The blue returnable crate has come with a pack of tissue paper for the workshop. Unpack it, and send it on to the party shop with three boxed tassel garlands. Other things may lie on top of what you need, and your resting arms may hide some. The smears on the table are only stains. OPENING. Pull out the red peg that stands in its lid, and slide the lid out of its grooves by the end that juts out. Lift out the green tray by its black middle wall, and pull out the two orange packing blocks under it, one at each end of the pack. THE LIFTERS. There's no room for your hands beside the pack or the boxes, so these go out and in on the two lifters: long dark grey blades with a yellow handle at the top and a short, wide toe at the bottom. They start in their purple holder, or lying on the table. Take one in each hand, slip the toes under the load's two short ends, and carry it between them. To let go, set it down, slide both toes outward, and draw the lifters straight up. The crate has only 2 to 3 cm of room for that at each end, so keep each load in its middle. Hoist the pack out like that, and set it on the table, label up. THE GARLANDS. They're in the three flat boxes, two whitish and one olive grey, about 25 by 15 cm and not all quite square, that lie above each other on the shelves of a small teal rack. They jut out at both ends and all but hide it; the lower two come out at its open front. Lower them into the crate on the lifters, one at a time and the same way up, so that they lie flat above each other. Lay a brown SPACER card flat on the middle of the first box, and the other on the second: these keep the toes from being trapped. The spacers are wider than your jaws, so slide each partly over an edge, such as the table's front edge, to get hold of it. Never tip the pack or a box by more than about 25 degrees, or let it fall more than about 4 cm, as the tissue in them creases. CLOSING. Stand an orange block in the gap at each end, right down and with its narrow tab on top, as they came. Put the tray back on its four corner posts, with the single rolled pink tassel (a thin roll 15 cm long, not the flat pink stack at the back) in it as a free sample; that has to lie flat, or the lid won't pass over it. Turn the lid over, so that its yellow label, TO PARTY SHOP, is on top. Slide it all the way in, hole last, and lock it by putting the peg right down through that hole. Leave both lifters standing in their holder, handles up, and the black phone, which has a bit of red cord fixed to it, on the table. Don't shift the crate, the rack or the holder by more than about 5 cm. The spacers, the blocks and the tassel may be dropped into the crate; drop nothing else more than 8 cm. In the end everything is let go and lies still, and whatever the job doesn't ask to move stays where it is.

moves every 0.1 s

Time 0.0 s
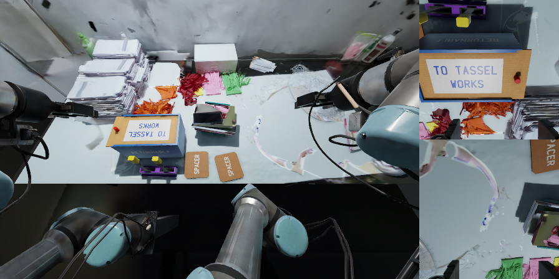C563 R582586327499587549400499500087 L398588320499588548400500498087

R486507503498504504500 L494511503495508502500
R472513507496508507500 L487522505490517505500
R450524513493514513500 L477540510483531507500
R432532517491519517500 L469554513478542508500
R415540522487525520500 L461569518476553504500
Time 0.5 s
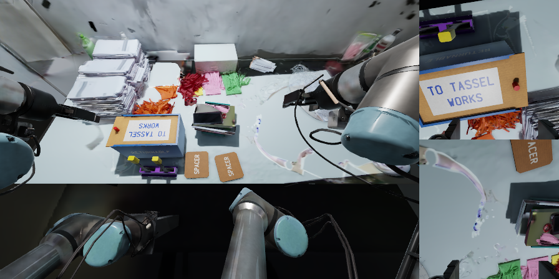C563 R572590330495589546401490510087 L394596322502593536402495520087

R403545525485529522500 L456579521474560500500
R398547527482533522500 L453583526478563492490
R396547528481535521500 L452585530482565485490
R397546530479537519500 L452584537490564476460
R399543532478539516500 L451582543496564469460
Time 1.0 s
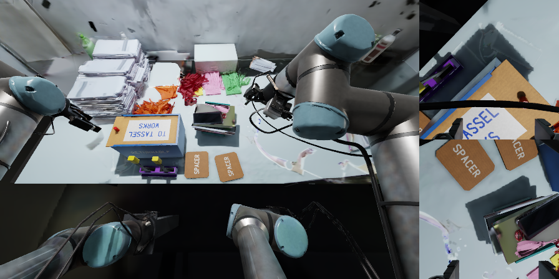C563 R542604339487594532415473546087 L382619330522597507432510573079

R402542535477541513500 L452574546506560463460
R403542538477542510500 L453567547514557458460
R406542541478542506500 L463555537522548458468
R407544544479541503500 L473544527527541458482
R410547545481539500500 L483531519527529466492
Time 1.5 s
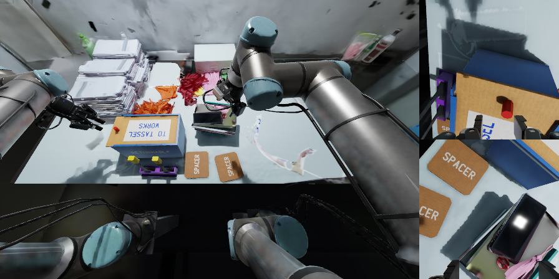C563 R517615350487598516443479579087 L372635340553584495480519596039

R413551547483537497500 L491519513524518475500
R420558544486535495500 L497510509517509484500
R427565541487535493500 L500505506511503491500
R446569530490531493500 L501503503506501496500
R463571521492529492500 L501502501503500498500
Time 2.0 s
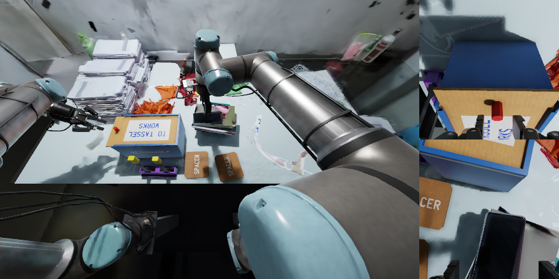C563 R492634365495600503479496598087 L370640343570571501497501600036

R479559512495521494500
R489547506497515495500
R495531503499509497500
R498519501500505498500
R499511500
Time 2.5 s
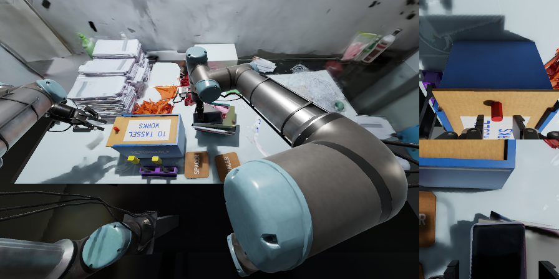C563 R488647367499600500495500600087 L370640343571571502497501600036

R499506500
R499503500
R499502500
hold
hold
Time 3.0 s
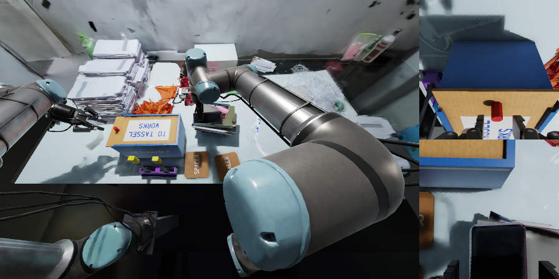C563 R488648367500600500496500600087 L370640343571571502497500600036

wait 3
R500513501500498500500 L510509501
R500527501500497500500 L519518502
R500536501500497500500 L527525503
R500540501 L531530503
R500531501 L525524502
R500521501 L517517501
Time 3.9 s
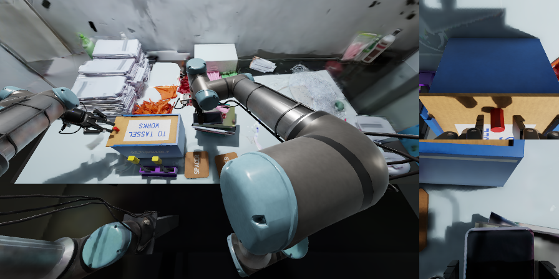C563 R488658368500600500493500600087 L377647344571571502497500600036

R501512500 L510510500
R501506500 L505505500
R501502500500499500460 L502501500501500500464
R501499500500500500460 L500499500501500500464
R500498500500500500460 L498497500500500500464
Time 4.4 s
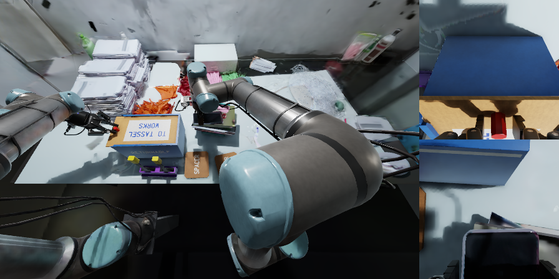C563 R488660368500600500493500600084 L379649344571571502497500600031

R500497500 L497497500
R500498500499500500460 L497497500500500500473
R500498500499500500460 L497497500500500500483
R500497500499500500460 L497498500500500500483
R500498500 L498498500500500500483
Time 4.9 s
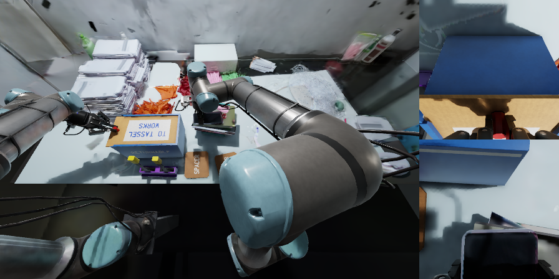C563 R488660368500600500492500600081 L379648344571571502497500600017

R500498500 L498499500
R500498501
hold
hold
hold
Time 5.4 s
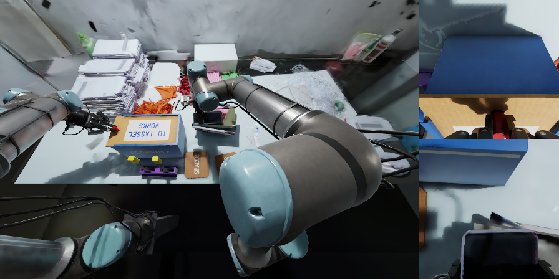C563 R488660368500600499493501600081 L378648344571571502497500600017

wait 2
R500487500 L500486500
R500474500 L500471500
R503463499 L500462500
R506455499 L500456500501500501490
R522450499 L494466498503502504490
R537446498 L488476497505504507490
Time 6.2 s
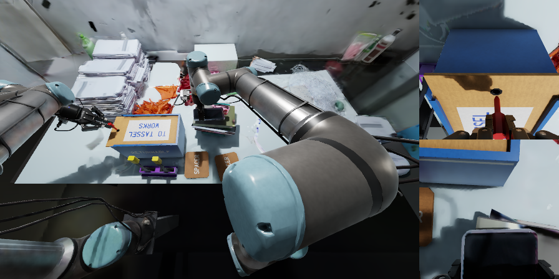C563 R490649368500600499493501600081 L377639344570571502498499600017

R566453499 L470488493510509517490
R591461499 L455496489514514526490
R609474502501501500490 L434510484520519539490
R619486504 L419521480523523548490
R620500509 L411536476524523555490
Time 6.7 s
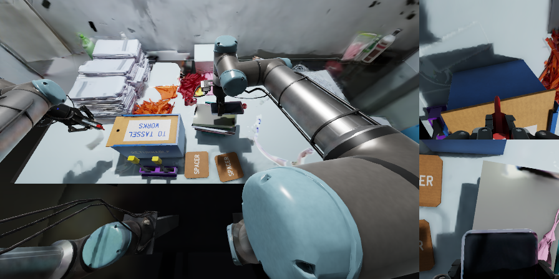C563 R516639368500600500493500600081 L363640340546588506516485598017

R618512513 L406546473524522559490
R612529514 L410559470521519559490
R608543514500501500490 L415568468519515559490
R600558510 L421575469516511556490
R594569506 L424578470514507554490
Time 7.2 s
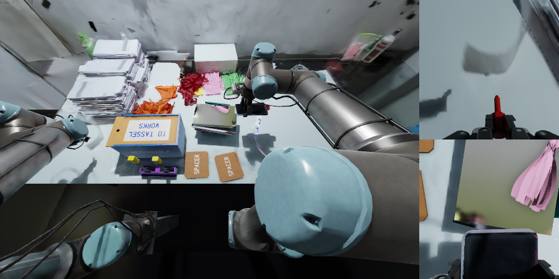C563 R550648372500600500494500600081 L335659333491596525545482587017

R586580501499502500490 L420572475512503552490
R580587497 L414566480510500551490
R568592494 L420557485508498545490
R558596493 L426551489507496539490
R540590493 L447543491504496527490
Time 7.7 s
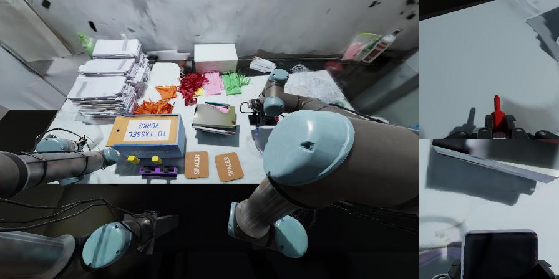C563 R571671372500600500495500600081 L313678330451580535552495585017

R526584494 L466536493503496517490
R514566495 L483529495501497509490
R507551496 L492523497500498504490
R503534497 L497519499
R501522498 L499517500
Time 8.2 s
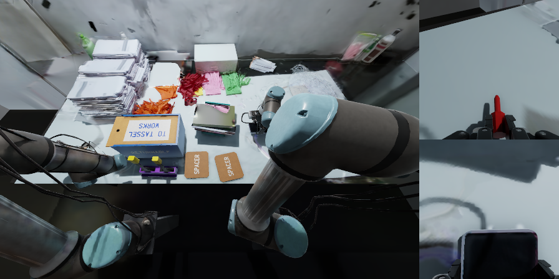C563 R578692371500600500495500600081 L304688328438571534549500587017

R500513498 L500512501
R500508498 L501508501
R500504498500500500514 L501505501501501500517
R500503498500500500507 L501502501501501500517
R500502498500500500507 L501501501501501500517
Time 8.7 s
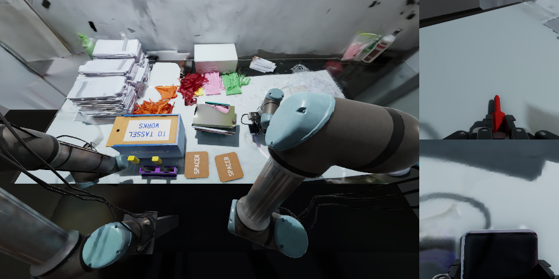C563 R578694370500600500495500600081 L304690328438571534549500587017

R499502499500500500507 L501501501500500500517
R499501499500500500507 L501501500500500500515
hold
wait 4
R500486500 L508490496
R500472500 L516480491
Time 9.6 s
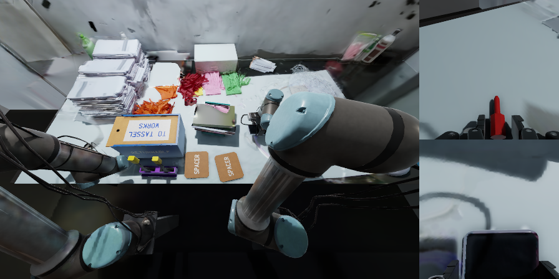C563 R578694370500600500495500600088 L305690328438571535549500587034

R498455498500498500500 L522474488499500499500
R497441498500496500500 L525470487499500498500
R490426490500488500500 L521476491497499492500
R484413482500480500500 L517482494495499486500
R469408466501465500500 L517484497490496473500
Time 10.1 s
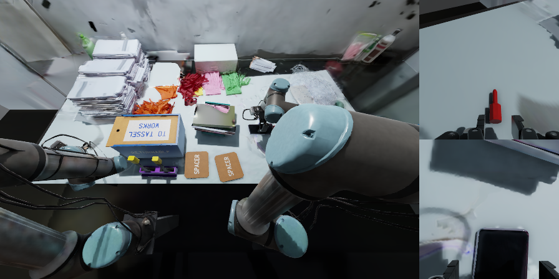C563 R575677368500600499487501599088 L312683325442575532549500587034

R456406452501452500500 L519484499486493462500
R442428436501443500495 L522480500482488452500
R431451424500437500495 L526477499479483444500
R422474419500439500472 L528474498478477441500
R417490418500441500472 L529471498476472439500
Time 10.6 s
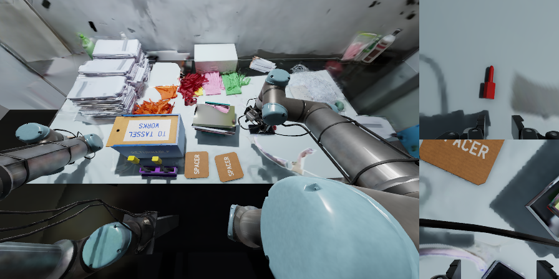C563 R557657350500600500435500576083 L317680325478597512538497592034

R413514427500443500476 L530470498474468439500
R411533436500443500477 L530469498473464440500
R416546453500440500490 L529469499471461442500
R421553466500437500500 L528469501470460445500
R441550479500440500500 L527471502470459450500
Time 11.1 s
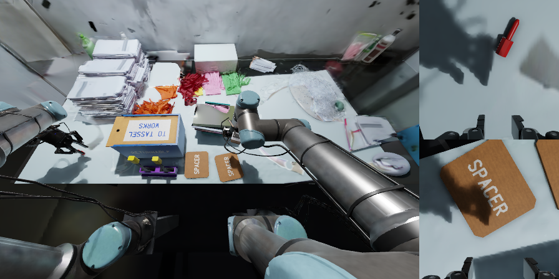C563 R533664333500600500405500531060 L325674325531594489509509599034

R460544489500444500500 L525472504469460453500
R477532495500456500500 L525473505469460456500
R488521499500468500500 L525474506468460458500
R494512500500480500500 L527474507467460460492
R498507500500489500500 L528473508465460461492
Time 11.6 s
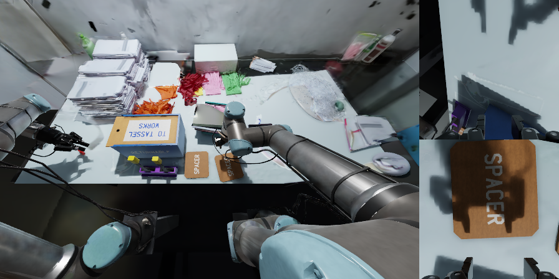C563 R523675331500600499401500483060 L333666325576563484481544588034

R499503500500494500500 L534471509464460463492
L539469509463461464490
L544468506463462465500
L548468503463462466500
L546474499462463466500
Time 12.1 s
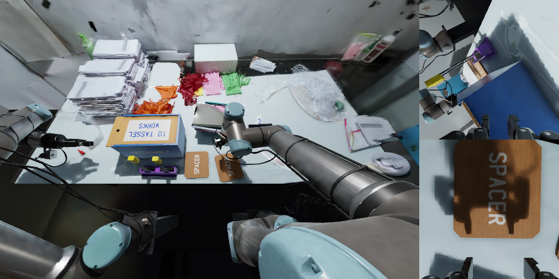C563 R523676331500600499403500477060 L345658327596527503476581553024

L543479497461463467500
L542485497463466470500
L543491498466469473500
L538495500474477479500
L534497501481483485500
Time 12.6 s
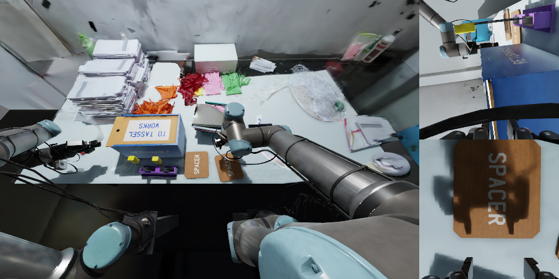C563 R523676331500600499403500478060 L360653326594503533494599509024

L523498501488490491500
L515499502493494495500
L508499501497497497500
L504499501
L501498501
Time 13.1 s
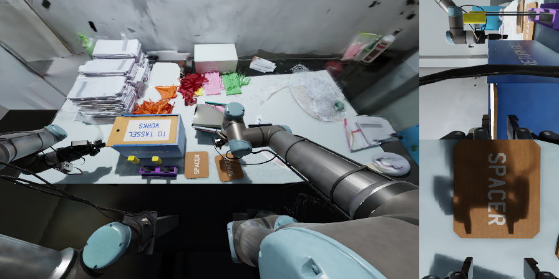C563 R523676331500600499402500478060 L365653326592500539500600500024

hold
hold
hold
hold
hold
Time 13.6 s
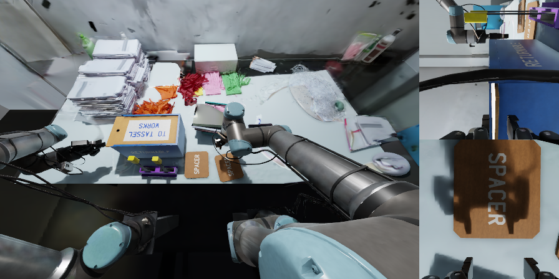C563 R523676331500600499403500478060 L365652326592499540501600500024

R500514501 L511500501
R499527501 L523500501
R499543501 L532500501
R499555499 L536499501
R499551499 L530499501
R499544498 L522499501
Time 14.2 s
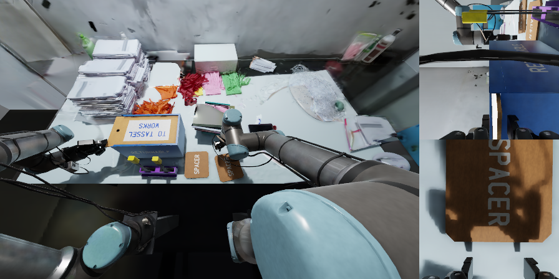C563 R523687332500600500402500478060 L373652327592499540500600500024

R499530498 L514500500
R500519498 L508500500
R501511496 L504500499499500501476
R502506493 L502500499499500501476
R507504484500502500500 L501500499499500500476
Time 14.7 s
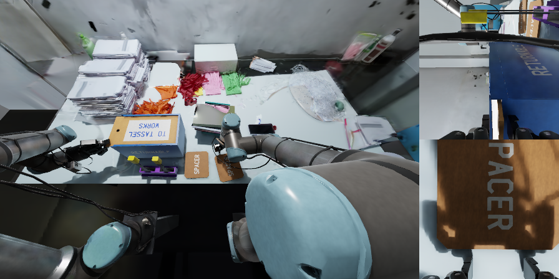C563 R523693332500600500403500478060 L375652327592500540500600500024

R512502476500504500500 L500500499
R522501466500509500500 L500501499500500500485
R530501459500512500500 L500500499500500500493
R534501456500514500500 L500500499500500500493
R535501455500515500500 L499500499500500500493
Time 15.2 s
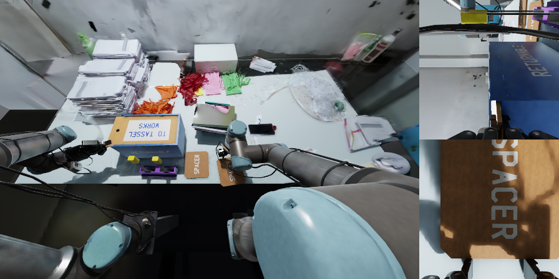C563 R529693322500600500401500486060 L375652327592500540500600500006

R533501458500514500500
R530501461500513500500
R521501471500509500500
R514501481500506500500
R508498489500503500500
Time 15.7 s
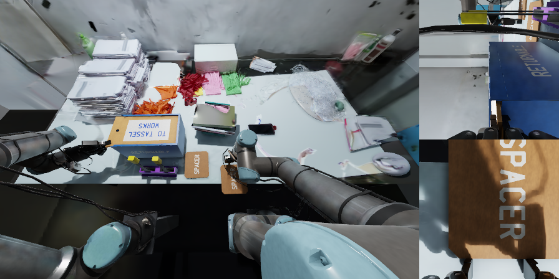C563 R537693312500600500400500498060 L375652326592500540500600500006

R504496494
R502489499
R501482502
R500481503
R500482504
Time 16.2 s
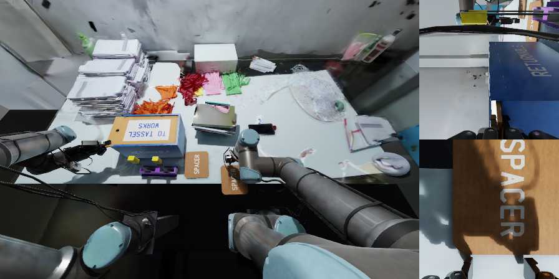C563 R538690311500600500400500499060 L375652326592500540500600500006

R500487503
R500492502
R500496501
hold
hold
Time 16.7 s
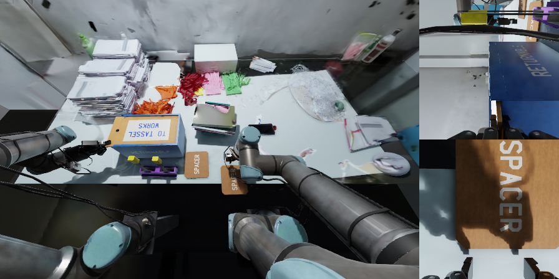C563 R538687312500600500400500499060 L375652326592500540500600500006

hold
hold
R488492506 L492500501
R475485513 L483500501
R454477523 L480500501
R437471531 L479500501
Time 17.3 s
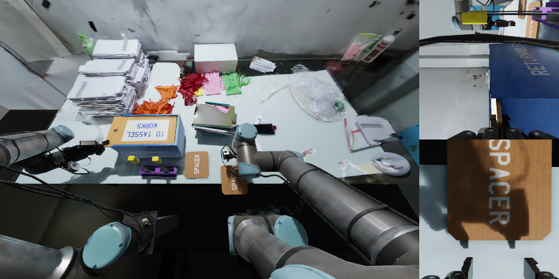C563 R533684315500600500400500499060 L372652326592500540500600500006

R417474537 L485501500
R402478541500499500500 L490501500
R395484540 L494501500
R392488537 L497500501
R399489532
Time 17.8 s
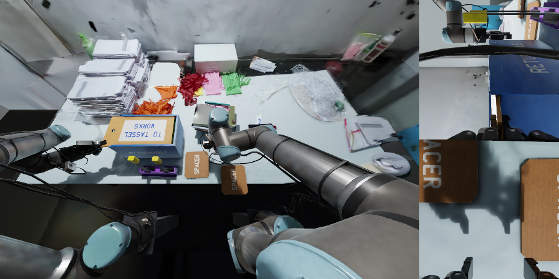C563 R505677328500600500400500498060 L369652326592500540500600500006

R407490528
R427493521
R445495516499499500500
R465499510
R480502505
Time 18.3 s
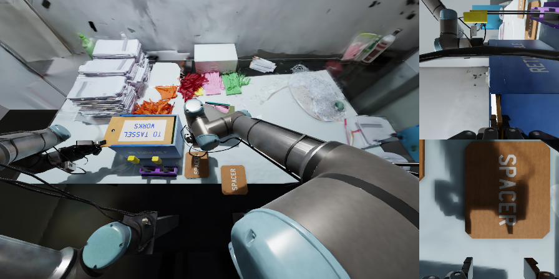C563 R485675335500600500400500498060 L369652326592500540500600500006

R489504502
R495505501
R497504500
R498503500
R499502500
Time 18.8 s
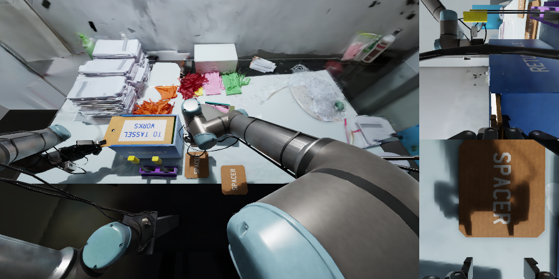C563 R483676335500600500400500497060 L369652327592500540500600500006

R499502500
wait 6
L500501499
hold
L499501499
L498501500
L497500500
L496500500
L495500500
L495501500
L495501500
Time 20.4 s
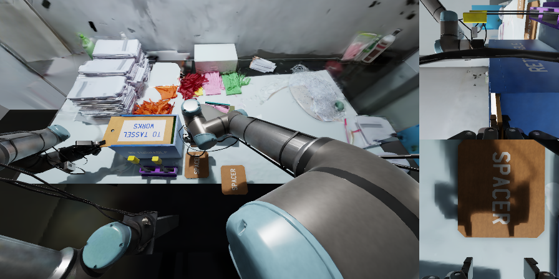C563 R483676335500600500400500497060 L368652326592500540500600500006

L495501500
L495501501
L495501501
L496500501
L496500501
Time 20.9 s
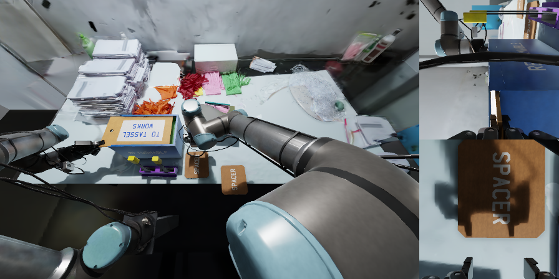C563 R483676335500600499400500497060 L367652326592500540500600500006

L496500500
L496501500
L496501500
L496501500
L495501500
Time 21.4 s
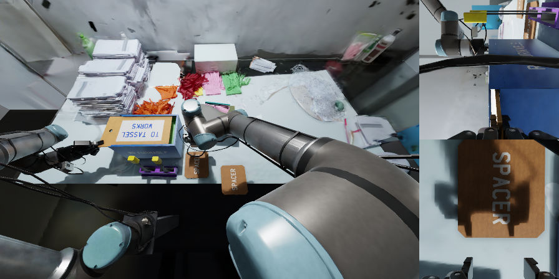C563 R483676335500600500400500497060 L366652326592500540500600500006

L495501501
L495501501
L495500501
L495500500
L495500500
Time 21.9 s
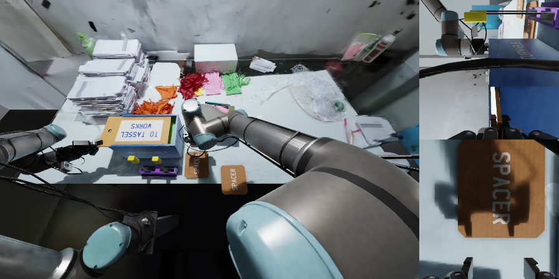C563 R483676335500600500400500497060 L365652326592500540500600500006

L495501500
L496501500
L496501501
L496501501
L497501501
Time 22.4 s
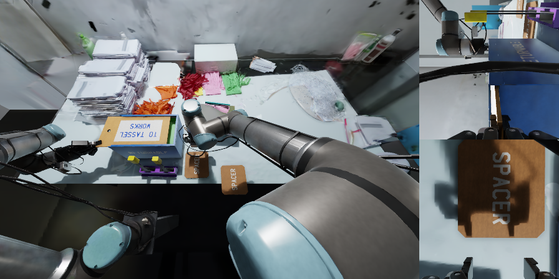C563 R483676335500600500400500497060 L364652326592500540500600500006

L498501501
L498500500
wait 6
R500513500 L489500500
R500527500 L478500500
R500543500 L469500499
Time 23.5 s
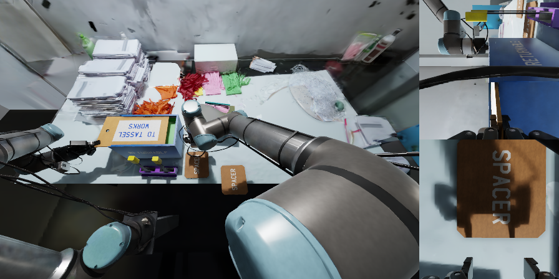C563 R483678335500600500400500497060 L361652326592500540500600500006

R500554500 L463500499
R500550500 L459500499
R500543499 L457500498
R500530499 L453500498
R500519499 L449500498
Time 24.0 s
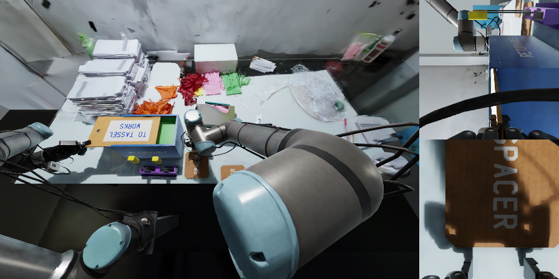C563 R482691335500600500400500497060 L350652326592500540500600500006

R500511496 L445500498
R500506494 L442500498
R501503482 L437500498
R502502472 L432500497
R504500458500501500500 L429500497
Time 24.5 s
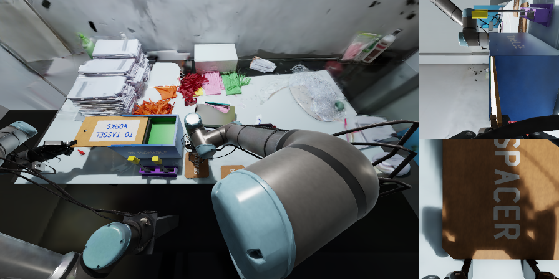C563 R483693333500600499400500497060 L332652326592500540500600500006

R505500449 L426500497
R506500445500502500500 L426500497
R506500445 L426501497
R505500450 L428501496
R505500455500502500500 L431501496
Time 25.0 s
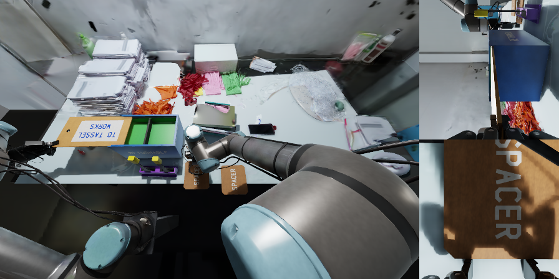C563 R484693316500600500400500499060 L308652326592500540500600500006

R503500467 L441500497
R502500478 L451500497
R501498488 L467500498
R500495494 L480500498
R500488499 L489500499
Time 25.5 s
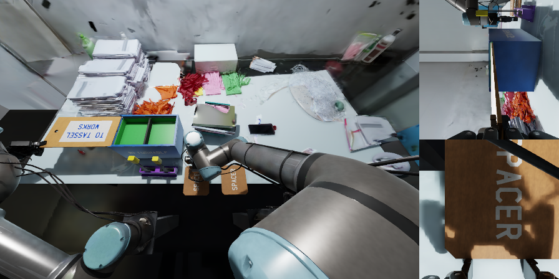C563 R484693310500600500400500500060 L294652326592500540500600500006

R500481503 L495500499
R500480504 L498500500
R500481505
R500486504
R500491503
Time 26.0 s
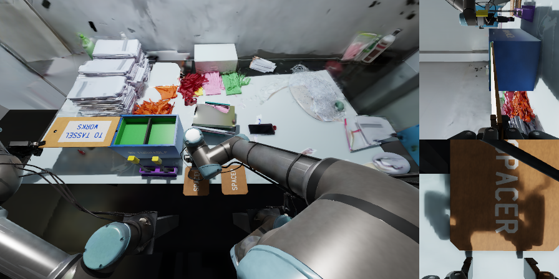C563 R485688311500600500400500500060 L293652326592500540500600500006

R500495502
R500497502
R500498501
hold
hold
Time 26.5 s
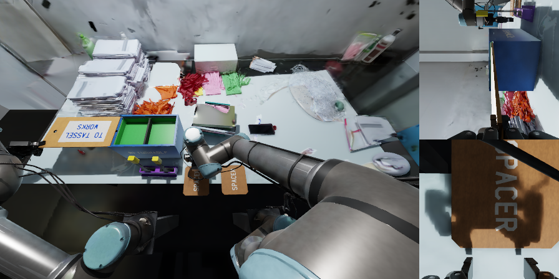C563 R485687311500600500400500500060 L293652326592500540500600500006

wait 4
R495486499
R490471497
R481447495
R475428493
R467410493
R462397493
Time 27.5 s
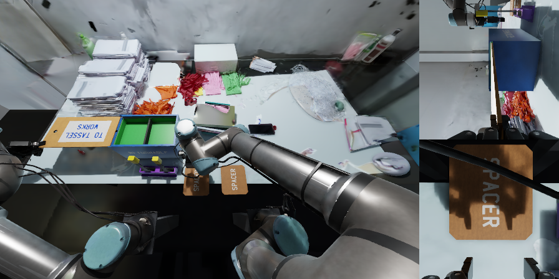C563 R479671310500600500400500500060 L293652326592500540500600500006

R456394496500499500500
R452394499
R445401506
R438408513
R429422525500499500468
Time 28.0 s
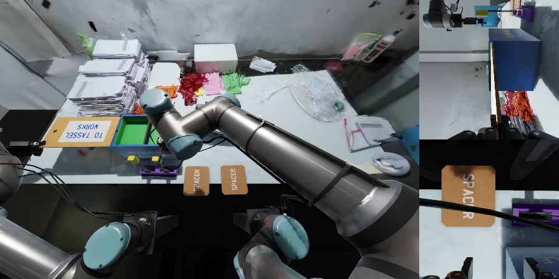C563 R463640312500600500400500500060 L293652326592500540500600500006

R421434535500499500468
R414451545500499500468
R410464553
R410477558500500500480
R410487561500500500495
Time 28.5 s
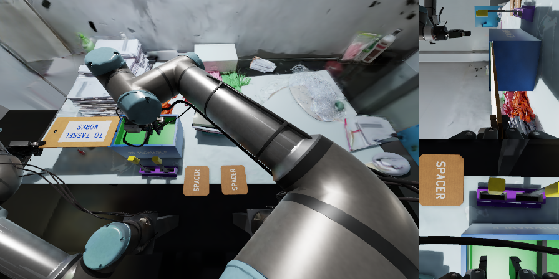C563 R441625325500600500400500499028 L293652326592500540500600500006

R417494558
R424499555
R442503542
R459506531
R475510518
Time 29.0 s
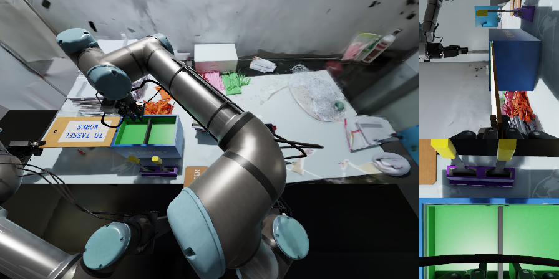C563 R418623343500600500400500499028 L293652326592500540500600500006

R486513510
R493511504
R496509502
R497506500
R498505500
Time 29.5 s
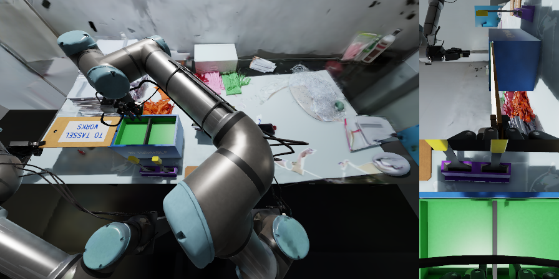C563 R416626345500600500400500499028 L293652326592500540500600500006

R499504499
R499503499
R499503499
R499502499
hold
hold
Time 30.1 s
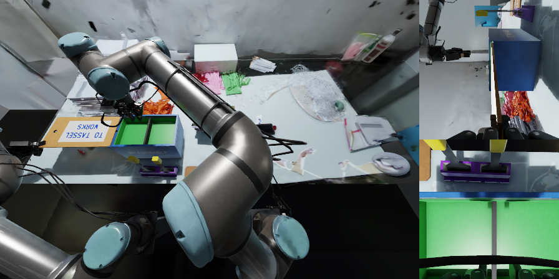C563 R416627344500600500400500499028 L293652326592500540500600500006

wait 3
R501515501 L500491499
R500530501 L500480498
R500554502 L501475489
R500572502 L502472480
R501582502 L503471455503500501493
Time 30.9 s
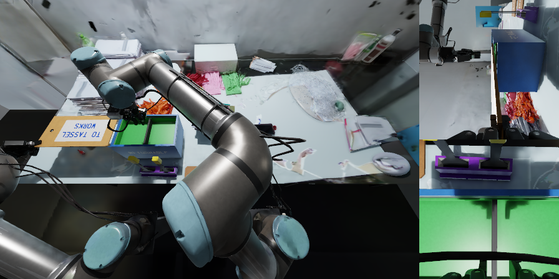C563 R415637345500600500400500499028 L293647324592500540500600500006

R501587501 L505471434504500502493
R502572501 L503472414510500505493
R502555501 L501473400514500507493
R502536500 L493480409523500510493
R501521500 L486486422530500514493
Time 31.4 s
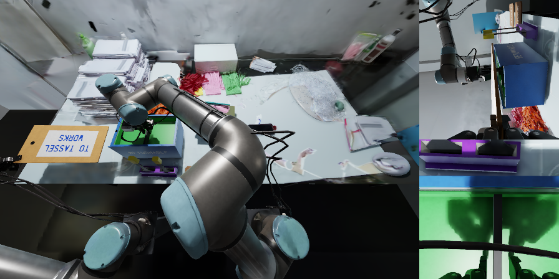C563 R415657345500600500400500499028 L293640300592500540495599512006

R501511500 L478492445540499518493
R501506501 L472496464548499522493
R501503501500500500472 L472503479556499526493
R501502501500500500472 L473508489561499529493
R501501501500500500472 L480512491563499530493
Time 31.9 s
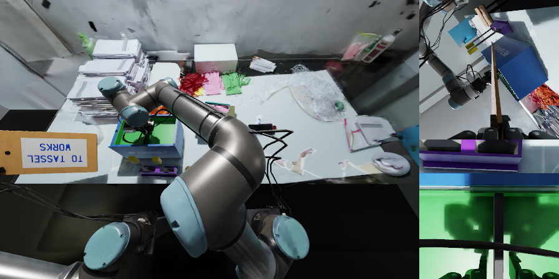C563 R416659345500600500400500499022 L285639289591500541474577558006

L486515491563499530493
R500500500500500500484 L494517488562499529493
R500499500500500500490 L499518486561499529493
R500499500500500500490 L503521483560498529493
R500499500500500500490 L505524481560498529493
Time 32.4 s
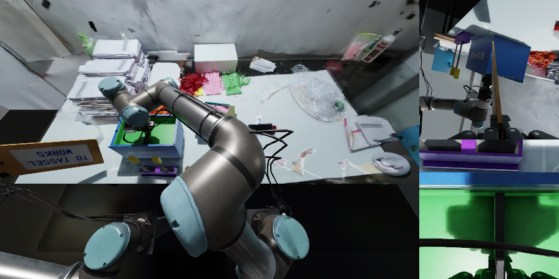C563 R416659345500600500400500499010 L283644285591500542458516590006

L507526480560498530493
L508529480560499530493
L509535481560499531493
L509539482560499531493
L509545483560499531493
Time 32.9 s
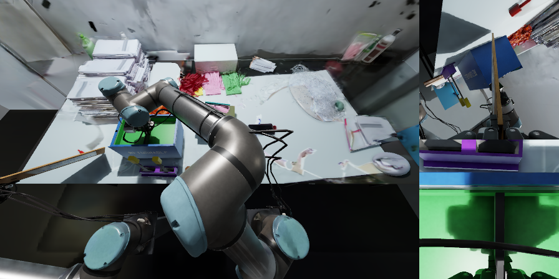C563 R416659345500600500400500499010 L285654280590500544463448577006

L508550485560499531493
L507557487559499531493
L506564489558499530493
L505567492553499528493
L504567494549499526493
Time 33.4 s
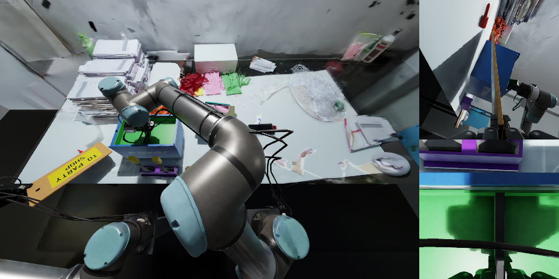C563 R416659345500600500400500499010 L287669276589500545483408534006

L503555496538499520493
L502543498528499514493
L501528499517500508493
L501517499509500504493
L500509499505500502493
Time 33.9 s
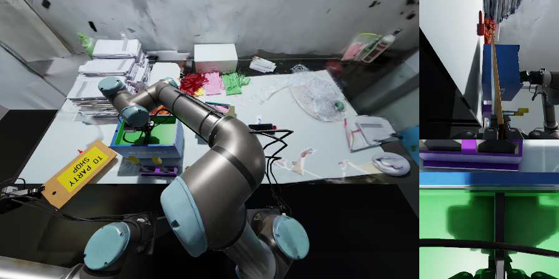C563 R416659345500600500400500499010 L287683275589500545499400501006

L500505499
L500503500
hold
hold
hold
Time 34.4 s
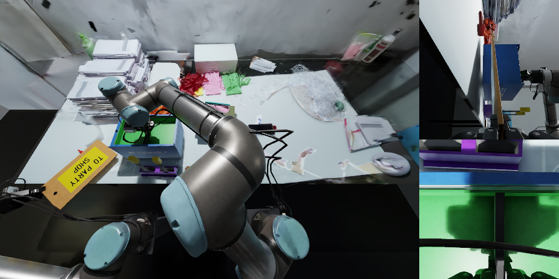C563 R416659345500600500400500499010 L287684275589500545500400500006

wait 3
R500485500 L501512498499503500493
R500471500 L502526497499506500493
R500455500 L502529496499506500493
R500445500 L502528497500505500493
R501444500 L501520498
R501446501 L501513499
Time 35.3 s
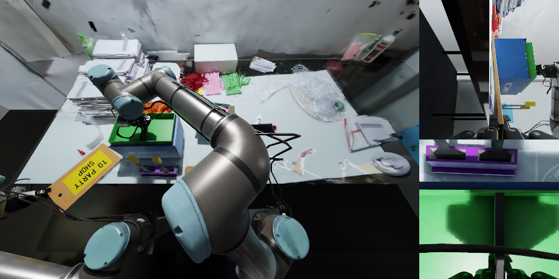C563 R416646345500600500400500499010 L288691274591500541500400500006

R507449504 L501507500500501500519
R512451508 L501503500500500500519
R531447520 L501501501500500500519
R547444530 L500501501500500500519
R572454542 L501500501500500500514
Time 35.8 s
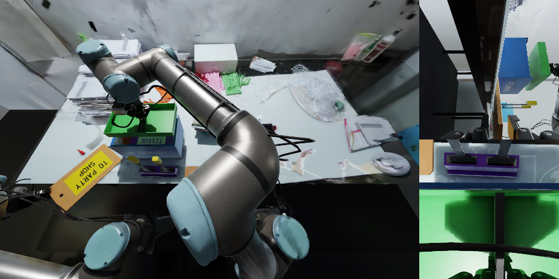C563 R422631349500600500400500499010 L288692274591500541500400500025

R592465551 L500500500
R604479552
R610490550
R611496545
R611499541
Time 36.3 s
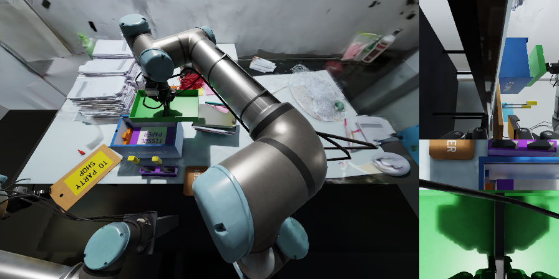C563 R452624363500600500400500499010 L288692274591500541500400500025

R611501538
R611502536
R610504534
R610505533
R610507532
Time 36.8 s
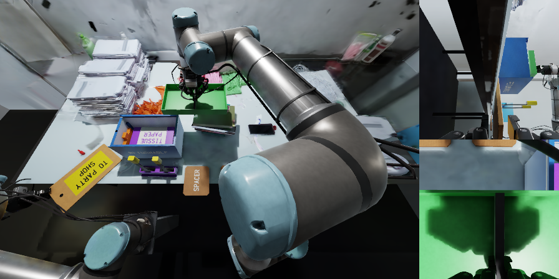C563 R486624374500600500400500499010 L288692274591500541500400500025

R610509532
R610512531
R610514531
R610516531
R610518531
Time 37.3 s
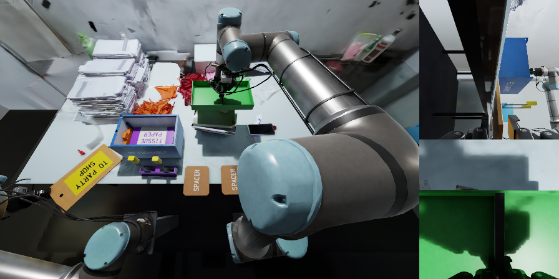C563 R519627383500600500400500499010 L288692274591500541500400500025

R609522531
R609524531
R608529531
R607534531
R604540532499499500490
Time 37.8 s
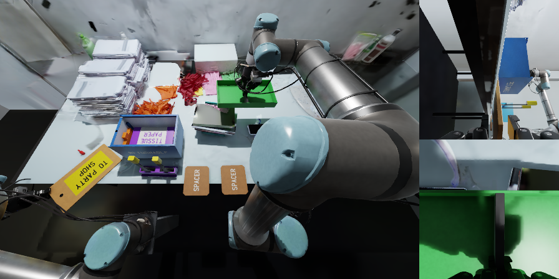C563 R552634392500600500400500499010 L288692274591500541500400500025

R602544532
R599551533
R596556534
R592563535
R588569535
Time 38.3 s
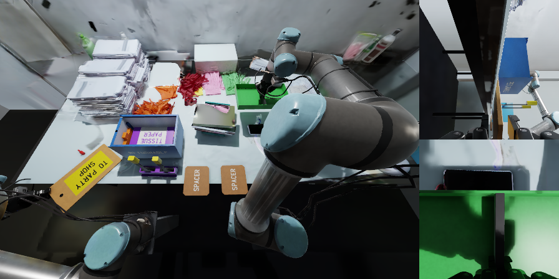C563 R581649401500600500400500498010 L288692274591500541500400500025

R581577534
R574582533
R558585527
R544585521
R528573513
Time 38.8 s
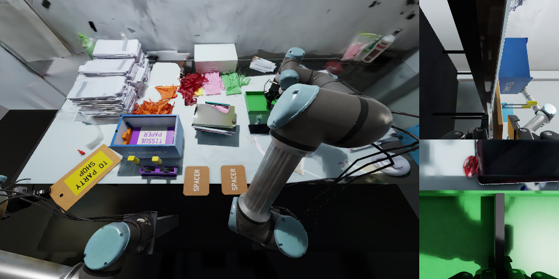C563 R601672410500600500400500498010 L288692274591500541500400500025

R516562508
R508548503
R504538501
R502528500
R501522499
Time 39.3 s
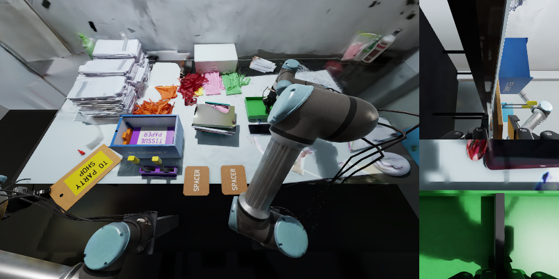C563 R604686412500600500400500498010 L288692274591500541500400500025

R501516499
R500511499
R500508499
R500506498
R500505498
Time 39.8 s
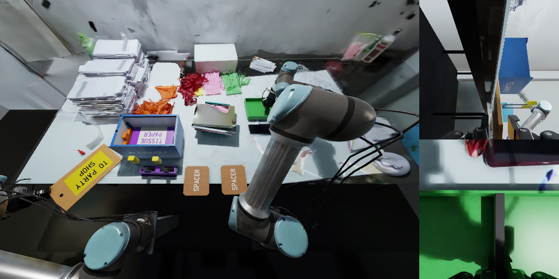C563 R604688412500600500400500498010 L288692274591500541500400500025

R500504498
R500503499
hold
hold
hold
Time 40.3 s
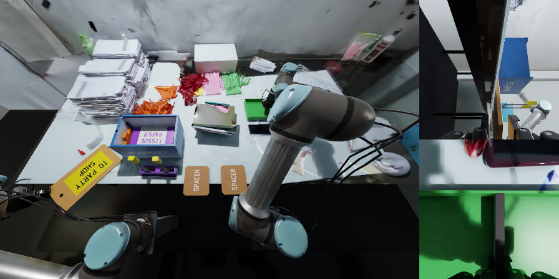C563 R604689411500600499400500498010 L288692274591500541500400500025

hold
hold
R500499500500500500518
R500499500500500500518
R500499500500500500518
R500499500501500500518
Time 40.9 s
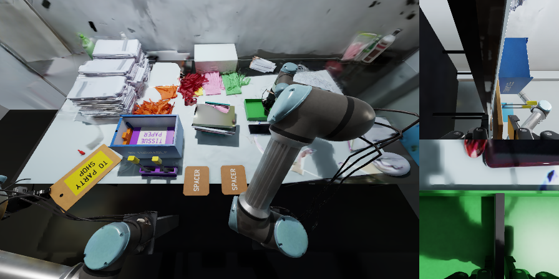C563 R604689411500600499400500498023 L288692274591500541500400500025

R500499501501500500511
hold
hold
hold
hold
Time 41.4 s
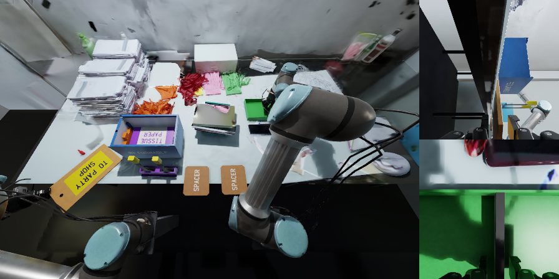C563 R604689412500600500400500498028 L288692274591500541500400500025

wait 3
R500487499 L487500494
R500474499 L474500488
R499466499499499500500 L469500485
R498461500 L469500484
R489465497500494500500 L481495483500503502500
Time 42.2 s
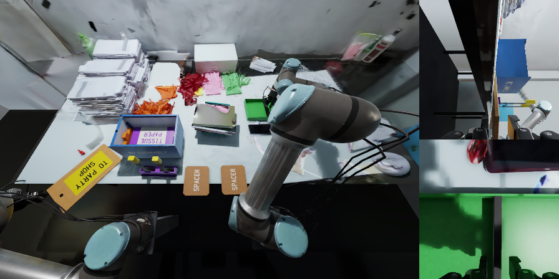C563 R604682411499600500400499498028 L281692271591500540500400500025

R479470493500491499500 L493490483501506504500
R457467486500482499500 L517477479502514509500
R437463479500474500500 L537465476503520513500
R418458472500466500500 L558449472504528519500
R404453467500460500500 L574439469505533522500
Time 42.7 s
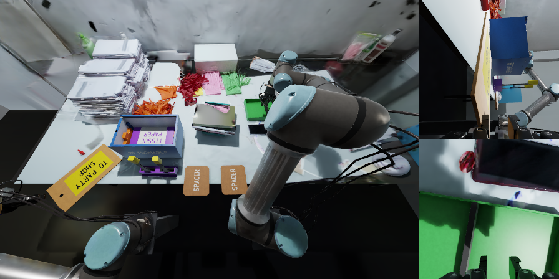C563 R590671407500600500403500477028 L287684265596509526510401496025

R398451465500458500527 L584434467506537525500
R397450464500458500527 L589432466507538526500
R399449465500459500534 L590433467508539527500
R401448465500461500534 L590434468509539528500
R404447466500463500522 L587437472510540528500
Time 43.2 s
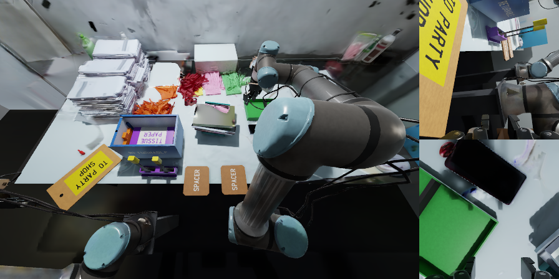C563 R560656398500600500421500439057 L312663255593535489532408480025

R405445466500465500508 L585439475512541529500
R407445467500467500500 L575453484513540529516
R408443468500469500500 L565466492513540529516
R414450471500471500500 L542480512512534525527
R420457473500471500500 L522490529511528521527
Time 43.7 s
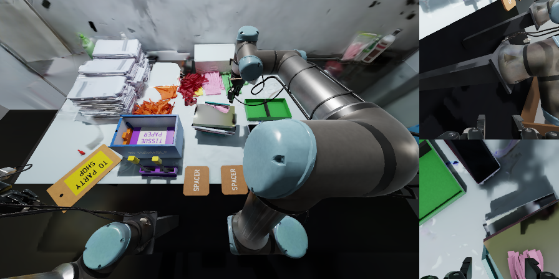C563 R532640389500600500446500416062 L333649252568563462544424453037

R441470479500474500500 L507502554510523517518
R459481486500476500500 L499510575509519514511
R476489492500482500500 L505511594509518513500
R487495496500487500500 L514509607509517513500
R493498498500492500500 L528501611510518513500
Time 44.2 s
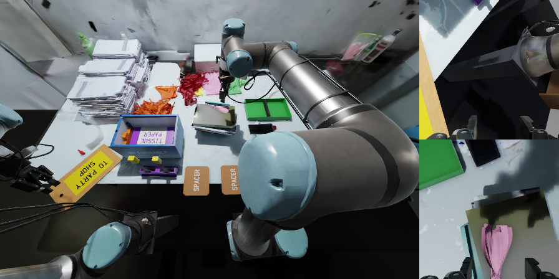C563 R520634385500600500466500406062 L336651274549576457543436436052

R497499499500496500500 L541493610510518513500
R498500500 L551486604511519514500
L557480600512519514500
L561478596514519515500
L563477593515520515500
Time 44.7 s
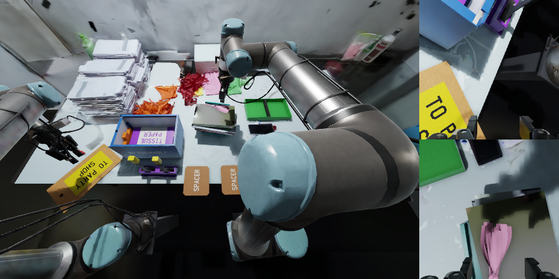C563 R519634385500600500469500405062 L349648302530585458538449423052

L565478591516521516500
L566480590518522516500
L566485588521524518500
L566490587523526518500
L556497572525527518500
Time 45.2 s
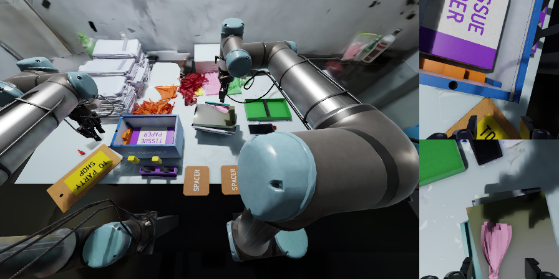C563 R519634385500600500469500405062 L371642331504596473523473406052

L547501559526527518500
L532507540523522514500
L520512524519517511500
L511512513513511507500
L505510506508506504500
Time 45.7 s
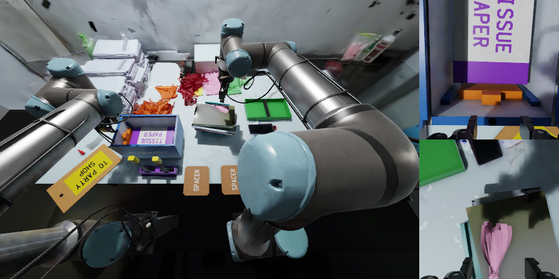C563 R519634385500600500468500405062 L380644343488599495505496400052

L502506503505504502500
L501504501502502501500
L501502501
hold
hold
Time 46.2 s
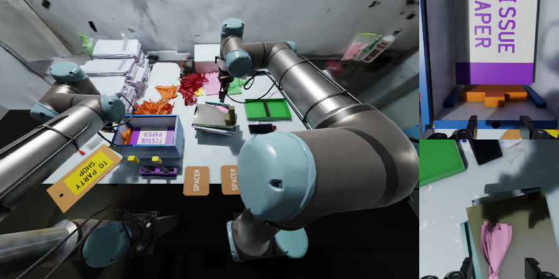C563 R519634385500600500468500405062 L381645343486599500501500400052

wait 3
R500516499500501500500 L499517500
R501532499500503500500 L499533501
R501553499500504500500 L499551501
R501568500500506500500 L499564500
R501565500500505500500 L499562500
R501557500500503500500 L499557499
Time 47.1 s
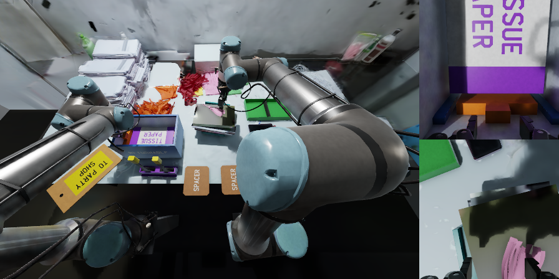C563 R519649385500600500465500406062 L381660344486599499501500400052

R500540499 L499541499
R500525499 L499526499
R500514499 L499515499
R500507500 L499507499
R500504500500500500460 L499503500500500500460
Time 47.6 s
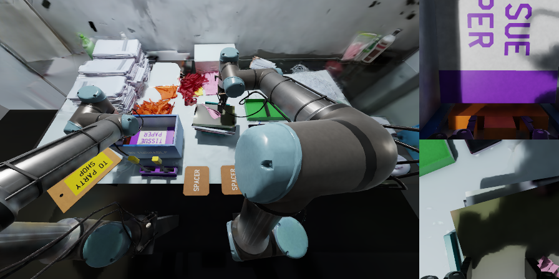C563 R519656385500600500464500407062 L381668344486599499501500400052

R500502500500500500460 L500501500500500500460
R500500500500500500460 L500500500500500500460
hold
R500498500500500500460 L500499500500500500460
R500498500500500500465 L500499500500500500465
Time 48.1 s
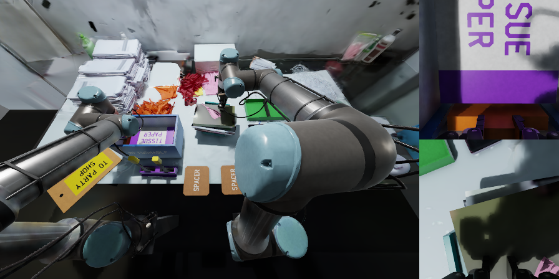C563 R519657385500600500464500407022 L380668344486599500501500400035

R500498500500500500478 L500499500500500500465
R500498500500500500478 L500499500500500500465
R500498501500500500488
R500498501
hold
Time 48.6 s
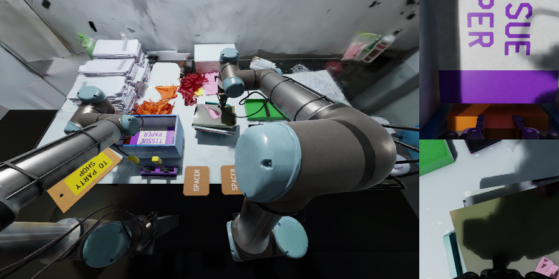C563 R519657385500600500464500407000 L380668344486599500501500400035

hold
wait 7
R500489500 L500483500
R500477500 L500466500
R497468498500501500500 L500442499
R494462496500502500500 L500424499
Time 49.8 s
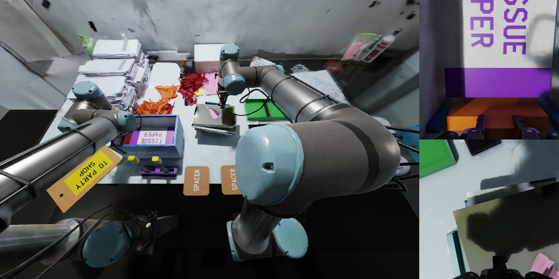C563 R519652385500600500464500407000 L380661344486599500501500400035

R484457487500508500500 L502410499
R474453479500514500500 L504402499
R466450471500524500540 L506401499
R460448465500532500540 L507403499
R468460471500533500540 L506426499
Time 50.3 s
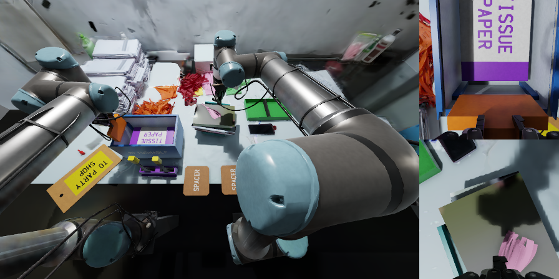C563 R512639379500600500448500415006 L382632344486599500501500400035

R477472480500532500540 L504449499
R487486488500523500540 L494470500
R493495494500515500535 L485485501
R496499497500508500522 L461494505
R498501498500504500522 L439500508
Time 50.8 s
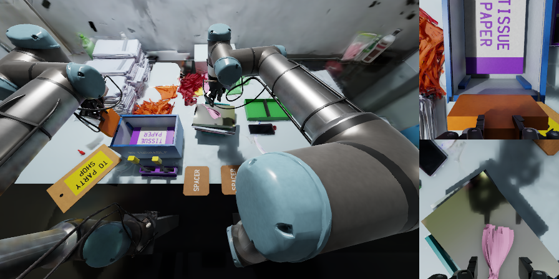C563 R508634375500600500430500429055 L378622345486599500501500400035

R498502499500502500513 L415511512
R499502499 L397520516
L391535518500501499490
L391547519
L401564519
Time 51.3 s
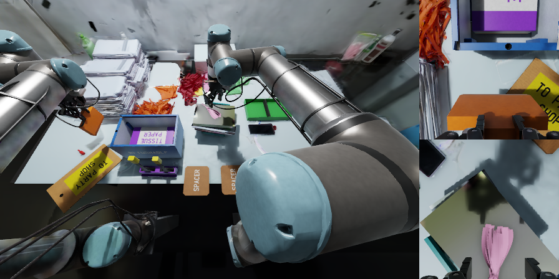C563 R508634375500600500429500430062 L350629350486599500501500400035

L410578519
L419585517
L426589515
L439581510
L450572507
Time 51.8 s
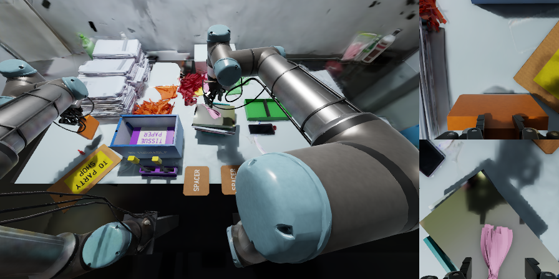C563 R507634375500600500429500430062 L326653356486599500500500400035

L466556503
L479544501
L489534499
L495528499
L498525499
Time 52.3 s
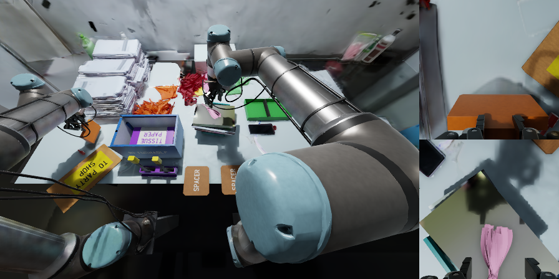C563 R507634375500600500429500430062 L319665357486599500500500400035

L500523499
L500517499
L501512499
L501508499500501500517
L501506499500501500517
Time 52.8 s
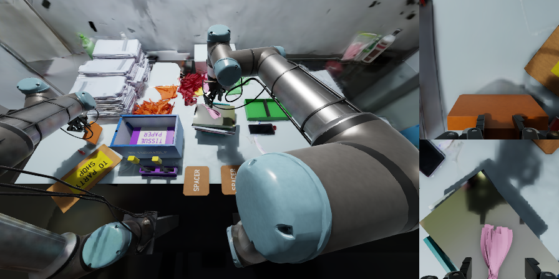C563 R507634375500600500429500430062 L319669357486599500500500400035

L501504499500501500517
L501503499499500500517
L500502499499500500517
hold
hold
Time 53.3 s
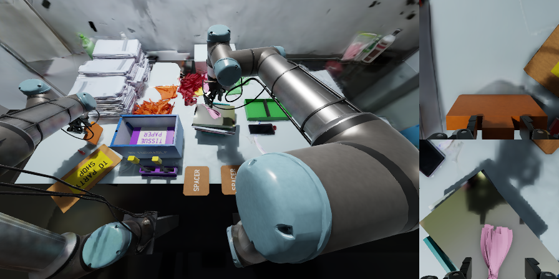C563 R507634375500600500429500430062 L319670356486599500500500400052

hold
hold
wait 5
R500516499500503500500 L501487500
R501533499500506500500 L501474501
R501553498500509500500 L502465500
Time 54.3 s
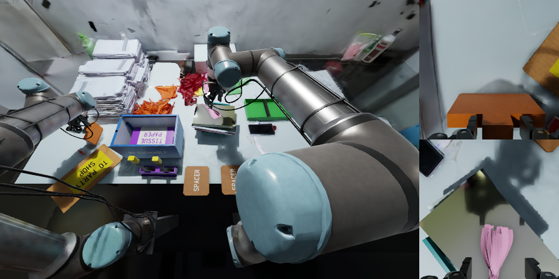C563 R507637375500600500427500431062 L319668356486599499500499400052

R501569497499510499500 L503459500
R501567497499508499500 L511461498
R501559498499506499500 L520463496
R501542498500503500500 L541459492
R500527498 L560453489501500500500
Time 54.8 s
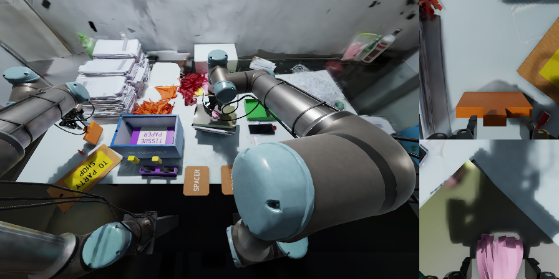C563 R508653375500600500422500437062 L322658356486599500500500400052

R500516498 L581450485502500499500
R500509498 L595447483
R500506499499500500460 L602449484503500496500
R500504499499500500460 L605451485503500495500
R500502499499500500460 L605455490504500491500
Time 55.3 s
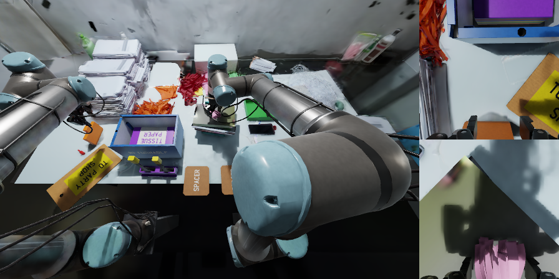C563 R508657374500600500422500437062 L348642352488599502500502400052

L605458494505500488500
R500499500500500500460 L606469501504500483500
R500498500500500500465 L608480507503499479500
R500498500500500500468 L610492506499499481500
R500498501500500500470 L613500504496499483500
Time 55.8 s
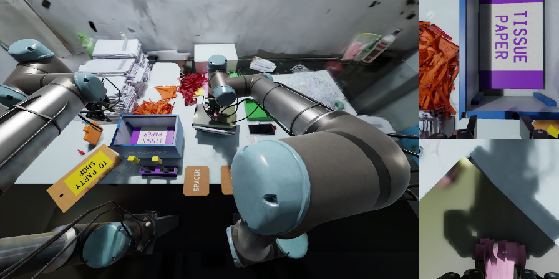C563 R508657374500600499422500437031 L383632352505600505501505400052

R500498501500500500470 L613508498495500489500
R500498501501500500470 L613514493495500493500
L612517489496500496500
L611519488498500498500
L609520487
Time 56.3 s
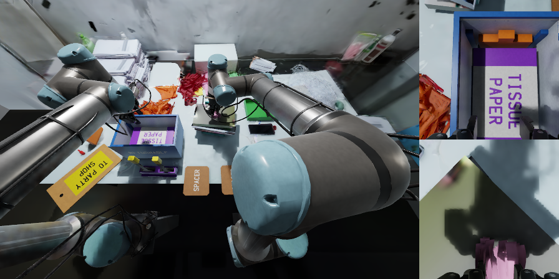C563 R508657374500600500422500437031 L414635350513599501502501400052

L607521486499500499500
L599522487
L590522487
L569520490
L550518492
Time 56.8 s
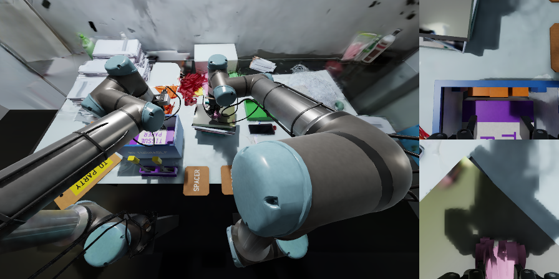C563 R508657374500600500422500437031 L445642346514599500502500400052

L531514494
L517511496
L508508498
L504506499
L501504499
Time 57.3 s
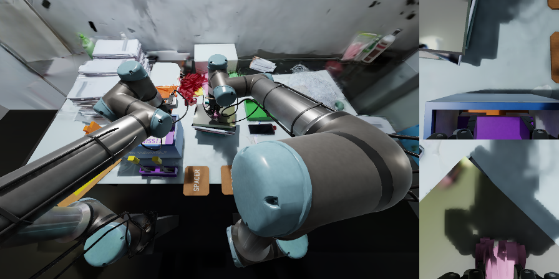C563 R508657374500600500422500437031 L451645345514599500502500400052

L501503499
L500502499
hold
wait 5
R500487500 L500515500
R500475500 L500530499
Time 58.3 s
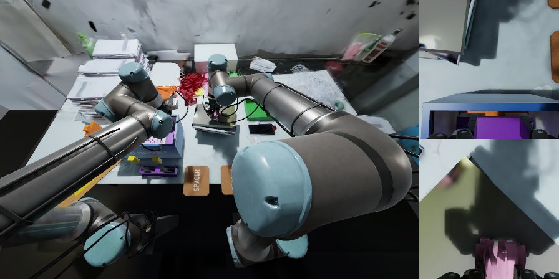C563 R508657374500600500422500437031 L451646345514599500502500400052

R501467501 L500548499
R503462503 L500562499
R511467510 L500561500
R520474517 L500557500
R542480531 L500541500
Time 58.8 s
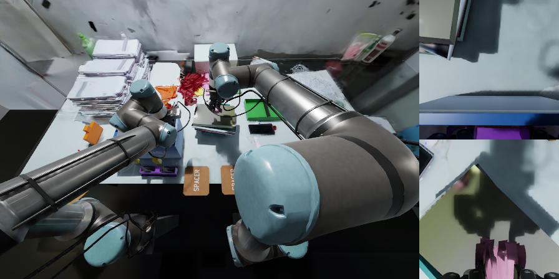C563 R509648375500600500422500437031 L451661345514599500502500400052

R560485542500501500490 L499526500
R583491547 L499514500
R600495548499502500490 L500507500
R609505539500503500490 L500503500500500500460
R614515530500503500490 L500501500500500500460
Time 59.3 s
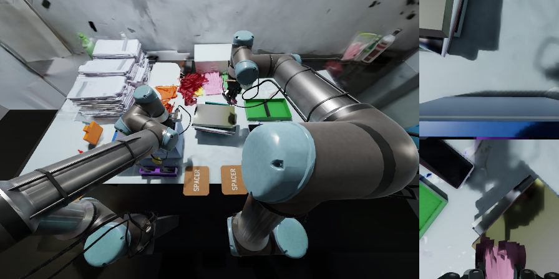C563 R534644389500600500421500438031 L451668344514599500502500400052

R611531524500503500490 L500499500500500500460
R606543522
R600555522 L500498500500500500460
R596561524 L500498500500500500464
R591565525500502500490 L500498500500500500465
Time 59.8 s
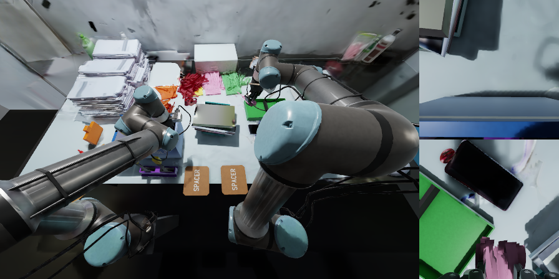C563 R563655395500600500420500440031 L451668344514599500502500400035

R588567526 L500498500500500500465
R578565524
R568563522
R549551516
R531542510
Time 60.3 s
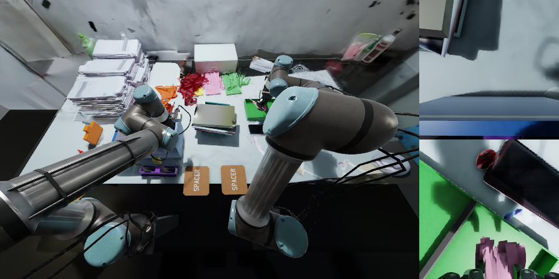C563 R588675402500600500419500441031 L451667344514599500502500400035

R518533505
R509526502
R505530500
R502536499
R501532499
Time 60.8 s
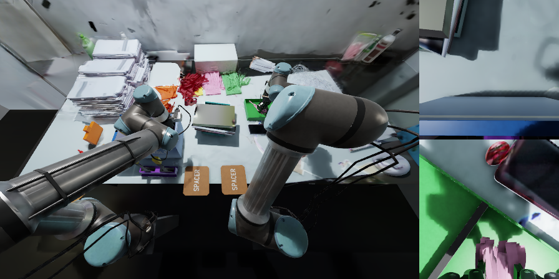C563 R591685403500600501419500441031 L451667344514599500502500400035

R501526499
R501517499
R501510499
R501506499499500500516
R501504499499500500516
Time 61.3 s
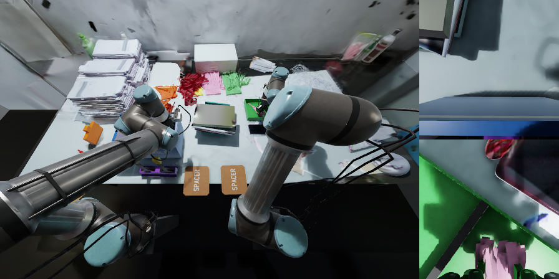C563 R591690403500600500419500441031 L451667345514599500502500400035

R501502499499500500516
R501501499500500500516
R501499500500500500513
hold
hold
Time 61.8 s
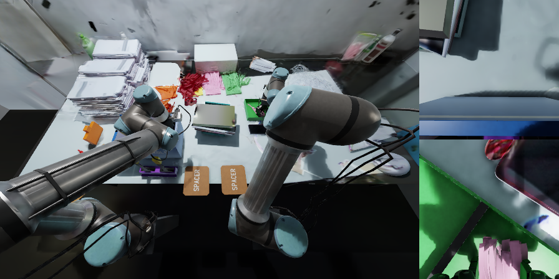C563 R591690403500600500419500441047 L451667344514599500502500400035

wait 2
R499484500 L499484500
R499469500 L500468500
R499456500 L500444500
R499448500 L500425501
R497459494 L498411500
R494472489 L497402500
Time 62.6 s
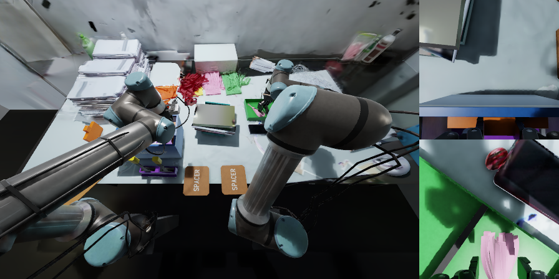C563 R591679403500600500419500441047 L451651345513599500502500400035

R486483470 L494399499
R477491453 L492399499
R466495430 L492416499
R457497413 L493434499
R451498400499501500500 L490451499
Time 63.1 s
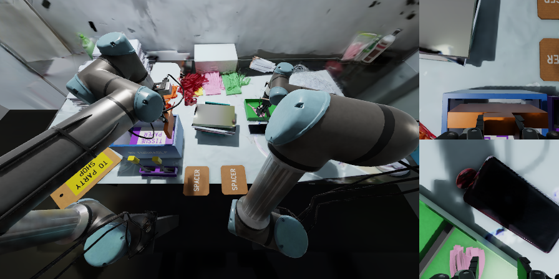C563 R585675390500600500419500441047 L449626345513599500502500400035

R448499393 L487463499
R447499391 L469462498
R448500392499502499500 L452457497
R448499394 L424462497
R448499395498502499500 L403469497
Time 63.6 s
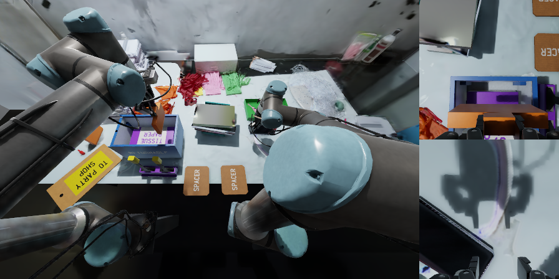C563 R567675356500600499418500442047 L438614344513599500502500400035

R447498396497503498500 L389479499500501500490
R447497397496503498500 L383487501
R445493399495505497500 L383496505
R444490400493507496500 L385504510
R440489406490512491500 L387511515
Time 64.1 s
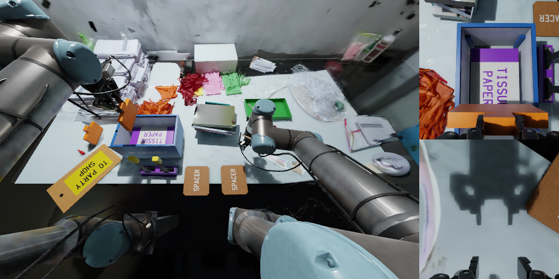C563 R550672326503600494416499446047 L404611347513599500501500400035

R437489410487516486500 L388515518
R435495416487522477500 L390520519
R434501420486526469500 L392524519
R435514420493525462500 L400540517501501500490
R437527416500524457500 L407555515
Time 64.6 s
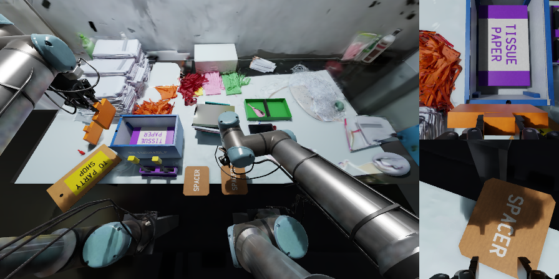C563 R530672301523595477407514466047 L371618353513599499501499400035

R443535417511519454500 L426576511
R449540418519516453500 L442593508
R465536437527511456500 L463605504
R479532456533507460500 L478611501
R491522473530502471500 L489606500
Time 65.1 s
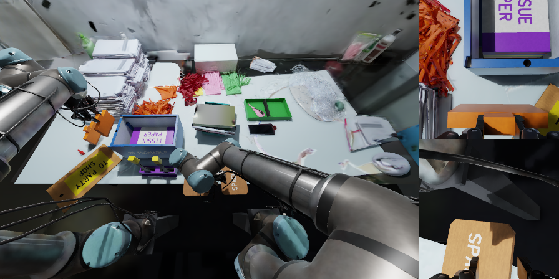C563 R516683280561578486421560488047 L355645356513599500500500400035

R497514486526499481500 L495599499
R500507493518498490500 L498577499
R501504496511498495500 L499558499
R502502497506498498500 L499537499
R502502498503499499500 L499522499
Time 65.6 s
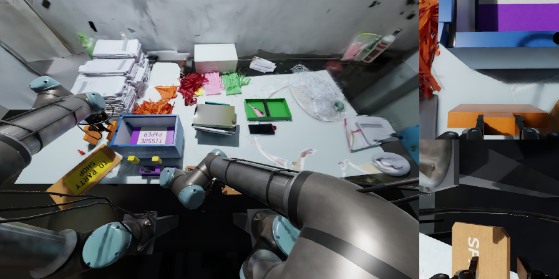C563 R515685278570571500429570499047 L354667356513599500500500400035

R501501499 L499511499
L500505500
L500502500500500499517
L500500500500500499517
L500498500500500499517
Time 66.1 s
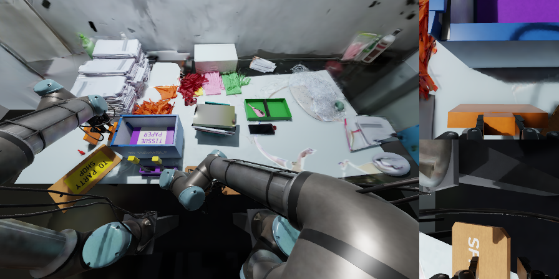C563 R515685278571571501429571499047 L354670356513599500500500400035

L501498500500500499517
L501497501500500500517
L500497501
L500498501
hold
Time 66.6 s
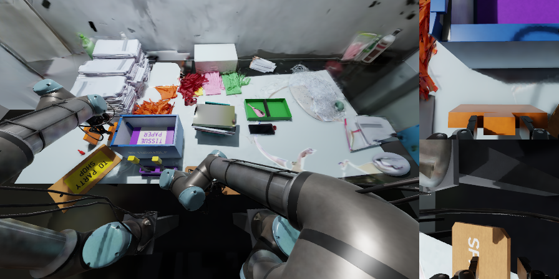C563 R516685278571571501429571499047 L354670356514599500500500400052

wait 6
R508507500 L500487500
R516515500 L500473499
R520519500 L501464498
R522520500 L503459497
R519518500 L511460490
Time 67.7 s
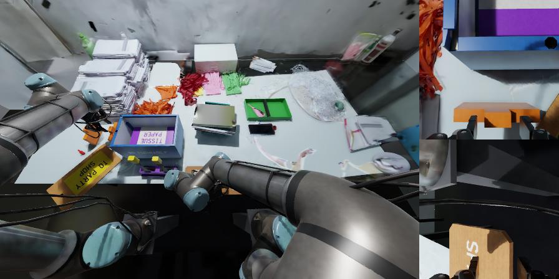C563 R519688277571571501429571499047 L354663356514599500500500400052

R516516501 L518462483499500501500
R513513501 L535458466498501502500
R511510501 L550453451497501503500
R508507500 L559451434497501505500
R505504500 L564451423497502507500
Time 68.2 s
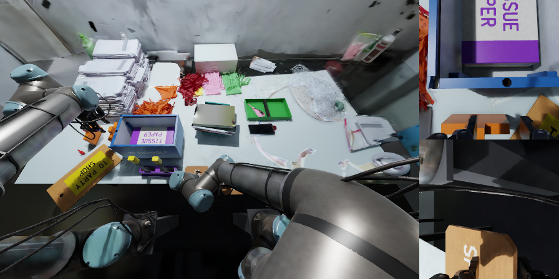C563 R523693278571571501429571499047 L365648345511599499499499400052

R503502500500500500460 L558459420498502509490
R502501500500500500460 L550466420499502510490
R501500500500500500460 L558474425500501508490
L568479429501501506490
R501497500500500500466 L582481433502501504495
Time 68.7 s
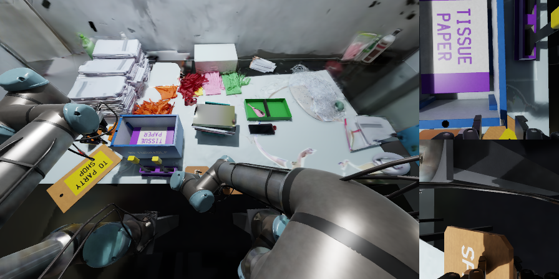C563 R524693278571571501429571499030 L383637321502600498498498400041

R501494500500500500470 L591481436
R502483500500500500470 L590484440
R503473500500500500470 L586487444
R506462501 L568492455
R508453501500500500473 L552496466
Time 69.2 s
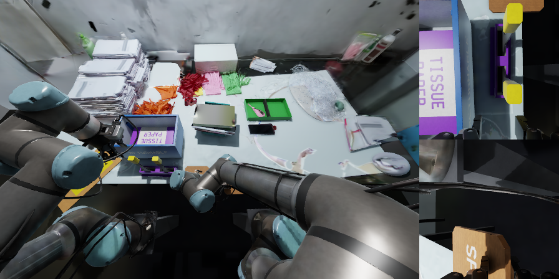C563 R525689277571570501430571499025 L407632305501600500497500400041

R514448501500500500475 L533500478
R518445501500500500478 L519502487500500501500
R522449502501500500481 L510503492
R524454502501500500484 L504504496
R519467501501500500487 L502503497
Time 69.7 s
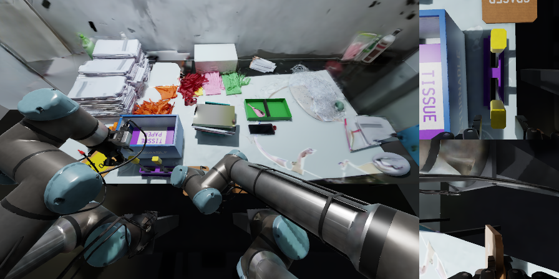C563 R530672278571570501430571499010 L415632300500600500497500400041

R514478500500500500490 L500503498
R509488500500500500492 L500502499
R505494500500500500492
R502497500500500500492
R501498500
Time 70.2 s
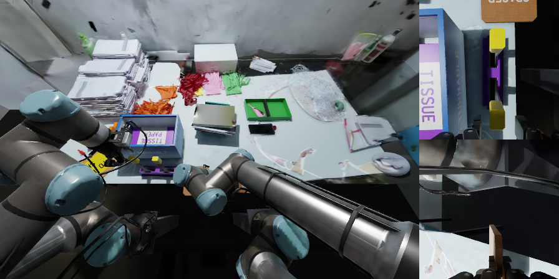C563 R533669278571570501430571499009 L415633300500600500497500400041

hold
hold
hold
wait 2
R496490512496495506492 L500511500
R492479524493489511492 L500522501
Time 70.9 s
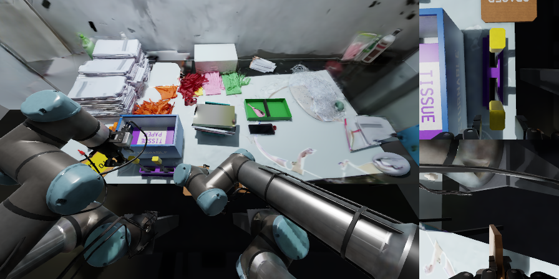C563 R533668278571570501430571498009 L415633300500600500497500400041

R485462543488480519492 L500535501
R480448558486472525492 L500544501
R476435572486461528492 L500542500
R473426582488453530492 L499538500
R472422586495446526492 L499527499
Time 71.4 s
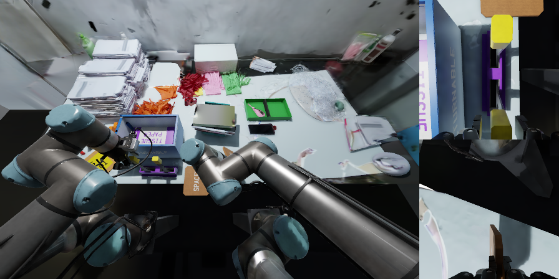C563 R528655293551586507419551470009 L416644300500600500497500400041

R471421588501442523492 L499517500
R471422590509440516492 L500510500
R471424591515438510492 L500505500
R473430593521439502492 L500502500500500500460
R474436595525441495492 L500501500500500500460
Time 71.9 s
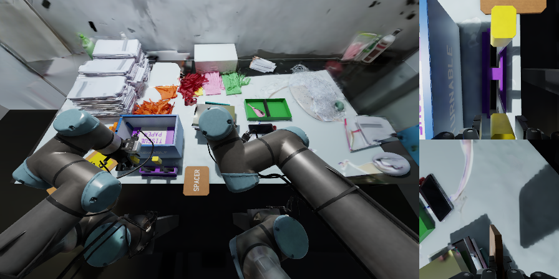C563 R520633320521592533443539428009 L415648300500600500497500400041

R479453601527447489492 L500500500500500500460
R483468605528454485492
R492484607522467486492 L500500500500500500468
R500497607517478487492 L500500500500500500479
R506512592511488491492 L500500500500500500479
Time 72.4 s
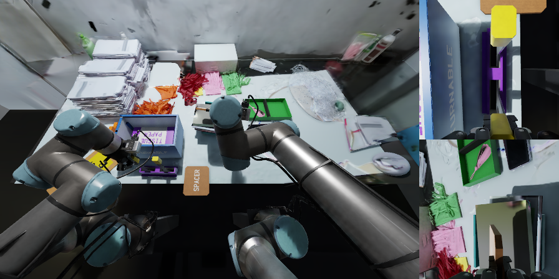C563 R515622354507577564488564424009 L415648300500600500497500400021

R510523579506494494492 L500500500500500500479
R509529554503497497492
R507531534
R504527518
R502524509
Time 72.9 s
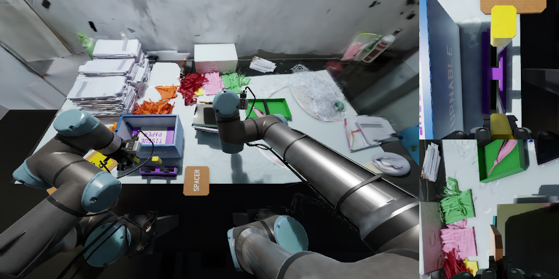C563 R518629370508574567494567426009 L415648300500600500497500400021

R501524503
R501525500
R500525495
R500526491
R498531483
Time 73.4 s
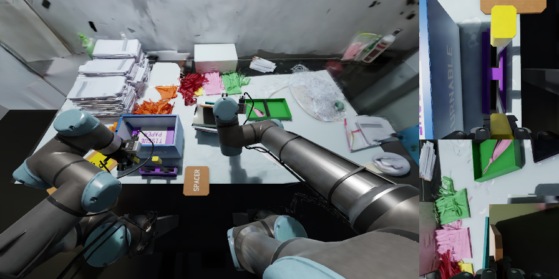C563 R518635370508574567494567426009 L415648300500600500497500400021

R497537476
R497544473
R497549472499500499490
R498547477499500499488
R498543482499500500486
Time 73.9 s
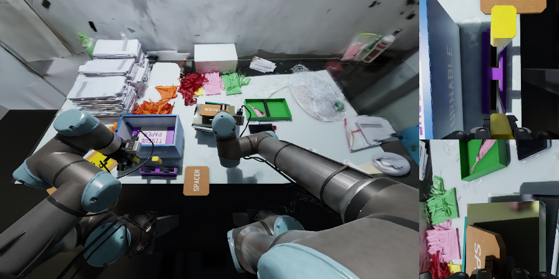C563 R517646364508573568494568427017 L415648300500600500497500400021

R499532488499500500484
R499523492499500500482
R499515495499500500481
R499509497499500500481
R499506498499500500509
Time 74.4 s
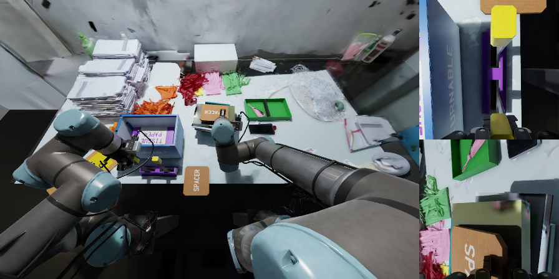C563 R517653361508573568493568427020 L415648300500600500497500400021

R499505498499500500509
R499504498499499500509
R500504498499499500509
R499504496499499500507
R499502494
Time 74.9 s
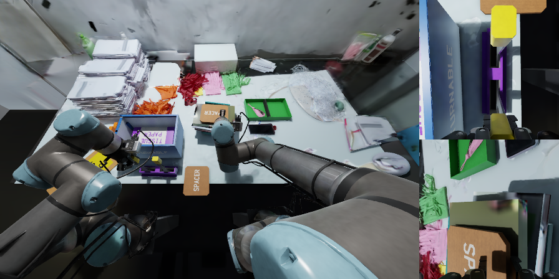C563 R517654361508574567494568427029 L415648300500600500497500400021

R499499487
R498497481
R498489481
R498483482
R499481488
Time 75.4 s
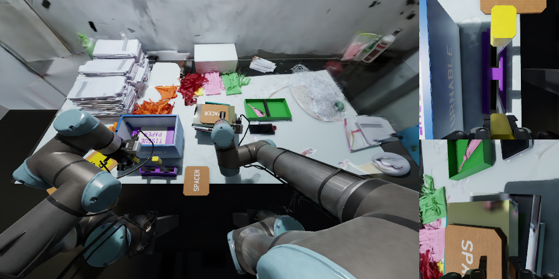C563 R516652356507574567494567426028 L415648300500600500497500400021

R499482492
R499487496
R499491498
R499494500
R499497500
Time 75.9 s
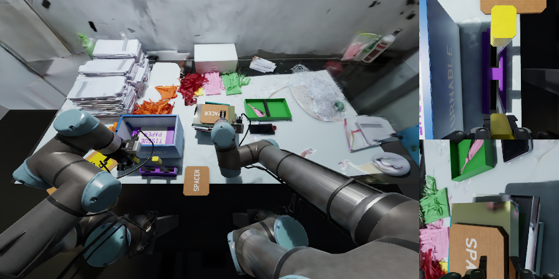C563 R516649355507574567494567426028 L415648300500600500497500400021

R499498500
hold
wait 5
R494499495498507507500 L500484500
R488498490497513515500 L500468500
R478497482494524526500 L500454500
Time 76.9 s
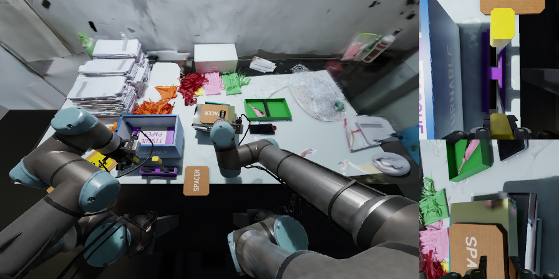C563 R515648354507574566490567426028 L415647300500600500497500400021

R470496475491532534500 L500446500
R463494470488540541500 L499454500500495500490
R459492466486546545500 L498465500500492500490
R457489466484550544500 L496468500500479500490
R456487466483552542500 L494467501500469500490
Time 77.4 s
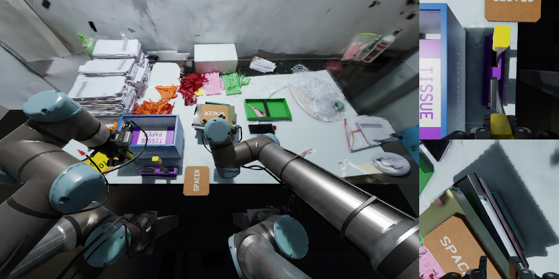C563 R505646347499582557440545434028 L415634300500600499502499400021

R455485466481553539514 L490460501500454500490
R454484466481554536514 L488453502501443500490
R451482464480555533514 L486448502501435500490
R447481461479556530514 L485446503500431500490
R441481456479558527500 L484447504500431500490
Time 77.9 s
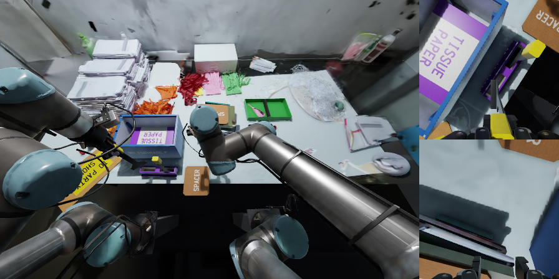C563 R489641336493591541402501482042 L411619300500600500559500419021

R436480452479558524500 L483449504500431500490
R430481446479560521500 L483451505500432500490
R426481441479560519500 L483452506500433500490
R423482438479561516500 L483454507500433500490
R421483436479562513500 L483455508500433500490
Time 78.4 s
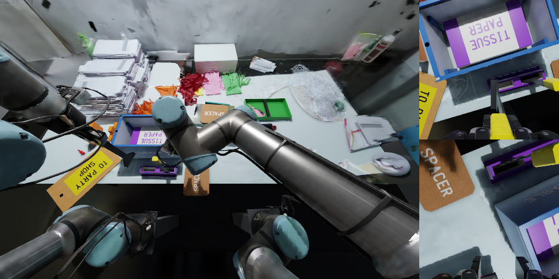C563 R468635320492596526413481544042 L406605302500600500597500478021

R424486438480563510500 L482456509500433500490
R427489440480563508500 L481457511500433500490
R436493447481563505500 L480460513500433500490
R444497453482563502500 L479462515500433500490
R460501466484558500500 L477466519501433500490
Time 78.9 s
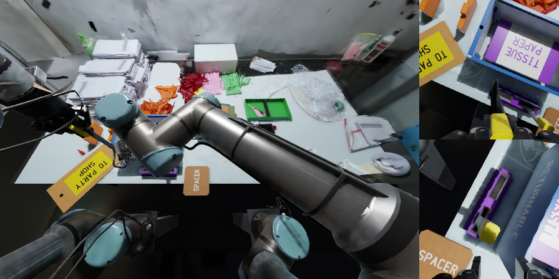C563 R447631304495599510461489591042 L401593306500600500589500546021

R474503477486553498500 L475471523501433500490
R485505486490540497500 L472479531500434500490
R493506493493529497500 L468486538500434500490
R496506496496518497500 L463498551500434500490
R498505498498510498500 L459508562500434500490
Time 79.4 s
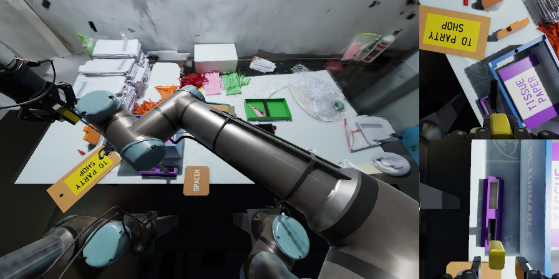C563 R442632300499600501499499600042 L392587316500600500538500592021

R499503499499505499500 L457525573501434500490
R500502500 L455539580500434500490
L463543571500434500490
L471543559500434500490
L481533541500434500490
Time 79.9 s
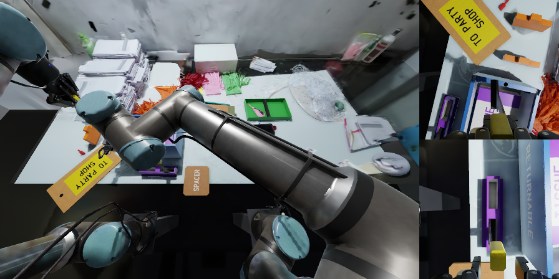C563 R441633299500600500503500600042 L381597337500600500470501596021

L489523527501433500490
L494514517500433500490
L497510511500433500490
L499507507500434500490
L499505505500435500490
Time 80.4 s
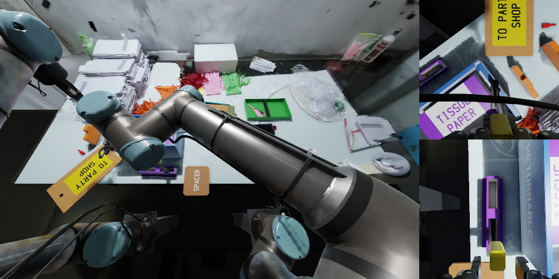C563 R441633299500600500503500600042 L379602343500600500416500554021

L500503504500440500490
L500503503500445500490
L500502502500458500490
L501501502500470500490
L500501501500482500490
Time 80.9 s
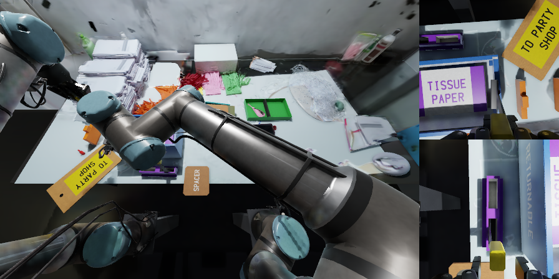C563 R441633299500600500503500600042 L379603344500600500400500505021

L500500501500490500490
L500500500500495500490
hold
hold
hold
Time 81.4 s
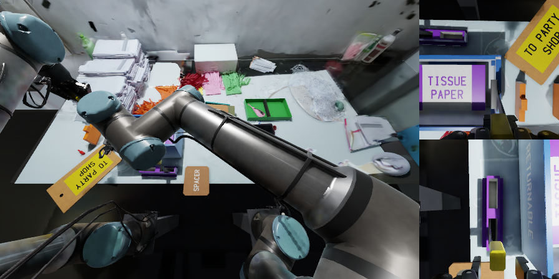C563 R441633299500600500503500600042 L379603344500600500400500499021

hold
hold
R500511500
R500523500
R500536500
R500545500
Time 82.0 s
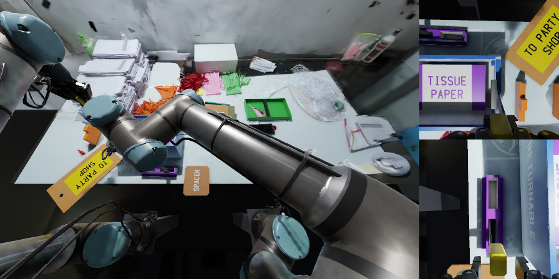C563 R441636299500600500503500600042 L379603344500600500400500499021

R500544500
R500540500
R500528500
R500518500
R500510500
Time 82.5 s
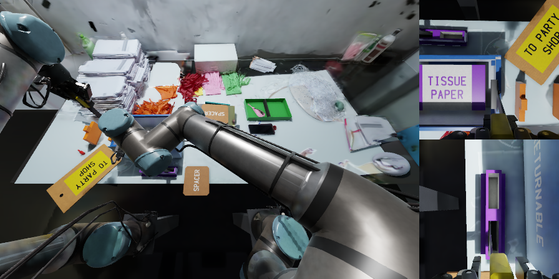C563 R441647300500600500503500600042 L379603344500600500400500499021

R500506500
R500503500499500500460
R500502500499500500460
R500501500499500500460
hold
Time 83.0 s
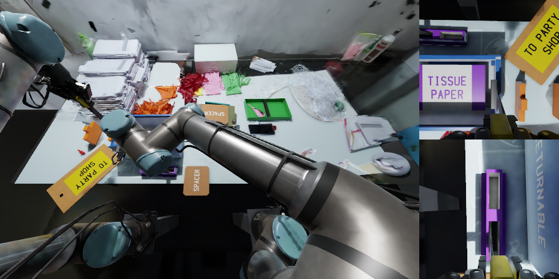C563 R441649299500600500503500600025 L379603344500600500400500499021

R500499500500500500470
R500499500500500500480
R500499500500500499480
R500499500500500500480
R500484500 L505502501
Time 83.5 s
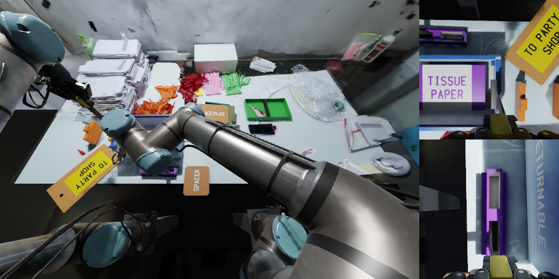C563 R441649299500600499503501600021 L379603344500600500400500499021

R500468500 L510503501
R500453500 L509503501
R500442501 L508502501
R500444501501498500490 L505501500
R501449501501495500490 L503500500
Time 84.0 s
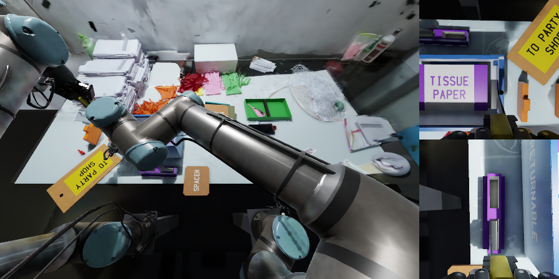C563 R441638299500600499502501600021 L381604344500600500400500499021

R504440504501485500490
R508430506501476500490
R514415511501460501490
R519403515500446501490
R522406521500443501490
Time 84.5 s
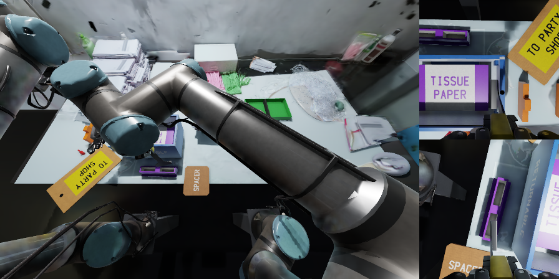C563 R444615302501600500472501596021 L382604344500600500400500499021

R522412526500445500490
R518436541500453500490
R514458556501461500490
R509478580500458500490
R505490599500453500490
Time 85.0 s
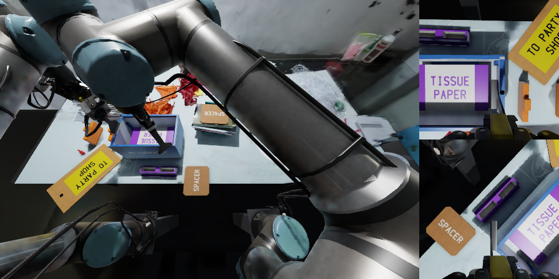C563 R449597316501600500429501570021 L382604344500600500400500499021

R503504604500445500490
R502514604500439501490
R501520579500442501490
R501523554500446501490
R500519532500459501490
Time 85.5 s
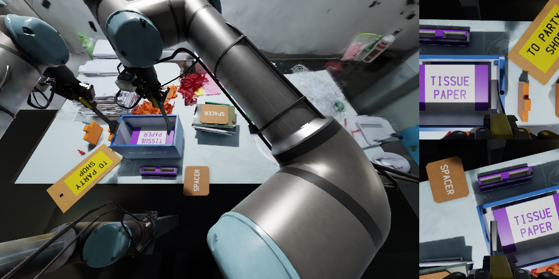C563 R450601342500600499402500520021 L382604344500600500400500499021

R500515517501470500490
R500509508501482500490
R500506504501490500490
R500504502500495500490
R500502501
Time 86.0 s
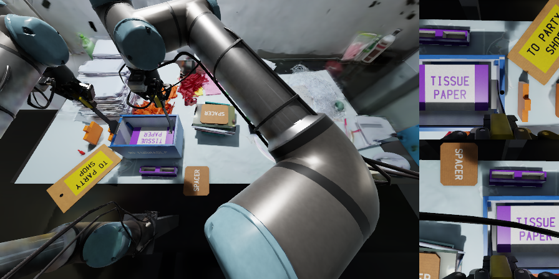C563 R450604345500600500400500499021 L382604344500600500400500499021

hold
hold
hold
hold
R500514500 L499515500
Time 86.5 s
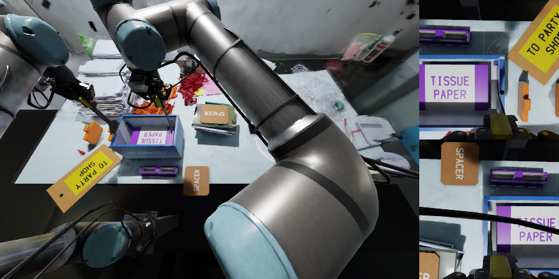C563 R450604345500600500400500498021 L382604344500600500400500499021

R500528500 L499529500500500499490
R500548500 L499550500
R501563500 L499566500
R501572500 L499576500
R501577499 L499581500
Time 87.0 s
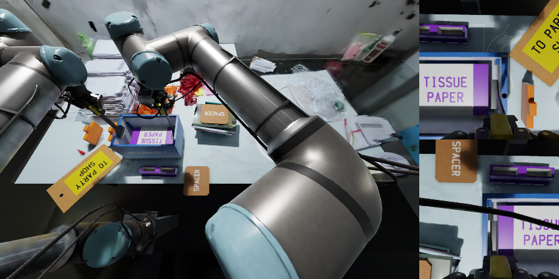C563 R450617345500600499400500499021 L381616344501600500400501499021

R501577499 L500581499
R501576499 L500579499
R501570499 L500572498
R500565499 L500566498
R500549499 L500550498
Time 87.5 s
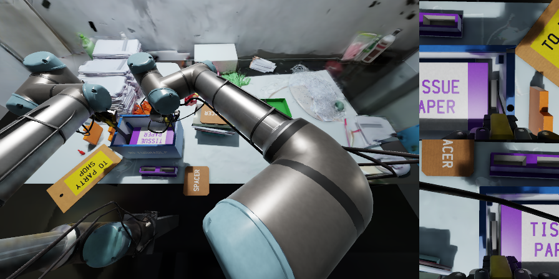C563 R450641345500600500400500499021 L381641344501600500400501499021

R500535499 L500537499
R500522499 L500523499
R500512500 L500513499
R500506500 L500507499
R500503500 L500504499
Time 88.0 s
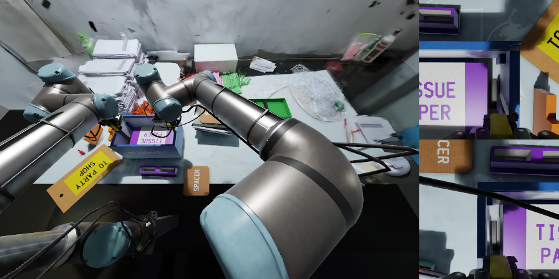C563 R450648345500600500400500499021 L381647344501600500400501499021

L500502499
hold
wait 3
R491499500500500502490 L508499501
R483499499 L517498501500500498490
R481499499 L519498501
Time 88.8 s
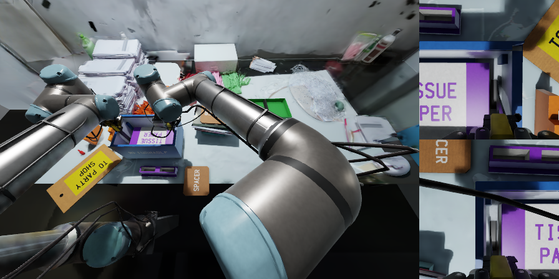C563 R449649345499600500400499499021 L383648344501600500400501499021

R480499499500500503490 L519498501
R486497499 L513497500
R490495500 L508496500
R494490500 L505491500
R496485500 L503486500
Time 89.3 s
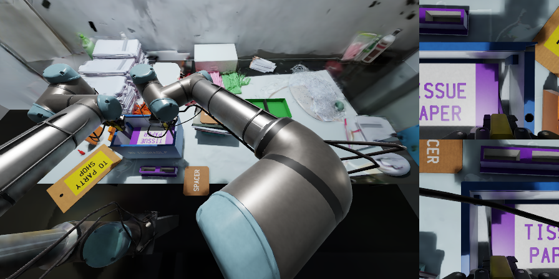C563 R446648345498600499400498499021 L386648344503600499400503499021

R497484500 L502484500
R498484499 L502484501
R498486499 L502488501
R498489499 L501492501
R498492500 L501495501
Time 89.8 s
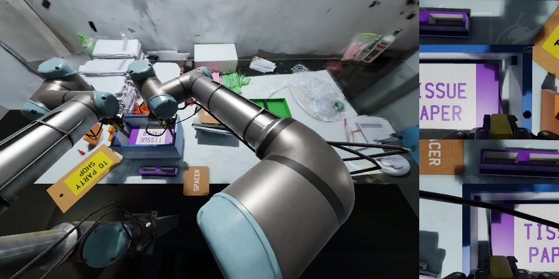C563 R446645345498600499400498499021 L386644344503600499400503499021

R498494500 L501497501
R498495500 L501497501
R498496500 L501498501
R498497500 L501498501
R498498500 L501498501
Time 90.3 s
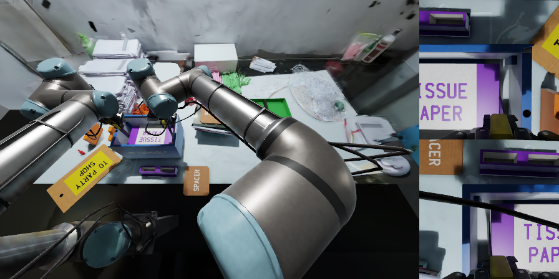C563 R445644345497600499400497499021 L386643344503600500400503499021

hold
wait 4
R500483500 L501483500
R500467500 L501467500
R501442500 L500442500
R501423500 L500423500
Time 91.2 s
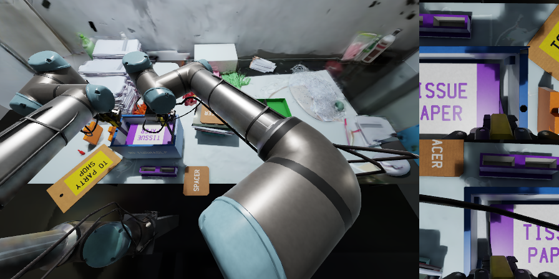C563 R445637345497600500400497499021 L386636344503600500400503499021

R502411500 L499411500
R502405500 L499405499
R502414500 L499413499
R503424499 L499423499
R505445499 L502444498
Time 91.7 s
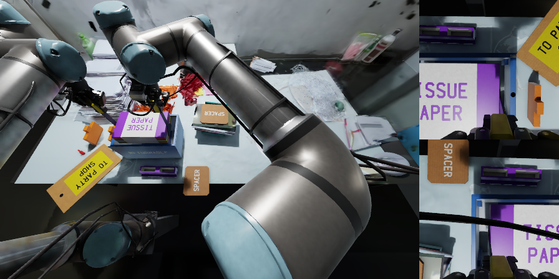C563 R445610345497600500400497499021 L386610344503600500400503499021

R507464499 L504462498
R519476497 L517474496
R530482495 L529480495
R554478490 L553477491501501500490
R574475485500502499490 L574473487
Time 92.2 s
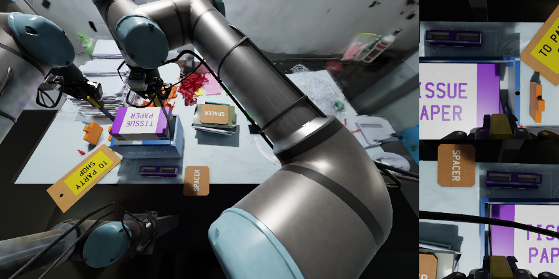C563 R450602344497600500400497499021 L391602343503600500400503499021

R594473480 L593471483500502500490
R608472477 L607470480
R613474475500502500490 L612472479500502500490
R614477474500502500490 L613474478
R613481473 L612478477500503500490
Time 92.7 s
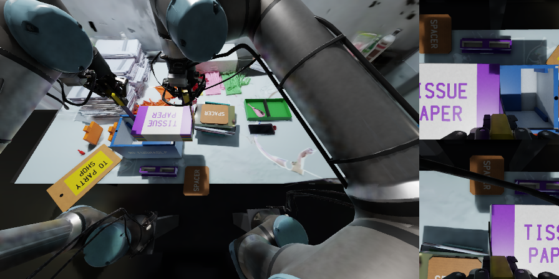C563 R483592336497600500400497501021 L424593337503600500400503501021

R611484472500503500490 L611481477
R611490472 L610486476
R610495471 L610491476500502500490
R610504471499503500490 L610500476
R609511472 L609508477500502500490
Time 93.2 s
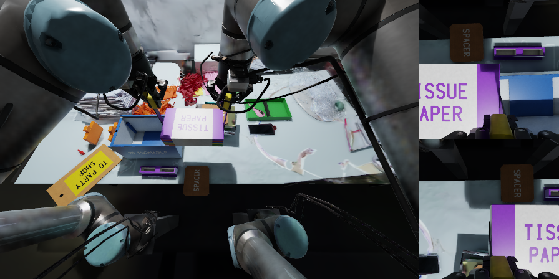C563 R517588328497600501400497503021 L457589329503600500400503503021

R607526476499503500490 L608523482500503500490
R606538480499503500490 L607535487501503500490
R604547487499503500490 L605544494501504500490
R603552492500504500490 L604551500500504501490
R603552496500504500490 L604551504500504501490
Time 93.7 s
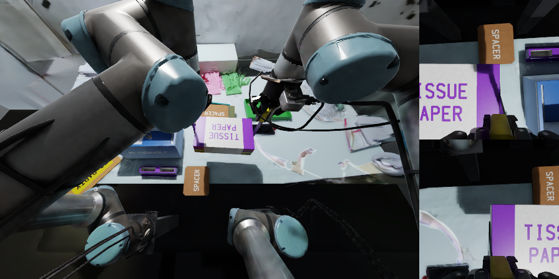C563 R548598322497600500400497506021 L489598325503600500400503507021

R604550499500504500490 L605550507500504501490
R604548500500504500490 L606547509500504500490
R605547501499504500490 L606545510500504500490
R605546501499504500490 L606545511500504500490
R605546500499504500490 L606545511500504500490
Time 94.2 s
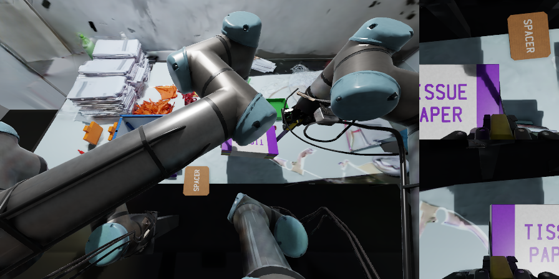C563 R576611322497600501401497510021 L517611327502600499401502510021

R605548501499504500490 L606547511500504500490
R604549501499504500490 L606548512500504500490
R601551501499504500490 L603550511500504500490
R598552500499504500490 L600551511501503500490
R581552500499503500490 L582551509
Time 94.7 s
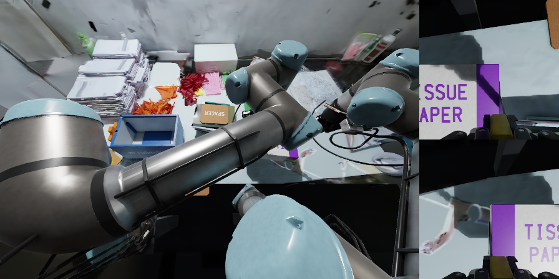C563 R610626323497600501401497514021 L551626330502600499401502515021

R564551499 L565550507501502500490
R542545499 L543544505
R525540498 L526538504
R513535498 L514533502
R507533498 L507531502
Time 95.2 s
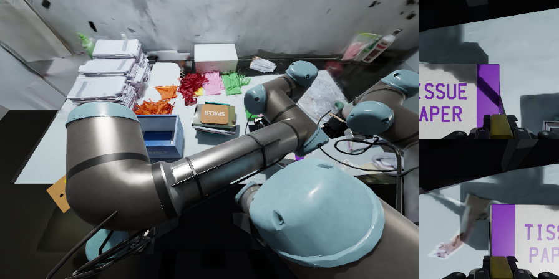C563 R623638323498600501401498516021 L564638331503600500401503516021

R503535498 L503534501
R502539498 L501538501
R501531498 L501531500
R500523498 L500523500
R500515498 L500514500
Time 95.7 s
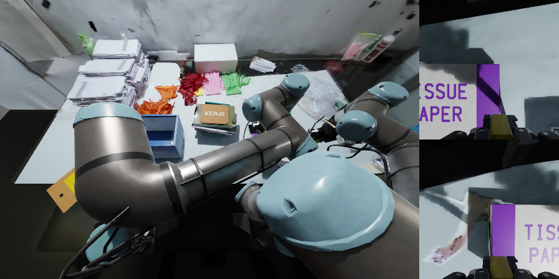C563 R623647323498600501401498516021 L565647331503600500401503516021

R500509498 L500508500
R500506498 L500505500
R500504498 L500504500
R500502498 L500503500
L500502501
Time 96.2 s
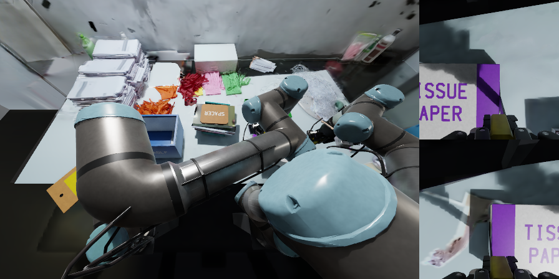C563 R623649322497600500401497516021 L565649331502600500401502516021

hold
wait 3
R500502501 L500501500
R500504501 L500504500
R500504501 L500504500
R500504501 L500504500
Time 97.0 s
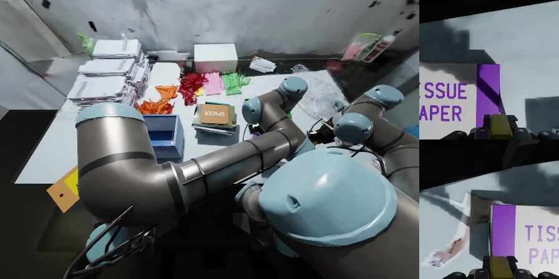C563 R624649322497600500401497516021 L565649332502600500401502516021

R500503501 L500503500
R500502501
hold
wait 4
R509500498 L490501500
R519500497 L480501502
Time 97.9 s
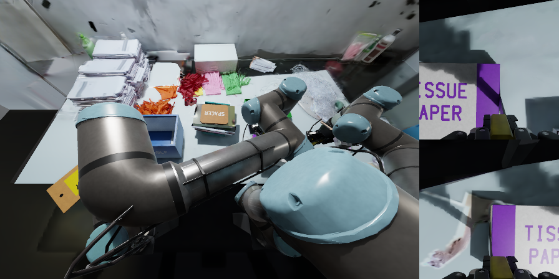C563 R624650322497600500401497516021 L564650332503600500401503516021

R522500496 L478500502
R522499497 L478500502
R516498498 L484500502
R511498499 L489500501
R507499499 L493500500
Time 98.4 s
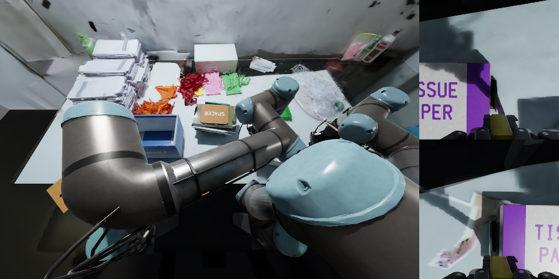C563 R629650321497600500401497516021 L560650333503600500401503516021

R504499499 L496500500
R503499499 L497500500
R502499499 L498500500
L498500500
L498500500
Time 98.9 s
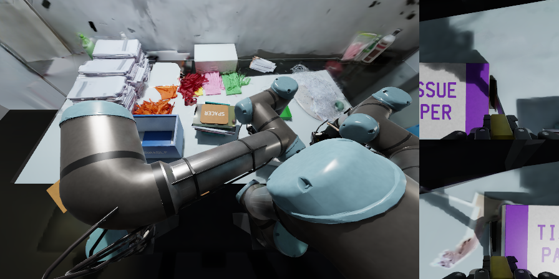C563 R630650321497600500401497516021 L559650333503600500401503516021

L498500500
L498500500
L498500500
R500485501 L494485500
R500470501 L490469501
R500449500 L491448501
R499433500 L496428501
R499431500 L498427501
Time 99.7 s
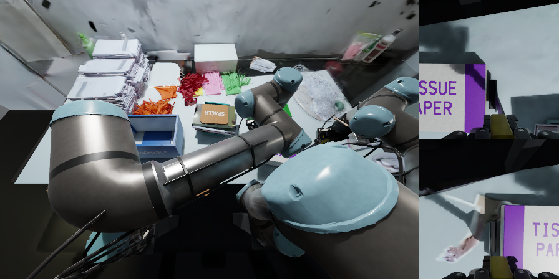C563 R630640321497600500401497516021 L557641333502600500401502516021

R498435500 L499430501
R494444502 L495440502
R491452504 L491448504
R478448510 L479444509
R467441515 L468437514
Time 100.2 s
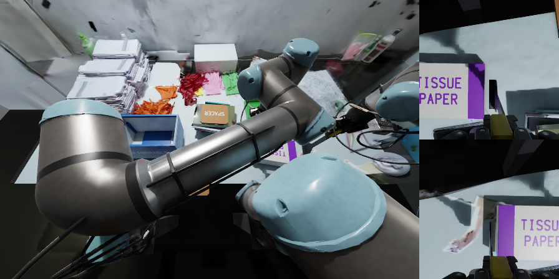C563 R629624322497600500401497516021 L556625334502600500401502516021

R446439526 L447434524
R428439534 L429434533
R413448542 L413444540
R403457547 L404453544500499499490
R399467550500499500490 L400463545
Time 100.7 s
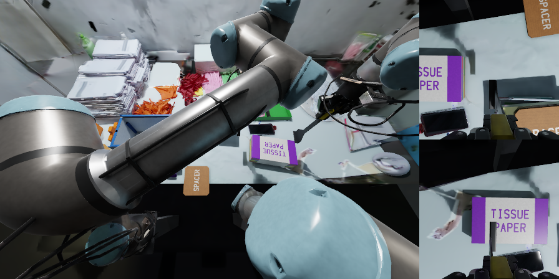C563 R610607332498600500401498516021 L537608343502600500401502516021

R398474551 L399470545500498500490
R400481553500497499490 L401477545500497500490
R402485555500497499490 L403481545500496501490
R404491558500496499490 L406487545500495501490
R405496561500495499490 L408492546500495501490
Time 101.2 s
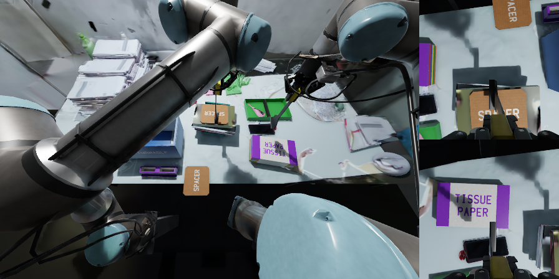C563 R581600348498600500401498514021 L508601358502600500401502513021

R407508561500496499490 L409503548500496501490
R408518560500496499490 L410514549500496501490
R414525554 L416521546
R420529549 L422526543
R439527536 L441525532
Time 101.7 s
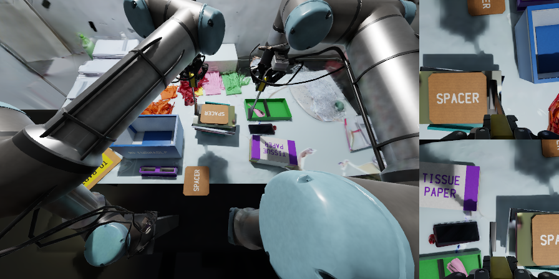C563 R554603367499600500401499510021 L482604373501600500400501509021

R455525526 L457522523
R473520515 L474517513
R484515509 L485513507
R492510505 L492508503
R496508502 L496505502
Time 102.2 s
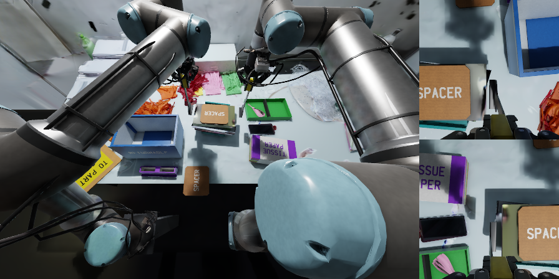C563 R544609373499600500400499510021 L472610379501600500400501508021

R498506501 L498502501
R498504500
R499503500
R499503500
R499502500
hold
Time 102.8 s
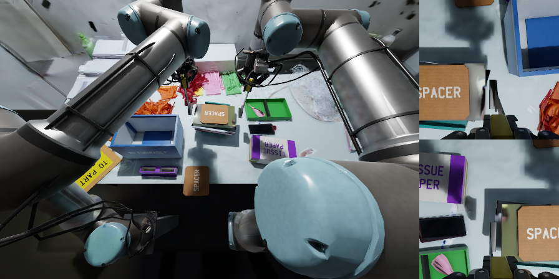C563 R544610373499600500400499510021 L472610379501600500400501508021

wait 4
R498514499 L501513499500499501490
R497528499499500501490 L503527498500500503490
R497540499 L503540498
R497548499 L503549499
R495539500 L505540499
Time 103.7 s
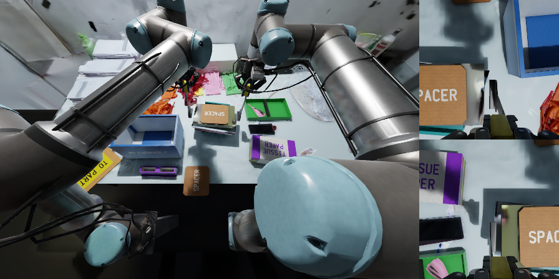C563 R543617373499600499400499510021 L472617379499600500400499508021

R494528500 L507528499500500500490
R486516501 L514517499500499498490
R479508501500500501490 L521509499500499496490
R479504502 L522505498500500496490
R481501502 L521503499500500496490
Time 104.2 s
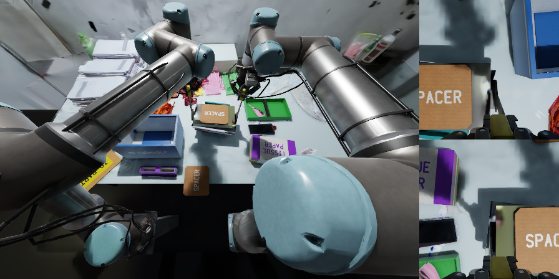C563 R539624373498600499400498510021 L476623378501600500400501508021

R487498502 L515500499
R492495502 L510498499
R495489501 L506491499
R497483501 L505485500
R498481501 L503483500
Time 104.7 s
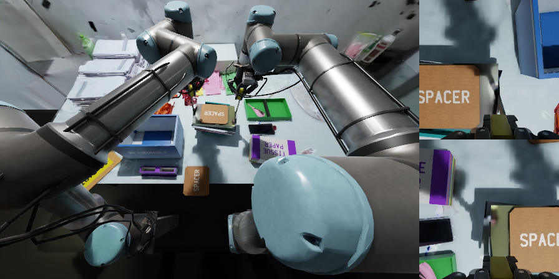C563 R536623374498600499400498510021 L479622378502600500400502508021

R499482501 L502484500
R499486500 L502488500
R499490500 L502492500
R499493500 L502496500
R499495500 L502498500
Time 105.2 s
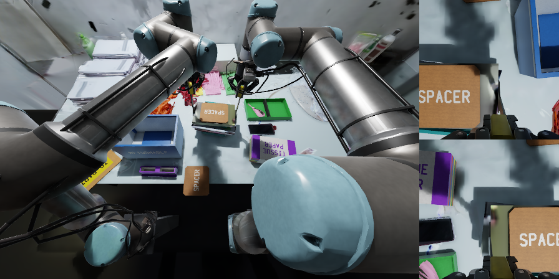C563 R536619374498600499400498510021 L479619378502600500400502508021

R499496500 L502499500
R499497500 L502499500
R499498500 L502499499
L502500499
hold
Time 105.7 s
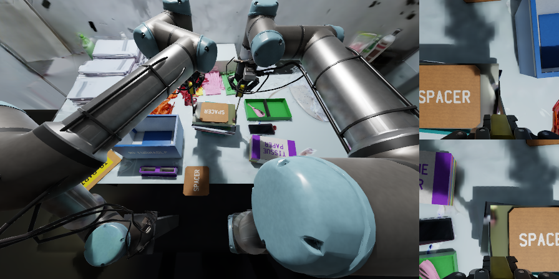C563 R536618374498600499400498510021 L479618378503600500400503508021

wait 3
R501490501 L499489500
R501479501 L497478500
R499469499 L494468499
R496463498 L492462497
R485455493 L481454493
R473449489500499501490 L470447488
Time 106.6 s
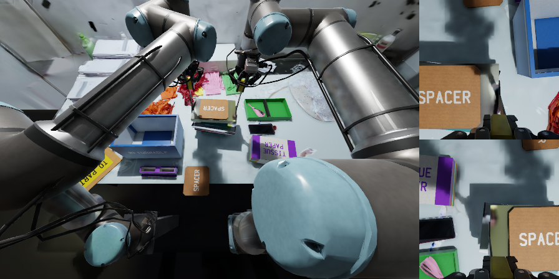C563 R535609373498600499400498509021 L477609377503600500400503508021

R450449481 L448446479
R431452474 L428449472500499500490
R412462468 L410459464
R400471464500498500490 L398468459500498500490
R395481463 L393479457
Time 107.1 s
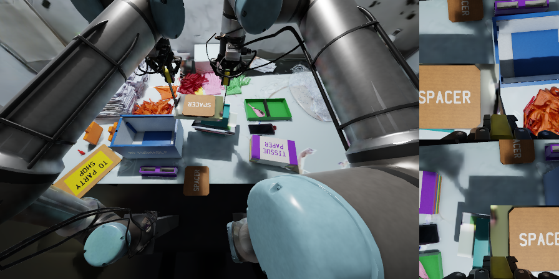C563 R513595366497600500400497508021 L455595370503600500400503507021

R394489464 L392486457500497500490
R394494465500497500490 L393492458
R395498466500497500490 L394496459500497500490
R396503467500496500490 L396501459500497500490
R397506468500496499490 L396504459500496500490
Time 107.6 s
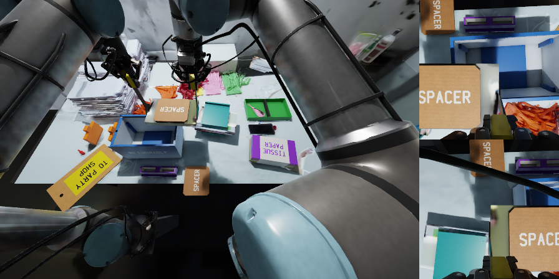C563 R481592356497600500400497505021 L423593359503600500400503504021

R400515469500496499490 L399513459500496500490
R403523469500496499490 L402520459500496500490
R413530472499496499490 L413527462500496500490
R423534475500496500490 L423531465500496500490
R443531482 L442528473500497500490
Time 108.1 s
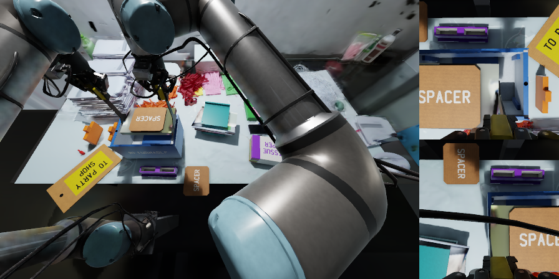C563 R453598348497600500400497501021 L395599348503600500400503500021

R459526487 L459523479
R475518492 L475515487
R486513496 L486510492
R492509498 L492505495
R496507500 L496503497
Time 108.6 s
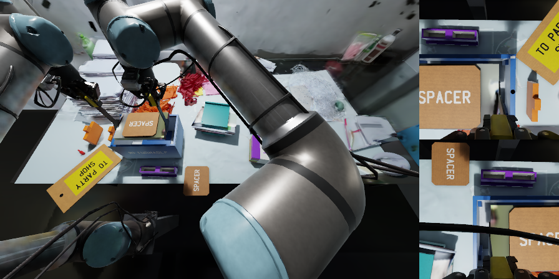C563 R445603345497600500400497500021 L387603344503600500400503499021

R498505501 L498501498
R500503501
hold
hold
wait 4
R502518500 L500518498
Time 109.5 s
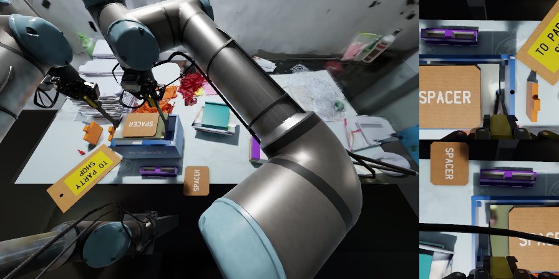C563 R444604345497600500400497500021 L387603344503600500400503498021

R502535499 L500536497
R502558499 L500559497
R502574499 L500577498
R502584499 L500586498
R502588499 L500590498
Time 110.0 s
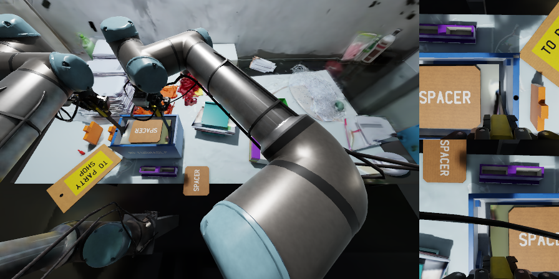C563 R444619345497600499400497500021 L387618344503600500400503499021

R502585499 L500588499
R502581499 L500584499
R502568500 L500569499
R502554500 L500556499
R501536500 L499537499
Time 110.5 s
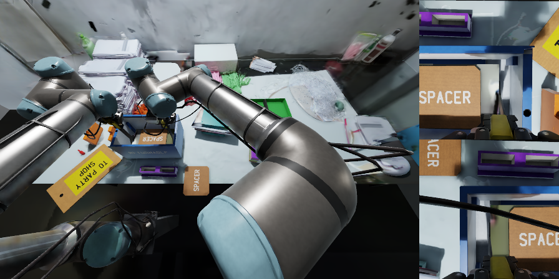C563 R444644345497600500400497500021 L387643343503600500400503499021

R501522500 L499523499
R503512500 L497513499
R505506500 L495507500500500501490
R512503501500500499490 L489504500500500503490
R519501502 L482502500500500504490
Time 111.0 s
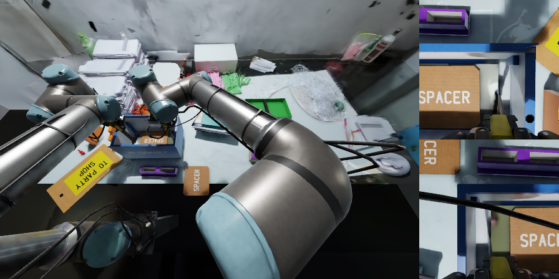C563 R445648344497600499400497499021 L386647343503600500400503499021

R520499503 L481501500500500505490
R519498502500500498490 L482501500500500504490
R514497502 L487500501500500503490
R510497502 L492499501
R506497501 L495499501
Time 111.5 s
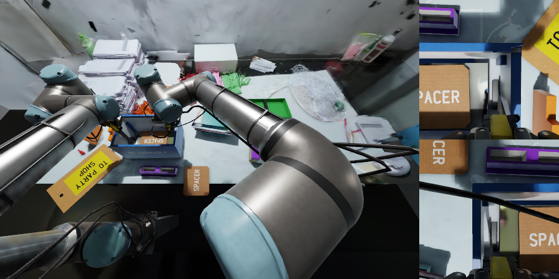C563 R449648345498600499400498499021 L382648343499600500400499499021

R505498501 L497499501
R503498501 L498500500
R503498501
R502499501
hold
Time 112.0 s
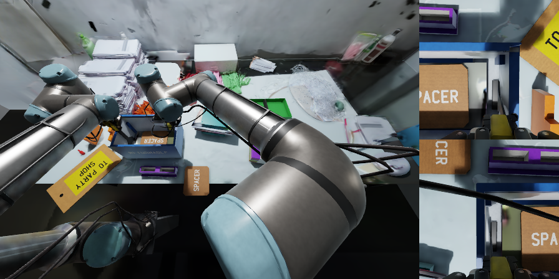C563 R450648345499600499400499499021 L381647344499600500400499499021

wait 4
R497484500 L502484500
R495468499 L504468500
R496444500 L504444501
R496425499 L503425501
R497411499 L503411500
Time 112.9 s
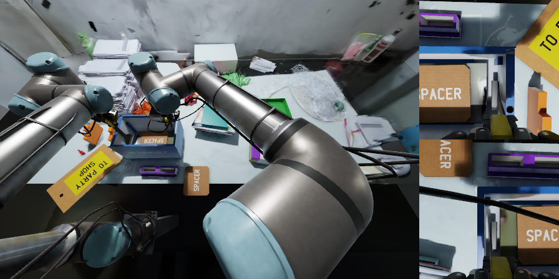C563 R450637345499600499400499500021 L382636344499600500400499499021

R498403499 L502402500
R498405499 L502404499
R499409499 L502408499
R500424498 L502424499
R500438498 L502438499
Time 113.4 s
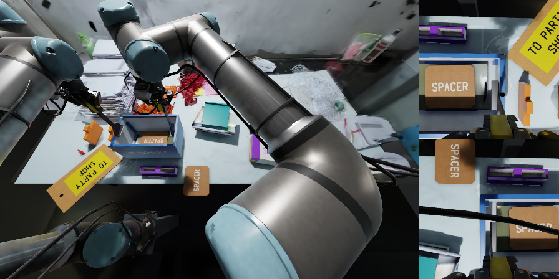C563 R450611345499600500400499500021 L382611344499600500400499499021

R504453499 L506452501
R508463500500501500490 L509461503500502500490
R522460502500503500490 L521459509500505500490
R536455505500504500490 L533454515500508500490
R561457509500506500490 L555458526500512500490
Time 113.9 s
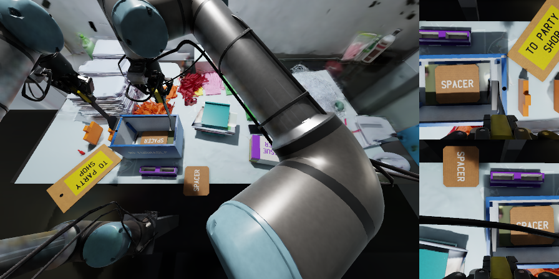C563 R454596346499600499400499501021 L386596346498600500400498502021

R582462512500508500490 L573463535500516500490
R600474518500509500490 L590475545500518500490
R611485521500509500490 L602485551500519500490
R613493527500508500490 L605492554500517500490
R611497531500507500490 L606496555500515500490
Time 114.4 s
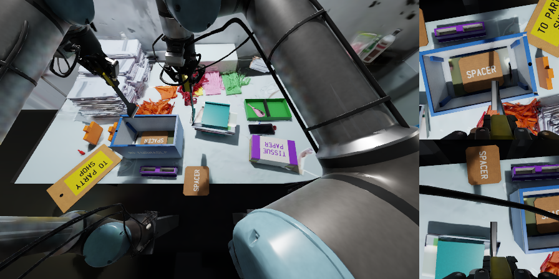C563 R480589350499600500400499509021 L409589357498600500402498518021

R607502537500506500490 L604502555500511499490
R604506541500504500490 L602506555500509499490
R602514543500503500490 L601514553500506499490
R600520545 L601520551500504500490
R599531541 L600531546500503500490
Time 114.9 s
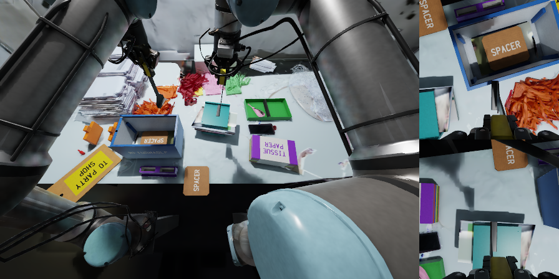C563 R512590361499600500401499514021 L439590373498600500404498528021

R598539537500502500490 L599539542500503500490
R593552528 L593552535500504500490
R588561520500503500490 L588562529500505500490
R568568511 L568568520500506500490
R549572503500503500490 L550572512500506499490
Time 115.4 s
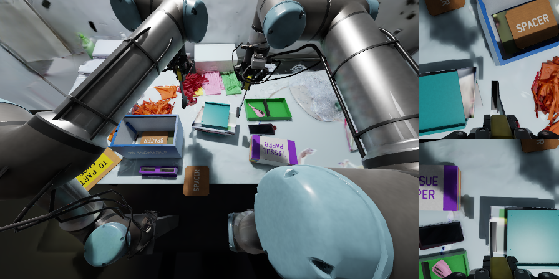C563 R542607371499600500401499516021 L469606384498600500406498533021

R530562499 L530563506500505500490
R517551497 L517552503500504499490
R508534497 L509535501
R504520498 L505522500
R502511498 L503512500
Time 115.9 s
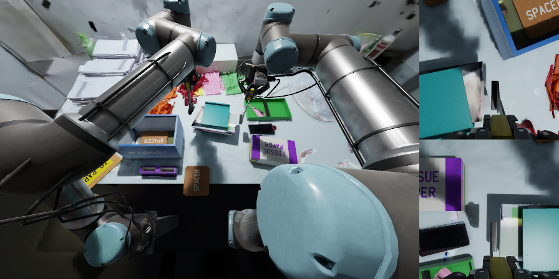C563 R547621370499600500402499518021 L474620386499600501407499536021

R501505499 L502506500
R501503499 L502503500
R500501500 L502502499
L502501499
hold
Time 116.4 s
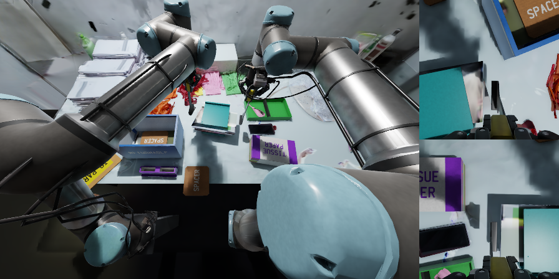C563 R548622370499600500402499518021 L475622386499600500407499537021

hold
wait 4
R498514499 L501514499499500499490
R496528498499501499490 L502527498497500498490
R496541498 L502540498497500498490
R497550498 L502549498498500498490
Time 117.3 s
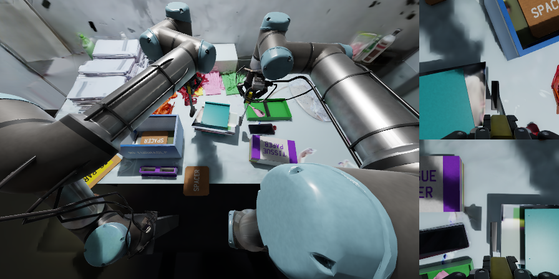C563 R547627370499600499402499519021 L476627385500600499407501537021

R496541499 L503540498
R494529500 L505529498
R487518501500500501490 L512517496
R480510502500500502490 L518509493
R479506503 L519505493
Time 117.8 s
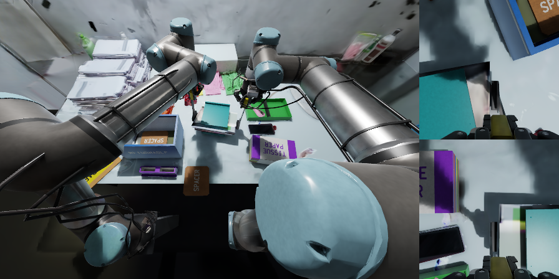C563 R545635370499600499402499519021 L477634384501600498407502537021

R480504502 L518503493500500499490
R486500502 L513500495
R491497502 L508497497
R495492501 L504492498
R497488500 L502487499
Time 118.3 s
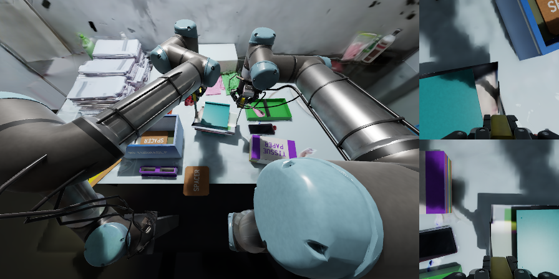C563 R541635370498600499402498519021 L481635382502600498407502537021

R498489500 L502487499
R498491500 L502489500
R498494500 L501492500
R498496500 L501495500
R499497500 L501496500
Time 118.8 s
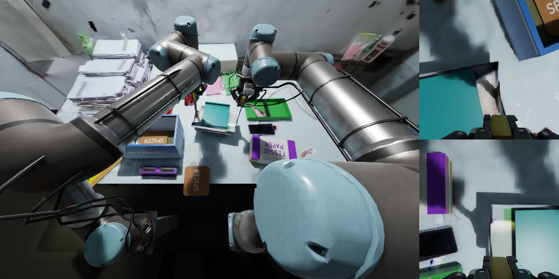C563 R540633370498600499402498519021 L482633382502600498407502537021

R499498500 L501497500
L501497500
L501498500
L501498500
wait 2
R497501484 L498499483
R495501467 L495499466
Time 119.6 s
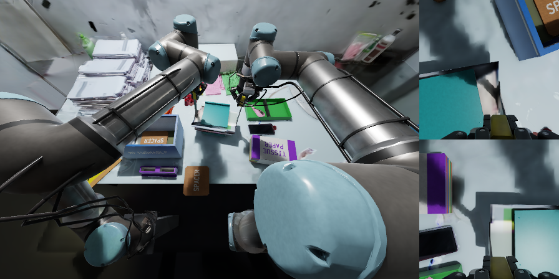C563 R540632370498600499402498519021 L482632381502600498407502537021

R492502442 L492500442
R489502423 L488501423
R488502410 L486501411
R487502403 L485501404
R488502407 L485502408
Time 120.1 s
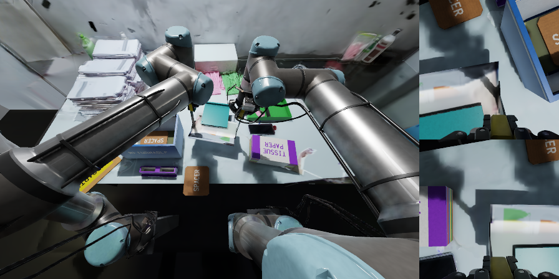C563 R536631347498600499402498519021 L478631359502600498407502537021

R489503413 L486502414
R491502430 L488501430
R493502444 L490500445
R494496454500499501490 L492494453
R495490460 L492489458500499500490
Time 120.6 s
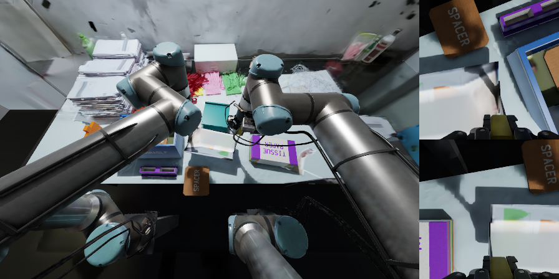C563 R533631327498600500402498519021 L474631339502600498407503537021

R496475469500497501490 L492474463500497500490
R496462478500495500490 L492461467499495500490
R491440492500493500490 L488440477499493500490
R487422504500491500490 L484422486500491500490
R477410522500489500490 L474409500500489500490
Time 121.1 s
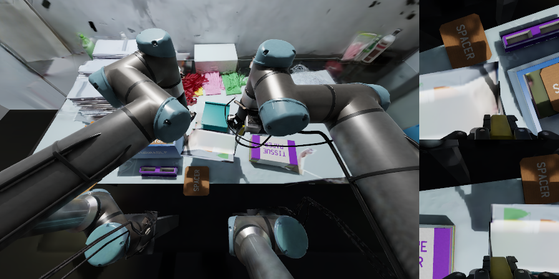C563 R531617322497600500401497513021 L471617330502600498405503532021

R467404537500488500490 L465403512500488500490
R449416543500488500490 L447414519500488500490
R434430544500489500490 L432428521500489500490
R414453539499490500490 L413452519500490500490
R399472533499492500490 L399471516500492500490
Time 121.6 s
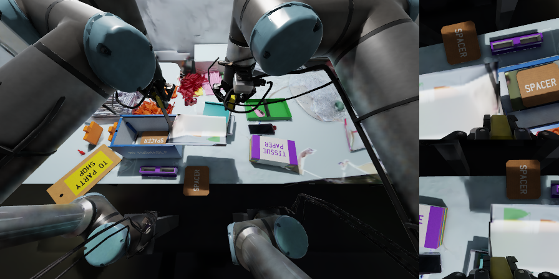C563 R515593334497600499400497502021 L455593336503600498402503520021

R389487527499493500490 L389486512500493500490
R384497521500495500490 L384494509500494500490
R384509517500496500490 L384506507500496500490
R384519515500497500490 L385516507500497500490
R388527513 L389525506
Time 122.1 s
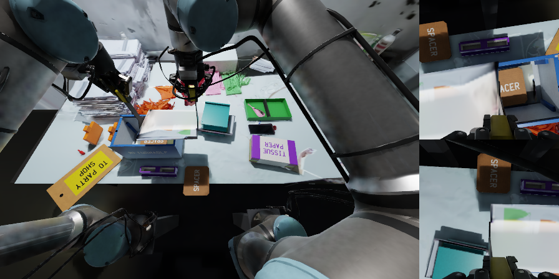C563 R481592341497600499400497496021 L421592340503600499401503514021

R391533513500498500490 L392531507500498500490
R401535511 L402533506
R411534510 L411533506
R432528507 L433527504
R451522505 L451521503
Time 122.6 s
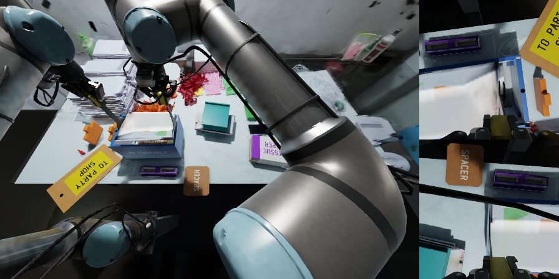C563 R453601345497600499400497495021 L393600342503600499401503513021

R470515503 L470514502
R483510502 L483509501
R491506502 L491506501
R495504502 L495504501
R497503502 L497503500
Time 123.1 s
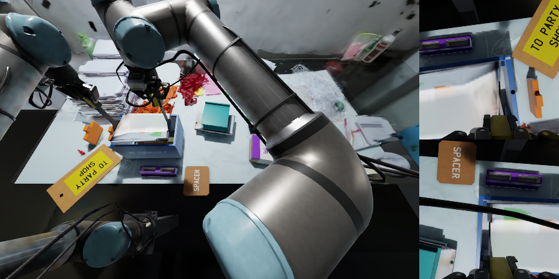C563 R448603345497600499400497495021 L387603343503600499401503513021

R499502501 L499502500
R500501501
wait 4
R501514501 L500513502
R500527501 L500527503
R500547501 L500546503
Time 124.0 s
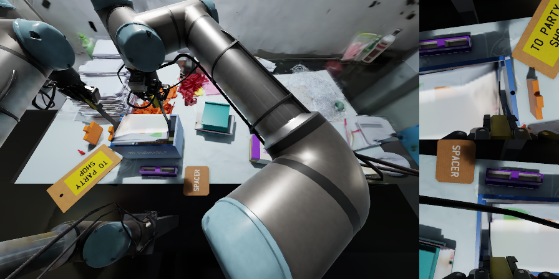C563 R447606346497600499400497494021 L387605343503600498401503513021

R500561500 L500561503
R501572499 L500572502
R501578499 L500579501
R501575499 L500577501
R501571499 L500572500
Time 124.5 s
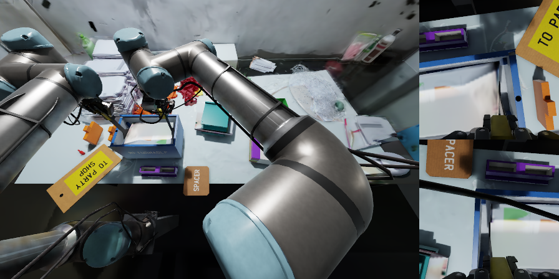C563 R447625346497600499400497494021 L387625343503600498401503513021

R501557499 L500557500
R501545499 L500544500
R501529499 L500528500
R500518499 L499517500
R502510499 L497508500
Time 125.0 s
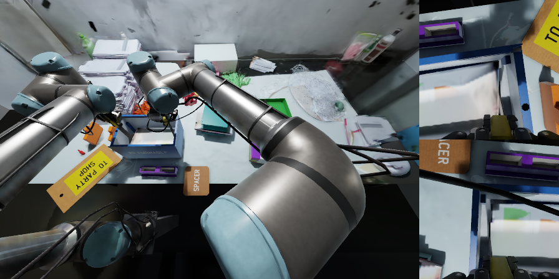C563 R447640346497600499400497494021 L387640343503600498401503513021

R504505499 L495504501
R510503499500500498490 L488502501500500501490
R515502499 L481501502
R516499500500501497490 L480500502
R515498500 L481498503501501502490
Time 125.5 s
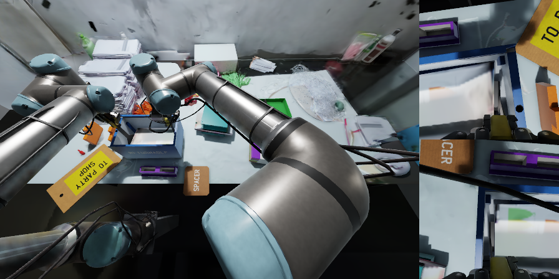C563 R450641346498600499400498495021 L384641344502600498401503513021

R511498499 L486497502
R508498499 L491497501
R505499499 L494497501
R503499499 L496498501
R502499499 L497498501
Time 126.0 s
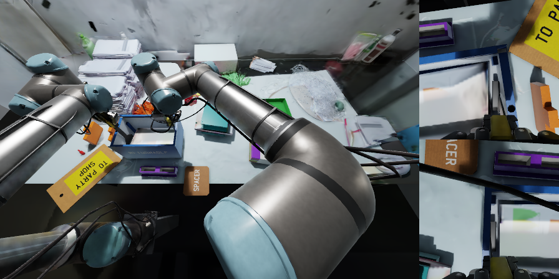C563 R452640346499600499400499495021 L381640344501600498401502514021

R502499499 L498498501
L498498501
L499498501
hold
hold
hold
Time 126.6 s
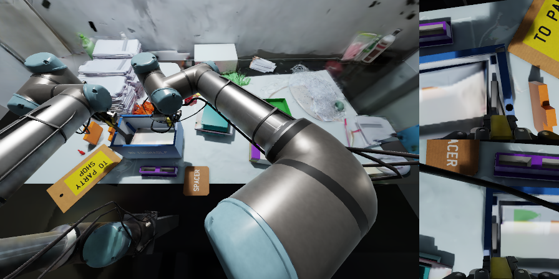C563 R452640346500600499400500495021 L381640344501600499401501514021

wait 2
R498484501 L502487500
R496468501 L504474500
R496442501 L504452499
R496422501 L503436499
R496411500 L502422499
R497405499 L502413499
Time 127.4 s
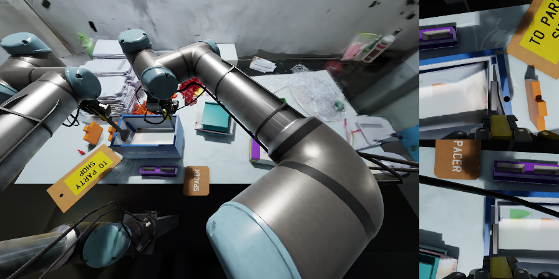C563 R452623346500600499400500496021 L381625344501600499401501514021

R497417499 L502415498
R497430498 L502419498
R497452495500502500490 L501435498
R497471492500504500490 L501449498
R495480477500515500490 L501467499
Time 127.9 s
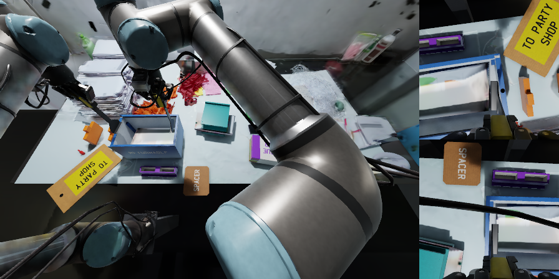C563 R452604345500600499400500497021 L382602344501600499401501514021

R493483463500524500490 L501481499
R490484439501540500490 L501491500
R489486420500552500490 L501496500
R490490406500560500490
R492494398501564500490
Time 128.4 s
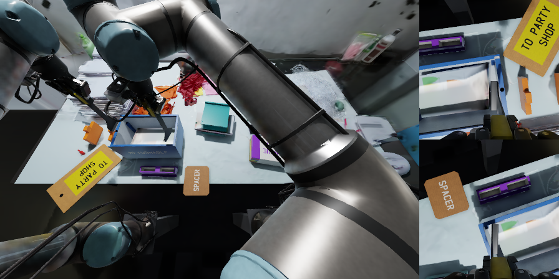C563 R449599327500600499408501539021 L382599344501600499401501514021

R496506409501560501490
R500517423501554501490
R498535445500549501490
R494550462500545501490
R484564479500550501490
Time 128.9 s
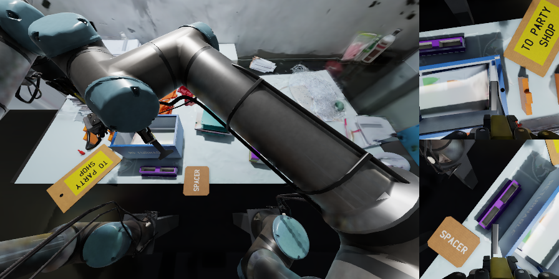C563 R448604306500600500440500580021 L382599344501600499401501514021

R475574489500556501490
R476580496500555501490
R480585499500552500490
R487571500500538500490
R492556500500526500490
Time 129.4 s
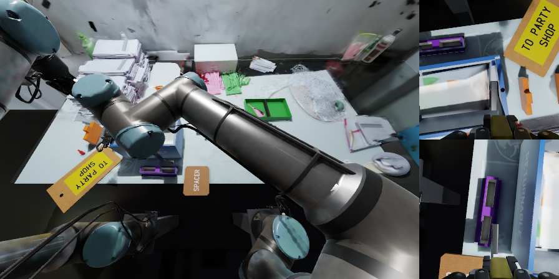C563 R443626304499600501490499599021 L382599344501600499401501514021

R496537500500515500490
R497522499500507500490
R498513499500503500490
R498507499
R498504499
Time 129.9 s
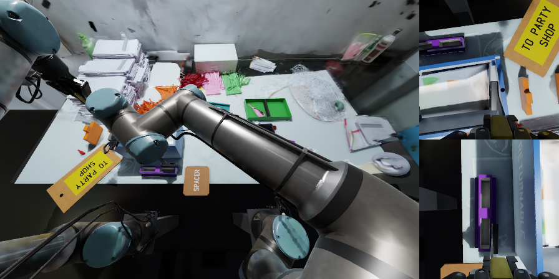C563 R442635304500600501502499600021 L382599344501600499401501514021

R498503499
R498502500
R498501500
hold
hold
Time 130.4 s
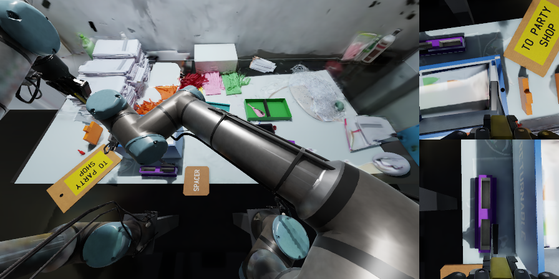C563 R442636304500600501502499600021 L382599344501600499401501514021

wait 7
R500503490498500500490
R500506481
R500511481
R500515484
R500518490
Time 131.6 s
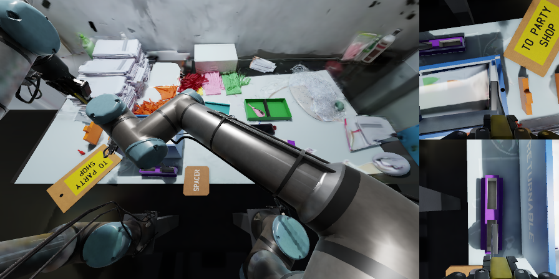C563 R441637301500600499502501600021 L382599344501600499401501514021

R500521495
R500526497
R500531498
R500500500500500500490
R500500500
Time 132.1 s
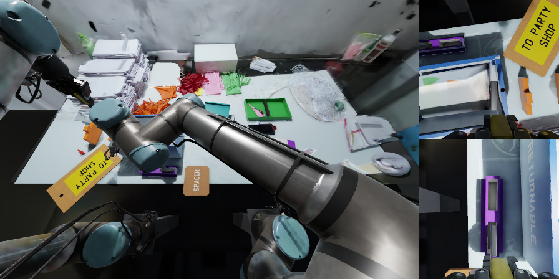C563 R441640300499600500502500600021 L382599344501600499401501514021

R500499500
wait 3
R500492503
R500485506
R501485511499500500490
R502488516
R502492513
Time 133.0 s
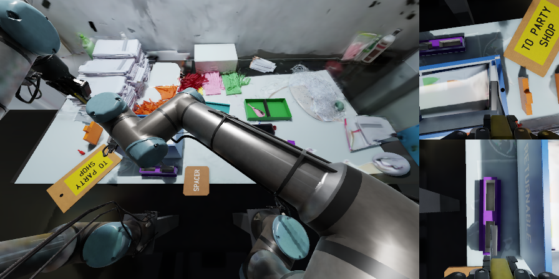C563 R441636302498600500502500600021 L382599344501600499401501514021

R501497510
R501500506
R500501503
R500501502
hold
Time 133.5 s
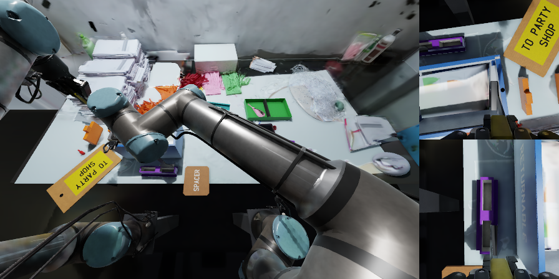C563 R441635304498600499502501600021 L382599344501600499401501514021

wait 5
R498502490500501501490
R497503480500501502490
R497507481
R497508483
R499511489
R499512494
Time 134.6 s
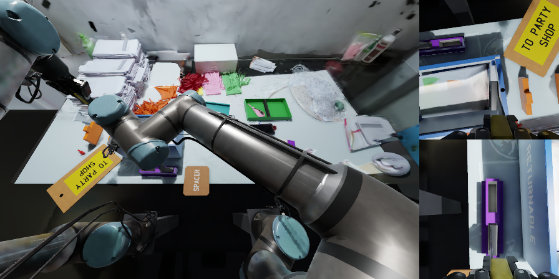C563 R440638300497600499503501600021 L382599344501600499401501514021

R500515497
R500517498
R500523499
R500528499
R500527499
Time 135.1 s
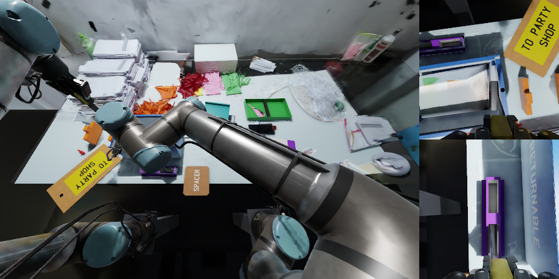C563 R440643300497600499503501600021 L382599344501600499401501514021

R500524499
R500518499
R500511499
R500507498500500500522
R500504498500500500522
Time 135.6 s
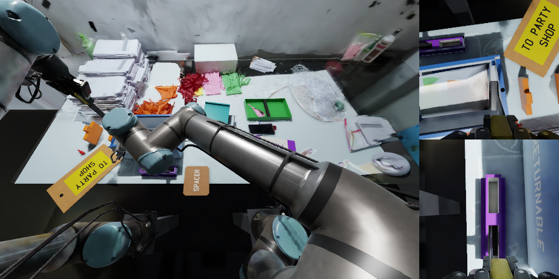C563 R440648300497600499503501600021 L382599344501600499401501514021

R500502498500500500522
R500502498500500500522
R500501499500500500516
hold
hold
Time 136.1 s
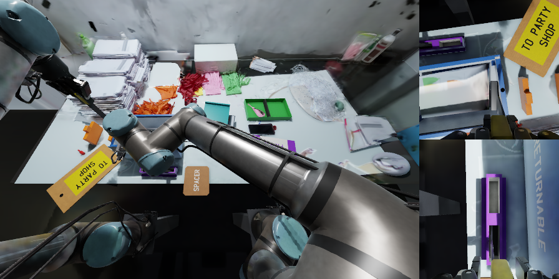C563 R440649300497600499503501600043 L382599344501600499401501514021

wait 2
R501485500
R502470500
R502455501
R502443501
R503450501
R504459500
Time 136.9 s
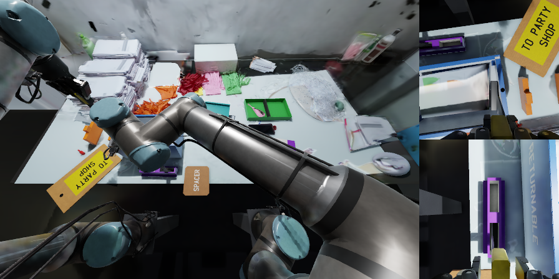C563 R441637299497600499503501600042 L382599344501600499401501514021

R512472496504499499500
R519483491507499497500
R537494480516498494500
R552504469523498491500
R564522459531497491500
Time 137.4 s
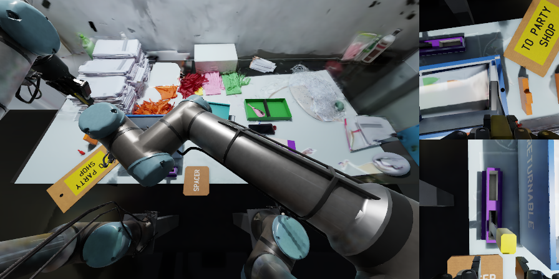C563 R448633295502599510502490599042 L382599344501600499401501514021

R572538451538497491500
R567557448538497494500
R560570448538498497500
R551580451531498500500
R545586453525499502500
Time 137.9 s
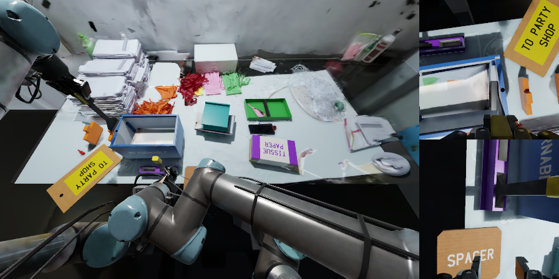C563 R466651279508589546497455589042 L382599344501600499401501514021

R543587457520499504500
R543587459517499504500
R540580465516499504500
R538572471516499504500
R529556481514499504500
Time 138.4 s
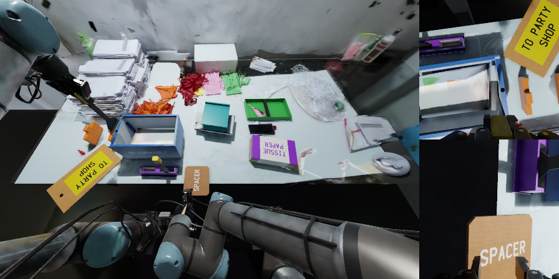C563 R478676267504579562498439579042 L382599344501600499401501514021

R520542489513499504500
R513526495510499504500
R508515499509499503500
R505508501506500502500
R503503502504500502500
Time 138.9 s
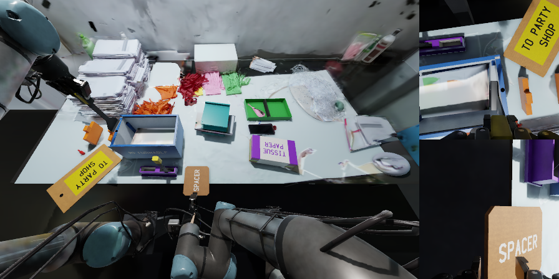C563 R482685265501572570499430572042 L382599344501600499401501514021

R501501502
hold
hold
hold
hold
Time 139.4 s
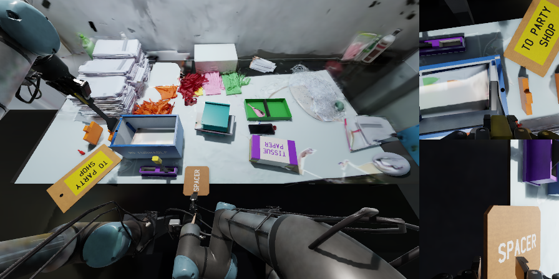C563 R482685266500571571500429571042 L382599344501600499401501514021

hold
R500508508
R500515516
R500519520
R500521521
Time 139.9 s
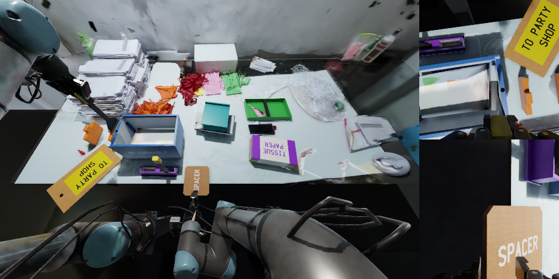C563 R482687268500571571500429571042 L382599344501600499401501514021

R500519518
R500516516
R500513512
R500510510
R500507507
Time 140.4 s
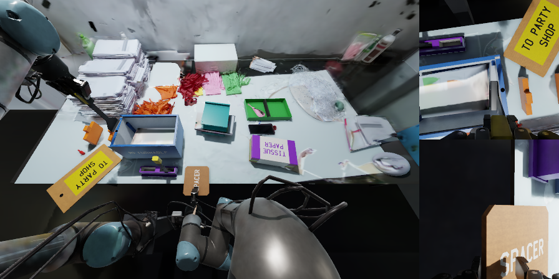C563 R482692273500571571500429571042 L382599344501600499401501514021

R500505504
R500503502500500500460
R500501501500500500460
R500500501500500500460
hold
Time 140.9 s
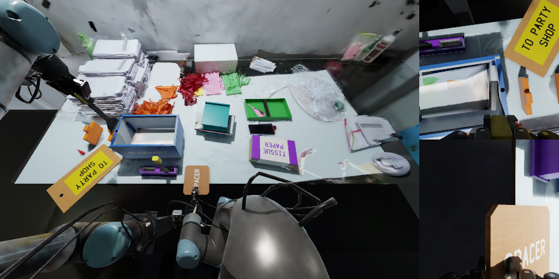C563 R482693274500571571500429571030 L382599344501600499401501514021

R500497501500500500470
R500495500499500499471
R500485501499500500471
R499476502
R499465505
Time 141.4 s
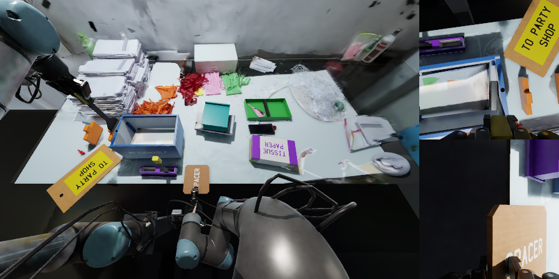C563 R482690275500571571500429571027 L382599344501600499401501514021

R499458507500500500473
R499452511500500500475
R499449514500500500477
R499448519500500500480
R499448523500500500482
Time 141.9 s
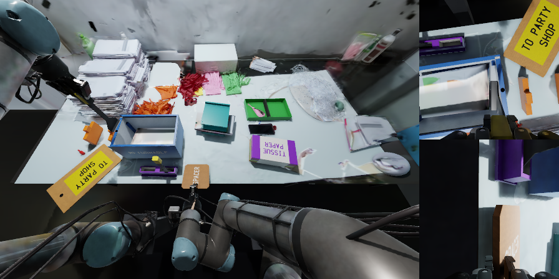C563 R482678277501571570500430571016 L382599344501600499401501514021

R499454524500500500484
R499459525500500500486
R499471518500500500489
R499481512500500500490
R499488507500500500492
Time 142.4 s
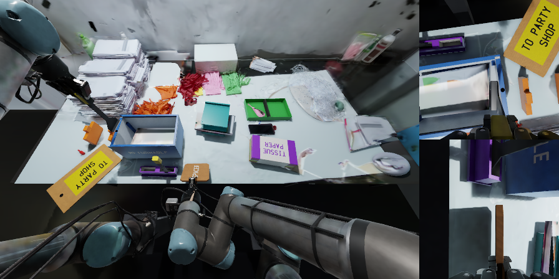C563 R482666284501571570500430571009 L382599344501600499401501514021

R499493504500500501492
R499496502500500501492
R499498501
hold
hold
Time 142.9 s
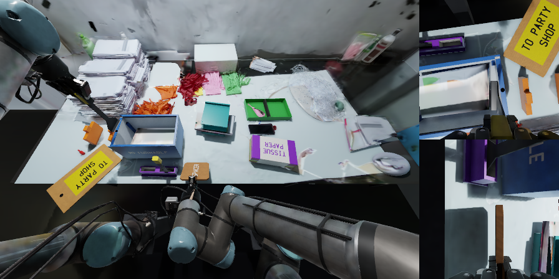C563 R482664285500571570500430571009 L382599344501600499401501514021

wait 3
R499485502498497498492
R498469505495494496492
R495444510492489494492
R493423515489486492492
R491404519486482491492
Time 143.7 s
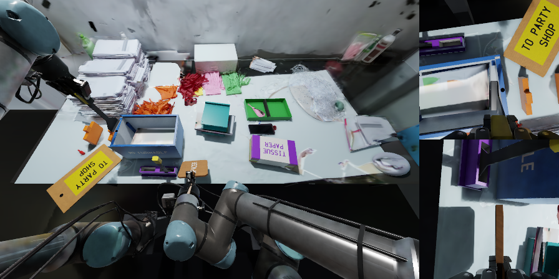C563 R480653287498575566492434575009 L382599344501600499401501514021

R490391522484479491492
R488386523484476492492
R487385524484474493492
R483388526484471494492
R480391529484469495492
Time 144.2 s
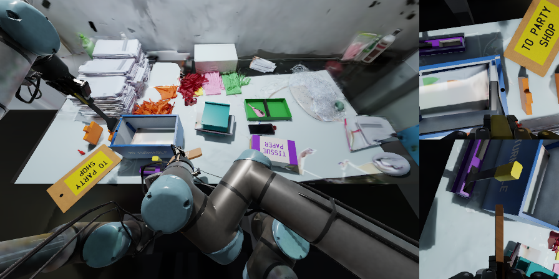C563 R475621295490586551467449580009 L382599344501600499401501514021

R471400535485465498492
R464408540485462500492
R450433549486456504492
R439456556488452507492
R426477564491449512492
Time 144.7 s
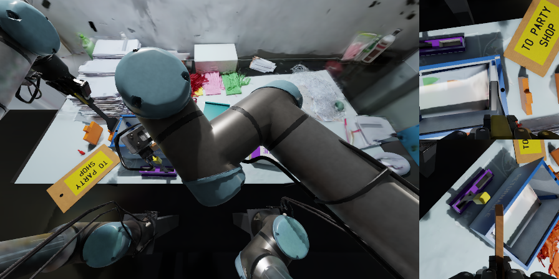C563 R463597308473592529436460566009 L382599344501600499401501514021

R418492570495448516492
R415511572500450520492
R416526573504452523492
R421538572508456525492
R426545571511459527492
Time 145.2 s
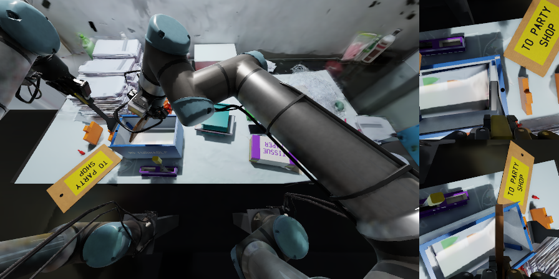C563 R438600330445583507421446528009 L382599344501600499401501514021

R441553561512467524492
R454558551512474522492
R471560534510483515492
R485562521507490510492
R493556511504495505492
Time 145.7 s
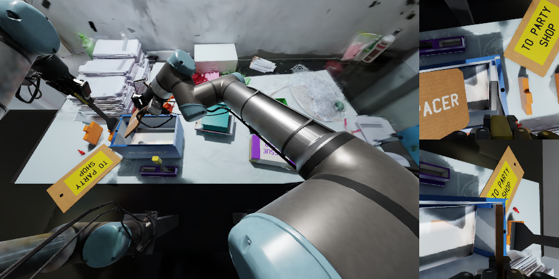C563 R425615344429571499429429502009 L382599344501600499401501514021

R498550505502498503492
R500555502
R501561501
R501569500
R501575500
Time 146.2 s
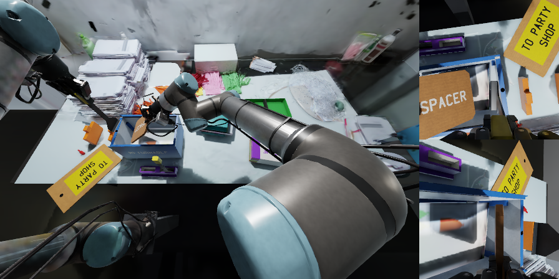C563 R424632345428569500431428499009 L382599344501600499401501514021

R501566499
R501555499
R501537499
R501523499
R501512499
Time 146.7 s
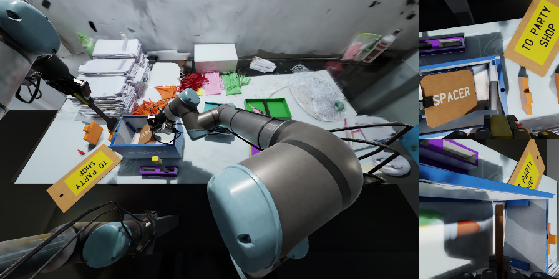C563 R424649345428569500431428499009 L382599344501600499401501514021

R501506500
R501503500500500500514
R501500500500500500512
R503497500500500500512
R505494500500500500512
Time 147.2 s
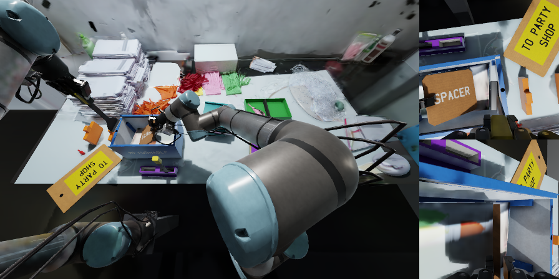C563 R425651345428569500431428500018 L382599344501600499401501514021

R510489500500500500509
R515482501
R515482501500500500508
R514483501500500500508
R510487500500500500507
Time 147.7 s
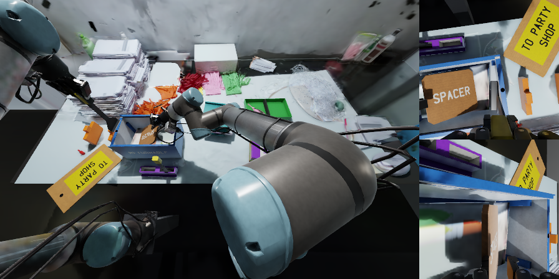C563 R428648345428569499431428500024 L382599344501600499401501514021

R506491500500500500506
R504493500
R502495500
R501496500
R500496500
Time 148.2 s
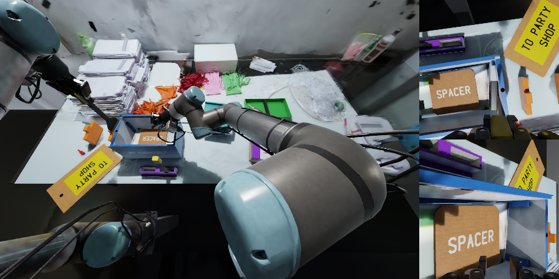C563 R430646345428569499431428500030 L382599344501600499401501514021

R500497500
R500497500
hold
hold
hold
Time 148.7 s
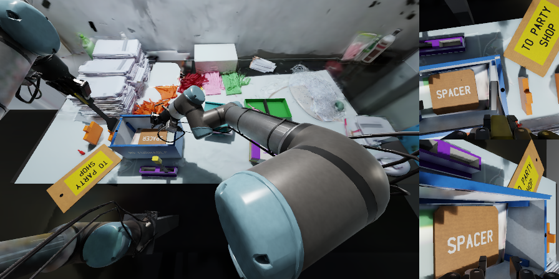C563 R430645345428569499431428500030 L382599344501600499401501514021

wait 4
R498486500
R496470500
R494451499
R492436499
R492439498
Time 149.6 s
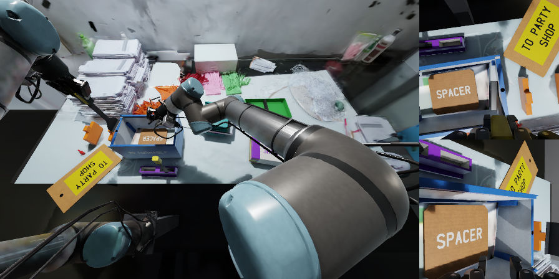C563 R429635345428569499431428500030 L382599344501600499401501514021

R493446497
R495463493497503498500
R497478490494505496500
R499489480486513491500
R501495471478520486500
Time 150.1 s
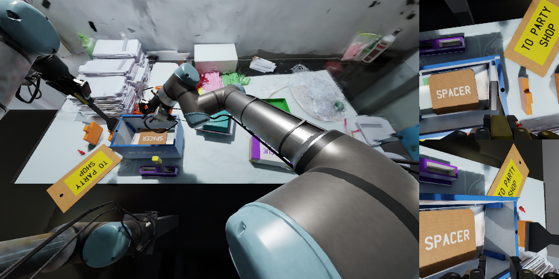C563 R427625343430571499429430507030 L382599344501600499401501514021

R503498459471529480500
R505499450466536475500
R508500444465542472500
R511501441466546470500
R519502440470548469509
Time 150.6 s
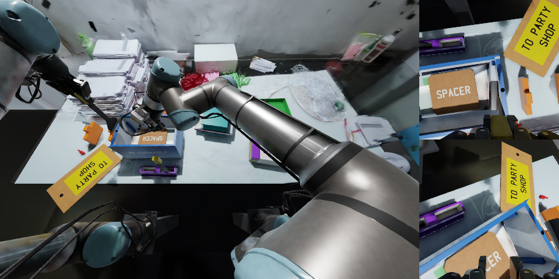C563 R429625329448585495427459555030 L382599344501600499401501514021

R526502440474549468509
R536504439479549469512
R544505439484549469512
R538511439489549470505
R531517438493549470500
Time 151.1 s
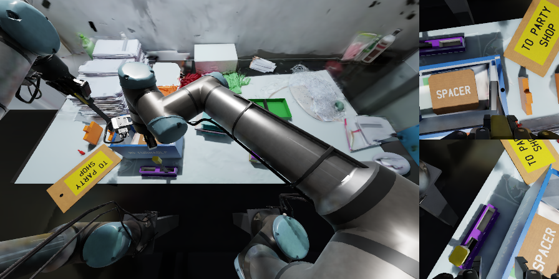C563 R438626311475597494459495591041 L382599344501600499401501514021

R519521450497546472500
R510522463500543475500
R505519477502533481500
R501516488503524486500
R500511494503515491500
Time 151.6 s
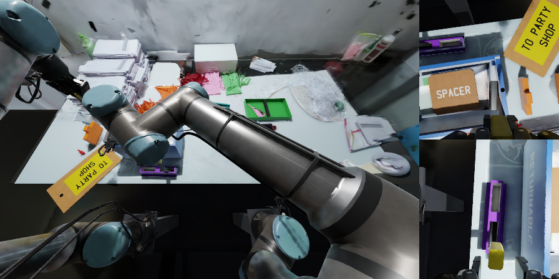C563 R441631300496600498496502600042 L382599344501600499401501514021

R500507497502508495500
R500504498501504497500
R500503499
R500502499
hold
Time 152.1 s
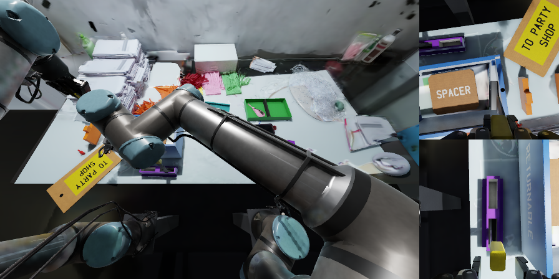C563 R441633300500600500503500600042 L382599344501600499401501514021

hold
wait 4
R500511500
R500523501
R500536501
R501545500
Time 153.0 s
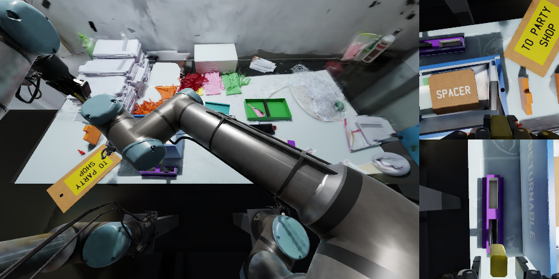C563 R441637300501600500503500600042 L382599344501600499401501514021

R501543500
R501539500
R501528500
R501518500
R501510500
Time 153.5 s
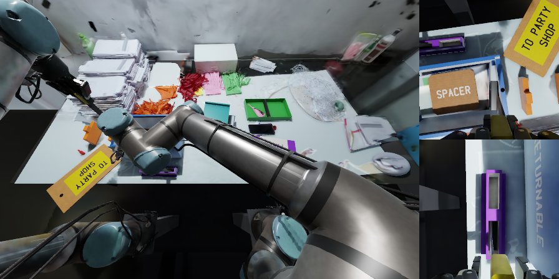C563 R441647300501600500503500600042 L382599344501600499401501514021

R501506500
R501503500500500500460
R501501500500500500460
R500499500500500500460
hold
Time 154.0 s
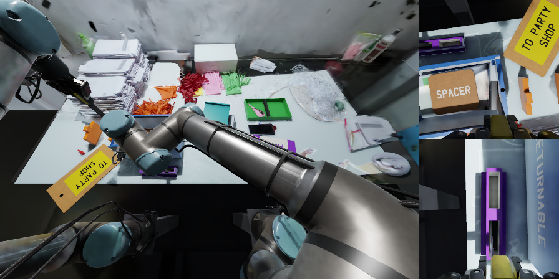C563 R441649300501600500503500600025 L382599344501600499401501514021

R500498500500500500471
R500498500500500500480
R500498500500500500480
R500498500501500500480
R499498501
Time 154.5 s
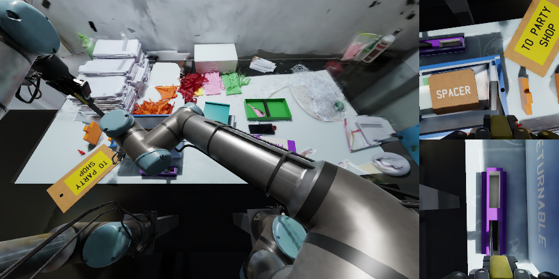C563 R442649299501600499503501600021 L382599344501600499401501514021

hold
hold
hold
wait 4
R501485500
R501470500
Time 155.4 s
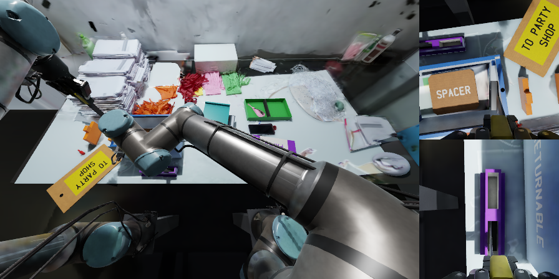C563 R441648300501600501503499600021 L382599344501600499401501514021

R501456499 L502500501
R501446499 L504499502
R504448501 L516498506500499500490
R507452502499499500490 L528496511
R519448509499496500490 L549493519500497500490
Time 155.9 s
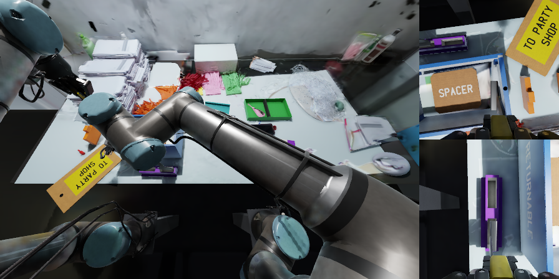C563 R441634300501600501502499600021 L384599345501600499401501514021

R531443516499492500490 L567490526500496500490
R555442528499485500490 L585488534500495500490
R575443538499478500490 L598487539500495500490
R590453546500470500490 L603489543500495500490
R598464550500464500490 L605492544500496500490
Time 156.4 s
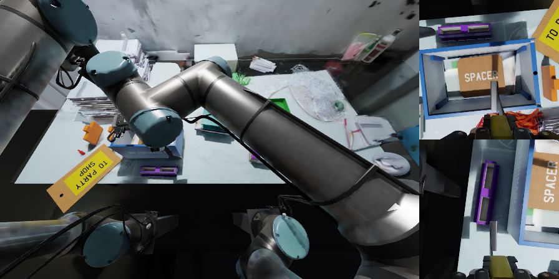C563 R459616309500600501485499599021 L410595355501600499400501509021

R601474551500458500490 L603496546
R601482551499455499490 L601499548
R599487553499453499490 L600500548
R598490554499452499490 L600501547
R595494557499454500490 L598510546
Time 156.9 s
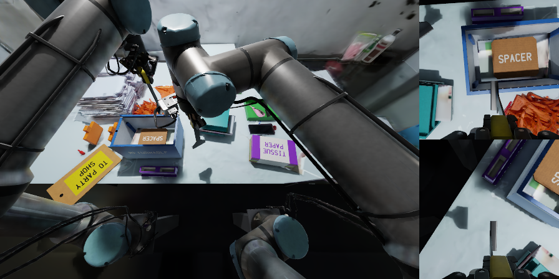C563 R489610325500600501442500581021 L441595369501600499400501507021

R594497560499456500490 L597519544
R591500564499460500490 L589539540
R588501567499463500490 L582556537
R585503571499468500490 L563575528
R582506574499471500490 L545589520
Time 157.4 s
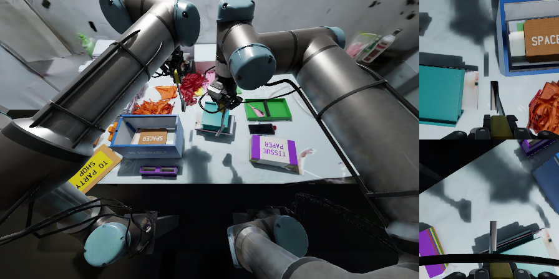C563 R516609344500600500414500551021 L466607380501600499400501507021

R579512577499475500490 L528590511
R577518578500477500490 L516586506
R571531576500479500490 L508567502
R566542572500480500490 L504549501
R550554555499483500490 L502531500
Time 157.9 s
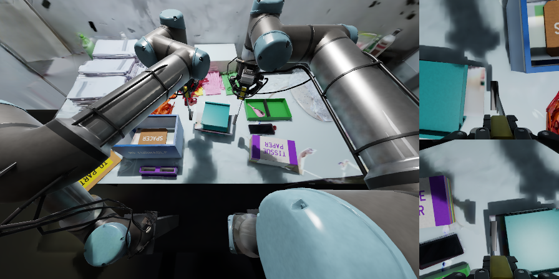C563 R538615367500600501404500529021 L471629382501600499400501507021

R535562539499485500490 L501518500
R521557523499489500490 L501509500
R511551511499493500490 L501505500
R505536504499496500490 L500503500
R502523501
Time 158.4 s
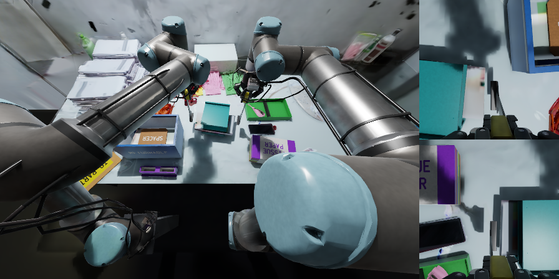C563 R545629374500600501402500518021 L472633382501600499400501507021

R501514500
R501509499
R501506499
R501505499
R501503499
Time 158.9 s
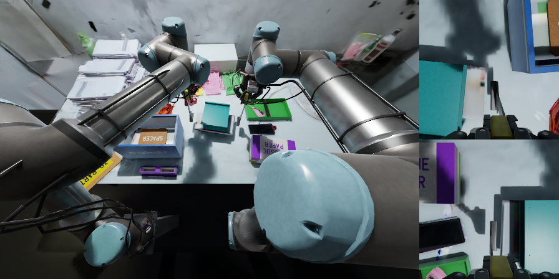C563 R545632375500600500402500518021 L472633382501600499400501507021

R500502499
hold
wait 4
R498512496501501500490 L503512500500502500490
R496525491501503501490 L505524500501503500490
R496539491501503501490 L505539500501503500490
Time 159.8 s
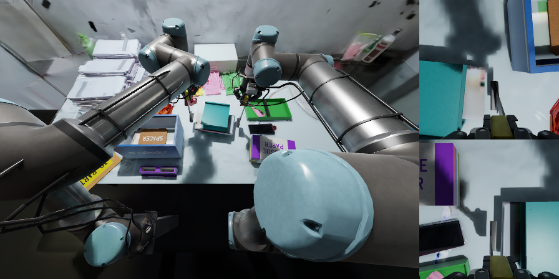C563 R545636373500600500402500519021 L472635382501600499400501508021

R497547492 L505550499
R496539496 L505542499
R494529500 L506531499
R487518502 L513519498
R480509504500500502490 L519511498499501499490
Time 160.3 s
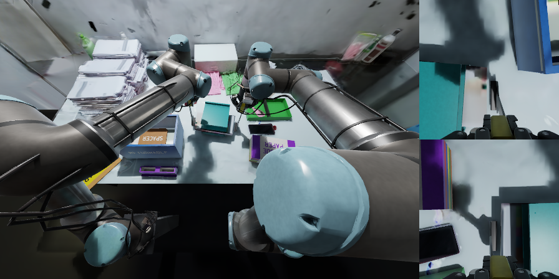C563 R543646372499600500402499520021 L474645382501600500400501509021

R479505504 L521506498
R480502504 L520504498499500498490
R485498504 L515499499
R490495503 L510497499
R494490502 L506492500
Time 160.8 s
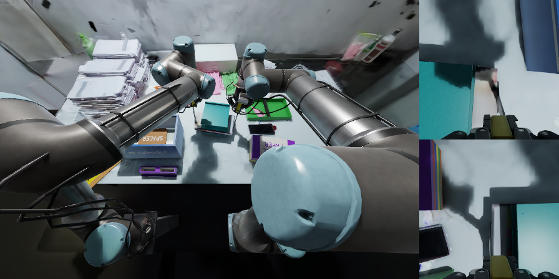C563 R539647373498600500402498520021 L478646382502600499400502510021

R496486502 L504488500
R498488502 L503489500
R498490501 L503491499
R498492501 L503494499
R498494501 L503496499
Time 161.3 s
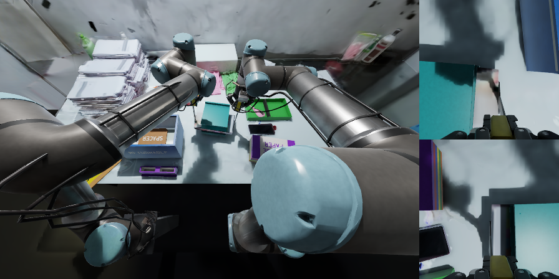C563 R538644373498600500402498520021 L479644382502600499400502509021

R498496501 L503497499
R498496501 L502497500
R498497501 L502498500
R499497501 L502498500
R499497501 L502498500
R499497501 L502498500
R496497484 L500498483
R494497468 L497498466
R491498443 L493499441
R488499424 L490499423
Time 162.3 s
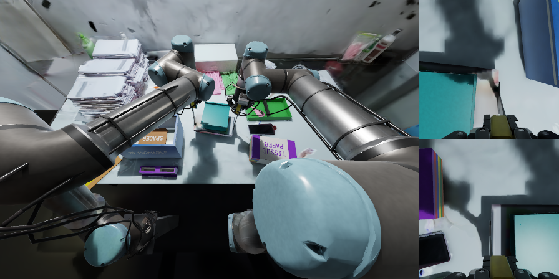C563 R537644366498600500402498520021 L478644375502600499400502509021

R486499411 L488499410
R485499404 L486499403
R486500408 L486500407
R487500414 L487500413
R490499431 L490500430
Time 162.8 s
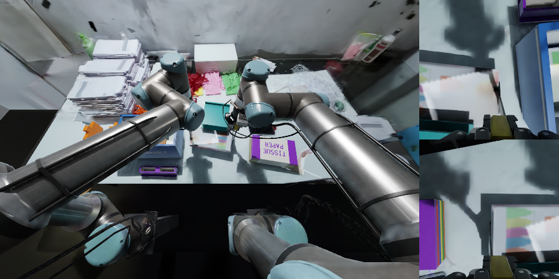C563 R533643340498600500402498520021 L473643348502600499400503509021

R492498445 L492499445
R495493455 L495493455
R496487461 L497488460
R498470456501499500490 L499471453
R499455449 L500455445500499500490
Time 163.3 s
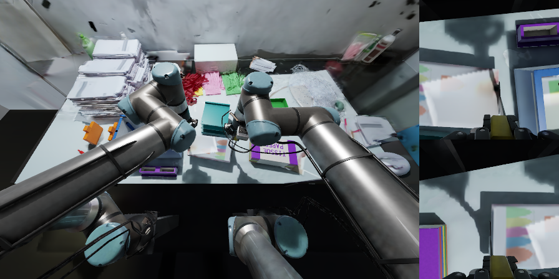C563 R531640325498600500402498520021 L471640333503600499400503509021

R500429452501497500490 L500430443500498500490
R500409457501496500490 L500410444500497500490
R493396468501495500490 L493397457501496500490
R486390477501495500490 L486391468501495500490
R471398492501494501490 L471399484501495500490
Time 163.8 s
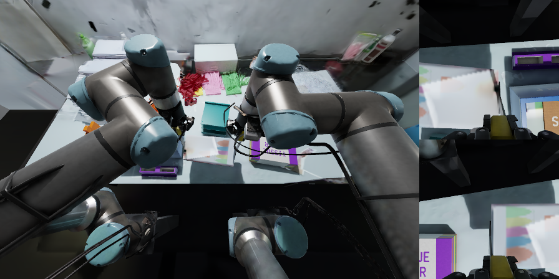C563 R530614314498600500401498516021 L470614319502600499400502506021

R458408505500494501490 L457409497500494499490
R438429521500494501490 L438430511500494499490
R423447533500494500490 L423447521500494499490
R408466543500494500490 L409467530500494500490
R397480550501494500490 L399480536500494500490
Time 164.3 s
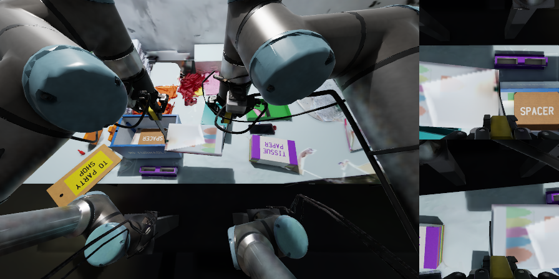C563 R511594321497600500401497510021 L451594323503600499400503500021

R393490551501494500490 L395490538500494500490
R391496551501494500490 L393496539500495500490
R391503548501495500490 L393503537500495500490
R391509546500496500490 L393509536500496500490
R392517540500497500490 L395517532500497500490
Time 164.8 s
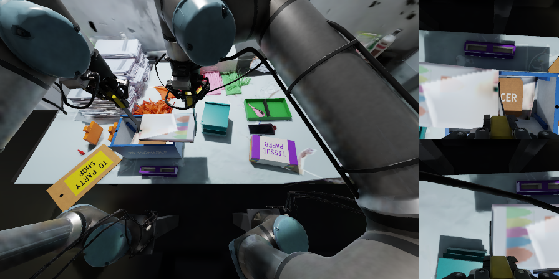C563 R480593336498600500400498505021 L419593335502600499400502494021

R393523535 L396522529
R402527526 L404526522
R409529519 L411529517
R430526511 L432525510
R448521506 L450522505
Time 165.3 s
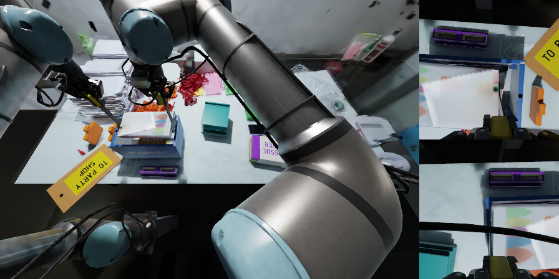C563 R454600344498600500400498504021 L394599342503600499400502493021

R467514502 L469516502
R481508501 L482510501
R490504500 L491506500
R494501500 L496504500
R497500500 L498502500
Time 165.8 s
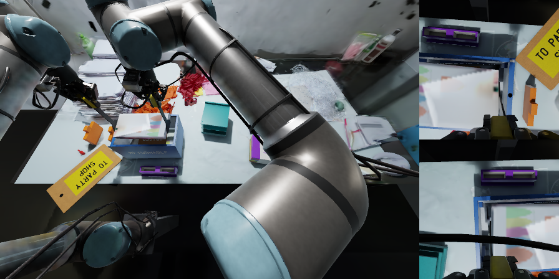C563 R446604345498600500400498504021 L386603343503600499400502493021

R498499500
R499499501
R499499500
R500499500
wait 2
R502514500 L503515500
R503530501500499500490 L504530500500499500490
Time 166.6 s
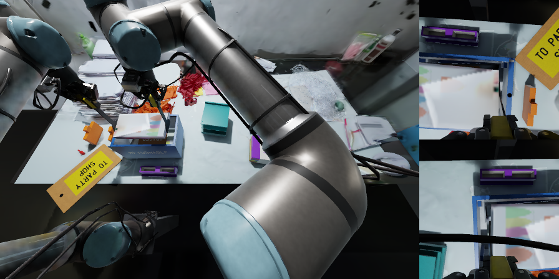C563 R446605345498600500400498503021 L386605343502600499400502493021

R504551500 L504551500
R504566500 L504566500
R503572500 L503571500
R503573499 L502573500
R503560499 L502559500
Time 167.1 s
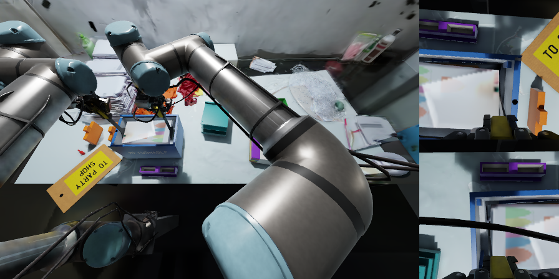C563 R446621346498600500400498503021 L386621343502600499400502492021

R503546499 L501546500
R503530499 L501530499
R502519500 L501517499
R504511500 L499509499
R506506500 L496504499
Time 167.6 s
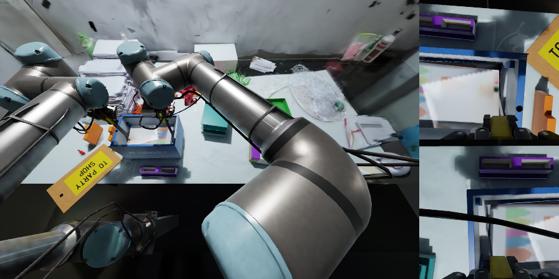C563 R446632345497600501400497502021 L386632343502600499400502492021

R512504499500501499490 L489502499
R518502498500501498490 L481501498500501501490
R519500498 L480500499
R518499498 L481498499500501502490
R514499499 L486497500
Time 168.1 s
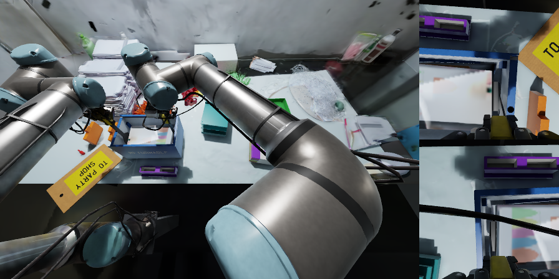C563 R449633345498600501400498503021 L382633342502600499400502493021

R510499499 L491496500
R507499500 L495497500
R505499500 L497498500
R504499500 L498498500
R502500499 L499498500
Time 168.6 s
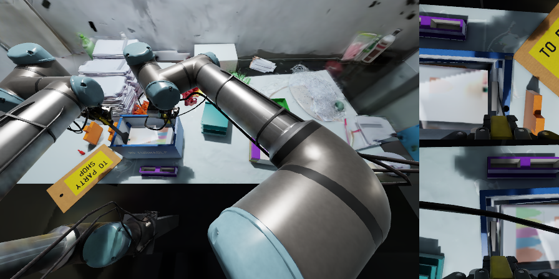C563 R451632345499600501400499503021 L380632342501600499400501493021

hold
hold
hold
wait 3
R498487500 L502484500
R496474500 L504467501
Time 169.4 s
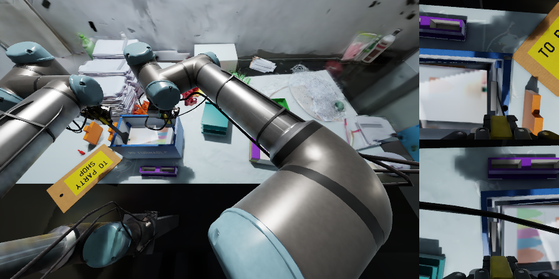C563 R452632345499600500400499503021 L380631342501600499400501493021

R496454501 L504443501
R497439501 L503425500
R498431500 L502420500
R498428500 L502420499
R499440499 L502438498500499500490
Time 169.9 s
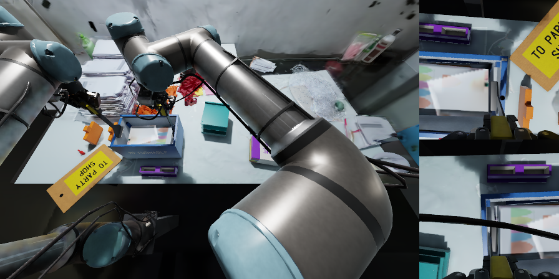C563 R451615345499600500400499503021 L381611343501600499400501493021

R499454499 L503456497500498500490
R499471500 L507470490500492500490
R499484500 L511479483500486500490
R499492500 L521485466500473500490
R499496500 L530489451500461500490
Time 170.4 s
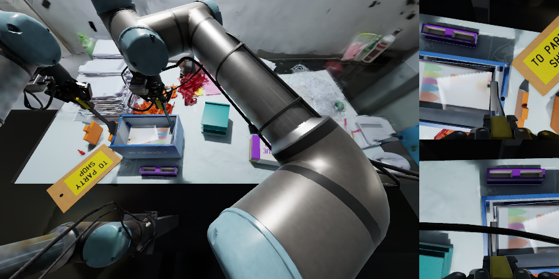C563 R451606345499600501400499503021 L384600338501600500402500481021

R499498501 L543494432500448500490
L553497419500438500490
L563505415500437500490
L569511415500439500490
L570526430500446500490
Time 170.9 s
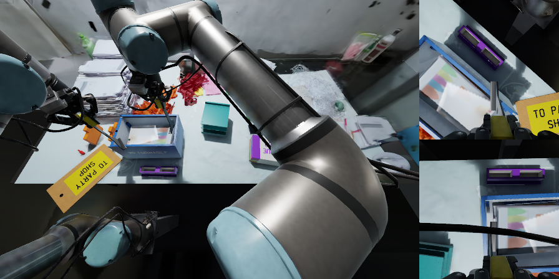C563 R450605345499600501400499503021 L399599316500600500429501430021

L569540445500451500490
L555562463500449500490
L542580478500446500490
L527590489500450499490
L516595494500455499490
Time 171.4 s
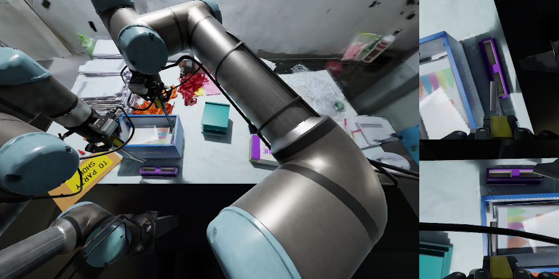C563 R450605345499600501400499503021 L415618305500600501475501403021

L508577497500468499490
L504559498500480500490
L502537498500489500490
L501522499500495500490
L500512499
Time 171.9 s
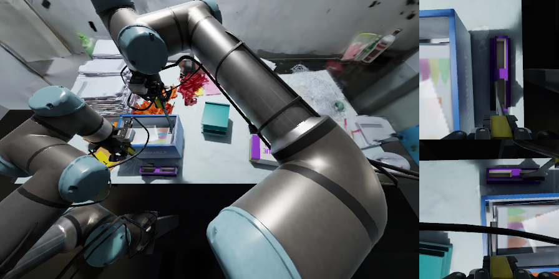C563 R450605345499600501400499503021 L416634304500600501497501400021

L500506499
L500504500
L500502500
hold
hold
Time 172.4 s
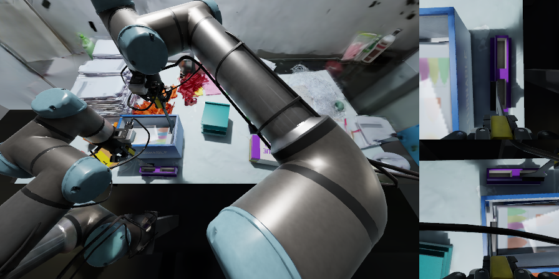C563 R450605345499600501400499503021 L416635304500600501497501400021

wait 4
L501501490
L502503480499500499490
L501506480
L501509484
L500511490
L500513495
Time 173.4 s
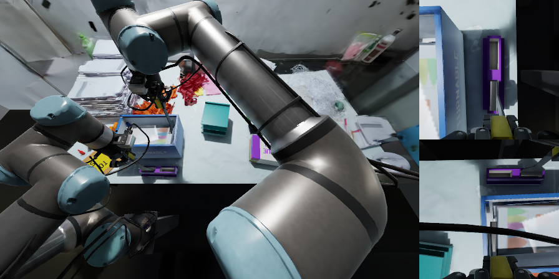C563 R450605345499600501400499503021 L416637300501600500497500400021

L501515498
L501517499
L501522500
L500527500
L500526500
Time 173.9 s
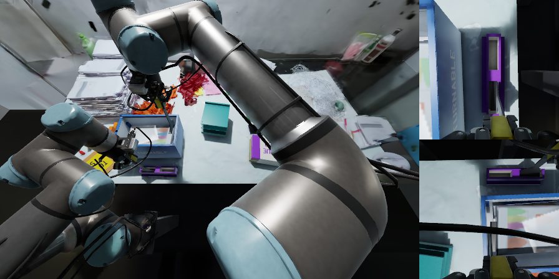C563 R450605345499600501400499503021 L416643299501600500497500400021

L500524500
L500517500
L500511500
L500506500500499500521
L500503500500499500521
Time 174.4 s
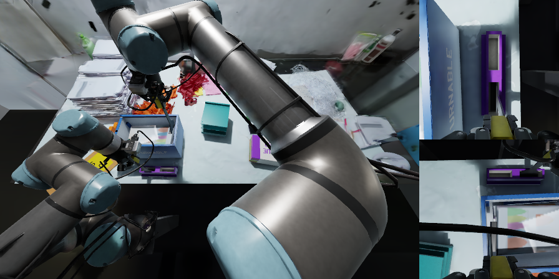C563 R450605345499600501400499503021 L416648299501600500497500400021

L500501500500500500521
L500500500500500500521
L500499500500500501519
L500499500500500501505
hold
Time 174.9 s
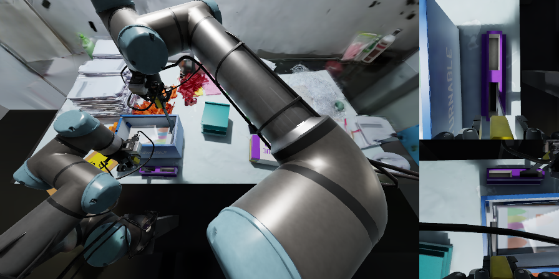C563 R450605345499600501400499503021 L416649299501600500498500400042

hold
hold
hold
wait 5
L500485500
L500469500
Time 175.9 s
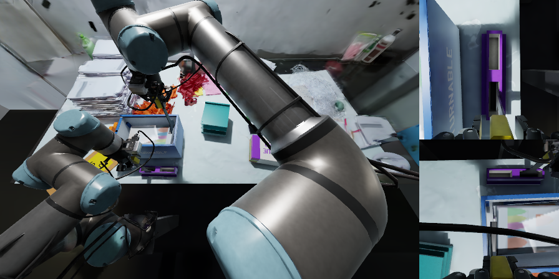C563 R450605345499600501400499503021 L416647299500600500498500400041

L499454499
L499444499
L496453501
L493465502
R500498499500501499490 L480479509
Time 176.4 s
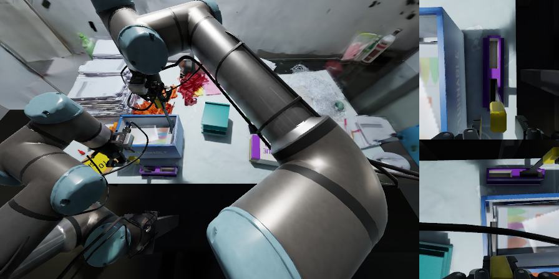C563 R450605345499600501400499503021 L416635300500600500498500400041

R499497498500503499490 L467489516501500501500
R497489493500511499490 L444495528
R494482487500518500490 L425498538502500502500
R489471476499531500490 L407502546502499503500
R485462466499543500490 L396505550502499504500
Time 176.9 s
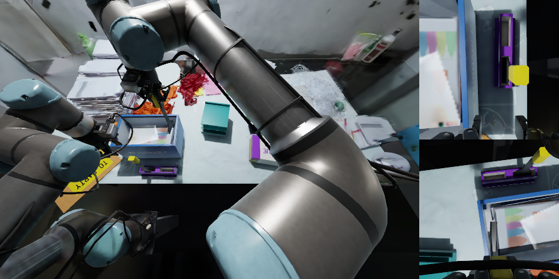C563 R449601342500600501402500518021 L399632309499600502498502400041

R480467447500553500490 L391507549502499504500
R476474432500560500490 L390508547501499504500
R475496417500562500490 L390507543501500504510
R475515406500562500490 L390507539501500504510
R482543410500563500490 L392511539500500504510
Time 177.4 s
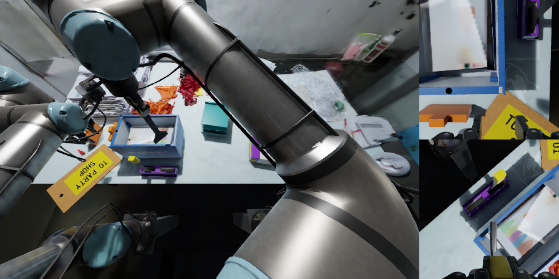C563 R442596322500600501429500571021 L367634324495600503499503400044

R489565418500563500490 L395516539500500504510
R498584441500562500490 L402527548499499503500
R504596461500559500490 L408537556499499503500
R506596478500549500490 L415544561499499503500
R507592488500540500490 L419548564499499504500
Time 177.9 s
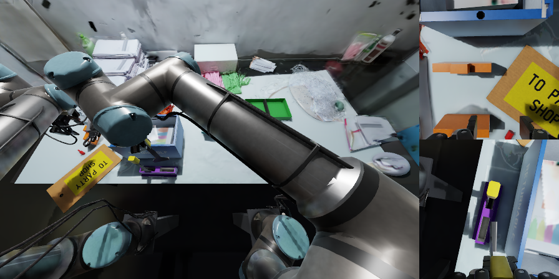C563 R440617306500600501479499598021 L341640338492600503499503400052

R505571493500527500490 L428548559499499504500
R504552496500516500490 L434547555498499504500
R502533497500509500490 L451540541498500504500
R501520498500504499490 L466534529498500503500
R501512499 L480525517498500502500
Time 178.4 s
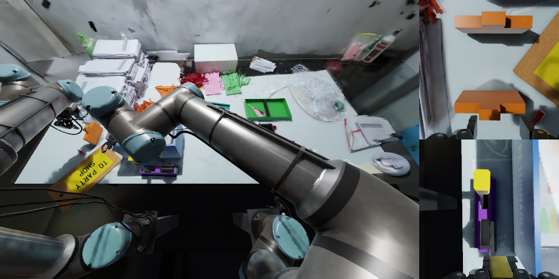C563 R441634305500600501502499600021 L321654355488599501500501400052

R501507499 L489518509
R500505499 L494511504
R500503499 L497506502
R500503499 L498504501
L499502500
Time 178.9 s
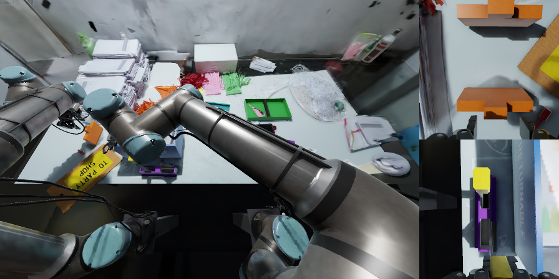C563 R441635304501600501503499600021 L319657357487599500500500400052

hold
hold
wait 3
R499500490499500501490 L500514500
R498501481 L500527501
R498504481 L500539501
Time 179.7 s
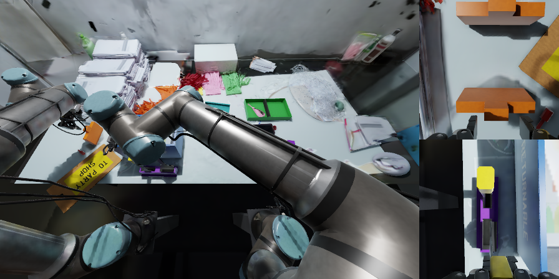C563 R441636303501600500502500600021 L319659357487599500500500400052

R498506485 L500546501
R499509491 L500537500
R500511495 L500526500
R500514497 L500515499
R500516499 L500508499
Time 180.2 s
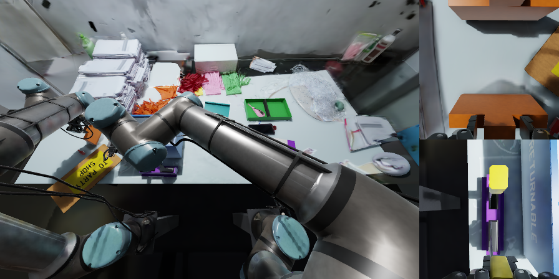C563 R441639300500600500502500600021 L319670357487599500500500400052

R500522499 L501504499500500501460
R500528500 L501502500500500501460
R500527500 L501500500500500501460
R500524500
R500517500 L501498500500500500460
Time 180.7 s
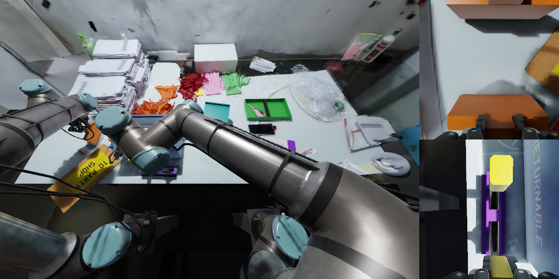C563 R441646300500600500502500600021 L319671357486599500500500400035

R500510500 L501498500500500500465
R500506500500500500522 L501498500500500500465
R500503500500500500522 L500498500500500500465
R500501500500500500522 L500498500
R500501500500500500522 L500498500
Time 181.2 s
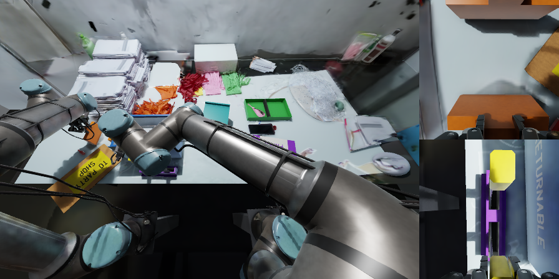C563 R441648300500600500502500600026 L319671357486599500500500400035

R500500500500500500516
hold
hold
hold
hold
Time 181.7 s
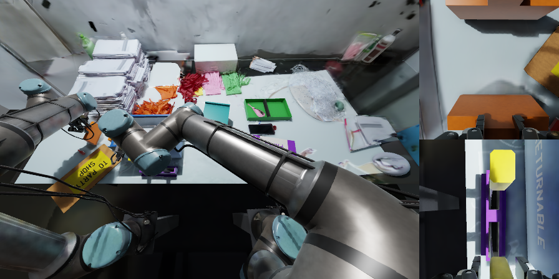C563 R441648300500600500502500600042 L319670357486599500500500400035

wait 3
R500484500 L500488500
R500467500 L500476500
R499454500 L503466499
R500446501 L505460499
R503457504 L516452497
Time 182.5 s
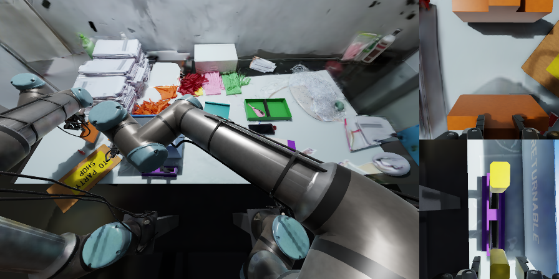C563 R441640299501600500502500600042 L319663357486599500500500400035

R507469507 L527446495
R522482519500497501500 L548436491
R535490530500496501500 L565428488500499499490
R555495547500493501500 L579425486
R572499560500492500500 L587426484
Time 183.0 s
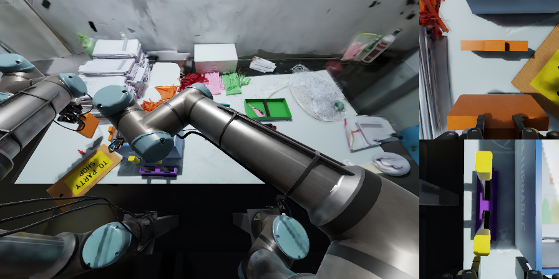C563 R449634306500600500499500600042 L334643355486599500500500400035

R585501570500490500500 L590427484
R592504577501489500500 L589428484499499500490
R594505578501489500500 L589441483
R594507577501489500500 L589453483
R593508575500489500500 L588469480
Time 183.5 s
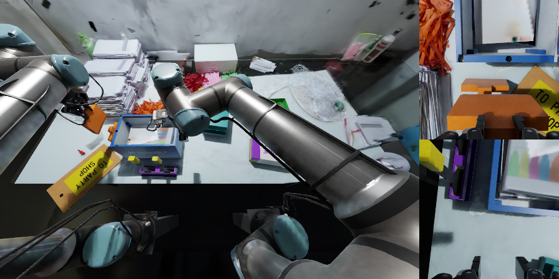C563 R475635328500600500488500599042 L361623350486599500501500400035

R593508574500490500500 L588482478
R592508574500490500500 L571496480
R592509573500490500500 L554504483
R592510573500489500500 L533510488
R592510573500489500500 L519513492
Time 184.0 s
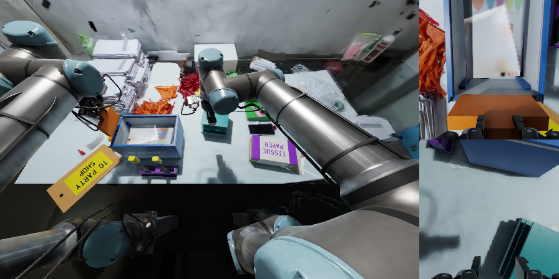C563 R503638350500600499477501597042 L381621344486599500502500400035

R593510573501489500493 L509511495
R594511572501489500493 L504508498
R595512569501487500486 L502505499
R597513566500486500486 L501503499
R600513562500481500491 L501502499
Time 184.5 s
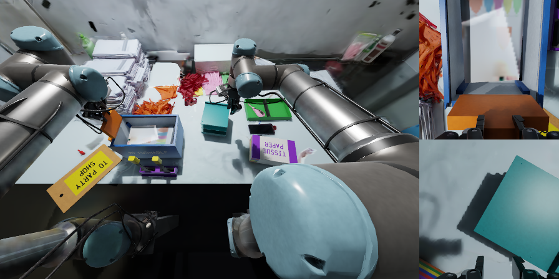C563 R532642370500600500465500594032 L382623343486599500502500400035

R602513559500476500493 L500502499
R603512557500470500500
R604511556500465500500
R603510558501463500500
R602510559501461500500
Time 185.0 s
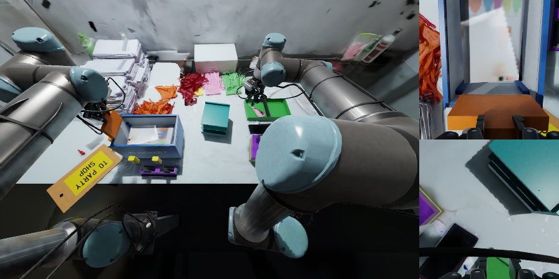C563 R562645387500600500437500578028 L382623343486599499501500400035

R601513560500459500500
R600515561500457500500
R597521560500453500500
R594527558500450500500
R576533547500448500500
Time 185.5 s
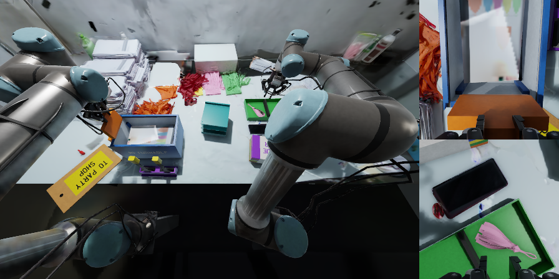C563 R589650403500600500411500546028 L382624343486599499501500400035

R559538536500448500500
R538535523500458500500
R523531514500468500500
R513521508500480500500
R507513504500489500500
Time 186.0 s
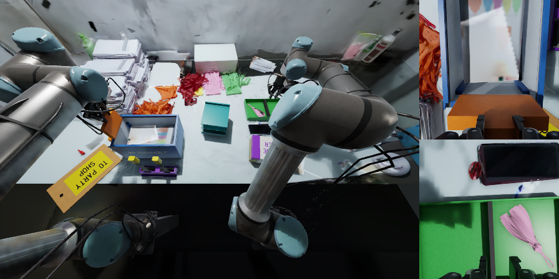C563 R603660411500600499400500502028 L382624343486599499501500400035

R504507502501495500500
R503503501
R502501501
hold
hold
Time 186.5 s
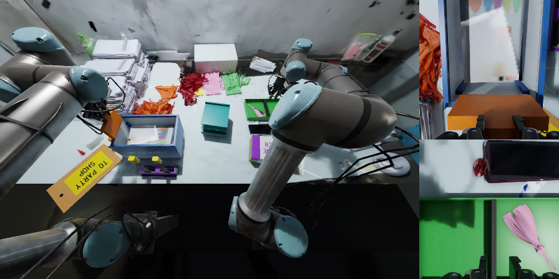C563 R604662412500600500400500499028 L382623343486599499501500400035

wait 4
R500513500 L499515501
R500527500 L497529501501500501490
R500547500 L496546501
R500565500499499500500 L494558501
R500573500 L495557500
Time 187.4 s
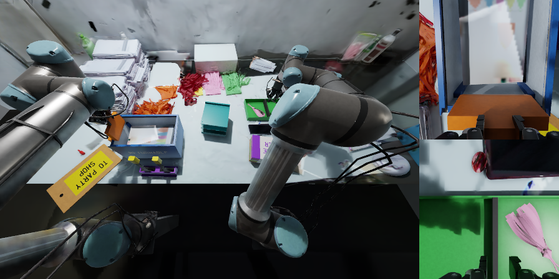C563 R604671412500600501400500499028 L382632344486599500501500400035

R500575499 L496553500
R500562499 L497544499
R500548499 L498535499
R500531499 L499526499
R500519499 L500519500
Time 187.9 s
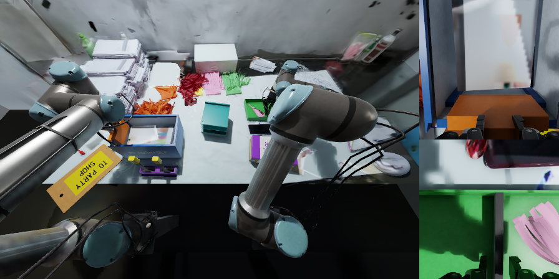C563 R604687412500600500400500498028 L381645344486599500501501400035

R500511499 L500516500
R500507499 L500516500
R500504499500500500472 L500516500
R500502500500500500472 L500517500
R500500500500500500472 L500518500
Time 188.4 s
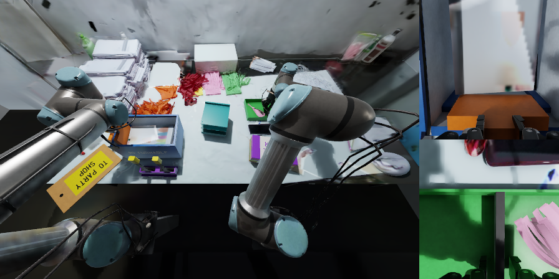C563 R604689412500600500400500498022 L381649344486599500501501400035

L500518499
R500498500500500500485 L500518499
R500498500500500500490 L500518499
R500498500500500500490 L500519500
R500498500500500500490 L500520500
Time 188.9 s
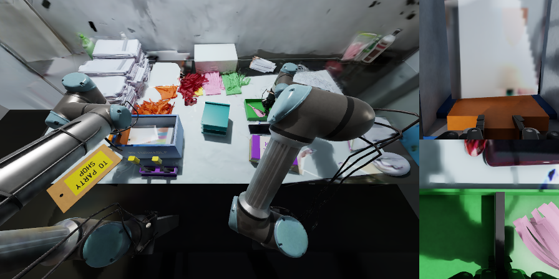C563 R604690412500600500400500498010 L381654344486599500501501400035

R500498500 L500522500
R500498500 L500524500
R500498501 L500525499
R500498501 L500525499
R500498501 L500522499
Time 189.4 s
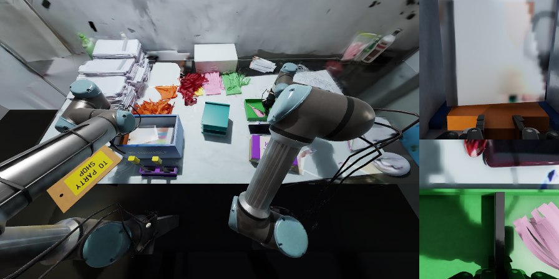C563 R604690411500600500400500498010 L381661344486599500501501400035

R500498501 L500518500
R500498501 L500512500
L500508500
L500505500500500500514
L500503499500500500511
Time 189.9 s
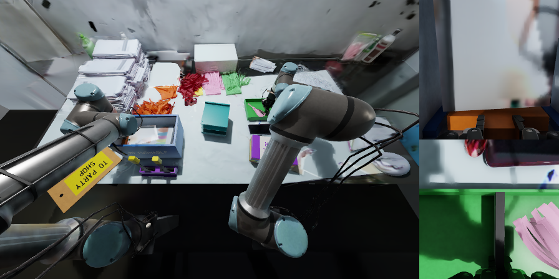C563 R604689412500600500400500498010 L381664344486599500501501400035

L500502499500500500511
L500502499500500500511
L500501499500500500511
hold
hold
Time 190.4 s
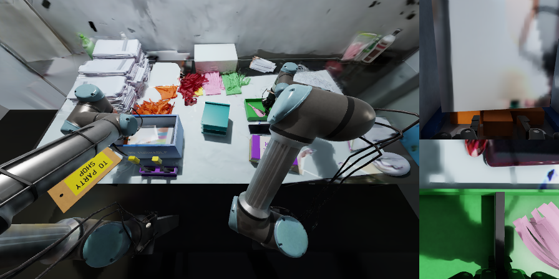C563 R604689412500600500400500498010 L381665343486599500501501400045

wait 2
L501482501
L502465501
L505445501
L507431501
L507436501
L505446501
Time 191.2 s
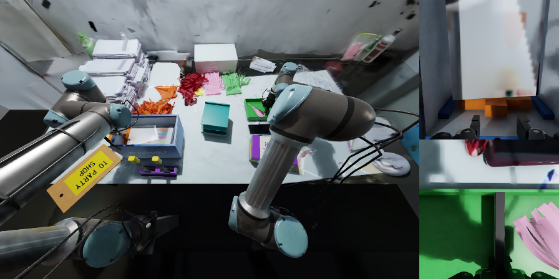C563 R604689412500600500400500498010 L382650344485599500501500400045

L494463505
L483477508
L458490516500501500500
L436499522499502499500
L420517526499502499506
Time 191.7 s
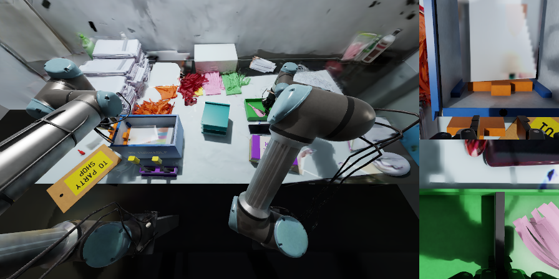C563 R604689412500600500400500498010 L374644347486599500501500400045

L412531528499501499506
L431540524500501500506
L453544520500500500506
L474535514
L488526510
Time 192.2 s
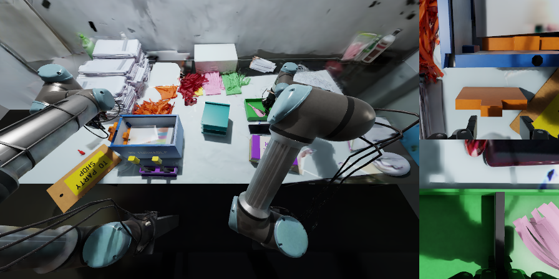C563 R604689412500600500400500498010 L356654354486599500500500400052

L495516506
L498509503
L499505502
L499502501
hold
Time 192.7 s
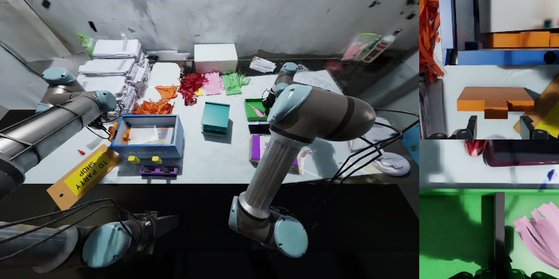C563 R604689412500600500400500498010 L356657355486599500500500400052

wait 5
L500513500
L500527500
L500539500
L500547499
L500538499
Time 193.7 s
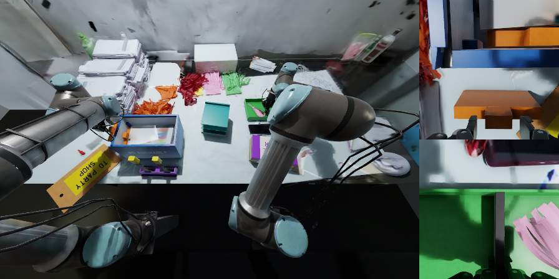C563 R604689412500600500400500498010 L355665356486599500500500400052

L500527499
L500516499
L500508499
L500503499500501500460
L501499499500501500460
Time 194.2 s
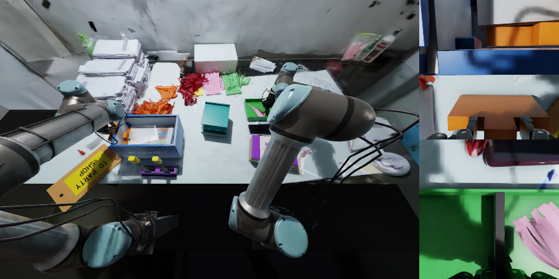C563 R604689412500600500400500498010 L355671356486599500500500400052

L501497499500501500460
L501496500
L501495500500500500460
L500495500500500500465
L500495500500500500465
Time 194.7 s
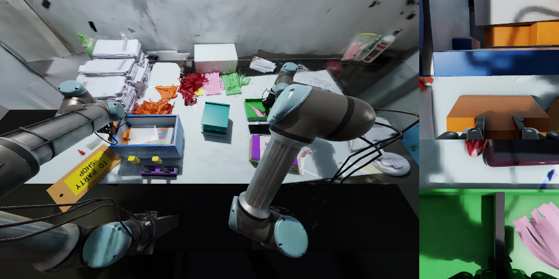C563 R604689412500600500400500498010 L355671355486599500499500400035

L500496501500500500465
L500497501
L500498501
hold
hold
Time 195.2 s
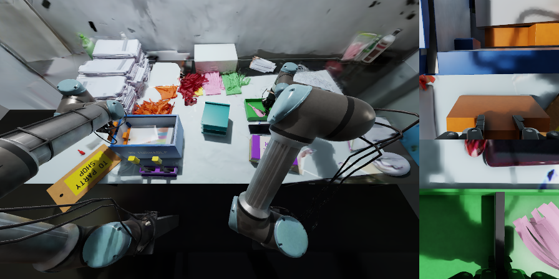C563 R604689412500600500400500498010 L355670355486599500499500400035

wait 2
L500485500
L501469500
L502444499500503500490
L504424499500505500490
L509405498499512499490
L514391496499517498490
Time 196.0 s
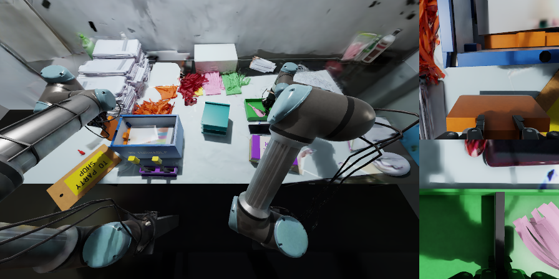C563 R604689412500600500400500498010 L356652356486599500495499400035

L525388494498530497490
L534389492497541497490
L545403489496553496490
L553416488496563496490
L557436488496567496490
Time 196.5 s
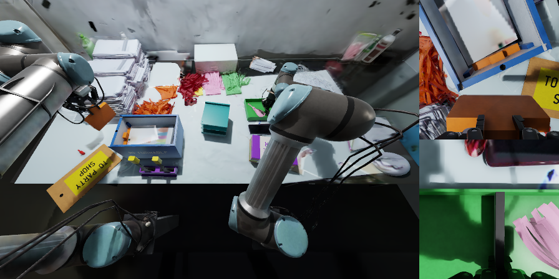C563 R604689412500600500400500498010 L365624354490599502459497409035

L559452488496569496490
L560465489497568496490
L560474490498567496490
L561480491498566496490
L562483492499566497490
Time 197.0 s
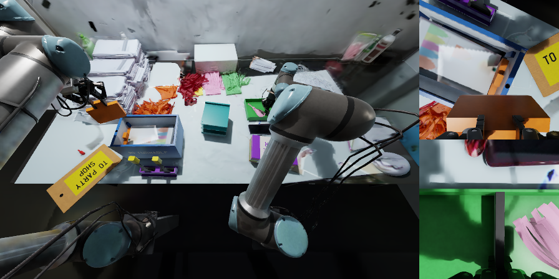C563 R604689412500600500400500498010 L385610350496600504406498465035

L567486494499566497490
L571488496500566497490
L582492499500565497490
L591495502501564497490
L602507502501562497490
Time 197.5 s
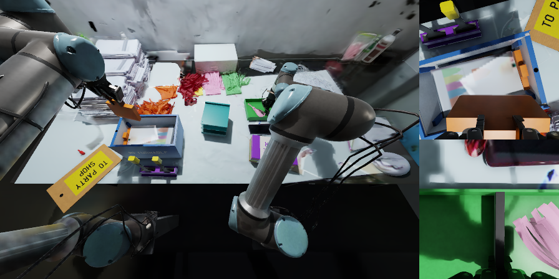C563 R604689412500600500400500498010 L408607349502600504405501532035

L610518502501561497490
L608529496502562496490
L604538491502563496490
L589540487503564496490
L575539486503564496490
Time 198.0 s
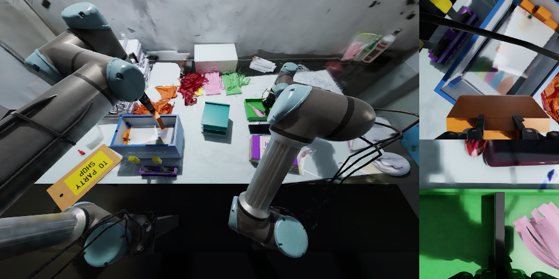C563 R604689412500600500400500498010 L439615348509600503445503583035

L552533488504559496490
L533528491504554496490
L518520495503541497490
L509513497502529498490
L505508498501518499490
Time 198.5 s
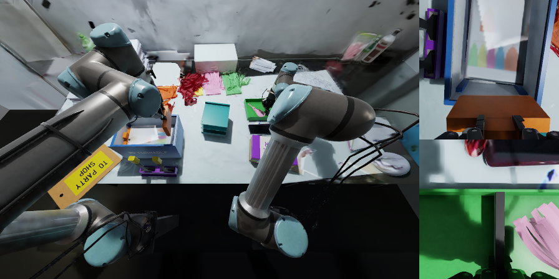C563 R604689412500600500400500498010 L449622345513599501492500600035

L502505499500510499490
L501503499500505499490
L501503500
L500502500
hold
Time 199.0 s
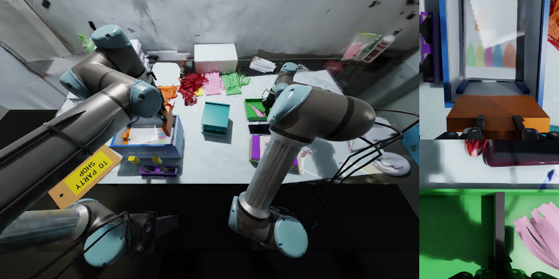C563 R604689412500600500400500498010 L449623345514599500499500600035

hold
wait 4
L501515500
L503530499
L505547499
L507558499
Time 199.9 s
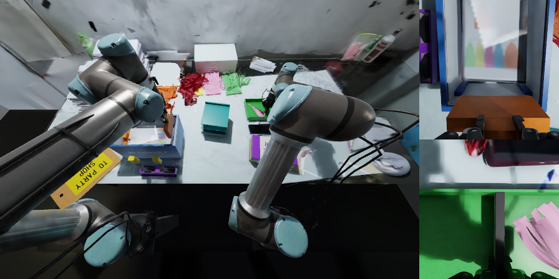C563 R604689412500600500400500498010 L450627345514599500498500600035

L506558499
L505554499
L503548499
L501543500
L501539500
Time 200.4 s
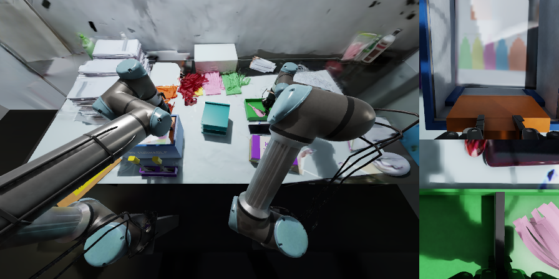C563 R604689412500600500400500498010 L451645345514599500498500600035

L500536500
L500530500
L500525500
L500520500
L500517500
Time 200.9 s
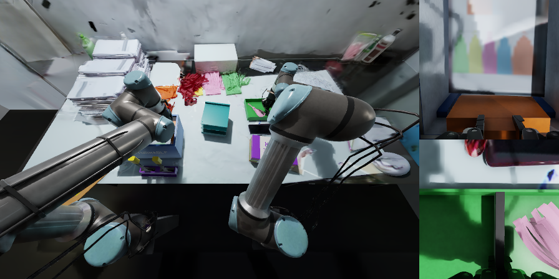C563 R604689412500600500400500498010 L451654345514599500498500600035

L500516500
L500516500
L500517500
L500518500
L500520500
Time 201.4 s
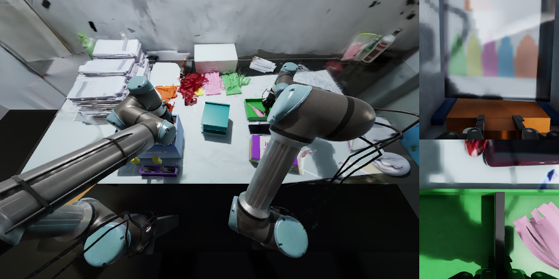C563 R604689412500600500400500498010 L451659344514599500498500600035

L500522500
L500520500
L500517500
L500512500
L500507500
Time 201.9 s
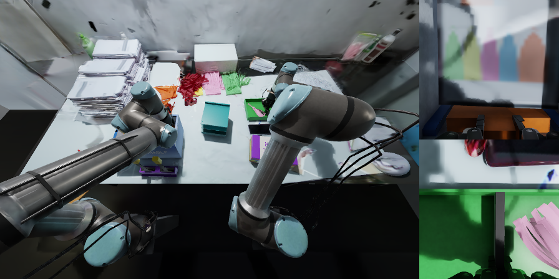C563 R604689412500600500400500498010 L451664344514599500498500600035

L500504500500500500514
L500502500500501500511
L500501500500500500511
L500500500500500500511
L500500500500500500511
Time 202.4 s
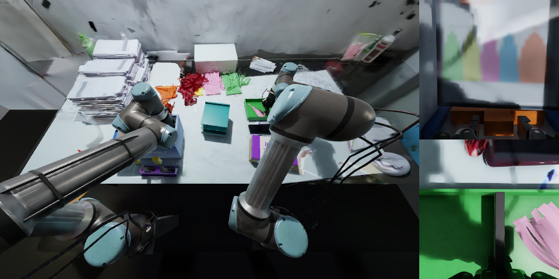C563 R604689412500600500400500498010 L451665344514599500499500600046

hold
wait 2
R499485500 L499483500
R499470499 L498466500
R495451498 L495446500
R491435498 L493430501
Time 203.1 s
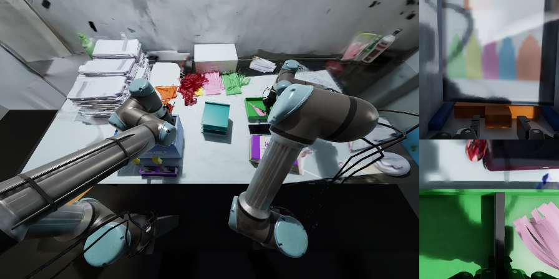C563 R604684411500600500400500498010 L450658344514599500499501600045

R477421493 L491430500
R465411489 L490434499
R445410482 L483436496500496501500
R428412476 L477436494499493501500
R413424471 L457432488499483502500
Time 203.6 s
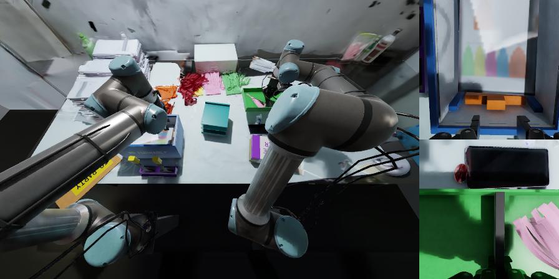C563 R594662409500600500400500498010 L447641344514599500497501600045

R403435467 L439428483498474502500
R397448464 L416439478497462503500
R395456463 L399452475497453504500
R393463463 L389469478496446504500
R393467463 L384481482496441505500
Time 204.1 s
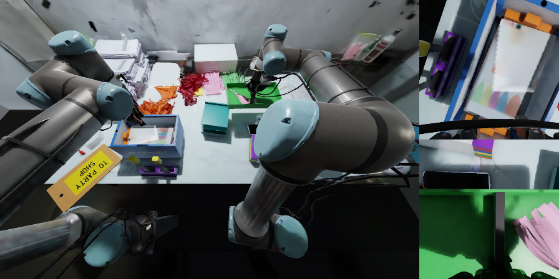C563 R561643399500600500400500498010 L421623339510599501458503590045

R392471463 L383490491496439505480
R392474463 L383494499496438505480
R391477463 L384497506496437504480
R391478463 L385500511496437504490
R391479463 L393500512497441504489
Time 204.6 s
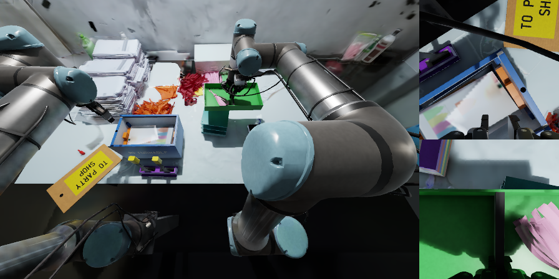C563 R528636389500600500400500498010 L386621340504600502411503546026

R391479465500501500490 L400501511497444504500
R390479466 L421499506497455503500
R390479466 L439498501498465503500
R390484466 L461497497499477502500
R390489465 L477497495499486501500
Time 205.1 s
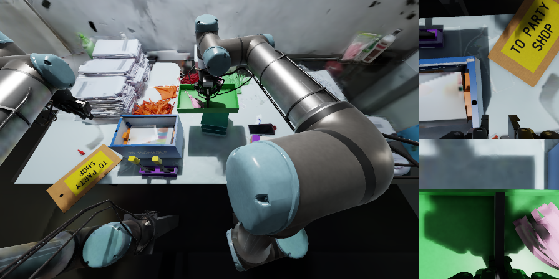C563 R494630379500600500400500499010 L364621342500600500400500504026

R390494462 L488497496500493501500
R391498459 L494498497500496500500
R393505455 L497498498
R395510451 L499498499
R396515448 L499498499
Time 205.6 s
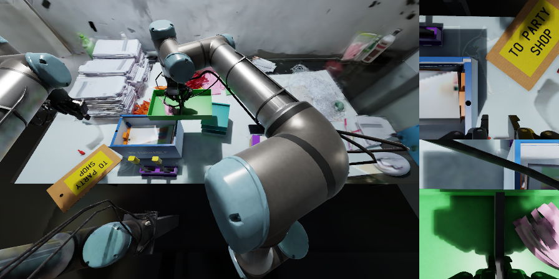C563 R462630368500600500400500499010 L362621341500600500400500499026

R397517446
R398519446
R399520446
R406521450
R413522453
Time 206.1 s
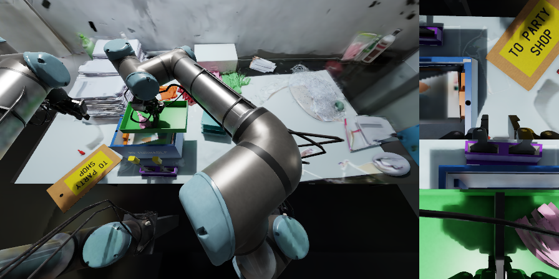C563 R431636353500600500400500499010 L362620341500600500400500498026

R433520463
R451518472
R469514482
R482511490
R490507495
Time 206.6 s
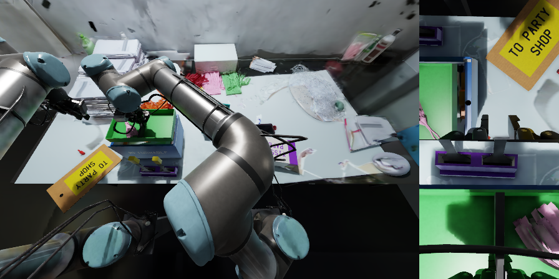C563 R417640345500600500400500499010 L362620341500600500400500498026

R495504498
R497502499
hold
hold
hold
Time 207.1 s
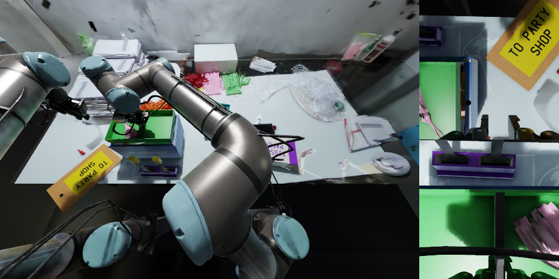C563 R416642345500600500400500499010 L362620341500600500400500498026

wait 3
R501509500 L494505486497492497500
R501518500501499500490 L488509471493484493500
R501523500 L479516449488471487500
R501524499 L472521431484461483500
R501522499 L465526417480452479500
R501521499 L461529407478445476500
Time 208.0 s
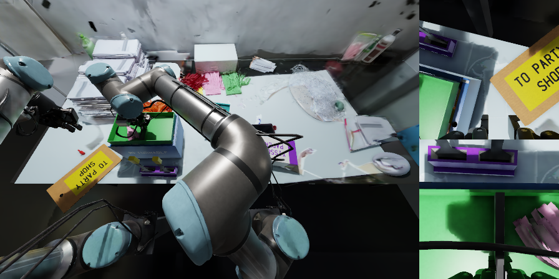C563 R416647345500600501400500498010 L354625326515598490406511468026

R501522499 L461530407477443475500
R501523500 L462530409476442475500
R501527500 L463530415476443475500
R501531500 L465530420476444475500
R501527500 L465530426476444475500
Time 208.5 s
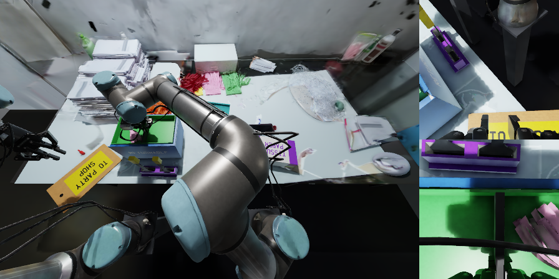C563 R416654345500600501400500498010 L342635299547587485445515418026

R501521499 L466530431476445475500
R501514499 L467532435476445474500
R501508499 L467534438476446474500
R501505499 L468536441475447473500
R501503500 L469538442475447472500
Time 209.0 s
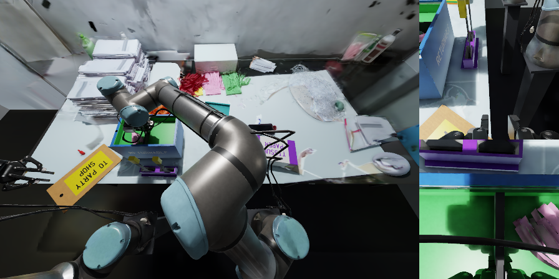C563 R416658345500600501400500498010 L333644282571570497495501400026

R501502500 L470542443475448470500
L471545443476448469500
L473549442476449468500
L473551441477450467500
L475555440477451465500
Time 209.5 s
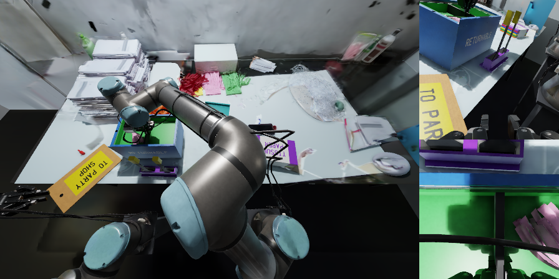C563 R416658345500600501400500498010 L323659263584546528546466418026

L475557440478451464500
L477558441479452462500
L478559443480453461500
L481557449481454459500
L482555454482454458500
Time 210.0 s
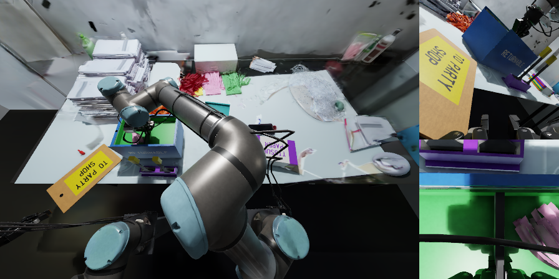C563 R416659345500600501400500498010 L316676246575525561557430458026

L486551466484455456500
L489547476486455455500
L492540486488457455500
L493534493490458455500
L496524503493462458500
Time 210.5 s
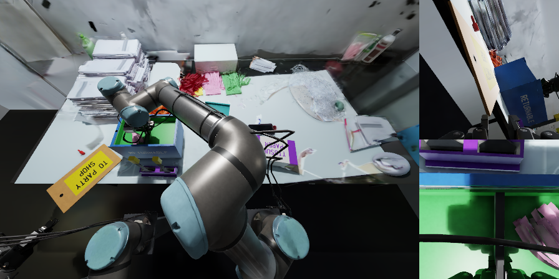C563 R416658345500600501400500498010 L312689239548508588530405492026

L498515512495466462500
L500508515497475471500
L502504516499482479500
L501502512499489487500
L501500507500494493500
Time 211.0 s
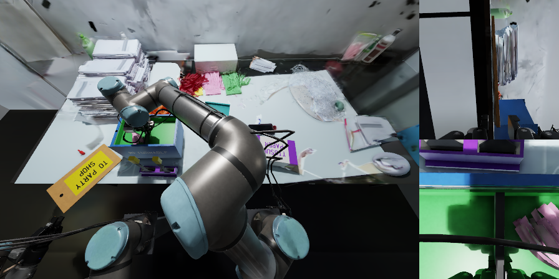C563 R416658345500600501400500498010 L312692243526501597503400500026

L500499504500497496500
L500499502
hold
hold
hold
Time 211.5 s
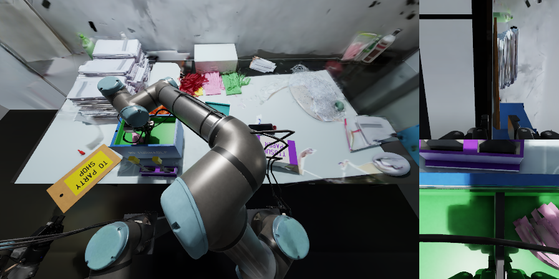C563 R416658345500600501400500498010 L312692244523500597500400500026

hold
hold
R500500500500500500518 L502499512
R500500500500500500518 L504499523
R500500500500500500518 L506500532
R500501500500500500518 L507500537
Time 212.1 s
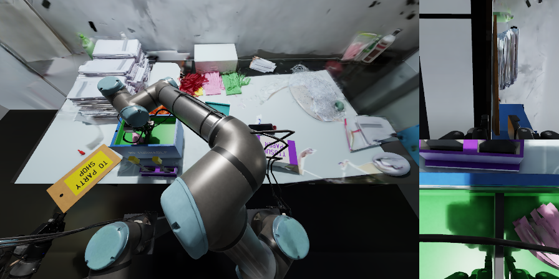C563 R416658345500600501400500498017 L313692247523500597500400500026

R500498500500500500511 L506500530
R500495499 L504500521
R500482499 L503500513
R500470499 L501501507
R500454500 L501501503500500501474
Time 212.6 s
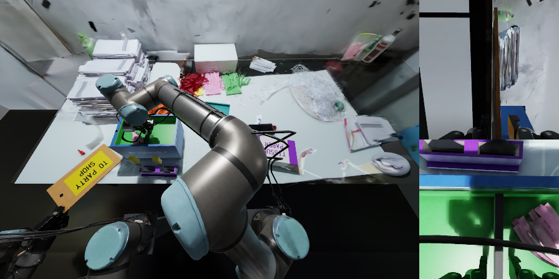C563 R416655345500600501400500498028 L315692254523500597500400500026

R500443500 L500501500500500501474
R496441500 L500501499500500501474
R493441500 L499500498
R484437499500501500540 L500500498500500500483
R475431498499501500540 L500500498500500500493
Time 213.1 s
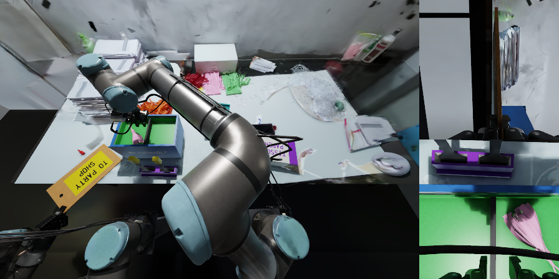C563 R414638345500600501400500498028 L315692255523500597500400500006

R470441496499501499540 L500500499500500500493
R468450495499500499540 L500500499500500500493
R475467495499500500540
R483480497500500500533
R490490498500500500520
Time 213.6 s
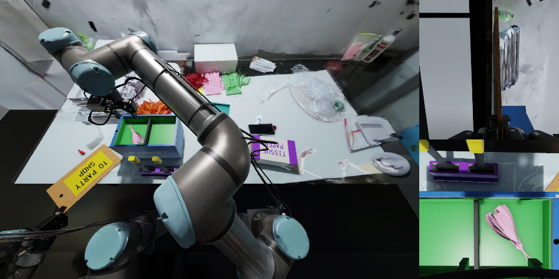C563 R406624345500600500400500499073 L315692254523500597500400500006

R495496499500500500520
R498499499500500500510
hold
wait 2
L500488500
L500475500
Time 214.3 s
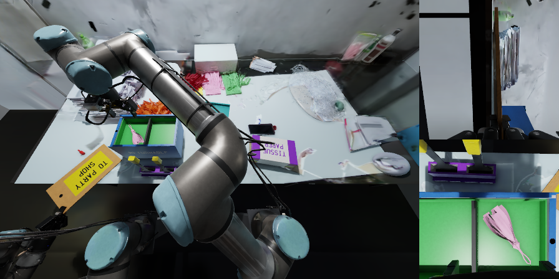C563 R405623344500600500400500499088 L315691254523500597500400500006

L499463501
L498456501
L491451505500503500493
L485448508500506500493
L467440518500512500493
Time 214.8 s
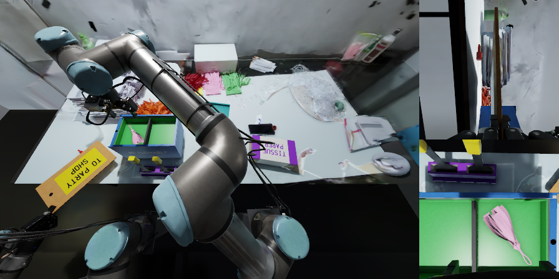C563 R405624344500600500400500499088 L313680255524500597500400500006

L451432527500518500493
L437430539500522500493
L428431549500524500493
L433434560500522499493
L441436569500520499493
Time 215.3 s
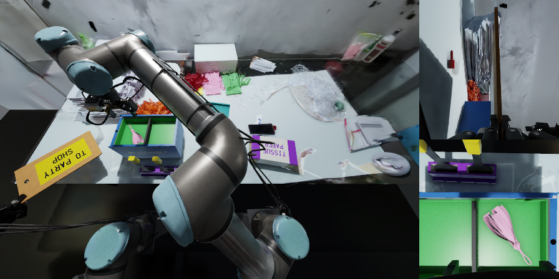C563 R405624344500600500400500499088 L294659267545500589500400500006

L460442582500519499493
L476448593500519499493
L491461602500522499493
L502473607500525499493
L509484608501530499493
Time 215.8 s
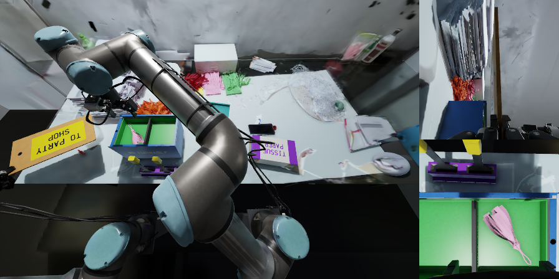C563 R405623344500600500400500499088 L287644295563499577499400500006

L512492606501534499493
L513504594501536499493
L512515582500536499493
L510524557500530499493
L508529536500525500493
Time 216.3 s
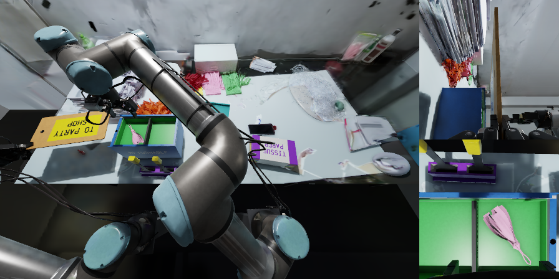C563 R405623344500600500400500499088 L290645322586498551498400500006

L505526519500517500493
L503520509500510500493
L502513504500505500493
L501508502
L501505501
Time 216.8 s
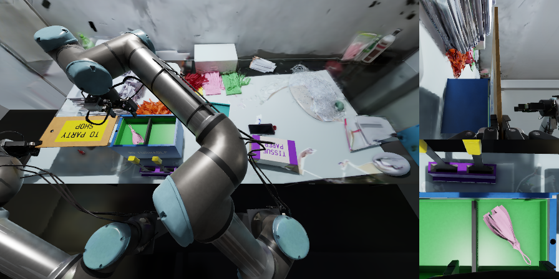C563 R405623344500600500400500499088 L291650325591499541499400500006

L501503501
L500502500
L500502500
hold
hold
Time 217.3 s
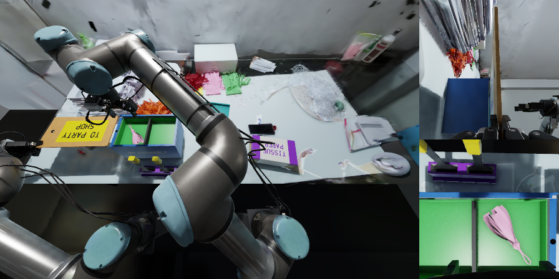C563 R405623344500600500400500499088 L291651325591498541498400500006

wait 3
L504501502501501500493
L508502504
L510502503
L511501502501501502493
L509499501
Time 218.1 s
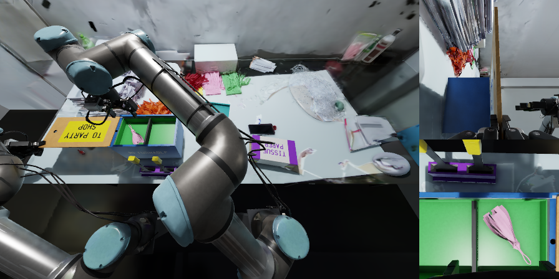C563 R405623344500600500400500499088 L293652326592498540498400499006

L508499501500500504493
L509498501
L510498501
L513498501
L515498501
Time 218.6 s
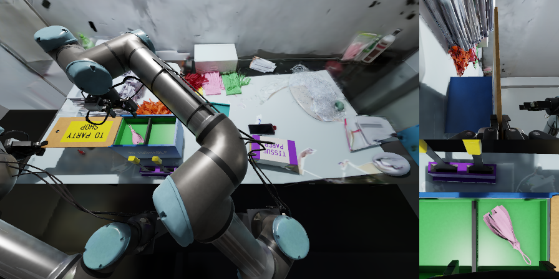C563 R405623344500600500400500499088 L296652326592501540501400499006

L516498500
L516497500
L512497500
L509497500
L505498500
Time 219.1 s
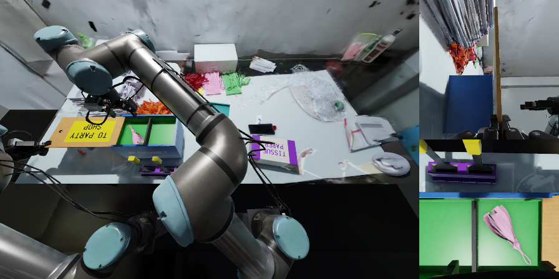C563 R405623344500600500400500499088 L300652326592501540501400500006

L503498500
L501498501
L501498501
L500498501
hold
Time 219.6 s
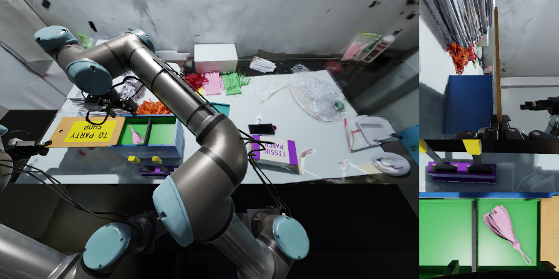C563 R405623344500600500400500499088 L301652326592501540502400499006

hold
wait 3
L517500500
L534500501500500499493
L553500501
L567500502
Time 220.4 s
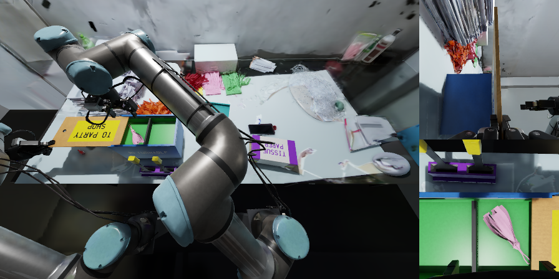C563 R405623344500600500400500499088 L305652326592501540501400500006

L565500501
L559501501501500499493
L542501500
L527501500
L515501500
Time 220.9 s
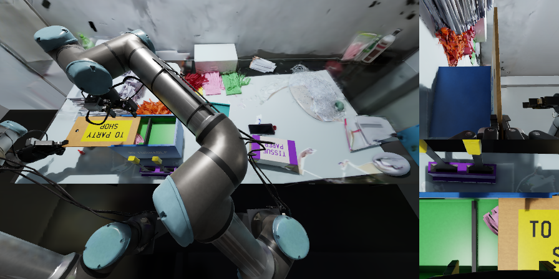C563 R405623344500600500400500499088 L323651326592500540500400499006

L508501500
L503501500500500500514
L500501500500500500507
L498501500500500500507
L497500500500500500507
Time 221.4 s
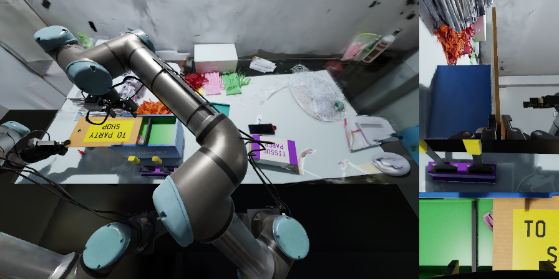C563 R405623344500600500400500499088 L325652326592500540500400499013

L495500500
L492500500
L483501499
L475501498
L470501500
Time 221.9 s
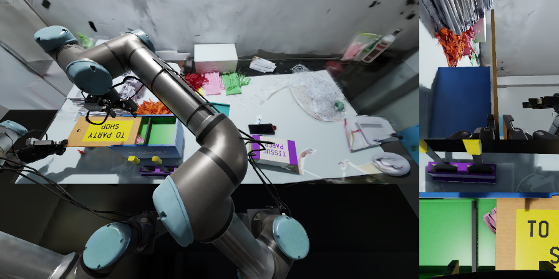C563 R405623344500600500400500499088 L321651326592500540500400498013

L467501501499501500500
L475499510499504500500
L484498519499507500500
L493495533499511499500
L500493546498514499500
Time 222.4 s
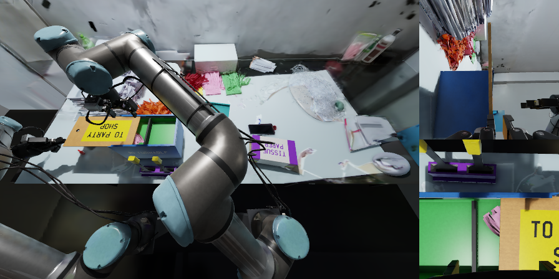C563 R405623344500600500400500499088 L314651330593500537501400499013

L504494545499513499500
L507495542499510500500
L514498526499507500500
L520499512499504500500
L531501503
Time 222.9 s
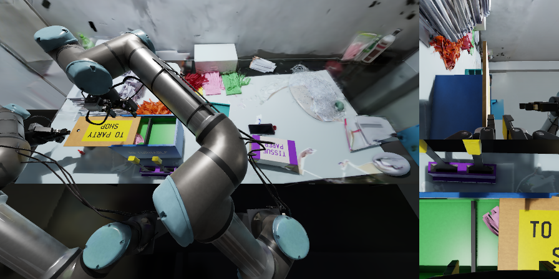C563 R405623344500600500400500499088 L317649341596500526500400500013

L500500500500500500500
L500500500
L492498500
L487498500
L488499499
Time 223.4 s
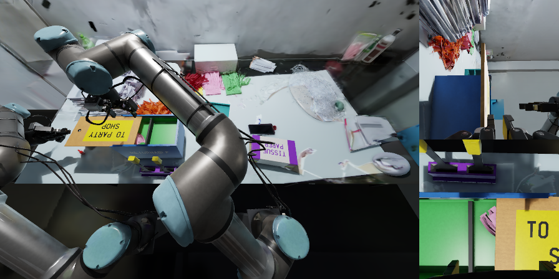C563 R405623344500600500400500499088 L316648341596500526501400499013

L491500499
L495500499
L497501499
hold
hold
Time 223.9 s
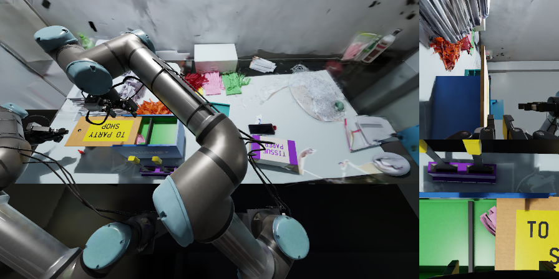C563 R405623344500600500400500499088 L314648341596500527500400499013

hold
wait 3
L502508508
L502515515500502500500
L503516518500502500489
L504515519500502500489
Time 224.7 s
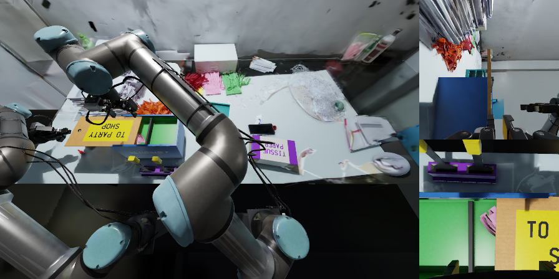C563 R405623344500600500400500499088 L315650343597500526500400500013

L508510512499501500488
L511506506
L514503502500500500494
L516499499
L517496499
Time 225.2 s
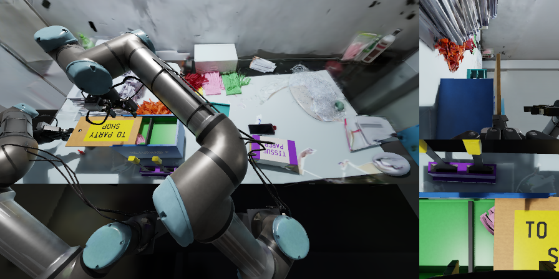C563 R405623344500600500400500499088 L318653345597500525500400500001

L518496499
L516496499
L514496500
L509497500
L506497500
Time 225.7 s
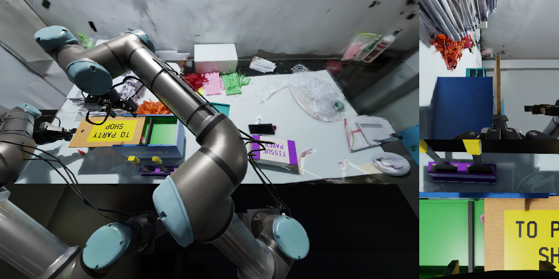C563 R405623344500600500400500499088 L323653344597500525500400500001

L503497501
L501498501
L501498501
L500498501
L500498501
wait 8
L515500500
L529500500
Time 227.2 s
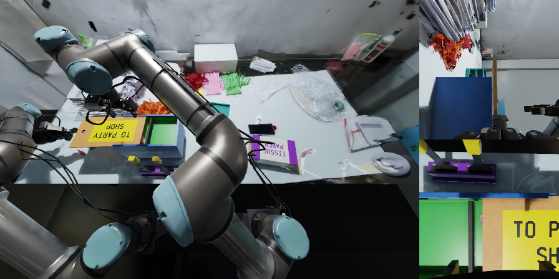C563 R405623344500600500400500499088 L323652345597500525500400500001

L543500501
L552499501
L556499501
L558499501
L559500501
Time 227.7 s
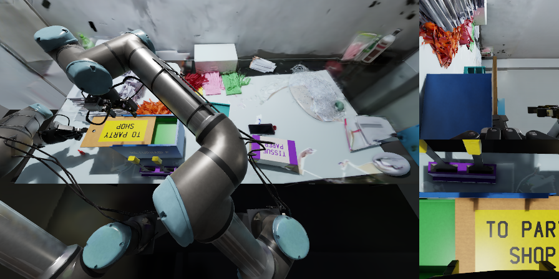C563 R405623344500600500400500499088 L337652345597500525500400500001

L560500501
L561501501
L561501501
L559501500
L558500500
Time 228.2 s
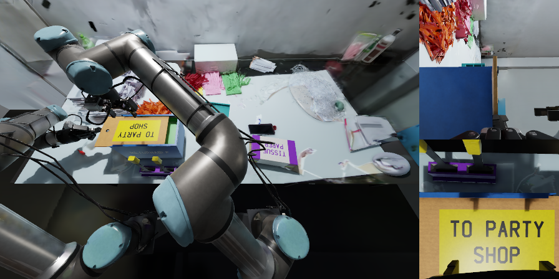C563 R405623344500600500400500499088 L357652345597500525500400500001

L549500500
L540500500
L527501500
L517501500
L509501500
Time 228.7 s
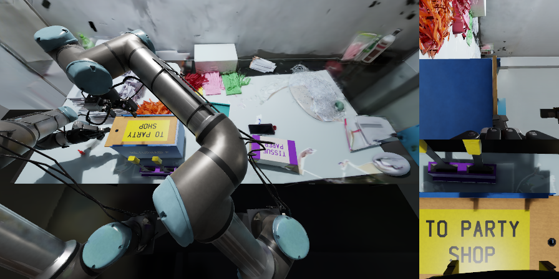C563 R405623344500600500400500499088 L368651345597500525500400500001

L505501500
L502501499
L502501499
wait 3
L490498497
L478496495
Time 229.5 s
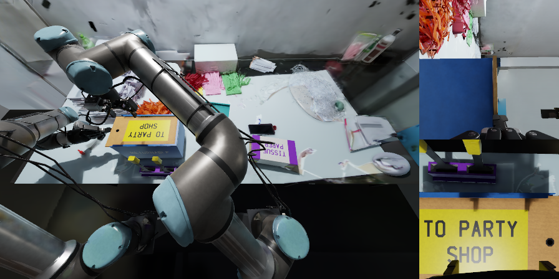C563 R405623344500600500400500499088 L368651345597500525500400499001

L473495491499503501498
L470497489498505502498
L472503487496513507498
L473509486494520512498
L471519483490529523498
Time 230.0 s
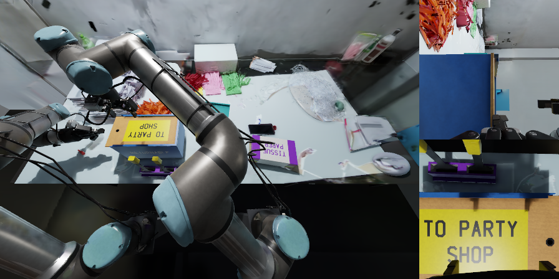C563 R405623344500600500400500499088 L360650342599506516505400502001

L467527481486535533498
L464533480483534546498
L461538480481531555498
L460537482483521563498
L460535484486512567498
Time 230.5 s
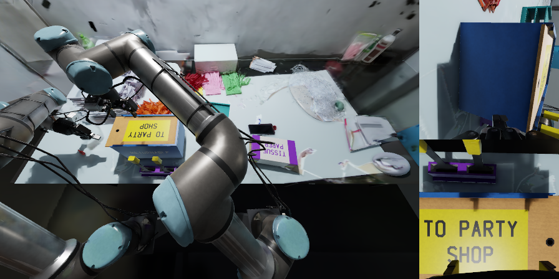C563 R405623344500600500400500499088 L351660335585549479551414507001

L461535485491500568498
L462533486496492568498
L463533485502484566514
L465533484507478563513
L464534480512473560532
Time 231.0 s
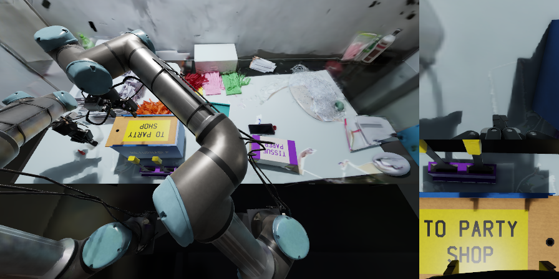C563 R405623344500600500400500499088 L340671331535592481593468516005

L463535476517469556532
L458531473522466551525
L453526470526465547519
L448516476530463543510
L445507482533462540500
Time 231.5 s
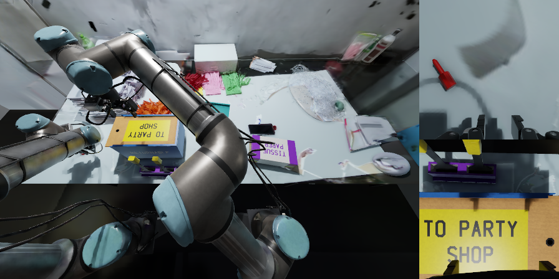C563 R405623344500600500400500499088 L327680324485599507588510546033

L449500490536461536500
L453497496539461533500
L463499499538464528500
L471501501537468523500
L481503501530476516500
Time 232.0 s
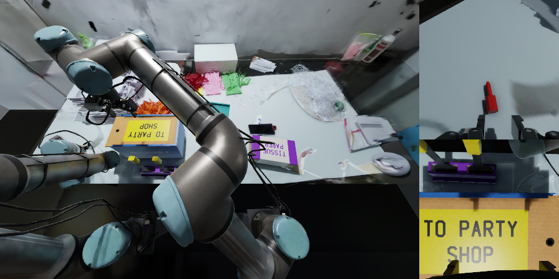C563 R405623344500600500400500499088 L314681324447580530560510579033

L489504501522483510500
L494504500514490506500
L497503500508494503500
L498503500504497501500
L499502500
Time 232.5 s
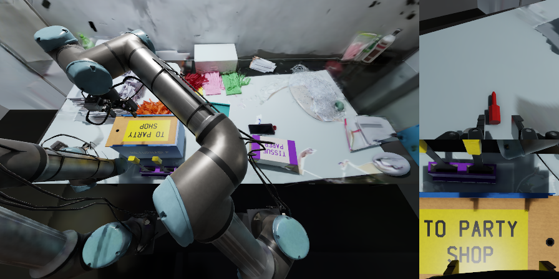C563 R405623344500600500400500499088 L312681324439571535550500587033

L499502499
hold
hold
hold
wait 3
L493509503
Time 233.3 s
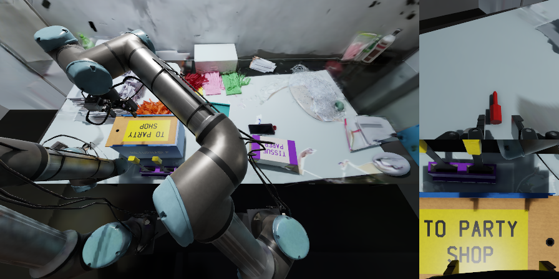C563 R405623344500600500400500499088 L312682324439571535549500587033

L485518507500499501500
L480523510
L478526512
L482521510
L486515508
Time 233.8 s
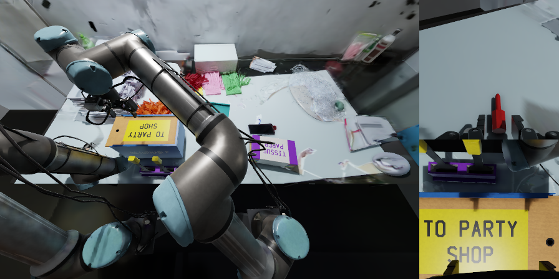C563 R405623344500600500400500499088 L307688326438571534549501587033

L492509506
L495505504
L498502503500500500466
L499500502500500500466
L500499501500500500466
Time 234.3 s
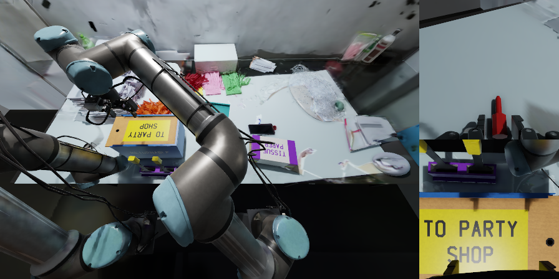C563 R405623344500600500400500499088 L305690327438571534549501587028

hold
L500499501500500500476
L500499501501500500483
L500499501501500500483
L500499501501500500483
hold
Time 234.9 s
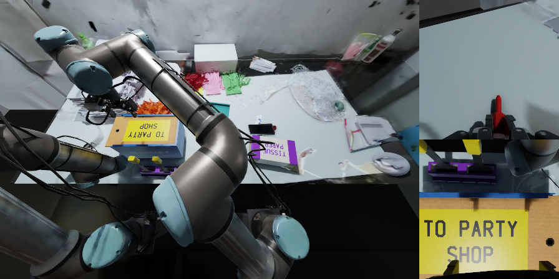C563 R405623344500600500400500499088 L305690327438571534549501587017

hold
hold
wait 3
L501487500
L501473500
L504459500499501498490
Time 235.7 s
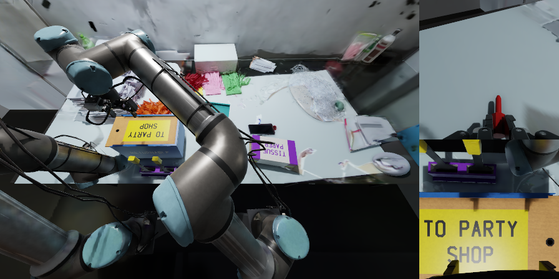C563 R405623344500600500400500499088 L305687328438570534548500587017

L506449501499501497490
L519439504498502491490
L530430507497503486490
L555425514495504473490
L576421519492504462490
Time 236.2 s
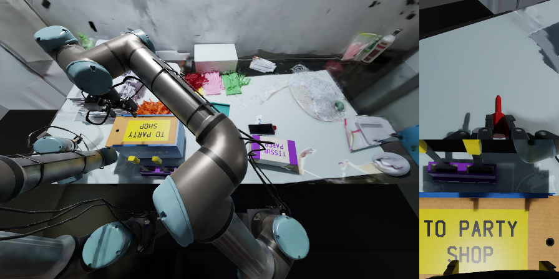C563 R405623344500600500400500499088 L312669330448578534550497586016

L592425522490502453490
L603427523488500446490
L605424522486496443490
L604419522484492442490
L601419521482488441490
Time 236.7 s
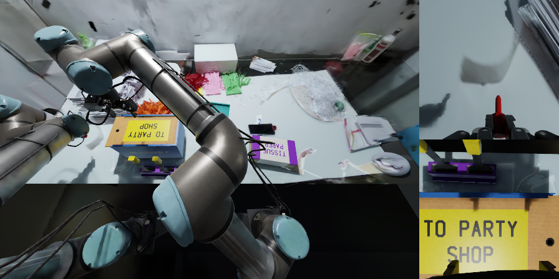C563 R405623344500600500400500499088 L339649337495597522544483588016

L597422520481485442490
L596441519479481443490
L595459519477479443490
L581480516476478448490
L566496512476478452490
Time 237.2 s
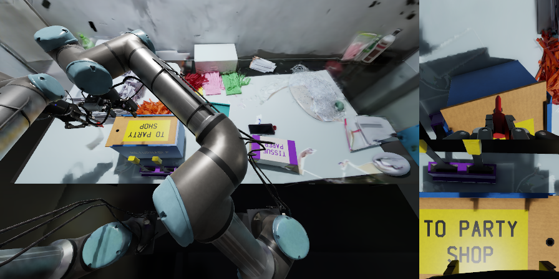C563 R405623344500600500400500499088 L368634342549587504516486598016

L544507508481481464490
L526514505485485474490
L514512503490490484490
L506509501494494491490
L503505500497497495490
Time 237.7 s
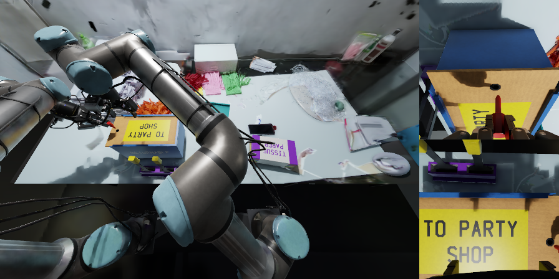C563 R405623344500600500400500499088 L376637344569572501500499600016

L501502500498499498490
hold
hold
hold
hold
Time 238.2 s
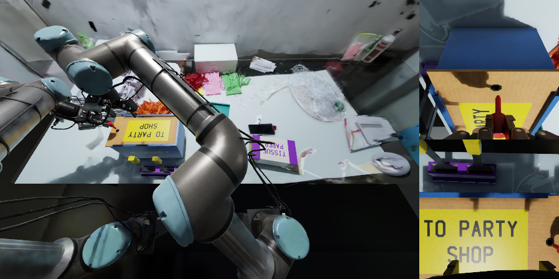C563 R405623344500600500400500499088 L377637344571571500499500600016

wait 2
L500510499
L500519498501499500490
L500521498
L500521498
L500518499
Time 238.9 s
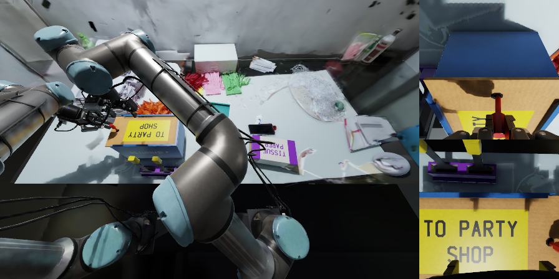C563 R405623344500600500400500499088 L377641343570571501499500600016

L500515499
L500514499
L500514499
L500513500
L500513500
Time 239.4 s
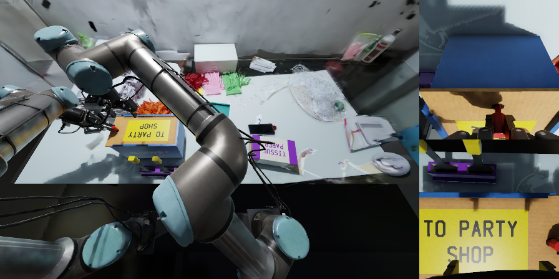C563 R405623344500600500400500499088 L377646343570571501499500600016

L500510500
L500507500
L500504499
L501503499
L501501499
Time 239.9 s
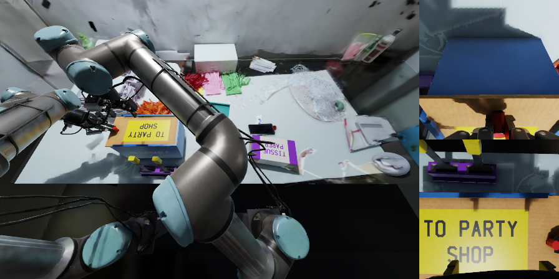C563 R405623344500600500400500499088 L377648343570571501499500600016

L500501500
hold
hold
hold
L500499500500500500517
L500499500500500500517
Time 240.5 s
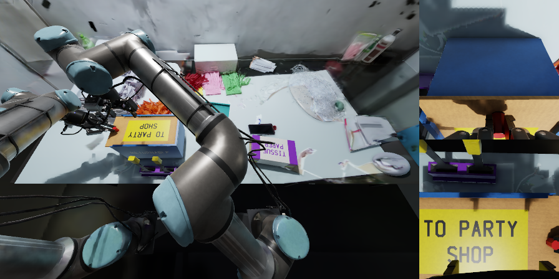C563 R405623344500600500400500499088 L377648343571571501498500600016

L500499500500500500517
L500499500500500500517
L499498500500500500516
L497496500
L489487500
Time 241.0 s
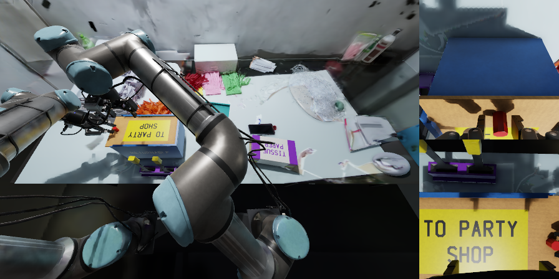C563 R405623344500600500400500499088 L376648343571571501498500600033

L482479500
L473462499500501500509
L467448499500501500509
L471438499500501500528
L477431499500500500528
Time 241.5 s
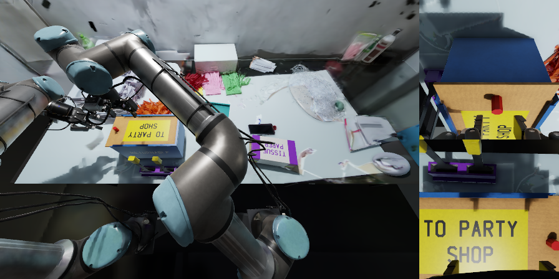C563 R405623344500600500400500499088 L370638343571571501499500600038

L485442499500500500538
L492454499500500500535
L496469499500500500533
L498482499500500500523
L499490500500500500518
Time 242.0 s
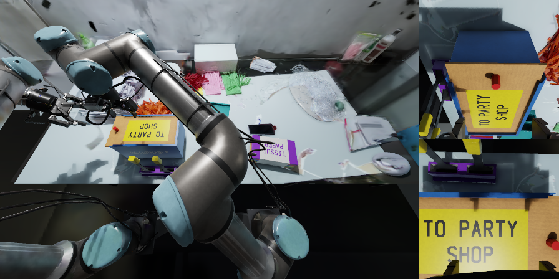C563 R405623344500600500400500499088 L366623343571570501498501600079

L499495500501500501510
L499497500501500501506
hold
hold
hold
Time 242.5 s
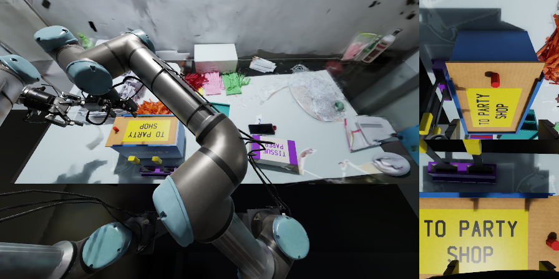C563 R405623344500600500400500499088 L366622343571571501498500600087

hold
hold
hold
hold
hold
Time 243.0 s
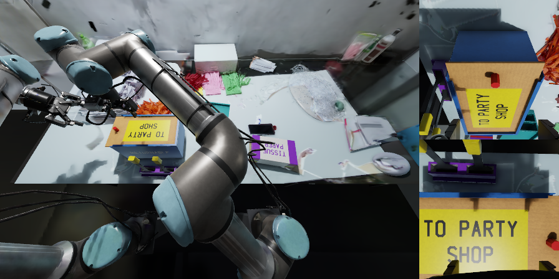C563 R405623344500600500400500499088 L366622343570571501498500600087

hold
hold
hold
hold
hold
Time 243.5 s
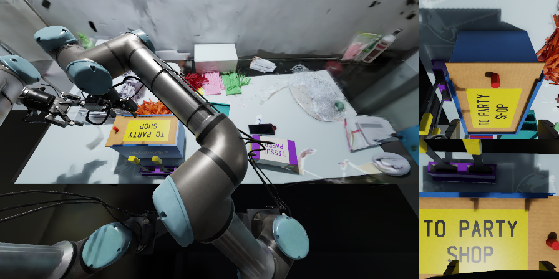C563 R405623344500600500400500499088 L366622343570571501498500600087

hold
hold
hold
hold
hold
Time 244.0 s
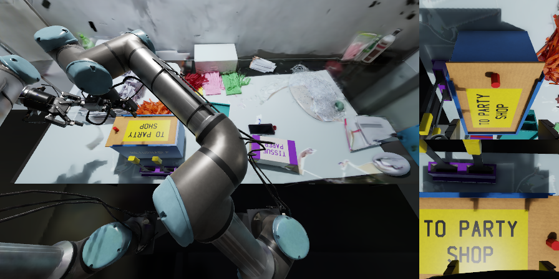C563 R405623344500600500400500499088 L366622343570571501498500600087

done
